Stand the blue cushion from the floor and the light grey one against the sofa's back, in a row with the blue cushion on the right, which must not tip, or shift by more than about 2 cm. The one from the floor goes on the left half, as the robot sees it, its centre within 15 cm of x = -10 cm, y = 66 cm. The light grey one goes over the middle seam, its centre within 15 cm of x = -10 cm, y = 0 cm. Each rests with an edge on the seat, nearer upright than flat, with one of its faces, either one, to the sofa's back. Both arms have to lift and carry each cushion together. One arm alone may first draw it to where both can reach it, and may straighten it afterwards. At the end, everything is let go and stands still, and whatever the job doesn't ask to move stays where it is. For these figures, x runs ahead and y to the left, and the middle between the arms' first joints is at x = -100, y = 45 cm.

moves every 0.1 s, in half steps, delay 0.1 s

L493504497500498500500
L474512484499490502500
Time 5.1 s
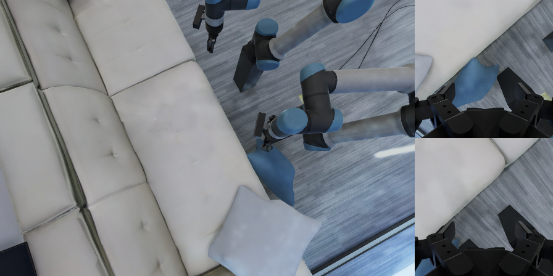C581 R508720398501600500528500596085 L564719285500600500525499597085

L448528465500480504500
L417550440499466506500
L389574410500452509500
L372600380500440509500
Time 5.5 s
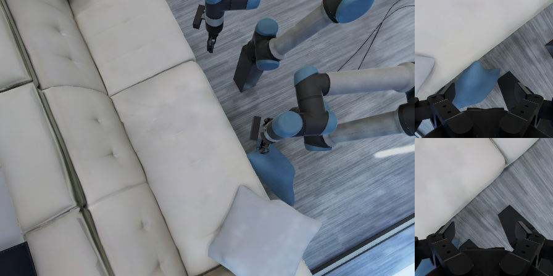C581 R508720398501600500528500596085 L556723281498600500515500599085

L366626351500430511500
L369650324499424513500
L404624358500440509500
L420638343500440511500
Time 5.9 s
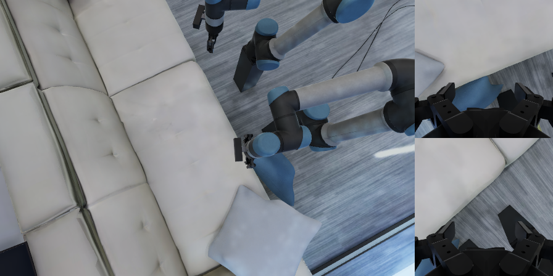C581 R508720398501600500528500596085 L540738263494600499487500599085

L437650335500438511500
L451666322500434511500
L466674318500434511500
L486668329500438511500
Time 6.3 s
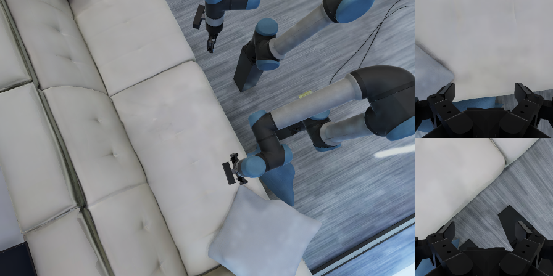C581 R508720398501600500528500596085 L532755244490599496462499593085

L500648355500448509500
L508614391499460506500
L508576429500474504500
L507546459501484503500
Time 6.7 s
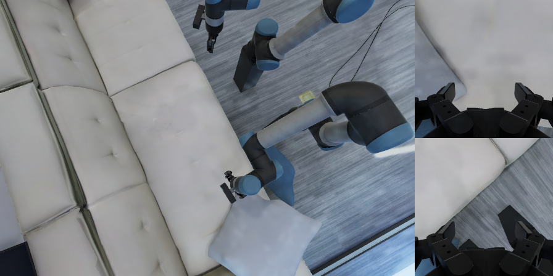C581 R508720398501600500528500596085 L532772227487599494444498583085

L505526478502492501500
L504514491
L502508495
L503506499
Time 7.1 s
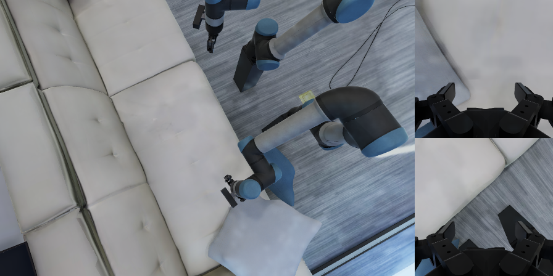C581 R508720398501600500528500596085 L532774225487599494441497581085

L503504499
hold
hold
hold
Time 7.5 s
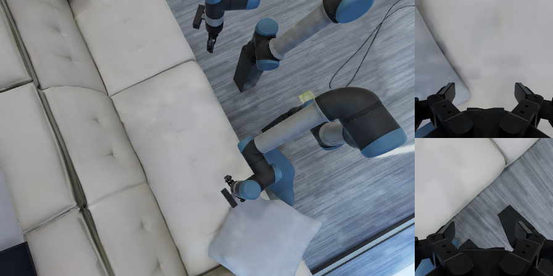C581 R508720398501600500528500596085 L532775224487599494441497581085

hold
L502510496
L504520491
L507530485
L508538482
L509542480
L507538484
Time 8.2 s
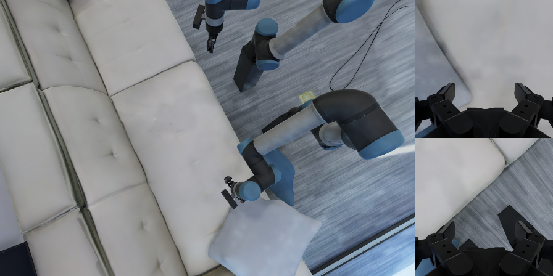C581 R508720398501600500528500596085 L533778222487599494441497581085

L509538484
L509540484
L512542483
L513544482
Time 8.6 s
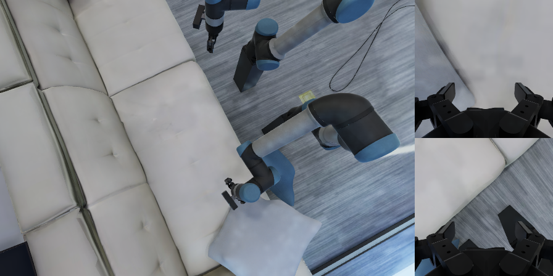C581 R508720398501600500528500596085 L534783220487599494441497581085

L513544482
L511536485
L519530491
L529522498
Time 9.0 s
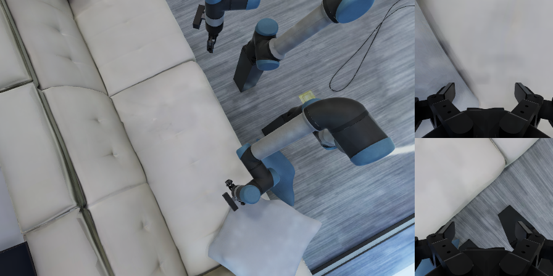C581 R508720398501600500528500596085 L535787218487599494441497581085

L539518502
L543516506
L545514507
L545508507
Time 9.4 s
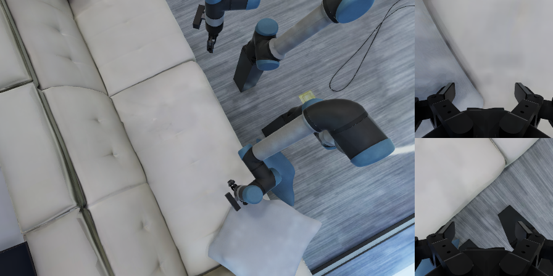C581 R508720398501600500528500596085 L539790218487599494441497581085

L547504508
L548500506
L549498507
L551498508
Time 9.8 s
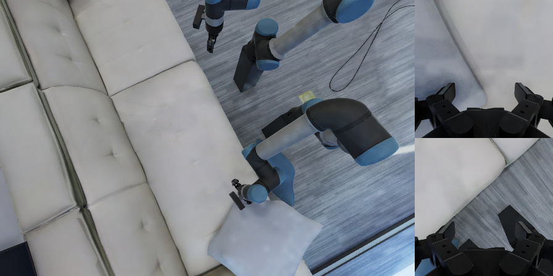C581 R508720398501600500528500596085 L545791219487599494441497581085

L543498506
L544498505
L545498503
L548498500
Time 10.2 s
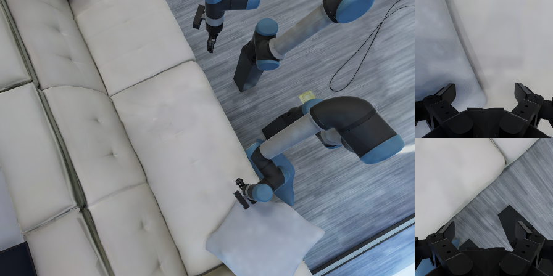C581 R508720398501600500528500596085 L550791220487599494441497581085

L551498499
L551498499
L542496499
L543496498
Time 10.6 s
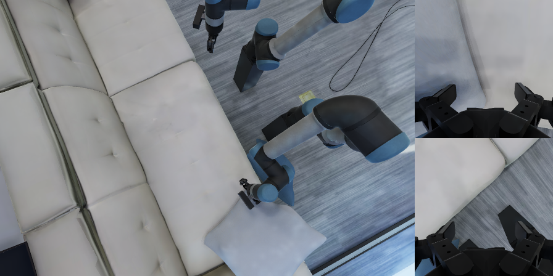C581 R508720398501600500528500596085 L556791220487599494441497581085

L544496496
L546496495
L550498492
L550498492
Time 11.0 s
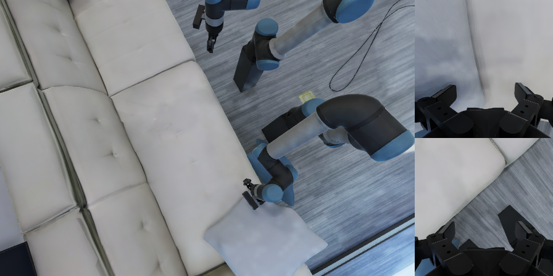C581 R508720398501600500528500596085 L561791219487599494441497581085

L543498493
L529450500
L515402507
L514364489
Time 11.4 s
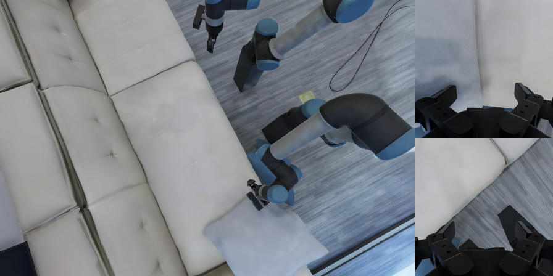C581 R508720398501600500528500596085 L565788219487599494441497581085

L517342468501502503500
L527344431505504504500
L538352401506504505500
L533390414506504505500
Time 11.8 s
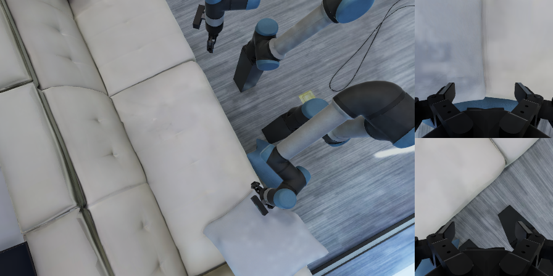C581 R508720398501600500528500596085 L567771214486599496442495581085

L539396399507504503500
L543398390509504504500
L547392377509504504500
L553386364511506505500
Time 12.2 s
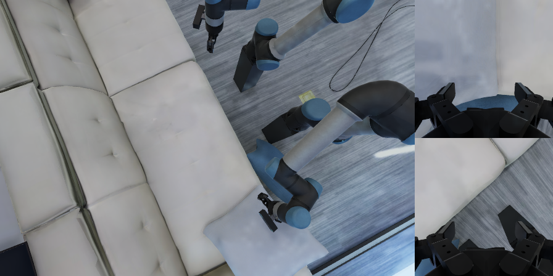C581 R508720398501600500528500596085 L572758201485599499443492582085

L542412394509504504500
L543412392509504504500
L544410388509504504500
L546404380509504504500
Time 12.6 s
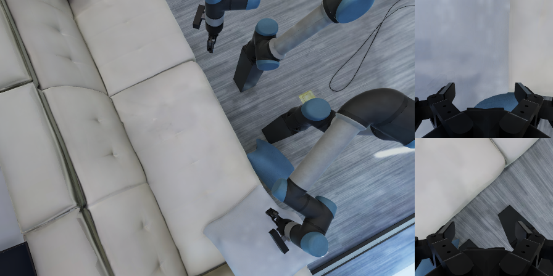C581 R508720398501600500528500596085 L577747187483598504445487582085

L548398375511506505500
L548400375511506505500
L546402378511506505500
L544406384509504504500
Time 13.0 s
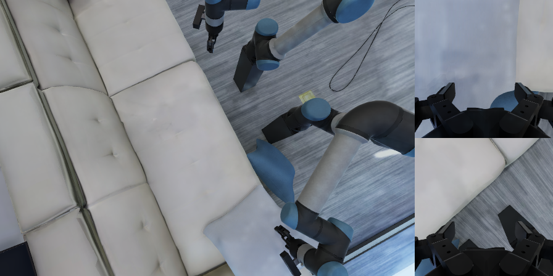C581 R508720398501600500528500596085 L583735172481598508447483583085

L544410388509504504500
L541416396507504503500
L538420401507504503500
L533434418507504503500
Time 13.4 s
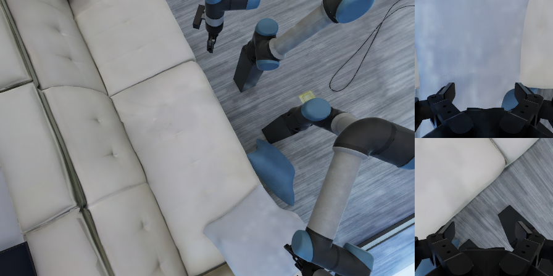C581 R508720398501600500528500596085 L588724158480597512449479583085

L526446433505502502500
L518464455
L511478472
L507488485
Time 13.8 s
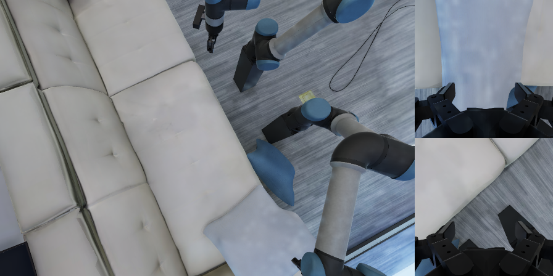C581 R508720398501600500528500596085 L590718151479597514449476583085

L503494493
L502498496
hold
hold
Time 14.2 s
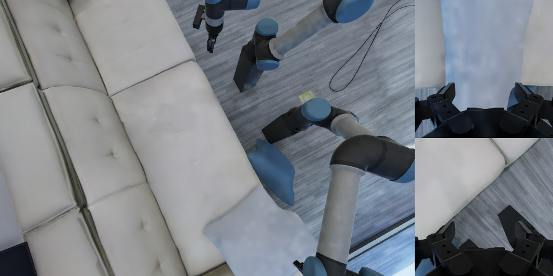C581 R508720398501600500528500596085 L591717150479597515449476583085

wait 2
R499504488498498499500 L502510495
R497510477496496500500 L505518489502500501500
R495514467494494499500 L506526483
R494518460492494499500 L507530479504500502500
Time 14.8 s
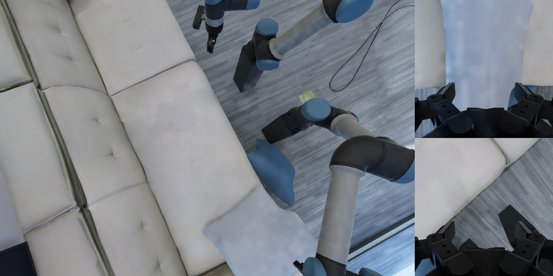C581 R508721396501600499527500596085 L591718149479596515450476583085

R494520455490494498500 L508532477505498502500
R495518458492494499500 L507530479
R495518458492494499500 L507530479
R495518458492494499500 L507532479504498502500
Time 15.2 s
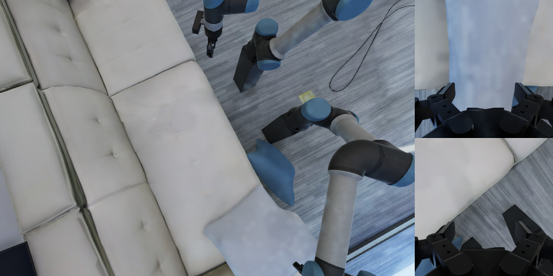C581 R507723392502600496524504597085 L592722146478596517449474582085

R496520456490494498500 L507532479
R495520454490492498500 L508534477504498502500
R496520452489492500500 L508534477
R495518458492494499500 L507530479504498502500
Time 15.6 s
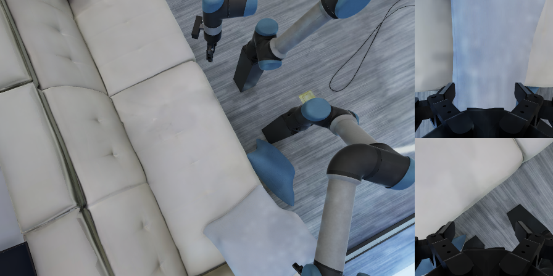C581 R507725387503600492522507597085 L593726144477596518449472581085

R495518458492494499500 L507530479
R496520456490494498500 L507532479505498504500
R494520455490494498500 L507534479
R495520454489492500500 L507536479
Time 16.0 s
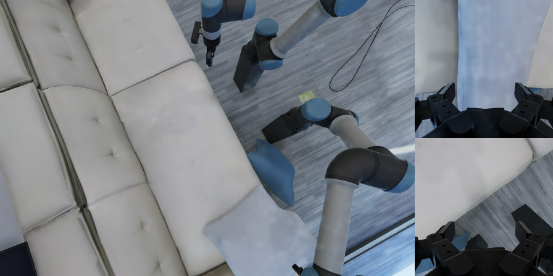C581 R506727382503599489519510598085 L594730141476595520449470581085

R496520452489492500500 L507536479505500502500
R495518458492494499500 L506532481
R496520456492494499500 L504532486505500502500
R496520456492494499500 L499534493
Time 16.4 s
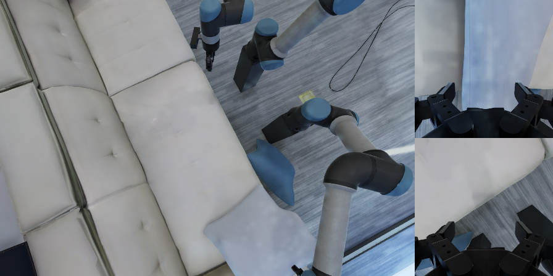C581 R505729376504599485516514598085 L595734139475594521449468580085

R495520454490492498500 L496536498505500502500
R495520454490492498500 L493538501505500502500
R495520454490492498500 L492540503507500503500
R495518458492494499500 L494536504505500504500
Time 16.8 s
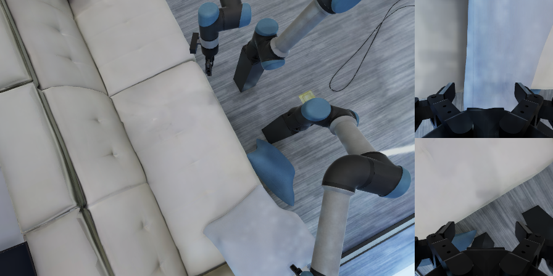C581 R505732371505598481514518597085 L594738139474594523449466579085

R495518458492494499500 L491532511505500504500
R496520456491494500500 L485528518
R497520454489492500500 L483526523
R495522454489492500500 L479522528
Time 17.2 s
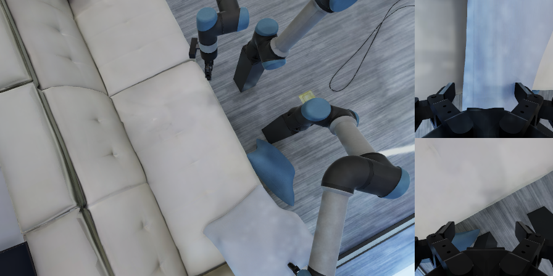C581 R504734366506597478511521597085 L593742140472593525450464578085

R496522452490492498500 L475518530502500501500
R495518458492494499500 L476512529
R496518456492494499500 L473506530
R496518456492494499500 L473502531
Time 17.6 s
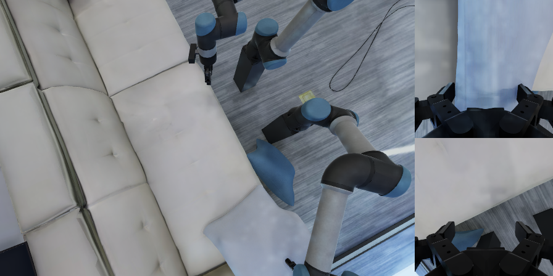C581 R503736361508596475509525596085 L591745143472592526450463578085

R497518454490492498500 L470500532
R495520454490492498500 L469498534
R495520454490492498500 L469496534
R495518458492494499500 L471496531
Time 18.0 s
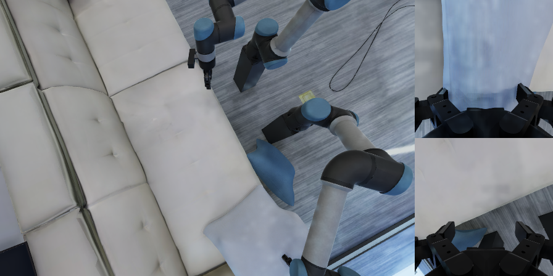C581 R503738356509595471506528596085 L588746147472592526450463578085

R495518458491494500500 L471494531497502501500
R496516456491494500500 L468492532
R495518454489492500500 L465490533496502500500
R495518454489492500500 L463490534
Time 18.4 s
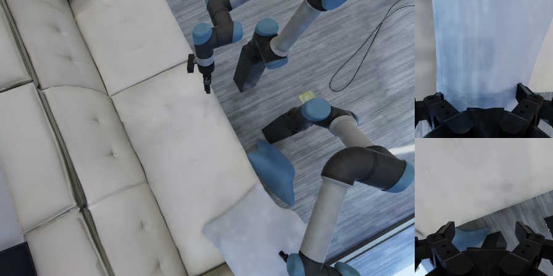C581 R502740351510594468504532595085 L585746150472592526450463578085

R496520452490492498500 L462488535
R495518458490492498500 L466490531
R496518456492492499500 L466490531496502498500
R494516455492492499500 L466490531
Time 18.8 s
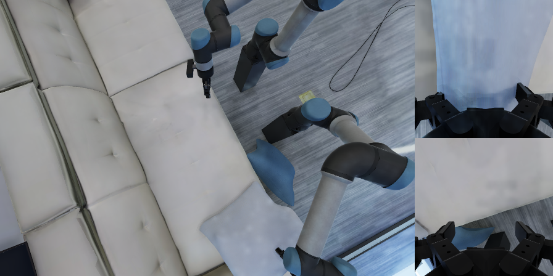C581 R502743346512593465502535594085 L582746153472593525450464579085

R493516453489492500500 L464490532
R491516452489494500500 L464490532
R491516452489494500500 L463490534496502498500
R491512456491494500500 L467490529
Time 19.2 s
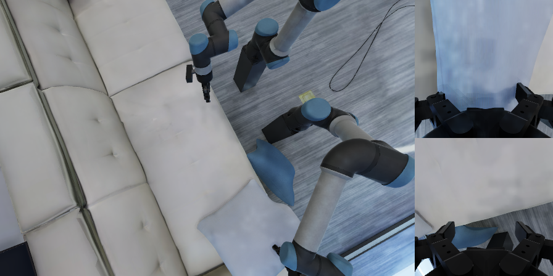C581 R501745341514591462499539592085 L578745156473593524450465579085

R491512456491494500500 L465492528
R492512455491492500500 L464492530
R493514453489492500500 L463494529
R493516453489492500500 L462494531
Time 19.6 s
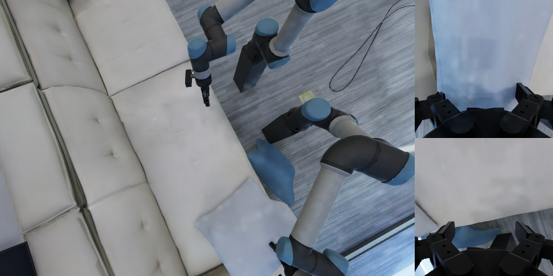C581 R501747336515590459497542591085 L575745159474593524450466580085

R492516450489492500500 L461494533499502502500
R493514457491494500500 L465492528
R492514455491494500500 L464492530
R492514455491492500500 L464492530499504502500
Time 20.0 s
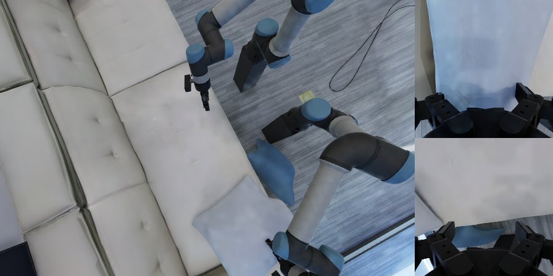C581 R500749331517588456495545589085 L571745162473593524451466580085

R492514455489492500500 L464494530
R492514455489492500500 L464494530
R493512457491494500500 L465494528
R492512459491494500500 L466494526
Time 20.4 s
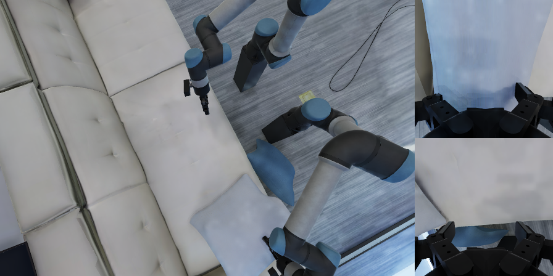C581 R500751326519586453493549587085 L567745165473593524452465580085

R494508464494494499500 L470494524
R493508468494494499500 L472494523
R494508471494496499500 L475494522
R495506473494496499500 L477494521
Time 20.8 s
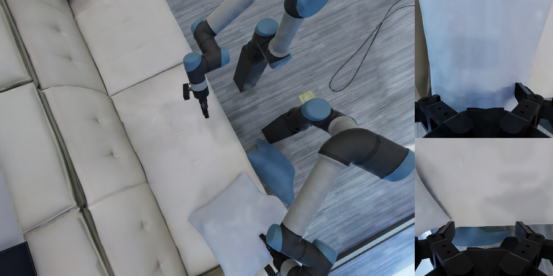C581 R499753322520585451491551586085 L564745168473593524452465581085

R495506473494496499500 L478492519
R496506476496496500500 L479492517
R495504478496496500500 L482492516498502499500
R497504479 L482494516
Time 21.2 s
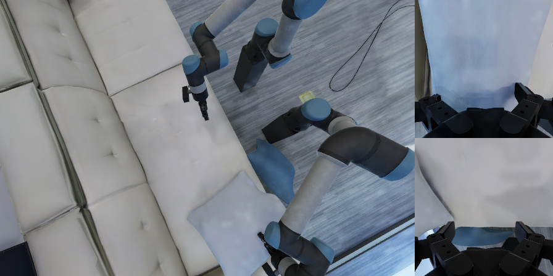C581 R499754320521584450490553584085 L562745169473593524452465581085

R496504480 L483494514
R495502482496498500500 L485494513
R497502483 L485494513
R496502485 L488494512
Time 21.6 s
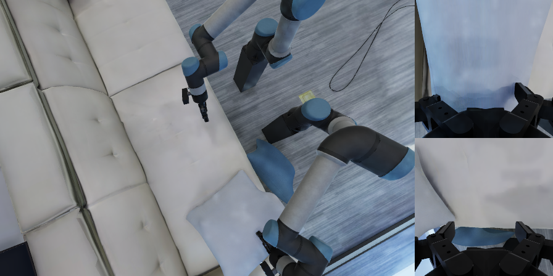C581 R499755318522583449490554584085 L561745170474594524452466581085

R496502485497498501500 L488494512
R495500487 L489494510
R497500488497498501500 L489494510
R497500488 L489494510
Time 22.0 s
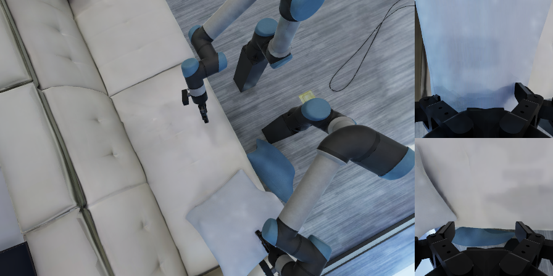C581 R499755317522583449489554583085 L560745171474594524452466581085

R497500488 L489494510
R497500488497498501500 L489494510
R497500488 L490494508
R497500488496498500500 L490494508
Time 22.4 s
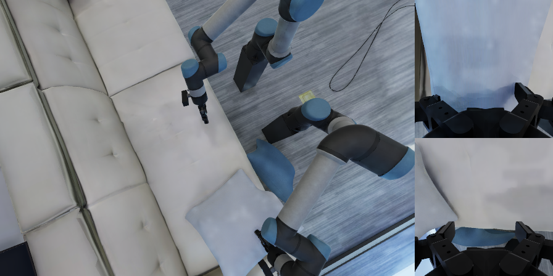C581 R499755316522583448489555583085 L559745172474594524452466581085

R496502489 L490494508
R496502489 L491494511
R496500489 L491494509
R495500491 L491494509
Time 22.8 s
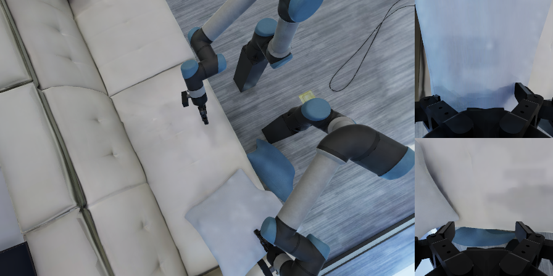C581 R498756315523582448489556582085 L559745172474594524452466581085

R496498494 L492494507
R496498494 L495494506
R498498495 L495494506
R498498495 L495494506
R497498497 L496494505
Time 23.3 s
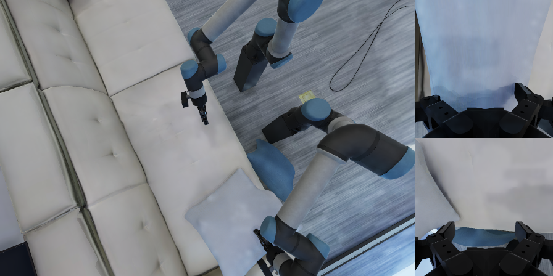C581 R498756314523582447488556582085 L558745172474594524452466581085

L497496503
hold
hold
hold
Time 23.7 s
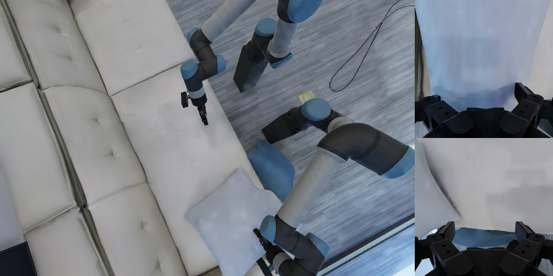C581 R498756314523582447488556582085 L558744173474594524452466581085

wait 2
R498504490497496501500 L493502506
R495506478496494500500 L486500511500498500500
R491510467492492499500 L479500517500494500500
R490512460492492499500 L475500522500494500500
R489512457490492498500 L472500523500492500500
R490512460492492499500 L473500521500492500500
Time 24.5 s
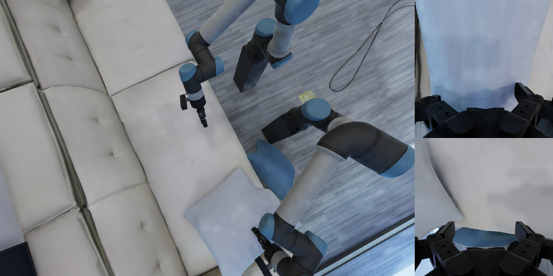C581 R497757310525580445486559580085 L555744175474594523451466580085

R490512460490492498500 L473500521502494501500
R489512457490492498500 L472500523
R489512457490492498500 L470500522502496501500
R488512455490492498500 L470498524
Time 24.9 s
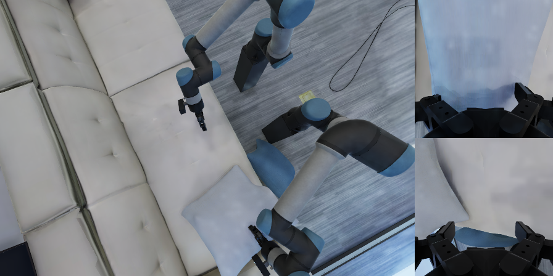C581 R495758305527577443484562577085 L552744177473594523449466579085

R488512455489492500500 L470498524500496500500
R490512460492492499500 L472498523
R488512459492492499500 L472500523
R489512457492492499500 L470500522
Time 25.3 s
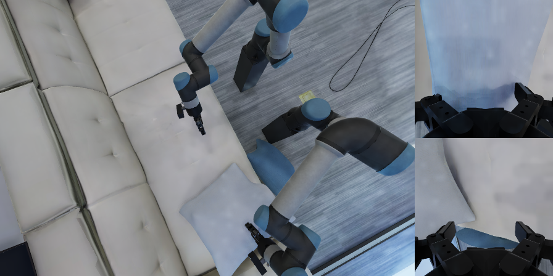C581 R494760300530575441482565574085 L549744180473594522448466578085

R489512457490492498500 L470500522
R488514455490492498500 L470500522
R488514455489490500500 L470500524
R490512460490492498500 L473500521
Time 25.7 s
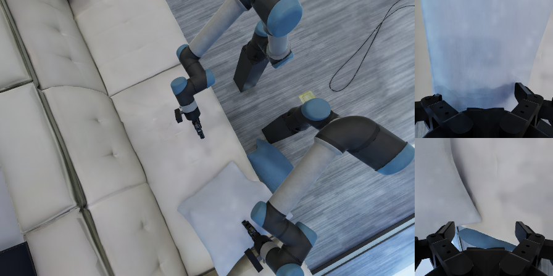C581 R492761295532572439480568570085 L545744182473594522447466578085

R490512460490492498500 L473500521
R490512458490492498500 L471500520
R489512457490492498500 L470500522
R488514455490492498500 L470500524
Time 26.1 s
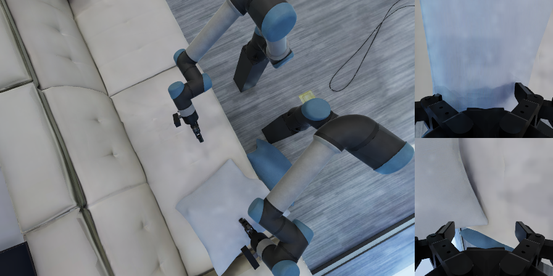C581 R491762290535569437478571567085 L542744185473594522447466578085

R488514455490490498500 L470500524
R490512460492492499500 L473500521500502500500
R490512460492492499500 L482502511
R490512458492492499500 L490506502502502501500
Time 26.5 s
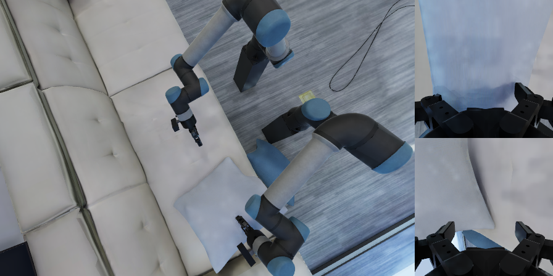C581 R489764285538567436476574563085 L538744187473594522448466578085

R489514457490492498500 L498508495
R489514456490492498500 L502512490504500502500
R489514456490490498500 L504514486505500502500
R491514461492492499500 L507514485
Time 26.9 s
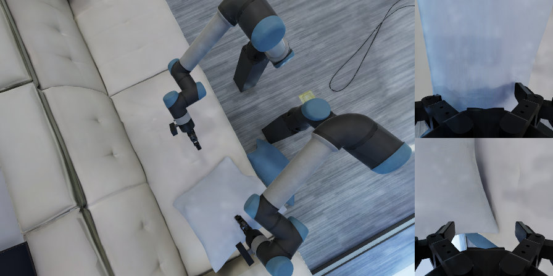C581 R488765279540564434475577559085 L538744187472593523448465578085

R491514461492492499500 L509516480507500503500
R490514460492492499500 L513520477507500503500
R489514457490492498500 L514522474509500504500
R489514456490492498500 L516524470510500502500
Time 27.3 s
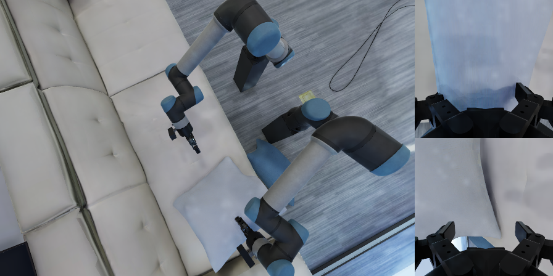C581 R486767275543561433473579555085 L539745185471592525449463578085

R488514455490490498500 L517524468512500503500
R491512461493492497500 L516522470510498502500
R490514460493492497500 L516520470510498502500
R490514458491492496500 L518522471510498502500
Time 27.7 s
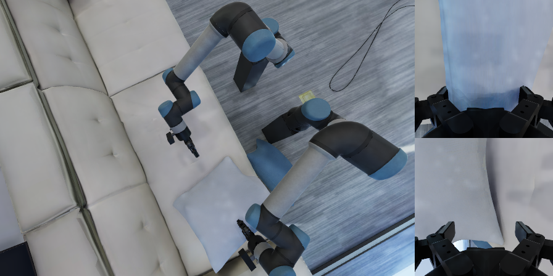C581 R485768269545558433472581551085 L540747182470591529450459576085

R490514458490492498500 L519522469511498505500
R489514456490492498500 L519524469511500505500
R489514456490490498500 L519524467511500505500
R490514460492492499500 L516522470512500503500
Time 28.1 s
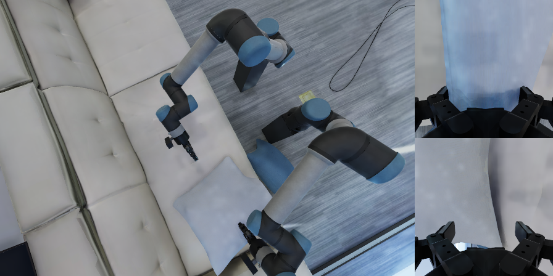C581 R484769264548555432471583547085 L542749179468589532450455574085

R491514461492492499500 L516524470512500503500
R492516459492492499500 L516526470512498503500
R490516458490492498500 L516526470512498503500
R491516456491492496500 L518528471514498504500
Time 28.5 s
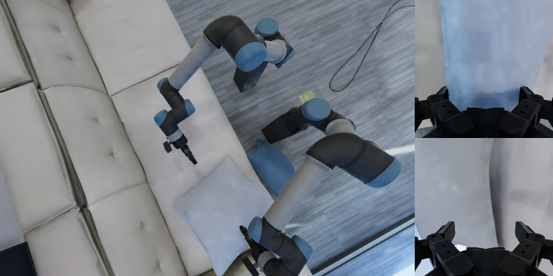C581 R482771259551552432469585542085 L543751176466587536451451572085

R492518455491492496500 L518528471514498504500
R491516461493492497500 L516526474512500503500
R496520461495494498500 L516528474512500503500
R499522462495494498500 L516530474512500503500
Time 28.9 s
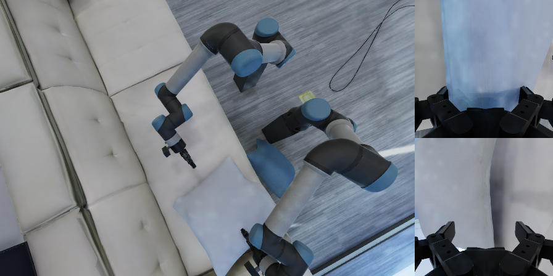C581 R481773254554549431469587538085 L544753173465584540452447570085

R503524464496496498500 L517530473512500503500
R505526465496496498500 L516530474512500503500
R504526467 L516530474511498505500
R505524469496496498500 L513528475511498505500
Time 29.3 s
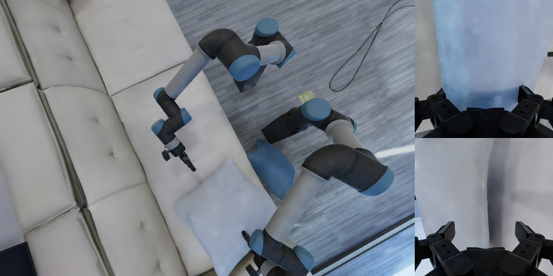C581 R481775250555548431469588536085 L546756170463582544453443567085

R503522473 L512524479509498504500
R506520476 L511522481509498504500
R507520479 L512520483508500501500
R508520482 L511520485508500501500
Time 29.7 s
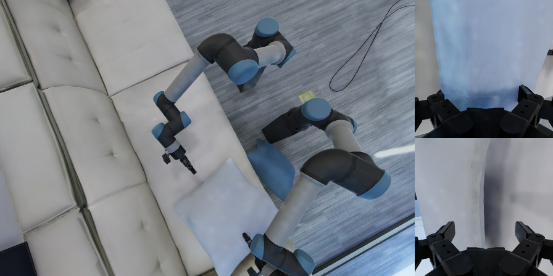C581 R482778247556546431469589535085 L547758168462580547454440565085

R507518484 L511518485508500501500
R507516485 L511518485505500502500
R506516487 L508516486505500502500
R508514488 L508516486
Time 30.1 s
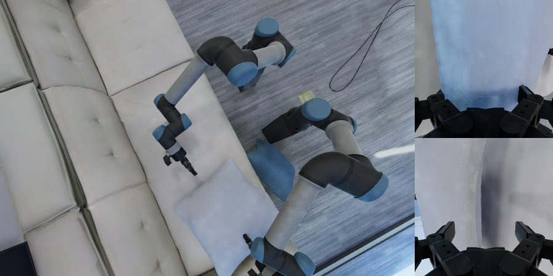C581 R482780245556546432469589534085 L547760167461578549455438564085

R507514490 L508516488505498502500
R507512490 L508514488
R504512491 L509514491
R503510493 L509512491
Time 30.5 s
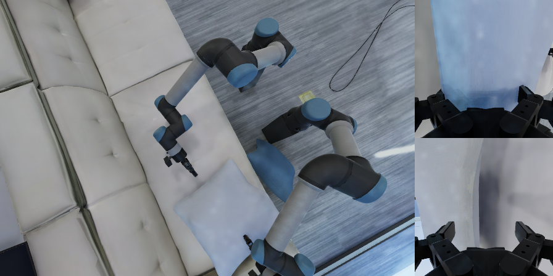C581 R483781244556546432469589534085 L548761166460577550455436563085

R503510493 L509512491504500500500
R503508493 L508512493
R505508494 L508512493
R505508494 L508512493
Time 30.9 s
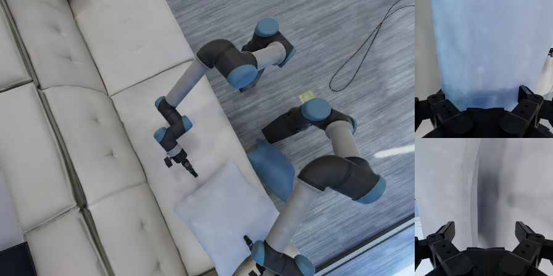C581 R483782243556546432469589534085 L548761165460577551455436562085

R504508495 L506510492504498502500
R504508495 L506510492
R502508495 L506510492
R502508495 L508510493
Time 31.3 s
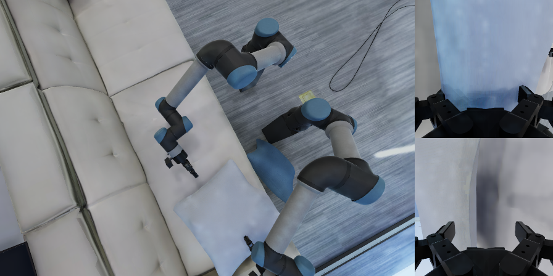C581 R484783242556546432469589534085 L548762165460576551455435561085

R502508495 L508512493
R503508493 L508512493504500500500
R504508495 L508510493
R503506497 L505510494
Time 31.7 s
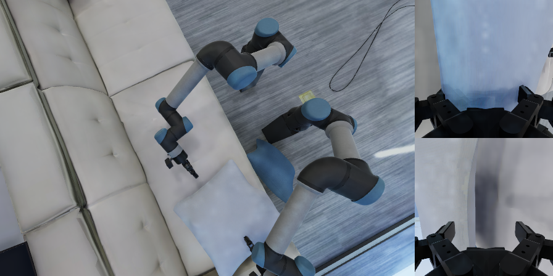C581 R484783242556546432469589534085 L549762164460575552455434561085

R503504497 L505508494
R501504498 L504508495
L506508496
L506506496
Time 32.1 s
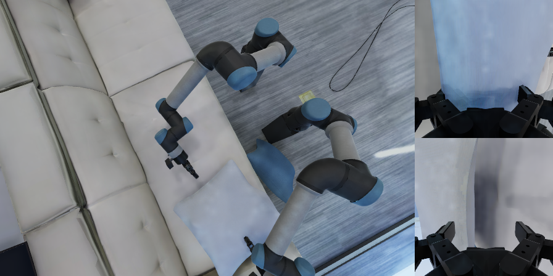C581 R484784241556546432469589534085 L549763164460575553456434560085

L503504497
L503502499
hold
hold
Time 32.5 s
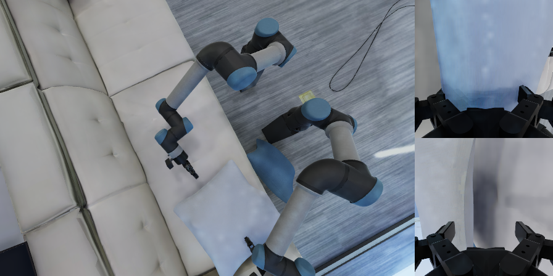C581 R484784241556546432469589535085 L549763163460575553455434560085

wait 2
R508504493
R515508482
R521512474500498500500
R524514467
R525516465500496500500
R523514469
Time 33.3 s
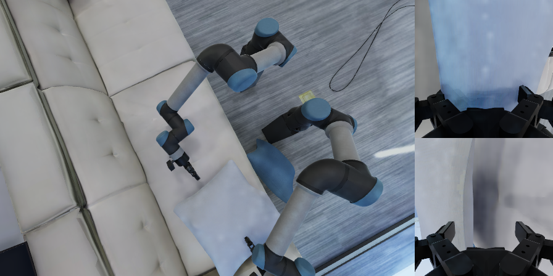C581 R487785238557546432469589534085 L549764163460575553455434560085

R524512467
R525510465
R527508464502498501500
R528508462
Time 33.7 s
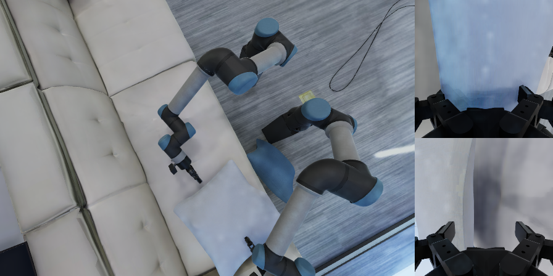C581 R489787234558546433469589534085 L550763163460575553455434560085

R528506462
R524506467502498501500
R523502469 L497502501
R522500471
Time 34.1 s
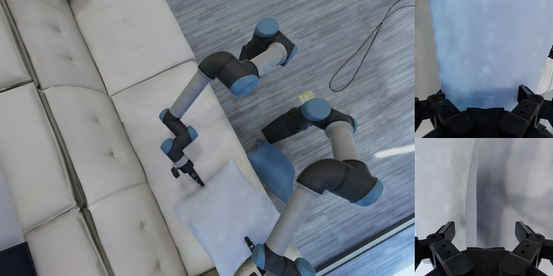C581 R493787230558547433468588534085 L549763163460575553455434560085

R521498472 L497502503
R521496474 L497504503500498500500
R520496476 L496504505
R519496478 L496504505
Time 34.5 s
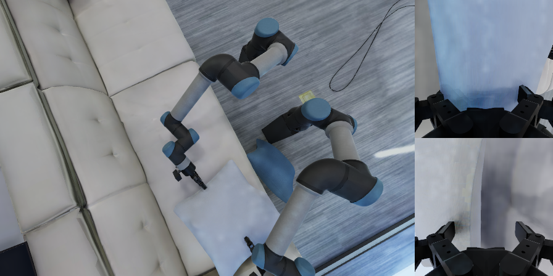C581 R495787226558547434468588534085 L549763164460575552455434560085

R516496479 L496504505
R515498482 L496502505
R512498483 L498502504
R511498485 L498502504
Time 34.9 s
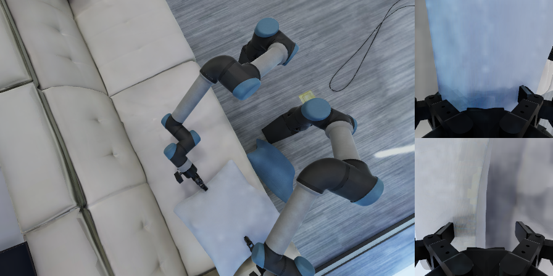C581 R497786224558547434468588535085 L549764164459575552455434560085

R510500487 L498502504
R509500489 L496502505502498501500
R509500489 L496504505
R509500491 L496504505
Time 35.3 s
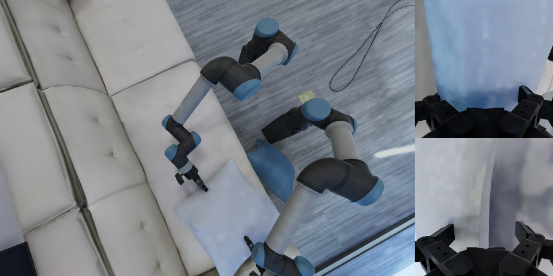C581 R498786223558547434468588535085 L549764164459575552455434559085

R509498491 L496504505
R508500493 L496504505
R508500493 L496504505
R506500492 L496504505
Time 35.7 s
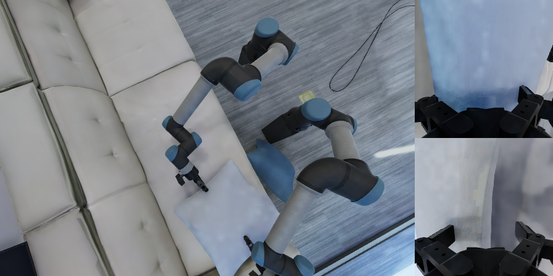C581 R499786222558547434468588535085 L548764165459575552454433559085

R508500493 L497502503501498498500
R508498493 L497502503
R508498493 L497502503
R509498491 L497502503
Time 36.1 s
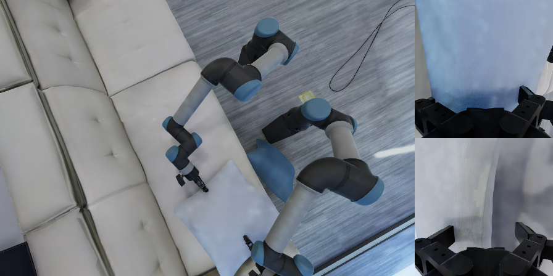C581 R499786221558547434468588535086 L548764165459575552454433558085

R509498491 L497502503
R511498490 L496502505
R511496490 L496502505
R511496490 L496502505
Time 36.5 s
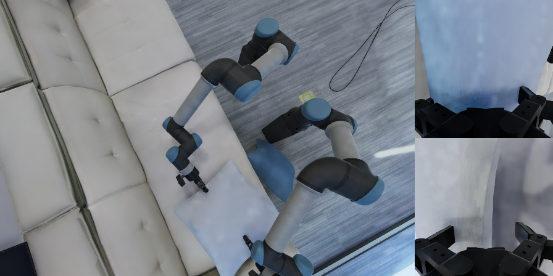C581 R499786220558547434468588535086 L548764165459575552453434558085

R510496492 L496502505
R510496492 L496502505
R511494494 L496502505
R511494494 L497502503
R511494494 L497502503
R511494494 L497502503
R511494494 L497502503
R511494494 L497502503
R506476501 L495482506
R503458508 L493462510
R492424527497498503500 L482434529500500504500
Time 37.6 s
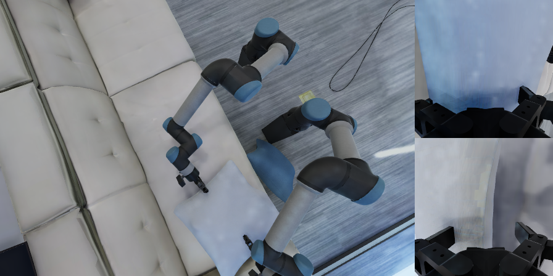C581 R500786220558547434468588535086 L548764166459575552453434558085

R479394546494500508500 L470410546499502508500
R475398550493502510500 L467418549497502512500
R476410548493502510500 L467434549497502512500
R478428543495502511500 L469452543495504511500
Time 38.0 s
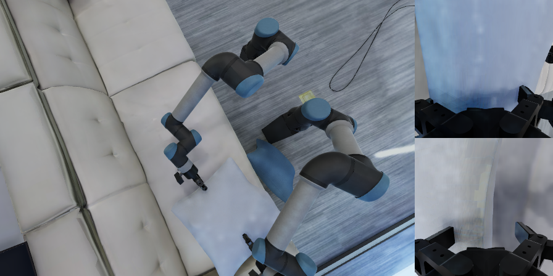C581 R497776225557548433466588534086 L545754170456574551456433559085

R480442539495502511500 L473464540496504509500
R482450536495502511500 L475472537496504509500
R480452535495502511500 L475474537498504510500
R481456531493502510500 L476478533498502510500
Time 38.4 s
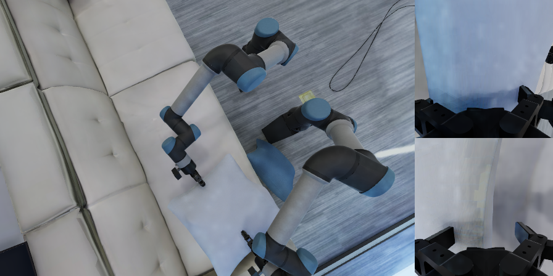C581 R494771230554549432464587534086 L542750175454573550459432561085

R481456531493502510500 L476478533498502510500
R483458532493502510500 L476478533498502510500
R482456534495502511500 L475478535496504509500
R482456534495502511500 L475478535496504509500
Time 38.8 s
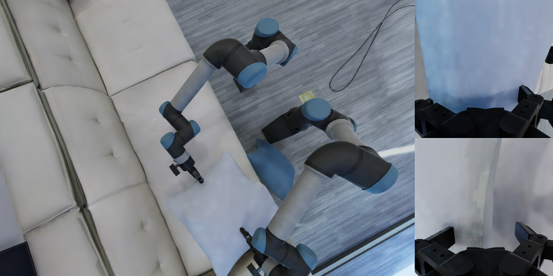C581 R492768234552550430461586532086 L540748178452572550462431562085

R482456534495502511500 L474478534496504509500
R482456534495502511500 L474478534496504509500
R483458532495502511500 L476480533499504508500
R482458534493502510500 L476480533499502508500
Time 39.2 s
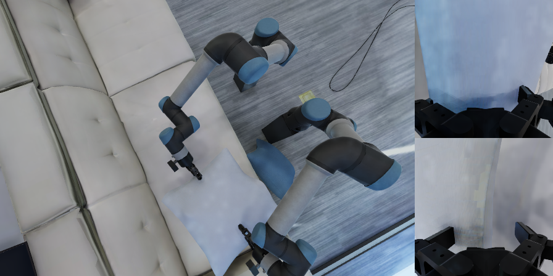C581 R489764238549551429458585532086 L537745182450571549465431564085

R483458532493502510500 L476480533499502508500
R483460532494502508500 L476480533499502508500
R484460530496502509500 L477482531497502507500
R488462527496502509500 L478482529497504507500
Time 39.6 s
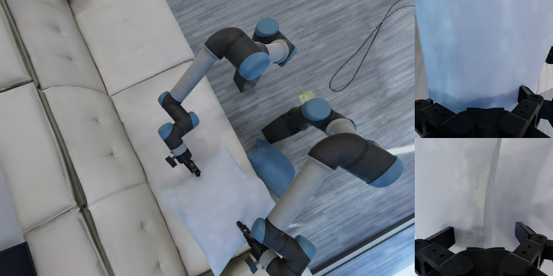C581 R487761242546551428456584531086 L535743186448570549468431565085

R488464525496502509500 L479484526497504507500
R489466524497500507500 L482486525497502507500
R491468520497500507500 L483486523499502506500
R492470518497500507500 L484488521499502506500
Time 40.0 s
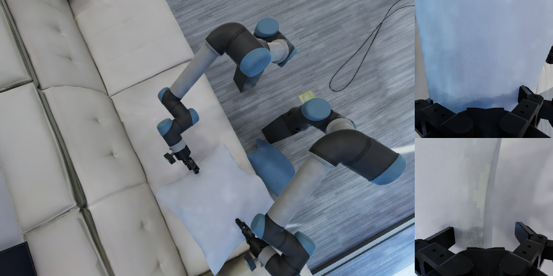C581 R485759245544552427453583531086 L533741189447569548470431566085

R494472517495500506500 L485488519
R496476514496500505500 L486490516
R499476513 L489492515
R499478513496500505500 L490492513498502504500
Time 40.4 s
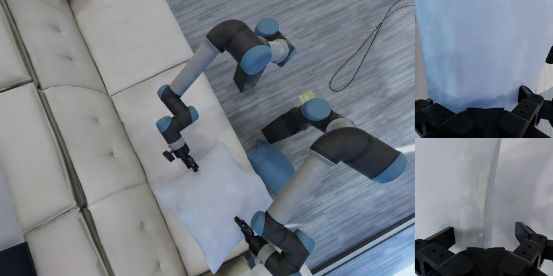C581 R484757247543552426452582530086 L532740191446569549472431566085

R500476511 L490492513
R498476510 L491494511
R499478508 L491494511
R499478508 L491494511
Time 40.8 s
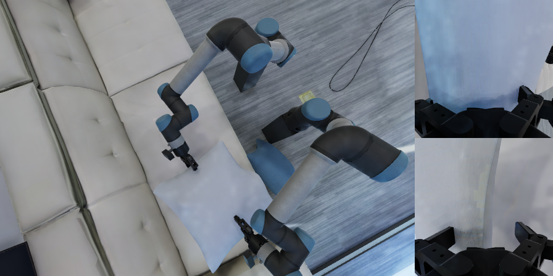C581 R483756248543552426451582530086 L531739192445569548473431567085

R500480509498500504500 L491494509501502503500
R501480507 L491496509
R501480507 L491496509
R501480507 L491496509498502504500
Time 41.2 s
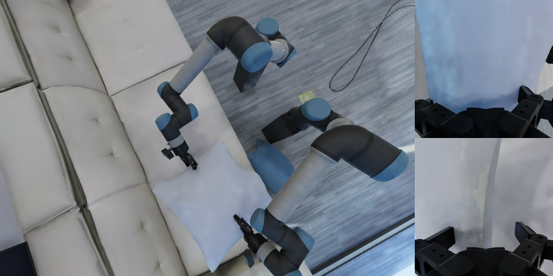C581 R483755249542552426451582530086 L531739192445568548473431567085

R501480507498500504500 L491496509
R501482507 L491496509
R501482507 L492496507
R502482505 L492496507
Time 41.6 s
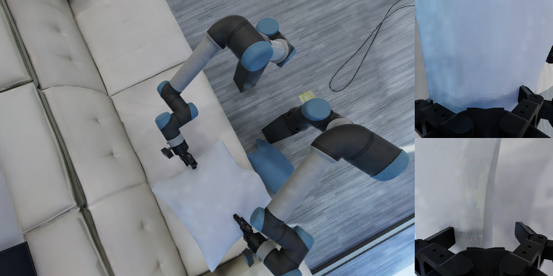C581 R482755250542552426450582530086 L530738193445568548474431568085

R502482505497500503500 L492496507
R502482505 L492494507
R502482505 L492496507
R502482505 L492496507
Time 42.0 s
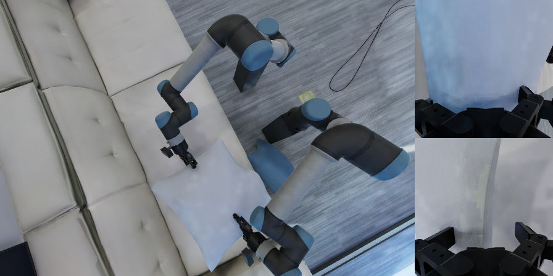C581 R482754250541552425450581530086 L530738194445568548475431568085

R503482503 L495498506
R504484502 L496498505
R504484502 L497498503
R504484500 L497498503
R504484500 L497498503
R504484500 L497498503
R504484500 L497498503
R496484509496500505500 L488500512500500504500
R489484519497502507500 L480502520499502506500
R481482527496502509500 L472502527498502510500
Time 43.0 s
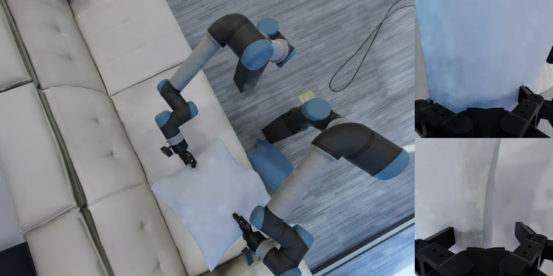C581 R481754251541552425450581529086 L529738195444568548475431568085

R476482533495502511500 L467502533498502510500
R475482535495502511500 L466502537498502510500
R473482536495502511500 L465504539498504510500
R477484531496500509500 L470502532499502508500
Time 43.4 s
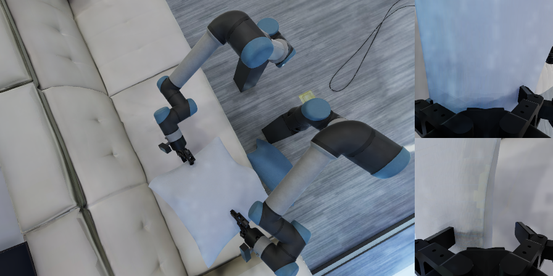C581 R478753255538553424447580529086 L526738198442566547478431569085

R477484531495500511500 L470502532498504510500
R478484534495500511500 L467502533496502509500
R475484535495502511500 L466502535496504509500
R475484537495502511500 L466504537496504509500
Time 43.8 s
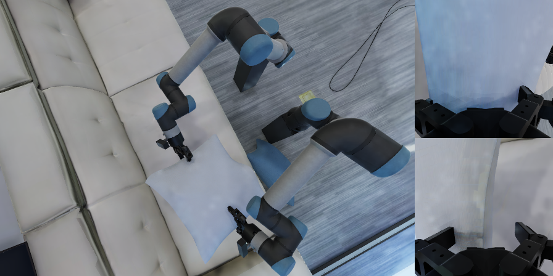C581 R474753259535553423444578528086 L522738202440565547481431570085

R475482537495502511500 L465504539498504510500
R475482537495502511500 L466504537498502510500
R475482537495502511500 L465504539498502510500
R474484539493502510500 L463502538498502510500
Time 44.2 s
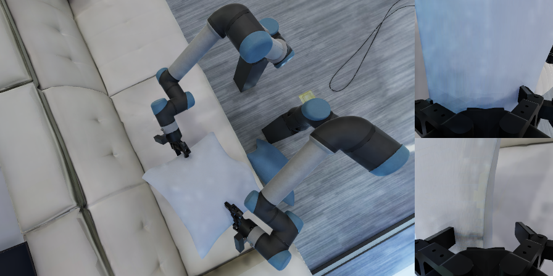C581 R471752263532553422442576528086 L519739206438563547485432572085

R474484539493502510500 L463502538498504510500
R474484539495502511500 L463502538498504510500
R474484539495502511500 L463502538496504509500
R476484533495502511500 L466502535496502509500
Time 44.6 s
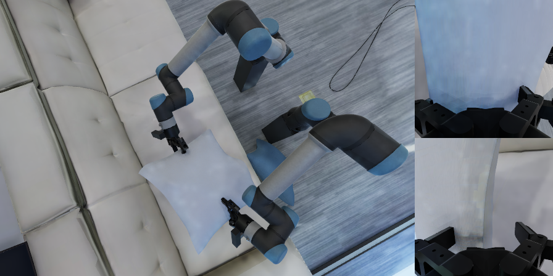C581 R467752268530553421439575527086 L515740210436561547488432573085

R476484533495502511500 L466502535496502509500
R475484535495500511500 L466502535498502510500
R475484537495500511500 L466502537498504510500
R475484537495500511500 L465502539498504510500
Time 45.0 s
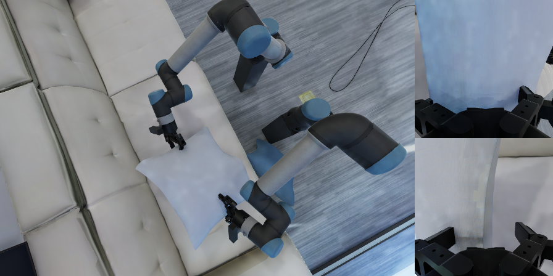C581 R463751272527553420436572527086 L511740214434560546491433574085

R474484539495502511500 L465502539498504510500
R479484532496502509500 L470502532496504509500
R479484532496502509500 L470502532496502509500
R479484532495502511500 L467504533496502509500
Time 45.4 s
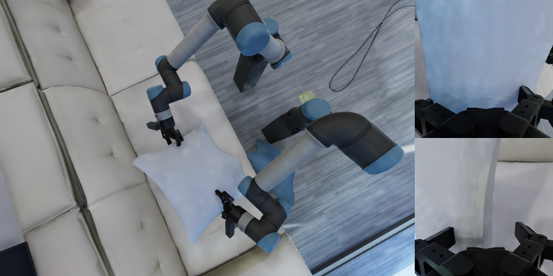C581 R460751276524553419434570526086 L507740218433558546495434575085

R478484534495502511500 L466504535498502510500
R475484537495502511500 L464504536498504510500
R475486537493502510500 L463506538498504510500
R481486531494500508500 L471506531499504508500
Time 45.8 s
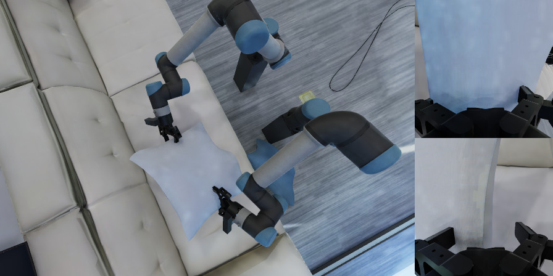C581 R456750281521553418432568526086 L504740222431556546498435576085

R481486531494500508500 L470508532499502508500
R481486531496500509500 L470508532499502508500
R478486534495502511500 L466508535499502508500
R477486536495502511500 L464510536499504508500
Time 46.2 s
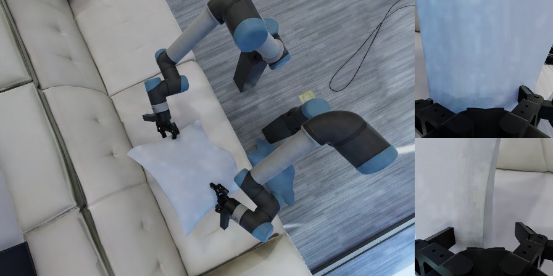C581 R453750284519552417430567525086 L500740226429554545501436577085

R475484537495502511500 L463510538499504508500
R482486529496502509500 L471508531498504505500
R481486531496500509500 L471508531497504507500
R480486530496500509500 L470510532497502507500
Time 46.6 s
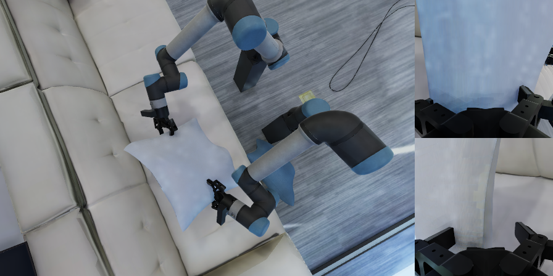C581 R450750289516552416428564525086 L497741229428552546504437578085

R478486534495500511500 L467510533499502508500
R477486536495502511500 L464512536499502508500
R476486538495502511500 L464512536498504510500
R481486531496502509500 L471510531499504508500
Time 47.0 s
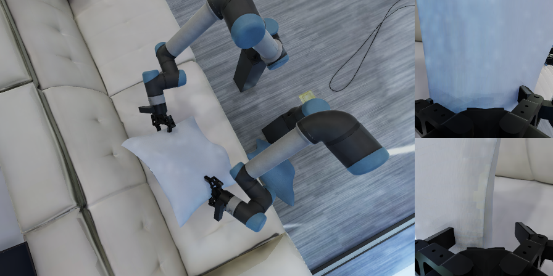C581 R447749293514551415425562525086 L493741233426550545506438579085

R481486531496502509500 L470510532497504507500
R480486530496502509500 L470510532497504507500
R478486534495502511500 L466510535497502507500
R477484536495502511500 L464510536499502508500
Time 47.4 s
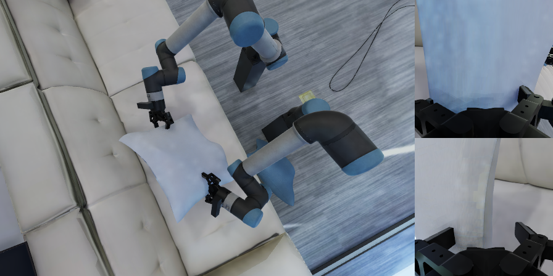C581 R444749297511550414424560525086 L490741237425548545510440579085

R475484537495500511500 L463510538499502508500
R479486532494500508500 L467510533499502508500
R479486532494500508500 L467510533497504507500
R481486533494500508500 L467510533497504507500
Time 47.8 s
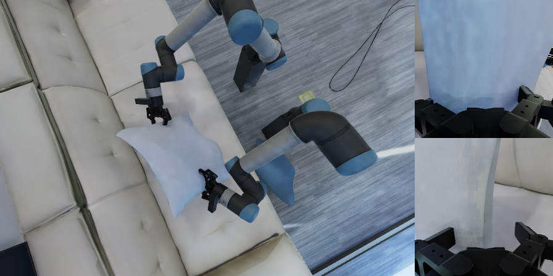C581 R440748301509549413422557525086 L486742241424546545512441580085

R480486535495502511500 L466510535497504507500
R477486536495502511500 L464512536496504509500
R476486538495502511500 L463512538498502510500
R476486538495502511500 L464512536498502510500
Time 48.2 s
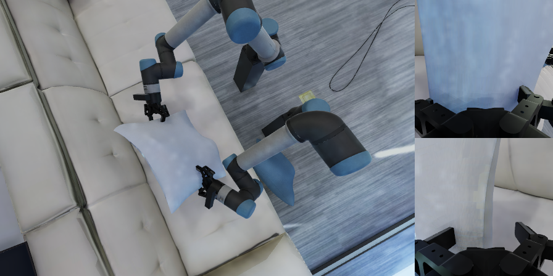C581 R437748305506548413420555524086 L482742245423544546515443581085

R476486538495502511500 L463512538498502510500
R476486538495502511500 L463510538497504507500
R476486538495502511500 L463510538497504507500
R476486538495502511500 L463510538497504507500
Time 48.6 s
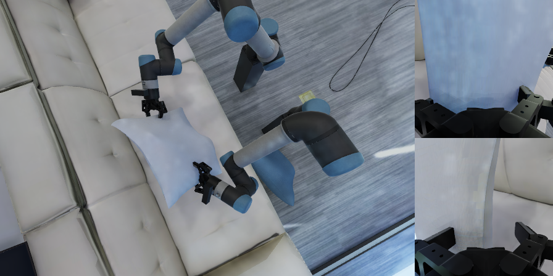C581 R433748310503547412418552525086 L478743249421541546518445581085

R476486538495502511500 L461510537496504509500
R476486538495502511500 L461510537496502509500
R478486534495500511500 L465508534496502509500
R478488534495500511500 L465508534496502509500
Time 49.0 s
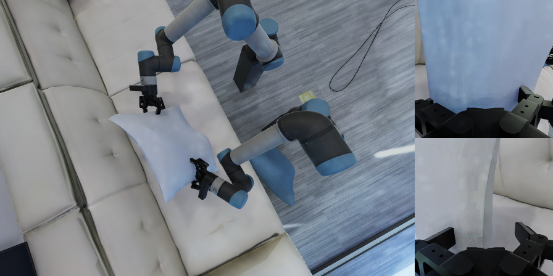C581 R430747315500546411416549525086 L474743253420539546521447582085

R478488534495500511500 L465508534496502509500
R478488534495502511500 L462508535496504509500
R477490536495502511500 L461508537498504510500
R476492538495502511500 L461508537498504510500
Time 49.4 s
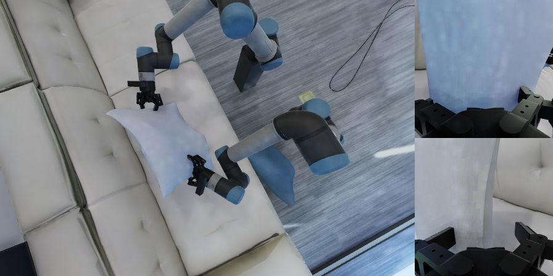C581 R426746319498544410414546525086 L470744257419537546524449583085

R476492538496502509500 L461508537498504510500
R476494538496502509500 L461508537496502509500
R478496534496502509500 L462508535497502507500
R478496534496502509500 L462508535497502507500
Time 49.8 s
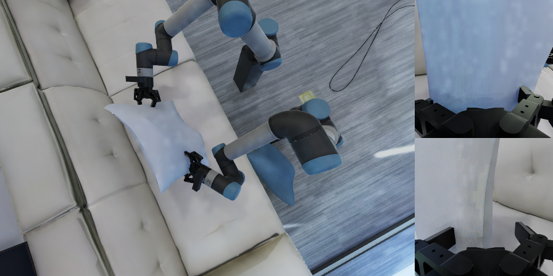C581 R423745324495543410413542525086 L466744261418534547527451583085

R478498534496500509500 L462508535497502507500
R477498536496500509500 L462508535496504509500
R475498535496500509500 L459508536496504509500
R475496537496502509500 L459508536496504509500
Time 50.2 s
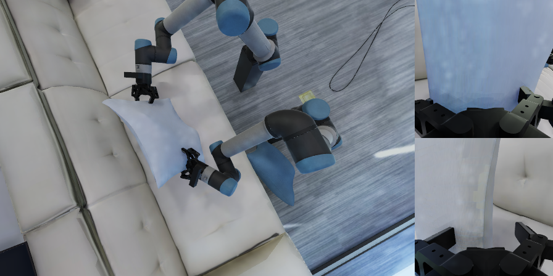C581 R420745328493541409412539525086 L462744265418532547529453584085

R473496536496502509500 L459508536496502509500
R473496536496502509500 L460508539496502509500
R473494536496502509500 L460508539496502509500
R481496527497500507500 L469506530497502507500
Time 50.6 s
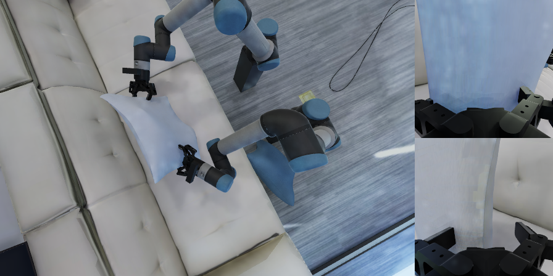C581 R416745333490540409411537526086 L458745269417530547532456584085

R479496526497500507500 L467506529498502505500
R478496525497500507500 L467506529498502505500
R474496528497500507500 L464506532
R471496531498500505500 L460506535498502505500
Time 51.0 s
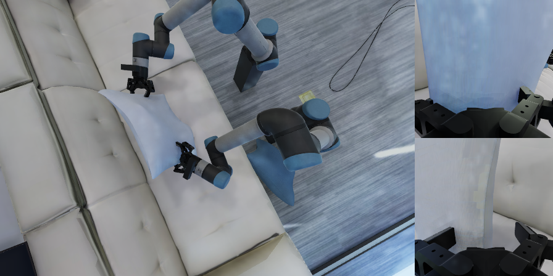C581 R413745336489539408410534526086 L454745273416528547533458584085

R470496532498500505500 L459506536498504505500
R470496532499500506500 L459506536498504505500
R470496532499500506500 L459506536498504505500
R468496532499500506500 L459506536
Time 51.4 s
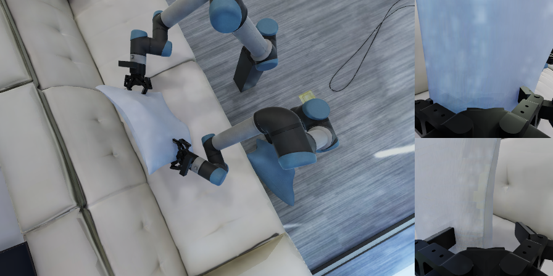C581 R409745340487538408409532526086 L450745277416527548535459584085

R476496524 L467506529
R476496524498500505500 L467506529
R475496526 L464506530498502504500
R472496527500500504500 L462506531
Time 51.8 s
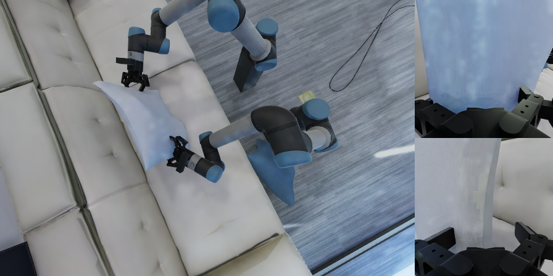C581 R406745344486537408408531526086 L446745280416526548536460584085

R469496530500502504500 L460506535
R469496530 L457506536498502504500
R466498531500502504500 L457506536
R466498531500500504500 L457506536498502504500
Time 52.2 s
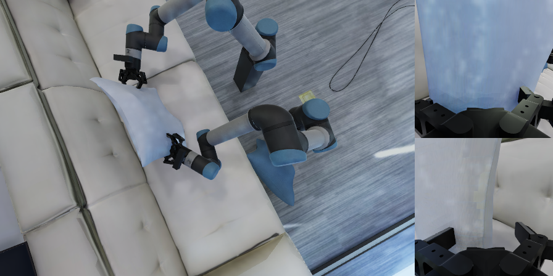C581 R402744348485537408408529527086 L442745283416525548537461584085

R466498531499500506500 L459506536
R474498523 L467506529
R474498523 L467506529497502503500
R473498525500500504500 L466506531
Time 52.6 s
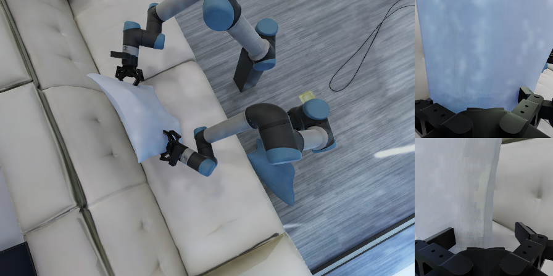C581 R398744351484537409408527527086 L438745287416524549538462584085

R472496527 L464506532
R469496530500500504500 L460508535498502504500
R468496532 L459508536
R466496531500500504500 L457508536498502504500
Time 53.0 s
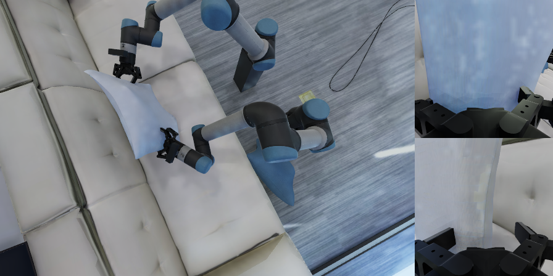C581 R394744355483537409407526528086 L434745290416524549539464585085

R466496531499500506500 L457508536
R466498531 L457506536497502503500
R474498523 L467506529
R474498523500502504500 L467506529
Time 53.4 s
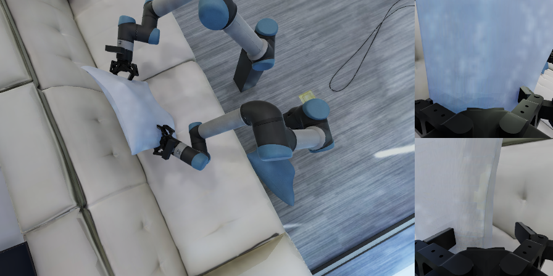C581 R390744359482537409407524528086 L430745294416523549540465585085

R474498523 L466508531499502502500
R471496526500502504500 L464508532499502502500
R469496530 L460508535498504504500
R466498531502500505500 L459508536
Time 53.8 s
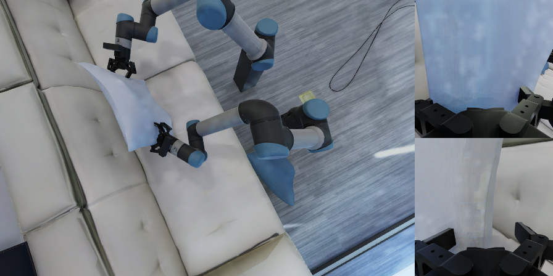C581 R387744362481537409407523529086 L426745297416523549541466585085

R466498531 L459508536
R465498533500500504500 L459508536497502503500
R465498533499500506500 L458508538
R474498523 L467508529
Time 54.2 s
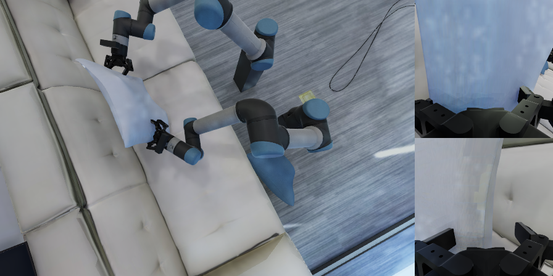C581 R383744366480537409407521529086 L421746301416522550542467585085

R474498523 L467508529
R473498525500502504500 L466508531499502502500
R472498527 L464508532498502504500
R469498530500502504500 L462508535
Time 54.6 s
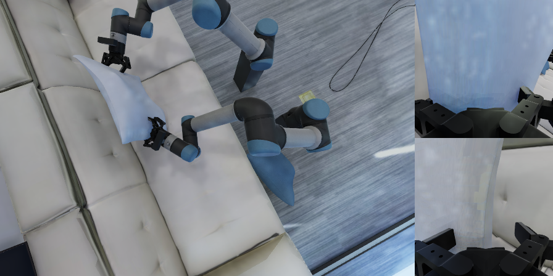C581 R379744369479536409406519529086 L418746304416522550543468585085

R468498532 L459508536
R466498531502500505500 L459508536497502503500
R465498533 L458508538
R465498533502500505500 L458506538
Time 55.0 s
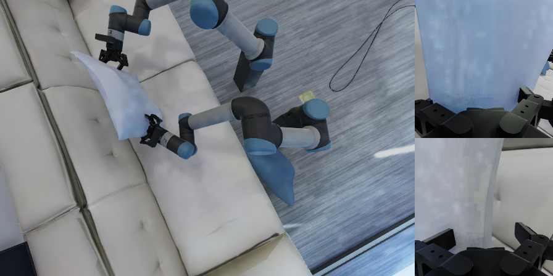C581 R375744373478536410406517530086 L413746308416521550543469585085

R473498525 L466506531
R474498523500500504500 L467508529499502502500
R473500525 L466508531498502504500
R471500526500502504500 L465508533
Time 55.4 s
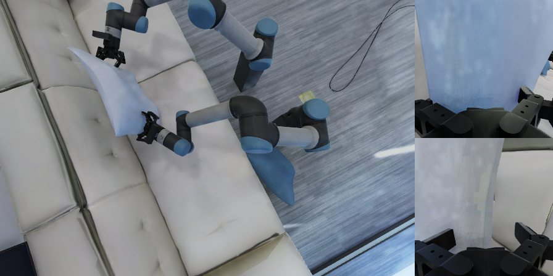C581 R371744377477537410406516530086 L410746311416520551544470585085

R469500530 L462508535497502503500
R466498531500502504500 L461506537
R466498531499502506500 L459506536497502503500
R465498533499500506500 L459506536
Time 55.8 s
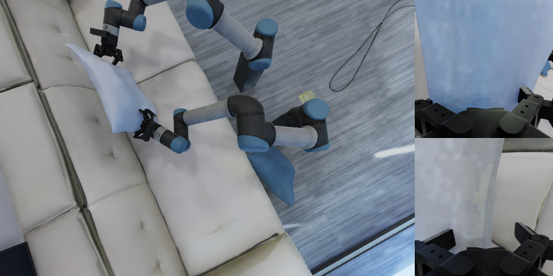C581 R368744380475536410406514531086 L405746315416520551545472585085

R465498533499500506500 L458508538498504504500
R474498523 L469508530
R474500523 L469508530
R472500523501500503500 L467508529
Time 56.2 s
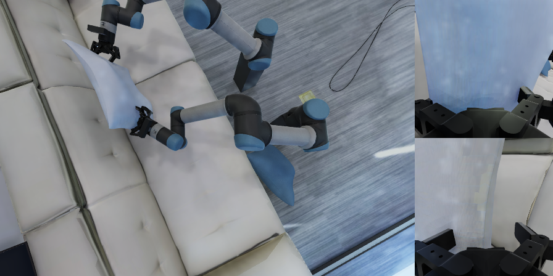C581 R364743384475536410406512531086 L401746318417519552546473584085

R469502525 L465508533497502501500
R467502529501500503500 L462508535
R464502530500502504500 L459510536
R464502530 L459510536497502501500
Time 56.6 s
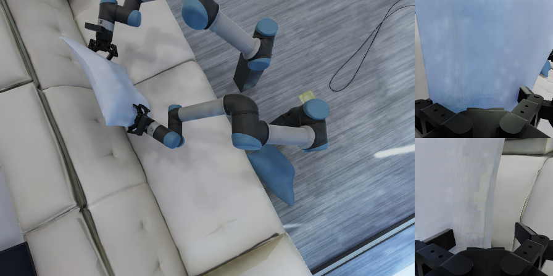C581 R360744387474536410406511532086 L397746321417519552547473584085

R464502530 L458510538
R464504530 L459512536
R463506529 L459514536
R463508529 L459516536499500502500
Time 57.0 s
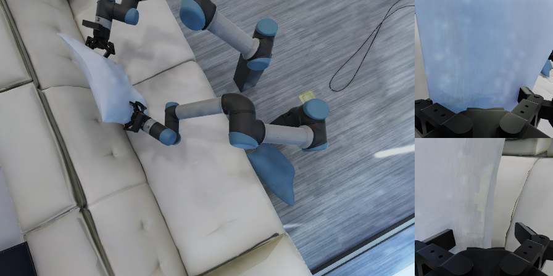C581 R355744391473535410406510533086 L393747325417519552547474584085

R463510527 L459518536
R464510525 L460518535
R467510525 L463518534
R475508517 L471516526
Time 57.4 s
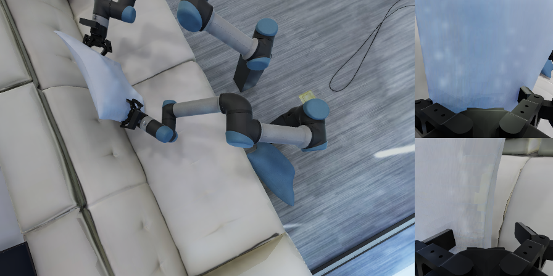C581 R351745395473535411406510533086 L388748329417518552547475585085

R480512515 L477520522
R484516510 L482524520
R487518509 L483526519
R487520509 L485528518
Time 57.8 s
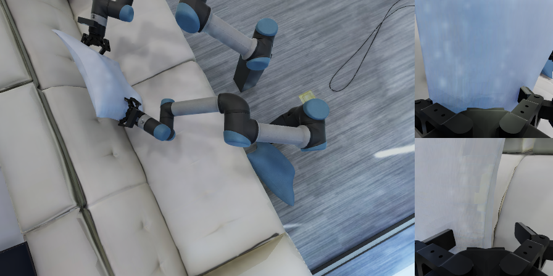C581 R348747397473535411406510533086 L385750331417518552547475585085

R488520508 L486528516
R489518506 L488526517
R490518507 L489526515
R491516505 L489524515
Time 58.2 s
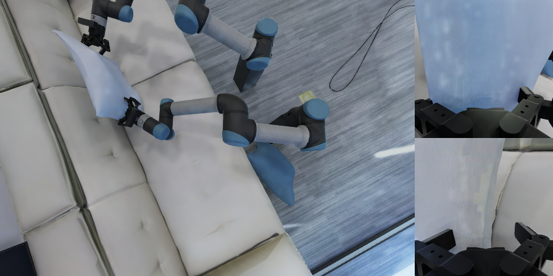C581 R347749398473535411406510533086 L384752332417518552547475585085

R493514506 L490522513
R494512504 L490522513
R494512504 L492520512
R495510502 L492518512
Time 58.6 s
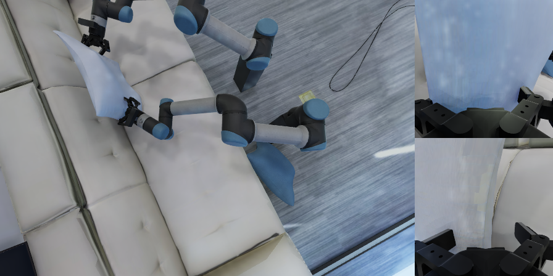C581 R346751399473535411406510533086 L383754333417518552547475585085

R495510502 L492518512
R495508502 L495516511
R496508500 L495516511
R497506501 L495514511
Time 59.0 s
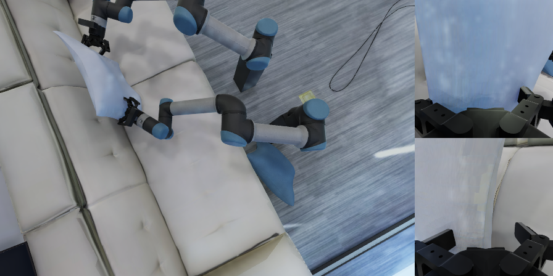C581 R345752399473535411406510533086 L382755333417518552547475585085

R497506501 L495514511
R497506501 L495514511
R497506501 L495514511
R497506501 L495514511
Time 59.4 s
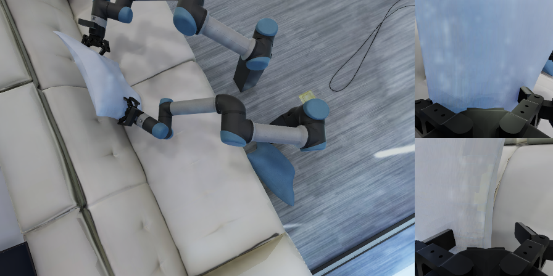C581 R345753400473535410406510533086 L382756333416518552547475585085

R497506501 L495516511
R497506501 L495516511
R497506501 L495518511
R497506501 L495518511
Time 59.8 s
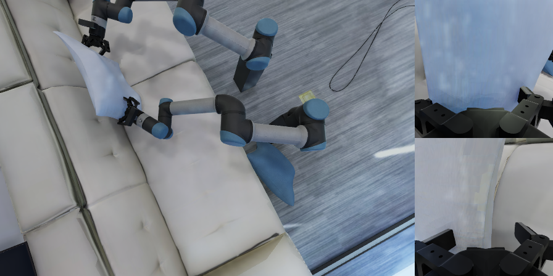C581 R345754400473535410406510533086 L381756334416518552547475585085

R497504501 L496516509
L498516510
L499514508
L499514508
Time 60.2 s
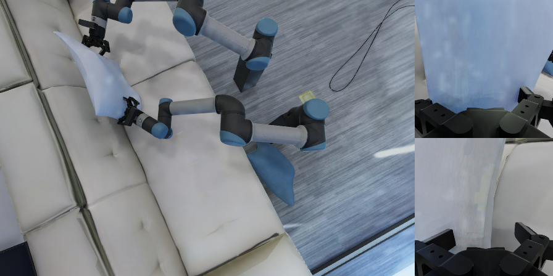C581 R344755400473535410406510533086 L381756334416518552547475585085

L499514508
L499514508
L499514508
L500514509
R498498504 L503516499
R497498507 L504516491
R494498513 L507518479
R492496518 L510518467
R492496523 L512518459
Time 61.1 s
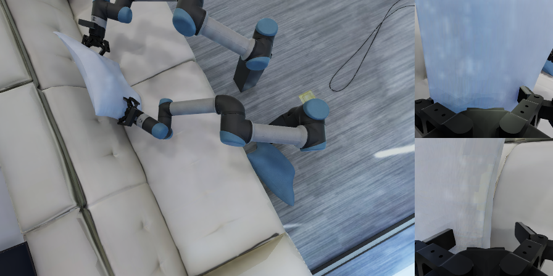C581 R344755401473535410406510532086 L381757333417518552547475584085

R493496521 L510514463
R494496524 L512510459
R496496524 L513506457
R497496527 L513504451
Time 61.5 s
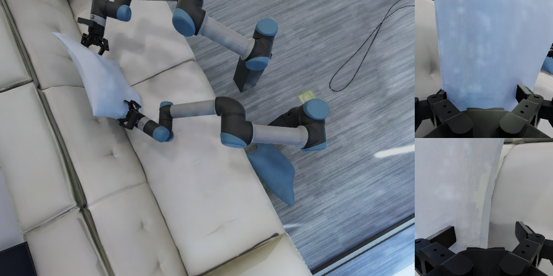C581 R343754403473535410406510532085 L383759329417519553548475584085

R496496529 L515502448
R496496529 L514500449
R499494530 L518498451
R505492533 L521494450
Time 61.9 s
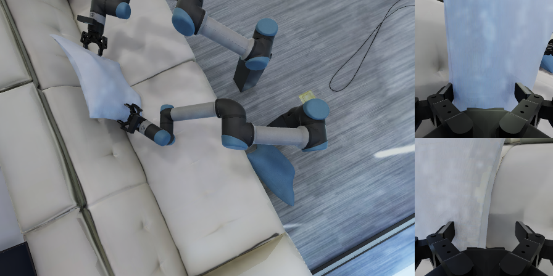C581 R343754406473535410406510532085 L385760325417519553548474584085

R508490536 L524492452
R511486538 L527490451
R513480539 L529490450
R513478534 L524490456
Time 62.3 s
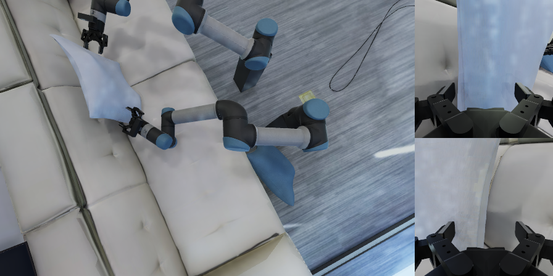C581 R343753410473535410406510532085 L388759320417519553548474584085

R524464539 L543476463
R536452547 L560462470
R549436553 L581446482
R559426558 L596432491
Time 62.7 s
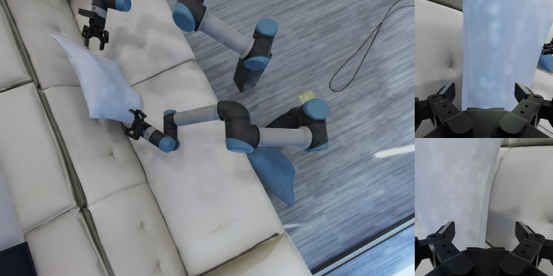C581 R346750414473535410406510532085 L393756317417519553548474584085

R573416562 L608422505
R586410568 L616414515
R599404573 L626408527
R609398578 L631402535
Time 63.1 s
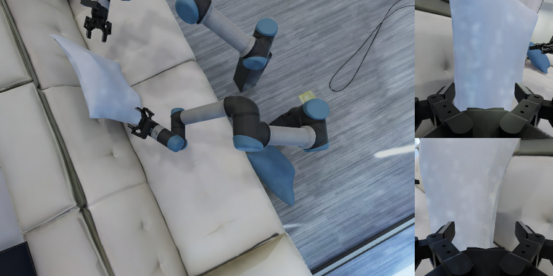C581 R355741421473535410406510532085 L406747318417519553548475584085

R602406570 L620410535
R595416563 L607420531
R568438544 L576444521
R546458530 L549464513
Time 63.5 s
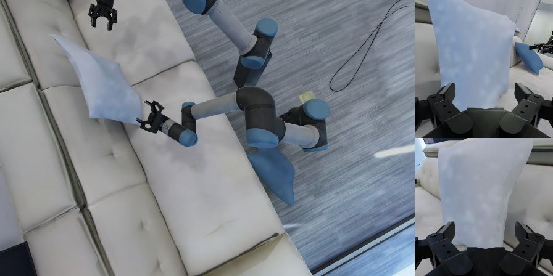C581 R366731429473535410406510532085 L420736323417519553548475584085

R527474517 L526480505
R515484511 L513490501
R510488507 L505496498
R506492505
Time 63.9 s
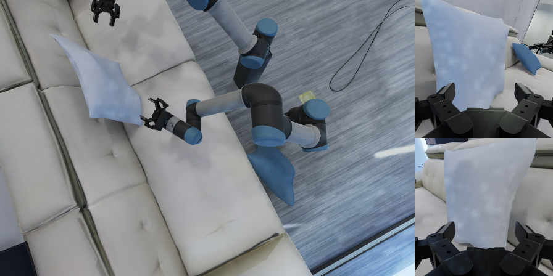C581 R369728431473535410406510532085 L424734324417519552547475584085

R505492504
R503496503 L497500497
L496502498
L496502498
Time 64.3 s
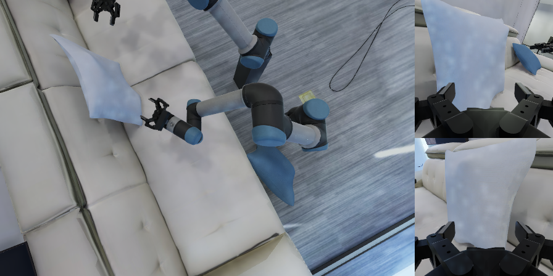C581 R370727431473535410406510532085 L424734324417519552547475584085

hold
L498502499
L498504499
L499506497
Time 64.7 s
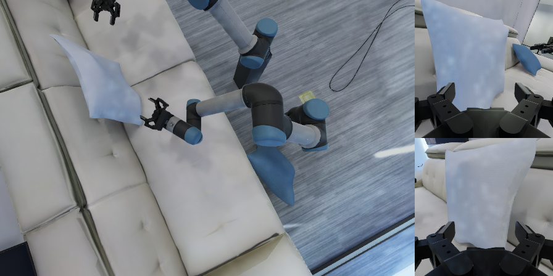C581 R370727431473535410406510532085 L423733324417518552547475584085

L499506497
L501504498
hold
hold
hold
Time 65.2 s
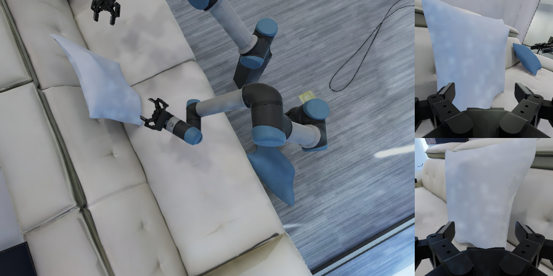C581 R370727431473535410406510532085 L423734323417518552547475584085

L501504492
L503510469496498498500
L506522433491494496500
L513536385484490491500
L523550337479486488500
L540562287473484483500
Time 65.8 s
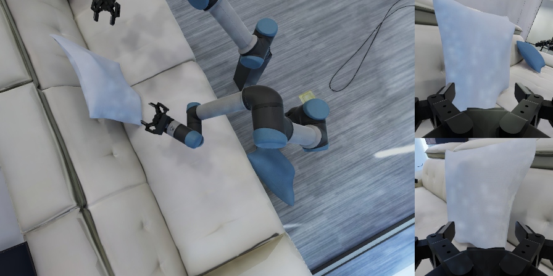C581 R370728431473535410406510532085 L424738314416523549544477587085

L562574243470482480500
L556556290475486482500
L579566263474484479500
L608574237471484476500
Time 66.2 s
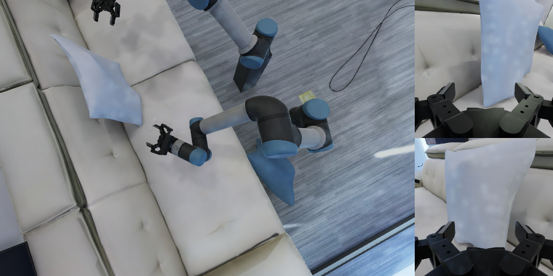C581 R369728431473535410406510532085 L430747286415535540536484592085

L592560287478486481500
L629572255476486476500
L602550320482490481500
L643566282480488476500
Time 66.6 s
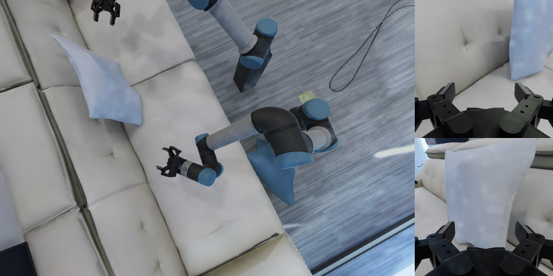C581 R369728431473535410406510532085 L443756258417547530529491595085

L614548336486492483500
L666564294485490476500
L632548345489494482500
L691564308489492475500
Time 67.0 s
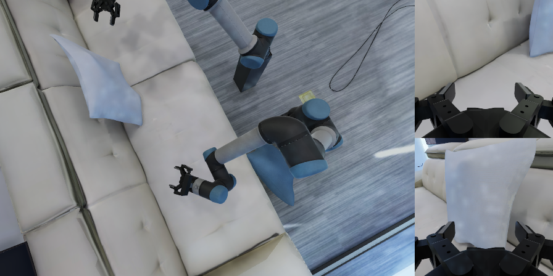C581 R369728431473535410406510532085 L459764235421556524525494597085

L651548356491494481500
L712564324491492476500
L667546369495494482500
L731560346496494476500
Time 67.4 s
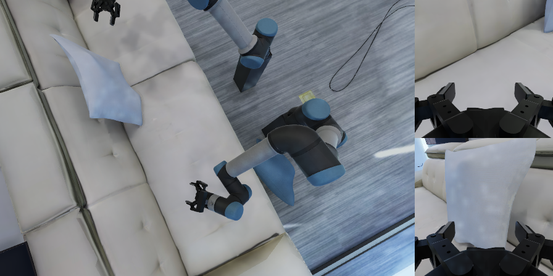C581 R369728431473535410406510532085 L480772215426564519522495598085

L681544387497496483500
L747556373501496478500
L693540408500498485500
L756552401506496483500
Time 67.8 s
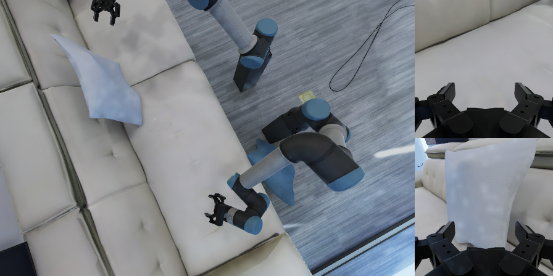C581 R369728431473535410406510532085 L506780199432571518519494598085

L699536430504498486500
L758546430508496486500
L700532452507498490500
L755540460510496492500
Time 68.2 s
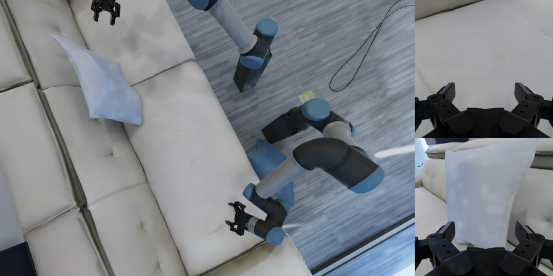C581 R369728431473535410406510532085 L533786190436575519517490598085

L800542478514496493500
L747532489511496494500
L779532510514496498500
L702518515512496499500
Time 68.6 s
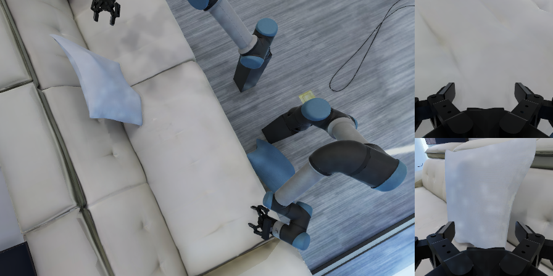C581 R369728431473535410406510532085 L565791187438575522515484598085

L730518534514496502500
L750516559516494507500
L702510552513494506500
L717508574515492511500
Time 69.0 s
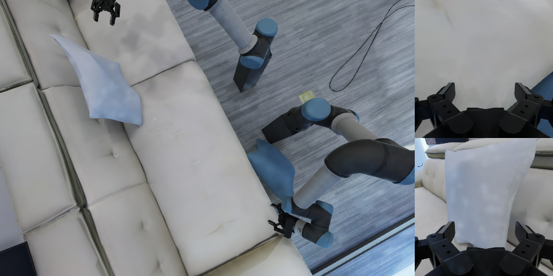C581 R369728431473535410406510532085 L594794191437573526514478597085

L714504590515490516500
L718500610515488520500
L710494624514488522500
L690488628512486523500
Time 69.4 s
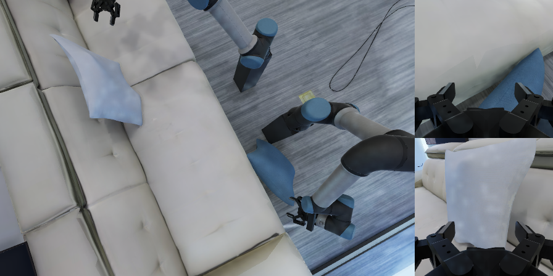C581 R369728431473535410406510532085 L619795202432567528511472595085

L663484625509486524500
L635482614507486523500
L607482599504488520500
L580484580503490517500
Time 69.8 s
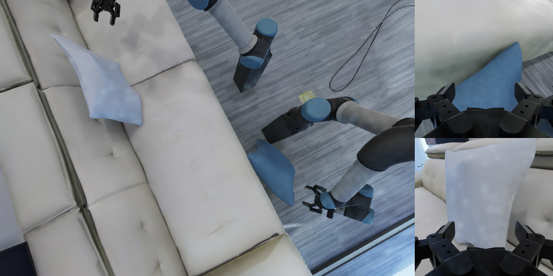C581 R369728431473535410406510532085 L639794217424559526509469595085

L555486558501492512500
L534488537501494507500
L519492522
L508494510
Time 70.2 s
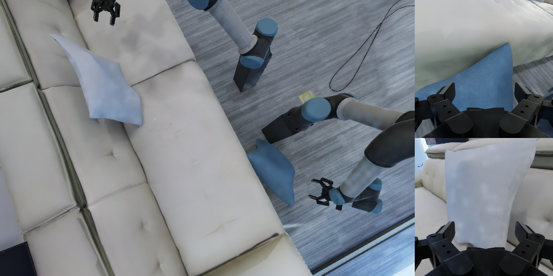C581 R369728431473535410406510532085 L645793224420555525507468595085

L505494504
L502494501
L500494500
L500496500
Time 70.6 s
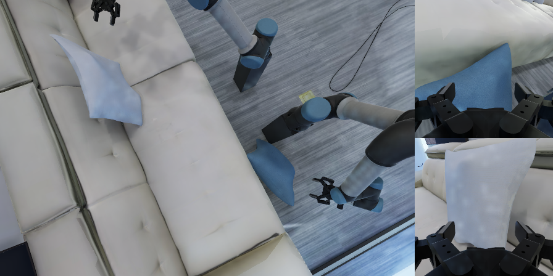C581 R369728431473535410406510532085 L646793224420555524507468595085

hold
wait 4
R502502495
R505508478502498501500
R513516453503496499500
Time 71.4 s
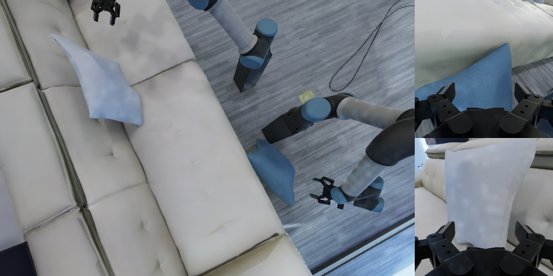C581 R370728431473535410406510532085 L646792224420555524507469595085

R523528420503492497500
R538540388507490494500
R553552355508486493500
R571564324509484491500
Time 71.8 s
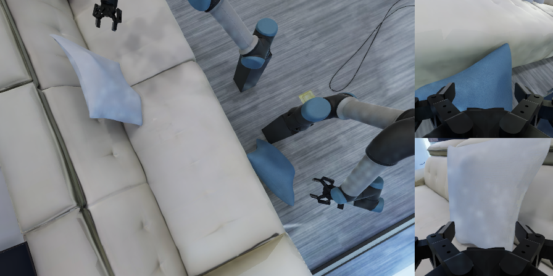C581 R372732421476537410405511529085 L646792224420555524507469595085

R594574299509482489500
R617582276511480490500
R598564323510484492500
R620568313510484492500
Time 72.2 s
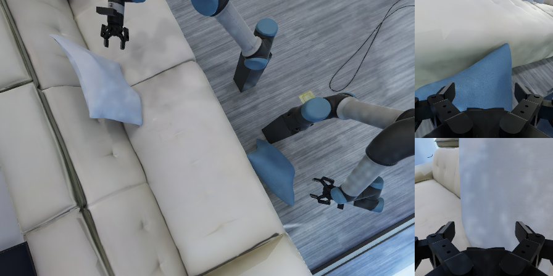C581 R383741397485542410404514523085 L646792224420555524507469595085

R645574302510482492500
R620560342510486493500
R653568323510484492500
R685574311512484492500
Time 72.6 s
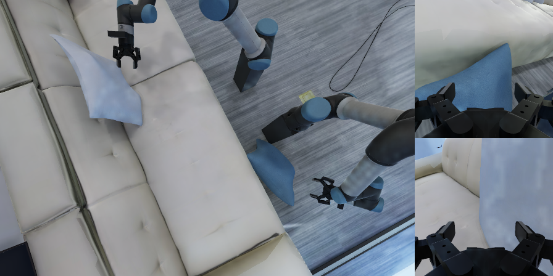C581 R398750376492546411403517517085 L646793224420555524507469595085

R654560350510488493500
R689566335511486494500
R722570331514486493500
R684556366511488496500
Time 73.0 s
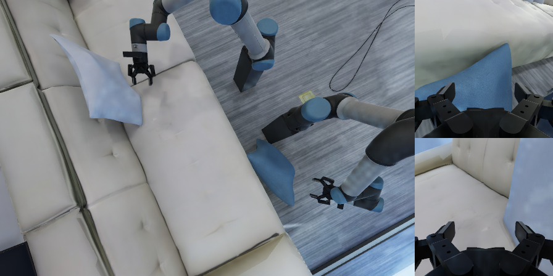C581 R419758356499550413403519512085 L646793224420555524507468595085

R721560361511486494500
R753562364513486495500
R706548396511488496500
R740550396511488496500
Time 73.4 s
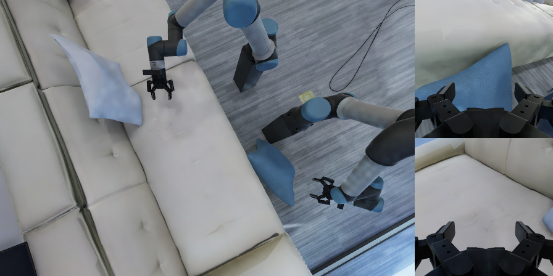C581 R446766339505554416403521508085 L646793224420555524507468595085

R765548405511488496500
R715538428508492497500
R742538436510490498500
R760536449510490498500
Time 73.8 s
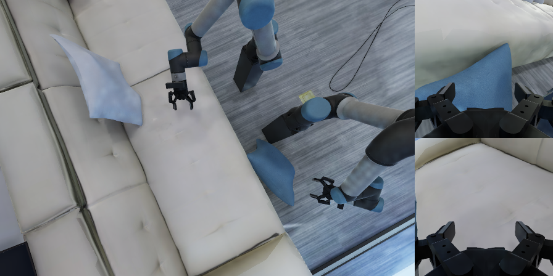C581 R474771329510557419403523504085 L646793224420555524507468595085

R710526464507492499500
R730524473507492499500
R738522483507494499500
R753520494507494499500
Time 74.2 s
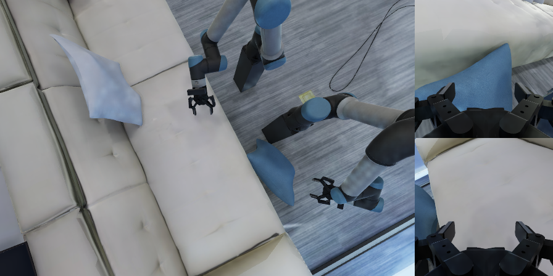C581 R502775324513560421403523502085 L646793224420555524507468595085

R700514499504494500500
R697510511504494500500
R685506518504494500500
R681504523504496500500
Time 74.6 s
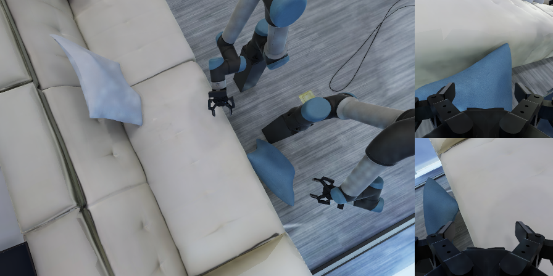C581 R527777324515562423403524500085 L646793224420555524507468595085

R667502525
R638500525
R603500520502498501500
R566500515
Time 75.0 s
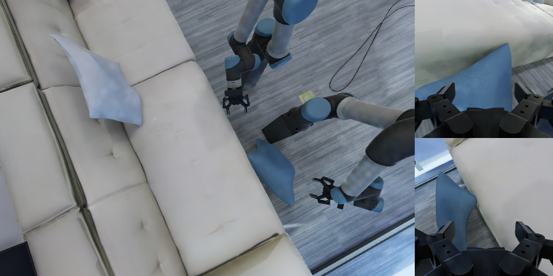C581 R546777327516563424403524499085 L646793224420555524507468595085

R538500508
R520498505
R510498502
R506498501
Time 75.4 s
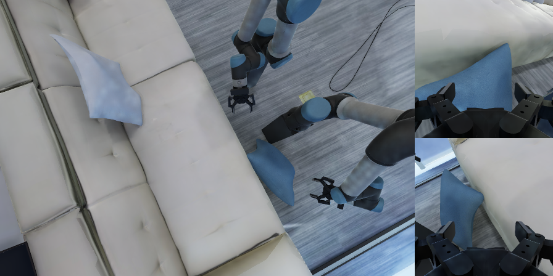C581 R551777328517563424403524499085 L646793224420555524507468595085

hold
hold
hold
hold
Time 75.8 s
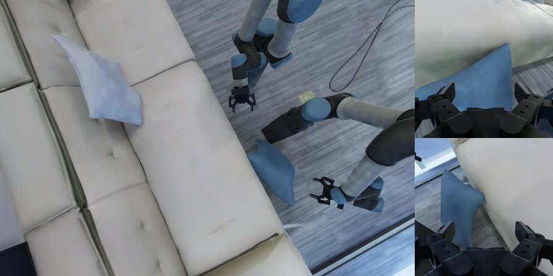C581 R551777328517563424403524498085 L646793224420555524507468595085

hold
R504506491 L504502495
R510512483 L506506492
R516516474 L510510487502502501500
R516516474 L509510489
R517518473 L512512488
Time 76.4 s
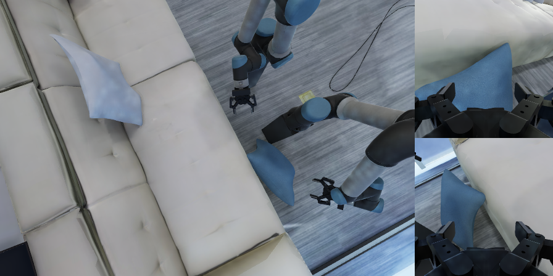C581 R553778326517563424403524498085 L646793223420555524507468595085

R519520469 L513512486
R519522467 L516514485
R523522464 L516514485502502501500
R517518473 L512512488
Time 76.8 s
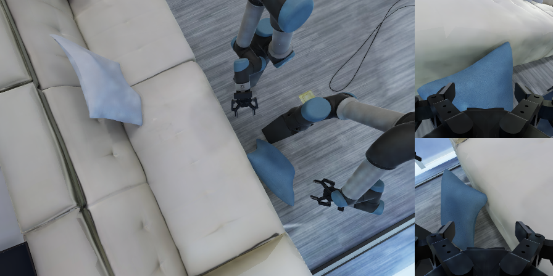C581 R555780322516563424403524498085 L647794222420555525508468594085

R518518471 L512512488
R518520471 L512512488
R519522467 L515514487
R521524463 L516514485502502501500
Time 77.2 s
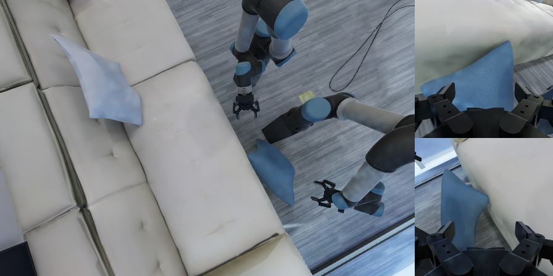C581 R558782319516563424403524498085 L649796220420554526509467594085

R524524462 L516516485
R523524464 L516514485
R523524464 L516516485
R523524464501498498500 L516516485502500501500
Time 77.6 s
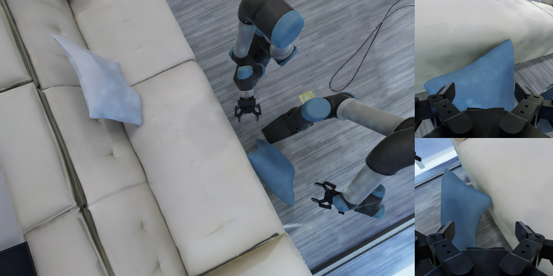C581 R561785315516563424403523498085 L650797218420554527510467594085

R523524464 L516516485
R523524464 L516516483504500500500
R524524462 L516516483
R524526462 L516516483
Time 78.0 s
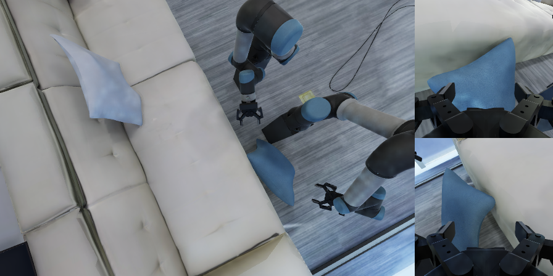C581 R564787311517563425403524498085 L652799216420554528510466594085

R524526462 L516516483502502501500
R523524464 L516514485
R523526464 L516516485
R522528466 L515518487502502501500
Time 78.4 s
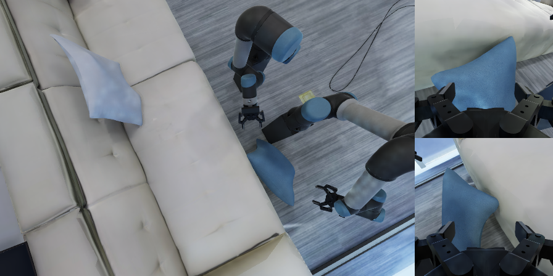C581 R567790306518563425403524498085 L653801214421554529511465593085

R520530465 L515522487
R520532465 L515524487
R520534465 L515524487
R522534466 L515524487502502501500
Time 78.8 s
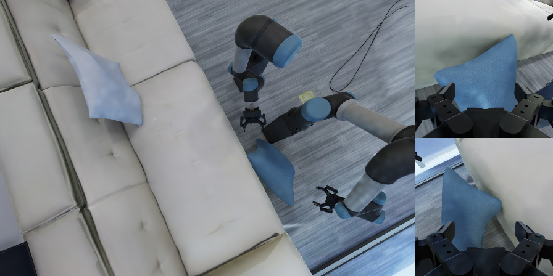C581 R569793302518563425403524498085 L655803212421553530512465593085

R522534466 L515524487
R522534466 L513524486
R518538471 L511530490503500499500
R516542474 L509536491
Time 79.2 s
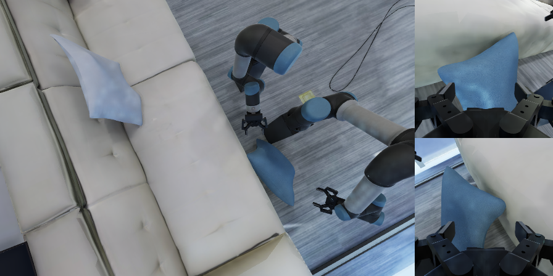C581 R572797299518563425403524498085 L656806210421553531512465593085

R512546479 L507540494
R510548483 L506544496
R507550484 L504546495502500501500
R507552485 L504546495
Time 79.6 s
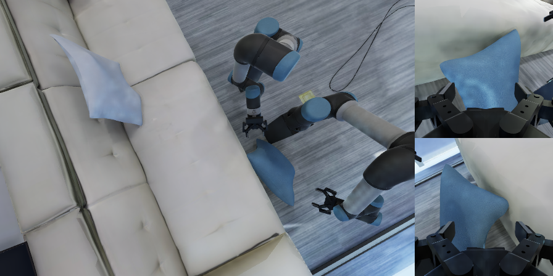C581 R574802296518563425403524498085 L657810210421553531512464592085

R507552485 L504546495
R506548487 L503544497
R505548489 L503544499
R504550491 L503546499
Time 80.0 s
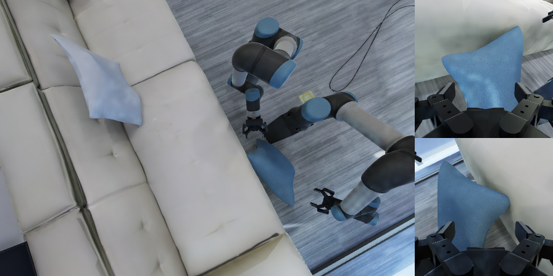C581 R574807295518563425403524498085 L657815209421553532513463592085

R502552495 L500548500
R501554494 L500550500
R500554496 L499550502
R500554496 L499552502
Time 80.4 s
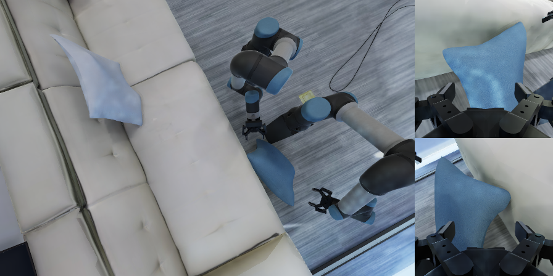C581 R575813294518563425403524498085 L657821209421553532513463592085

R500554496 L497552501
R500554496 L497550501
R499554497 L497550501
R499554497 L496550500
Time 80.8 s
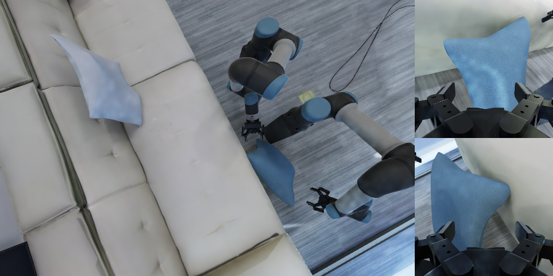C581 R575819293518563425403524498085 L657827209421553532512463592085

R501554498 L496550500
R501554498 L495552502
R501556498 L495552502
R499556497 L495552502
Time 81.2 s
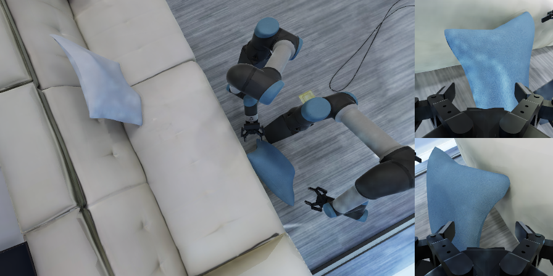C581 R575824293518563425403524498085 L656833209421553532512463592085

R499556497 L495552502
R499554497 L496550500
R501544498 L496540500
R501540498 L496538500
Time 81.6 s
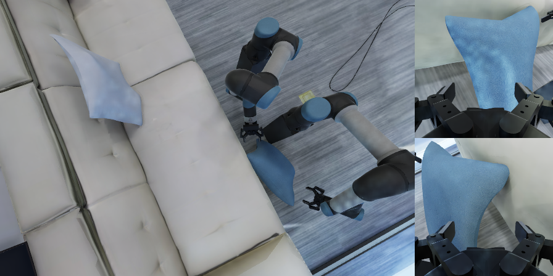C581 R575830293518563425403524498085 L656839209421553532512463592085

R501538498 L496536500
R501538498 L496534500
R501538498 L496534500
R501536498 L496532500
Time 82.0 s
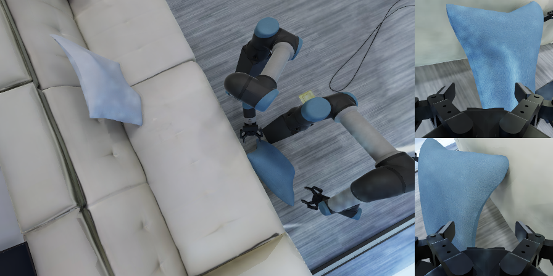C581 R575834293518563425403524498085 L656843209421553532512463592085

R501534498 L496530500
R500532500 L496528500
R500530500 L496526500
R500528500 L497522501
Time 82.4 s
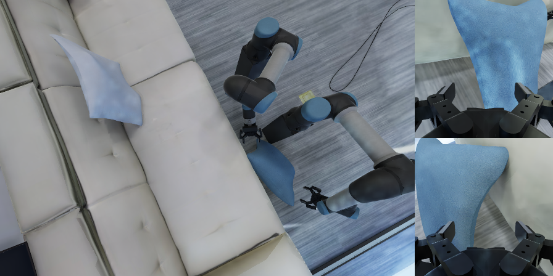C581 R575838292518563425403524498085 L655846209421553532512463592085

R500524500 L497520501
R500522500 L497518501
R500520500 L497518501
R500520500 L497516501
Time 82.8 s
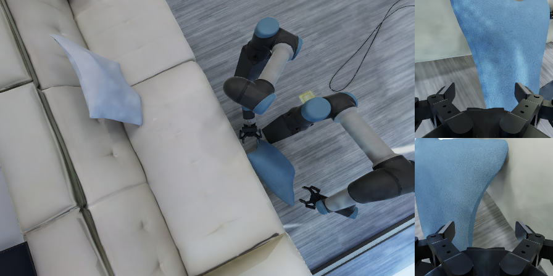C581 R575840292518563425403524498085 L655848209421553532512463592085

R500518500 L497514501
R500518500 L497514501
R500516500 L497512501
R500516500 L497512501
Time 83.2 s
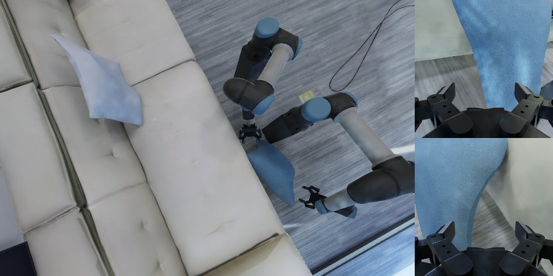C581 R575841292518563425403524498085 L655850210421553532512463592085

R500514500 L497510501
R500514500 L497510501
R500514500 L497510501
R500514500 L497510501
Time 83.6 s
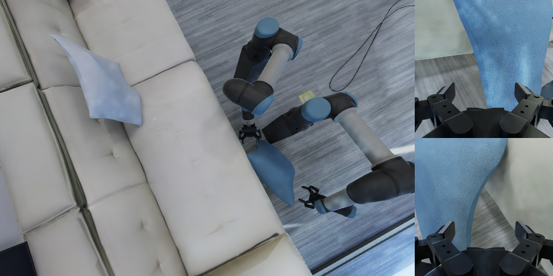C581 R575842292518563425403524498085 L655851210421553532512463592085

R502514501 L497510501
R502514501 L497510501
R502514501 L497510501
R500514500 L497510501
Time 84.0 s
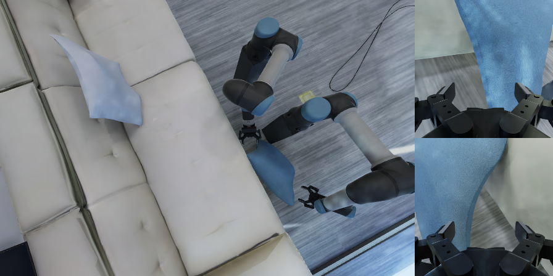C581 R575843292518563425403524498085 L655852210421553532512463592085

R500512500 L498508499
R500510500 L498506499
R500508500 L498506499
R499508502 L497504501
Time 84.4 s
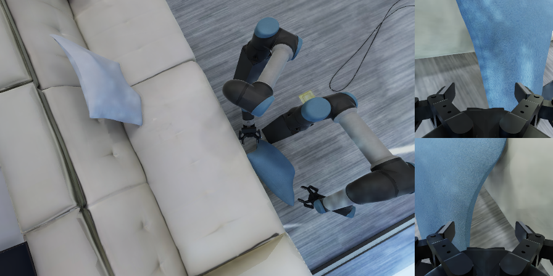C581 R575844292518563425403524498085 L655852210421553532512463592085

R501506503 L497504501
R501504503
hold
hold
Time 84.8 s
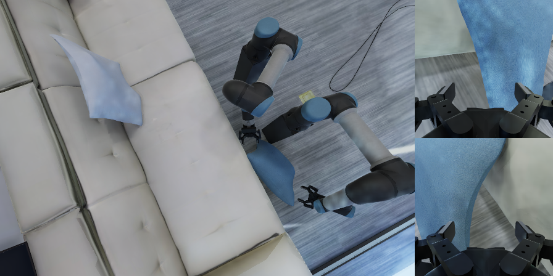C581 R575845292518563425403524498085 L655853210421553531512463592085

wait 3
R504508495 L497508503
R509518491 L490518507
R513528486 L484526510500502500500
R518536484 L481532513
R518536484 L483532514
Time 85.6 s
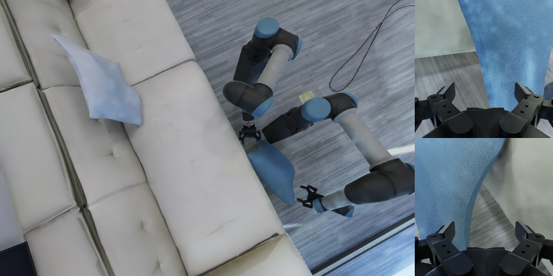C581 R576847291518563425403524498085 L654855210421553532513464592085

R522534481 L479532517
R524532480502502501500 L478530519
R526532477 L475528522
R526530477 L475526522502502501500
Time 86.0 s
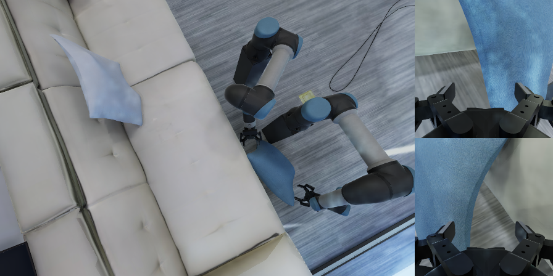C581 R578851289517563425403524498085 L651859212421553532513464592085

R525528478 L477522522
R525522478 L477516522
R525518478 L478510523
R523512479 L478506523
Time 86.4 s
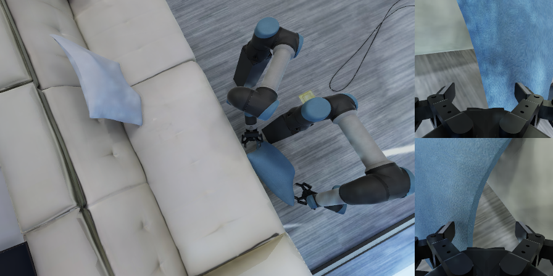C581 R581854286517564425403524499085 L648861215421552533514463592085

R522510481 L479504521
R519508482 L482502520
R518506484 L483502519
R518506484 L484500517
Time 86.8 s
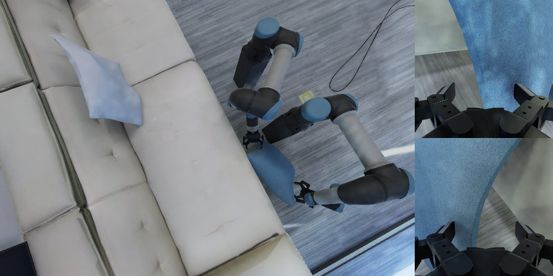C581 R583855284517564425403524499085 L646862217421552533514463592085

R516506485 L486500516
R515506487 L487498514
R512504488 L489498510
R510504492 L491498509
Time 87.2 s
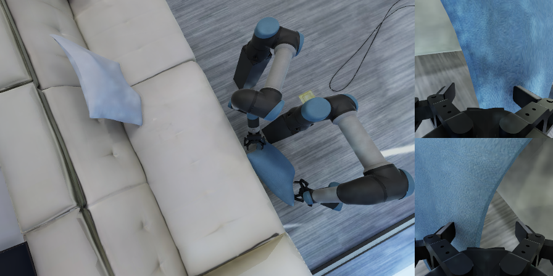C581 R585855282517564425403524499085 L644862219421552533514463592085

R510504492 L492498507
R510504493 L493496506
R510502493 L493496506
R508502493 L494496504
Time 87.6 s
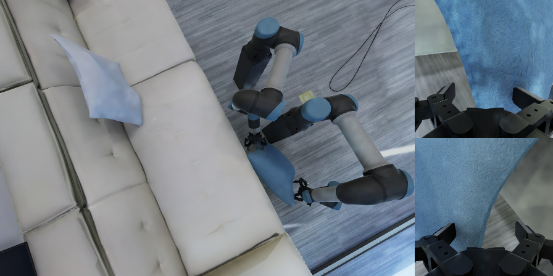C581 R586855281517564425403524499085 L643862220421552533514463592085

R508502493 L494496504
R508502493 L494496504
R508502493 L494494504
R508502493 L494494504
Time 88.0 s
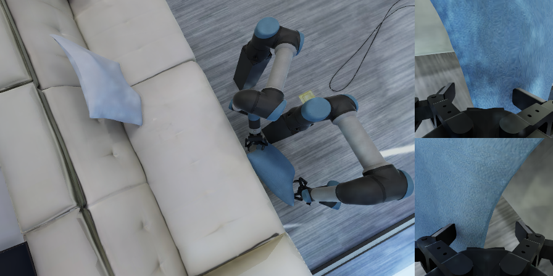C581 R587856280517564425403524499085 L643862221421552533514463592085

R508502493 L494494504
R508500493 L494494504
R510500493 L494494504
R510500493 L493494506
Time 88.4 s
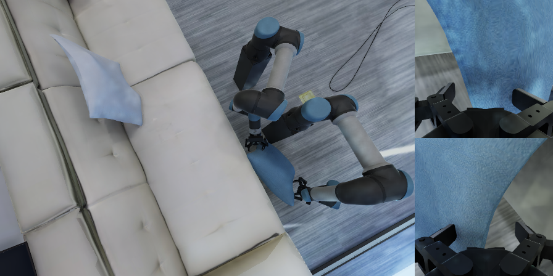C581 R587856280516564425403524499086 L642862221421552533514463592085

R510500492 L493494506
R510500493 L493494506
R508498493 L496496505
R507498494 L496496505
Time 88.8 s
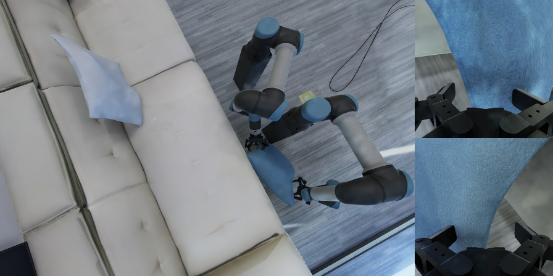C581 R587856279516564425403524499086 L642862222421552533514463592085

R506498496 L496496505
R506498496 L496496505
R506498496 L498496505
R506498496 L498496504
R506498496 L498496504
R509474500497500501500 L500472504498502504500
R510450502494500504500 L505450504496502505500
R512404508491502509500 L500404504493504510500
R510362511488504512500 L497368507490504513500
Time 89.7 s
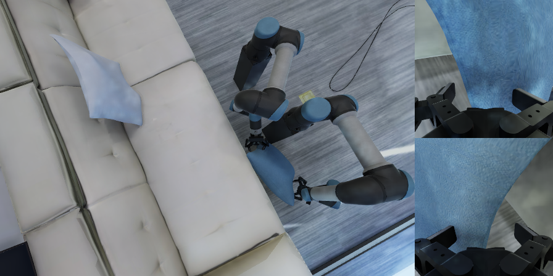C581 R588853280515564425403523499086 L641859222421552533515465592085

R503332517486508516500 L480340504488508517500
R497316521485510518500 L463324503487512518500
R494352517487510514500 L468360503490510513500
R488352521487512514500 L453358501490514513500
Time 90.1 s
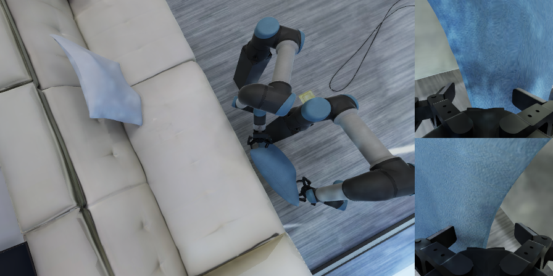C581 R588835282509561421401516502086 L639840222419548533520470593085

R485348524487514514500 L445354501490516513500
R479336526487516514500 L434342501489518515500
R479324528486518516500 L426328499488520517500
R484360521490514513500 L441364500492516514500
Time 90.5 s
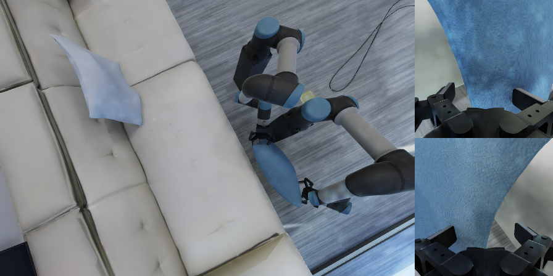C581 R585818285500557418401511507086 L632823221418545536528476593085

R483356519491514511500 L443360500492514512500
R483352514491514509500 L444354499493514510500
R481336509492512507500 L445340495495512506500
R479324503496512505500 L445326490498512505500
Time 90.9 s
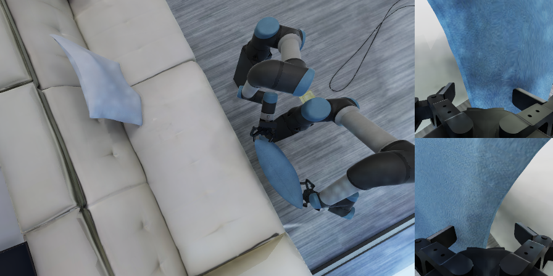C581 R583801287492554416401506513086 L625806221418542539534481592085

R484360501497508503500 L459362494498508504500
R486358498497506501500 L462360492499508502500
R485354495498506499500 L465356491500508500500
R482340492 L462342487501508498500
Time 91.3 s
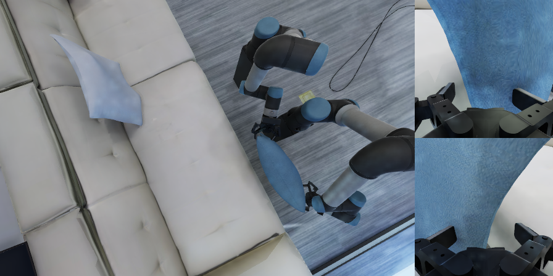C581 R580783287488553416402505517086 L620789219419542542538482591085

R480330491501506498500 L460332486501508498500
R478324490501506498500 L460326486501506498500
R478324490501506498500 L460324486501506498500
R478324490500506496500 L460324486502506496500
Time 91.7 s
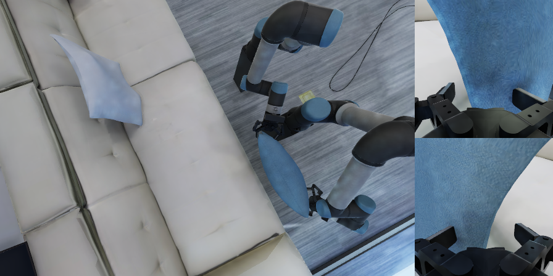C581 R577764286487554417402506519086 L616769217421542544540481590085

R478322490499506497500 L460324486502506496500
R480342491 L464346488502506496500
R484362493 L469366490
R489400495 L478404495
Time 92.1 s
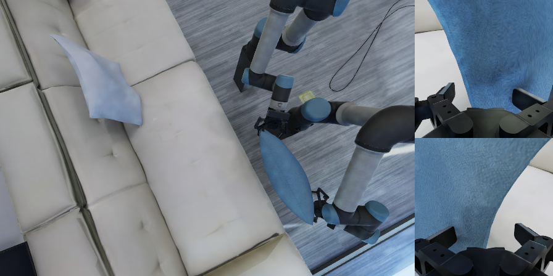C581 R575745285485554417403507522086 L611750215422543547542480588085

R494434495 L486436498
R497460497 L492462499
R499476497 L496478500
R501484498 L497486501
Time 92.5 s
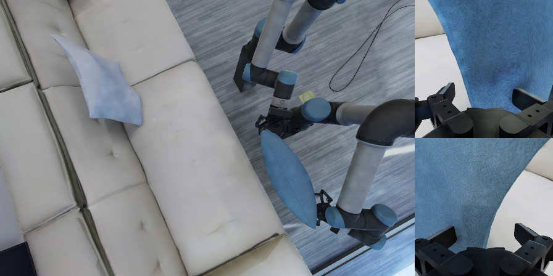C581 R574738284485554417403507522086 L610744214423543547542479588085

R501488498 L499490502
R501488498 L499492502
R501490498 L499492502
R501490498 L499492502
R491490496 L487492500
R479490493 L475492497
R467490491 L465492495
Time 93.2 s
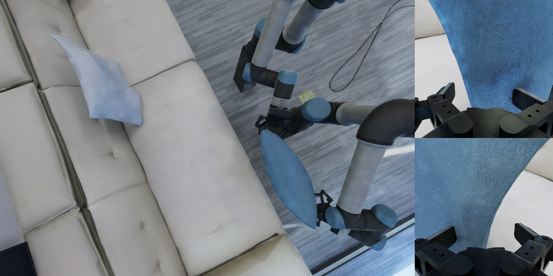C581 R573737284485554417403507522086 L609743214423543547543479588085

R460490491 L457494494
R455492488 L454494495
R453494487 L452494496
R453496487 L452494496
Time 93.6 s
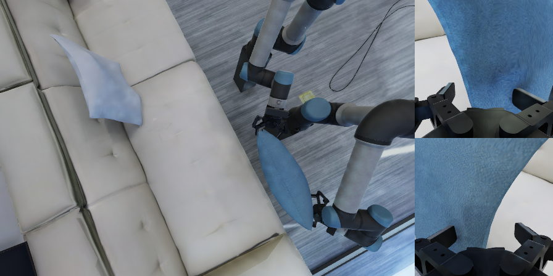C581 R568737283485554417403507522086 L604743213423543547543479588085

R455496488 L452494496
R455496488 L452494496
R455496488 L452494496
R453496487 L452496496
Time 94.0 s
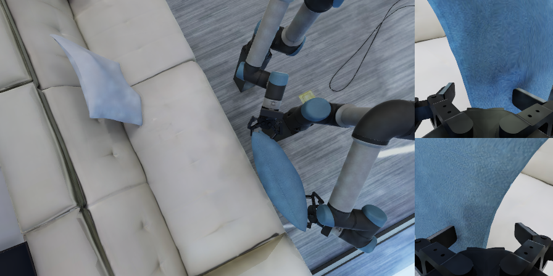C581 R562737282485554417403507522086 L598743212423543547542479588085

R453496487 L450496495
R453498487 L451496493
R453498487 L451498493
R452498489 L450498495
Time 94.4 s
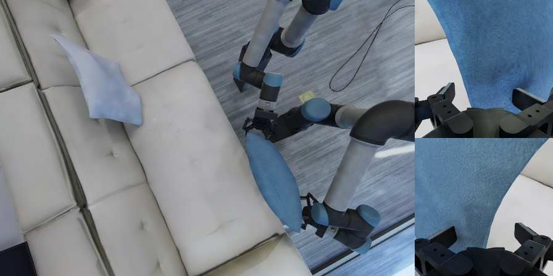C581 R556737281485554417403507522086 L592742211423543547543480588085

R455498488 L452498496
R455496488 L452498496
R455496488 L452500496
R455496488 L451500493
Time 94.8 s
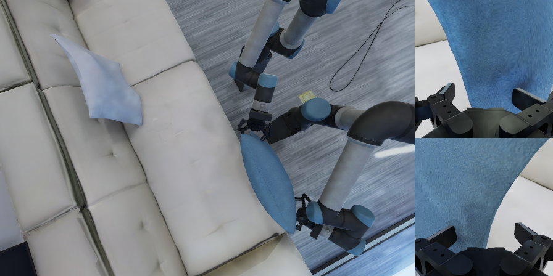C581 R551737280485554417403507523086 L587742210423543547543480588085

R453496487 L451500493
R453496487 L450500495
R452498489 L450500495
R452498489 L450500495
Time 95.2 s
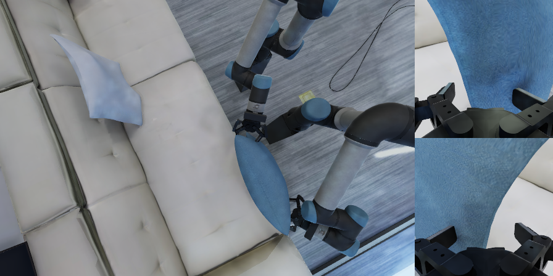C581 R545737279485554417403507523086 L581742208423543547542480588085

R455498488 L452500494
R455498488501500498500 L452500494
R455498488 L451500493
R455498488 L451498493
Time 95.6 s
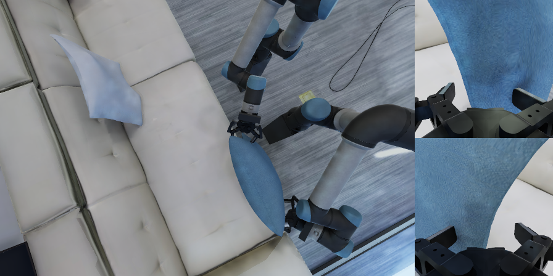C581 R539737278485554417403507523086 L575743208423543547542480588085

R454498490 L448498494
R454498490 L448498494
R452498489 L448498494
R452498489 L449498492
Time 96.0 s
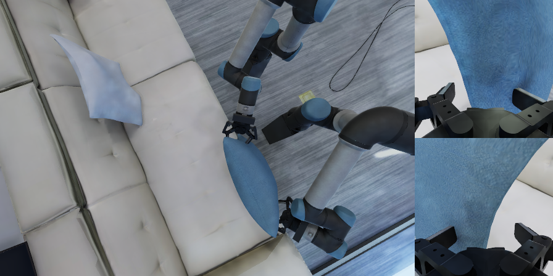C581 R533737277485555418403507523086 L569743207423543547542479588085

R458496490 L454498495
R458498490 L454498495
R458498490 L454498495
R457498489 L452498494
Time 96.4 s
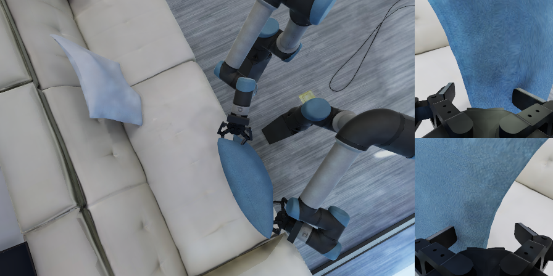C581 R528737276485555418403507523086 L564743206423543547542479588085

R456498491 L451498493
R454500490 L448498494
R454500490 L448498494498498499500
R462500492 L456498495
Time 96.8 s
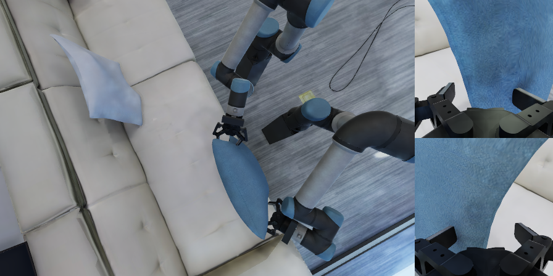C581 R522737275485555418403507523086 L558743205423543547542479588085

R462500492501500498500 L456498495
R462500492 L456500495
R458500492 L453500496
R456500491 L452500496
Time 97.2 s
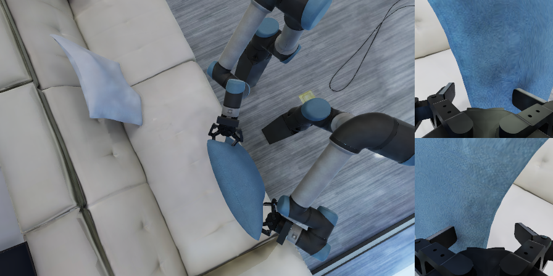C581 R517737274485555418403508523086 L553743204423544546541480589085

R453498492 L450500495
R453498492 L450498495
R456498491 L452498496
R456500491499498497500 L452498496500500500500
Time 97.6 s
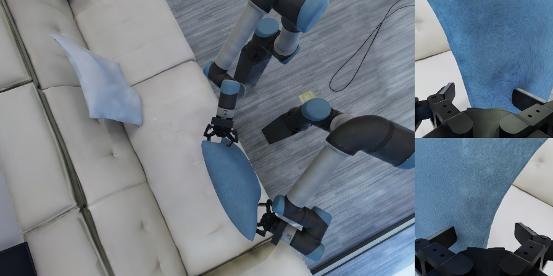C581 R511738274485555418403508523086 L547744203423544546541480589085

R456500491 L450498495
R456500491 L450498495499498497500
R454500490 L448498494
R454500490 L448498494
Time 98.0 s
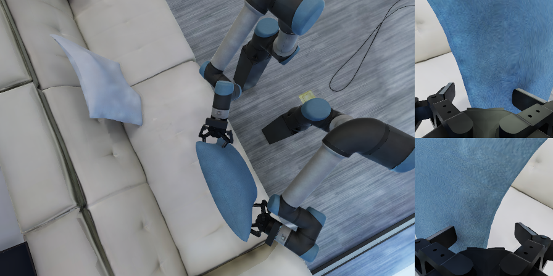C581 R506738273485555418403509523086 L542744203423545546541479589085

R453500492 L448498494
R453500492 L448500494
R462500492 L456498495
R462500492 L456498495
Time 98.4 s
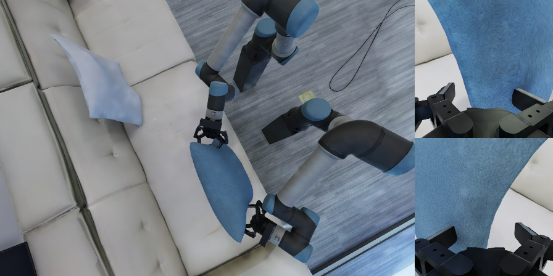C581 R500738272485555418403509523086 L536744202423545545540479589085

R462500492501500498500 L456498495
R459500493 L454500495
R458500492 L452500496498498499500
R456500491 L450500495
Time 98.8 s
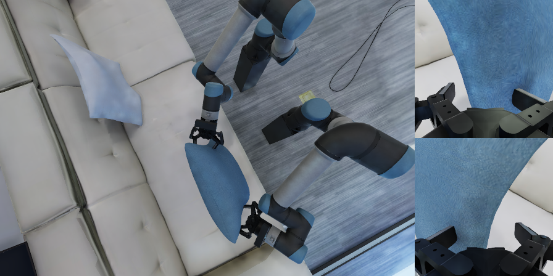C581 R495739271485555418403509523086 L531744201423545545540479589085

R454500490 L448500494
R454500490 L448498494
R456500491 L450498495
R456500491 L450498495
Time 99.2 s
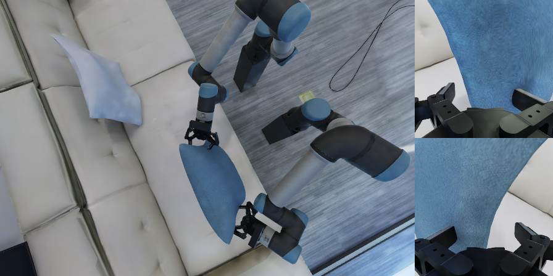C581 R489739271485556418403509524086 L525745200423546544539479590085

R456500491499498497500 L450498495
R454500490 L450500495
R454500490 L448500494498500499500
R454500490 L448500494
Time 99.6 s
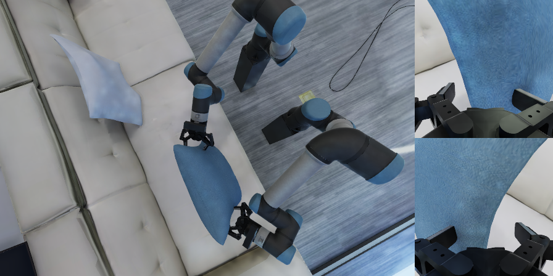C581 R483739270486556418403510523086 L520745199423546544539479590085

R454500490 L448498494
R454500490 L448498494498498499500
R456500491501500498500 L450498495
R456500491 L450498495
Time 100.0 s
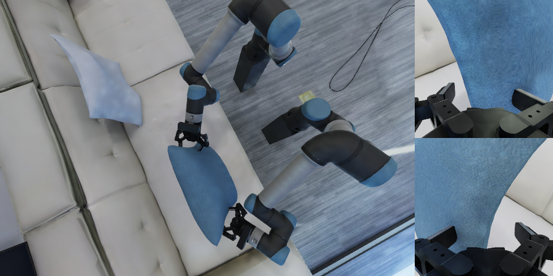C581 R478740269486556418403511523086 L514745198423546543538480590085

R456500491 L449498497
R454500490 L447500496
R454500490 L447500496
R454500490 L447500496499500497500
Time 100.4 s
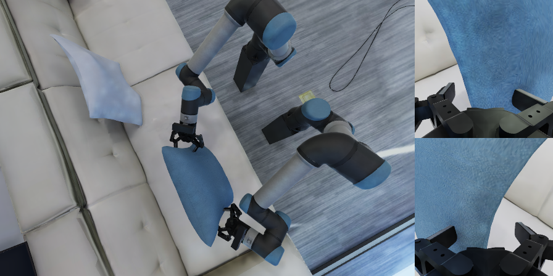C581 R472740268486556418404511524086 L508746198423547543538480590085

R454500490 L448500494
R454500490 L448498494
R456500491499498497500 L450498495
R456500491 L450498495
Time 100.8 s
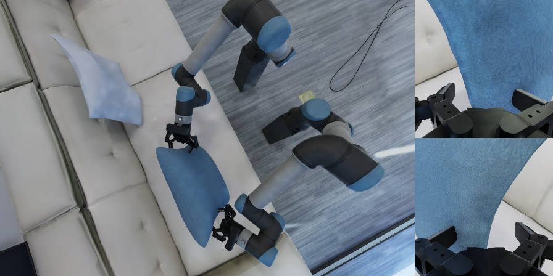C581 R466740267486556418404511524086 L502746197423548543537479590085

R456500491 L448498494500498500500
R456500491 L447498496
R456500491 L447498496
R456500491 L447498496
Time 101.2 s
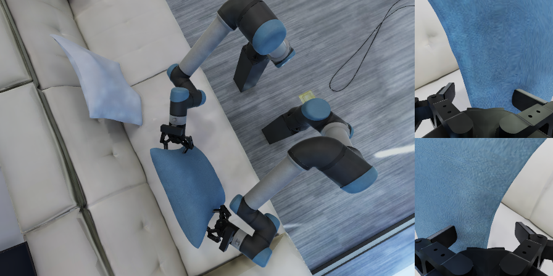C581 R460741267487556418404512524086 L496746196423548542537479591085

R455500488501500498500 L447498496
R455500488 L447498496498498499500
R457500489 L447498496
R457500489 L447500496
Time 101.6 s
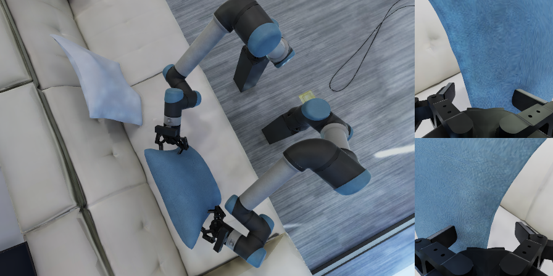C581 R454741266487557419404512524086 L490746195423548542536479591085

R457500489 L447500496
R457500489 L447500496
R457500489 L447498496
R456500491 L447498496
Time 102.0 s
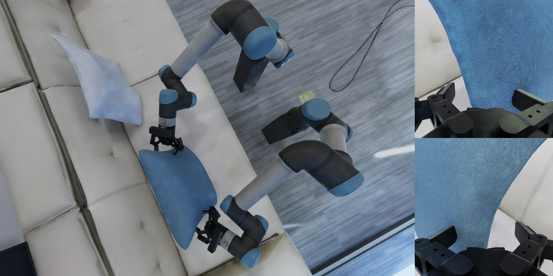C581 R448741265487557419404512524086 L485747194423548541535479591085

R456500491 L447498496498500499500
R454500490499498497500 L447498496
R457500489 L449498497
R457500489 L449498497
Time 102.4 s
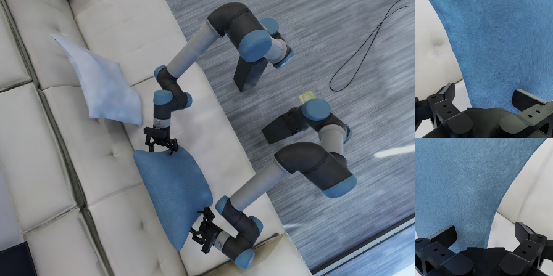C581 R443742265487557419404513524086 L479747193423549541535480591085

R457500489 L449500497498498499500
R457500489 L447500496
R457500489 L447500496
R457500489501500498500 L447500496
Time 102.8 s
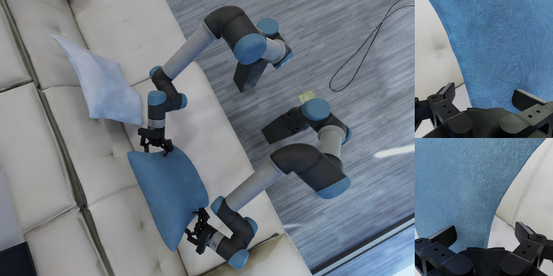C581 R437742264487557419404513524086 L473747192423549540534480592085

R457500489 L447500496
R455500488 L447498496
R461500489 L453498496499500497500
R462502487 L452500496
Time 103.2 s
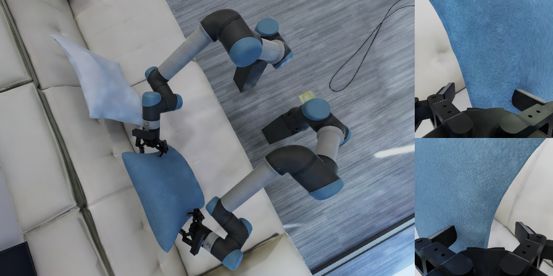C581 R431742263487557419404514525086 L467748191422549539534480592085

R463502485 L452502494
R461504484 L451504493
R460506482 L450504490
R458506481 L450506490
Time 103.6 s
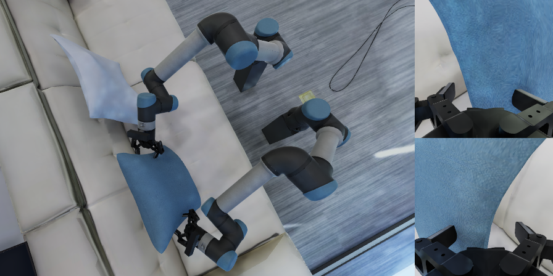C581 R426743262487558419404514525086 L462748190423550539533480592085

R458506481 L450506490
R470504484 L460504495
R470506484 L461504493
R471508482 L460506491
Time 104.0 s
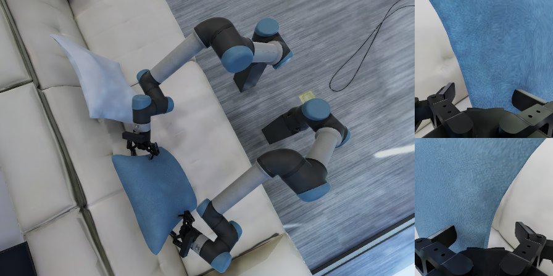C581 R421744260487558419404514525086 L457749189423550539533480592085

R468510479 L457508487
R464510477 L456510486
R462512476 L454510486
R472508480 L463508490
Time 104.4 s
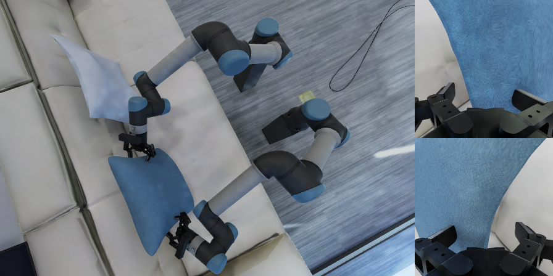C581 R416745258487557419404514525086 L452751187423550539533480592085

R473510481 L463510490
R474512479 L465510491
R472514479 L463512490
R472514479 L463514490
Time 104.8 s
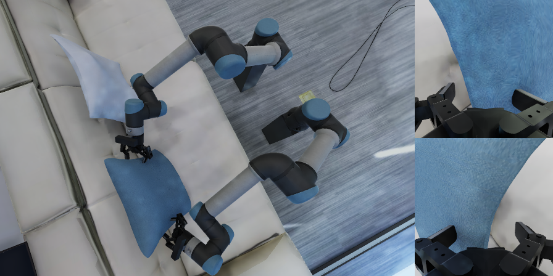C581 R412747256487557419404514525086 L448752185423550539533480592085

R474514479 L463514490
R480512482 L470510493
R485514484 L474512495
R489514486 L477514496
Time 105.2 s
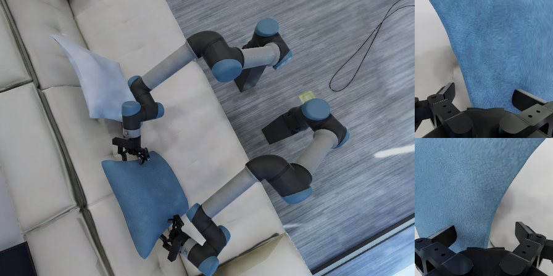C581 R409749255487557419404514525086 L445754183423550539533480592085

R491516487 L481514498
R492516490 L483516499
R493516490 L483514499
R493516490 L485514500
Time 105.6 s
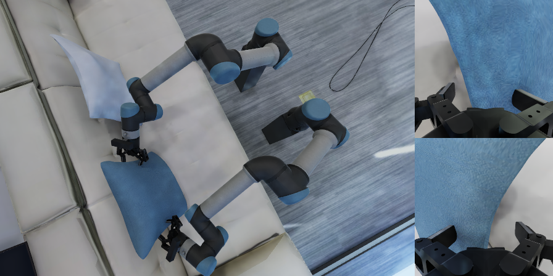C581 R407751254487557419404513525086 L443756182423550539533480592085

R495516491 L485514500
R495516491 L487514500
R497516492 L488514503
R497516492 L488514503
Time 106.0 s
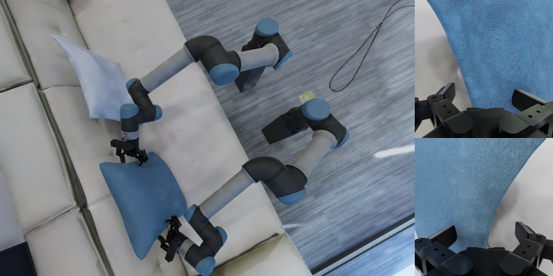C581 R406752253487557419404513525086 L442757181423550539533480592085

R499516493 L489514504
R498516495 L489512504
R500516496 L489512504
R500516496 L489512504
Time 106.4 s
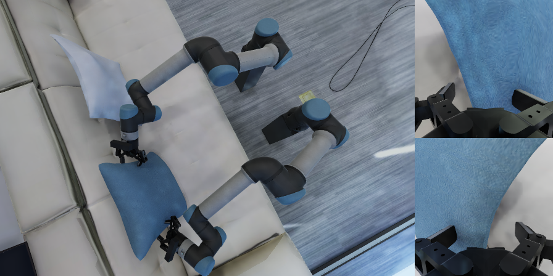C581 R405752253487557419404513525086 L441758181423550539533480592085

R500518496 L491514505
R500518496 L491514505
R500518496 L491514505
R500518496 L491514505
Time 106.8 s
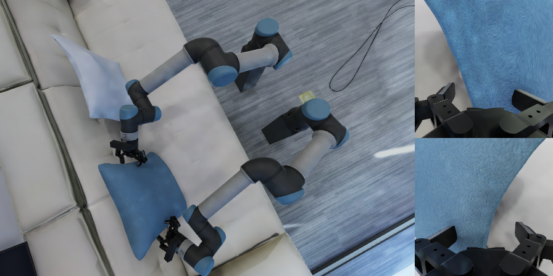C581 R405753252487557419404513525086 L441759181423550539533480592085

R500518496 L491514505
R500518496 L491514505
R500516496 L491514505
R500516496 L491516505
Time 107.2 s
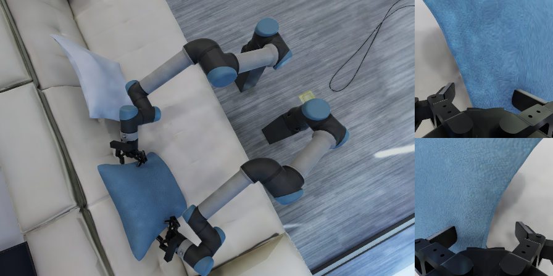C581 R404754252487557419404513525086 L440759180423550539533480592085

R500514496 L490514507
R502512496 L492512507
R502510496 L492512507
R503510497 L494510508
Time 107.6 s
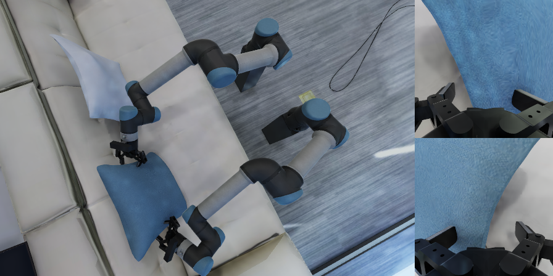C581 R404755252487557419404513525086 L440760180422550539533480592085

R503508497 L494510508
R503508497 L494510508
R503506497 L494510508
R503504497 L494510508
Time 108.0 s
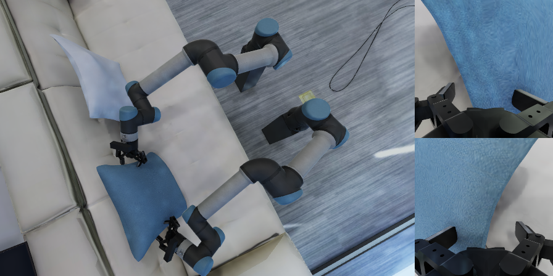C581 R404756252487557419404514525086 L440760180422550539533480592085

R503502497 L494508508
L494508508
L494508508
L494508508
R499498506 L500508504
R498496514 L505508498
R495494526 L514506489
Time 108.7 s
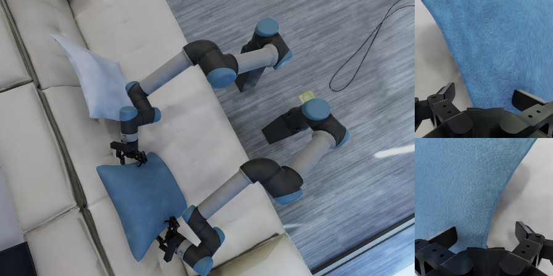C581 R404756252488557419404514524086 L440760180423550539533480592085

R492490536 L520504480
R491484540 L524502476
R489478543 L528498471
R487474547 L531494466
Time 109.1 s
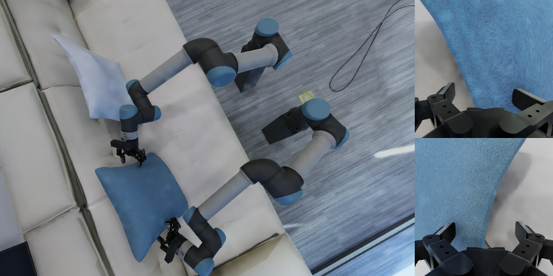C581 R404757255489558419404515524085 L442761178423550539534480592085

R487470549 L534490463
R487468549 L535488461
R496448562 L550472461
R504432572 L566454462
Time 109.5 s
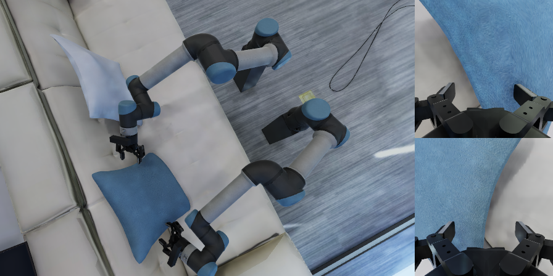C581 R403756260489558419404515524085 L446760175423550540534480592085

R524406579 L582428469
R538384581 L595402479
R557372577 L604384494
R570364573 L607374507
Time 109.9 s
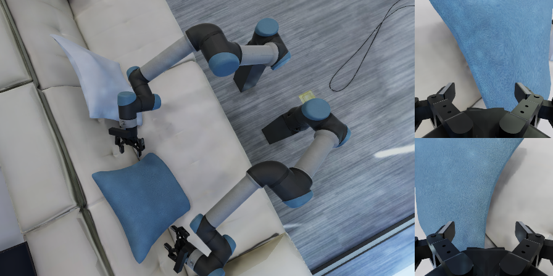C581 R406746269489558419404515524085 L455753172423550540534479592085

R569378562 L597384513
R562392552 L586398515
R544422540 L563426511
R527446528 L541450506
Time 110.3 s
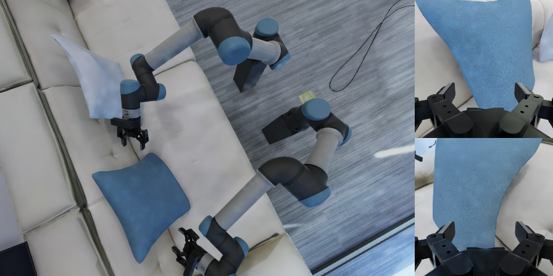C581 R415734275489558419404515524085 L465741174423550540534479592085

R513464519 L526468501
R505474513 L516478499
R502480510 L510484498
R499484508 L508486497
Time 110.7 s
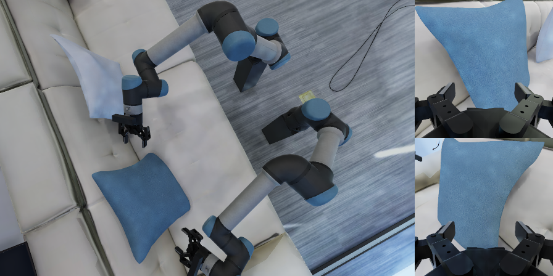C581 R417730277488558419404514524085 L468738174423550540534479592085

R498490505 L506488496
R498494504 L503490497
R498500499 L503494499
hold
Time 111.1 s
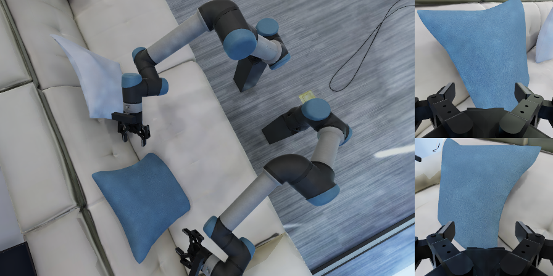C581 R416729278488557419404514524085 L469736174423550539534480592085

R499504497
R499504497
R499504497
R499504497
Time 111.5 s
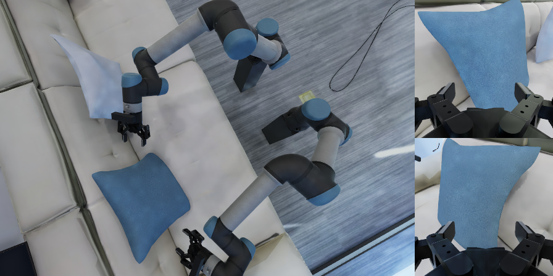C581 R416729278488557419404514524085 L469736174423550539534480592085

R499504497
R499504497
R501504498
hold
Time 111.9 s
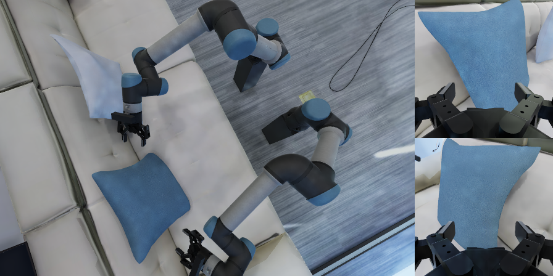C581 R416729277488557419404514524085 L469736174423550539534480592085

hold
hold
hold
hold
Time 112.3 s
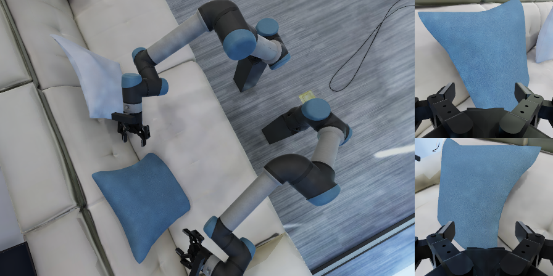C581 R416729277488557419404514524085 L469736174423550539534480592085

hold
hold
hold
hold
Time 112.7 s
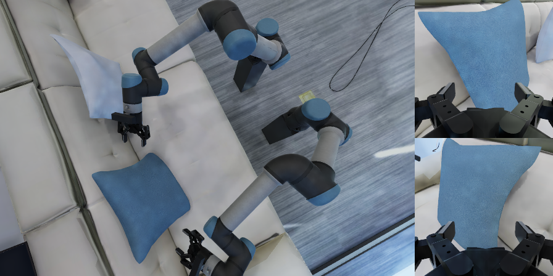C581 R416729277488557419404514524085 L469736174423550539534480592085

done
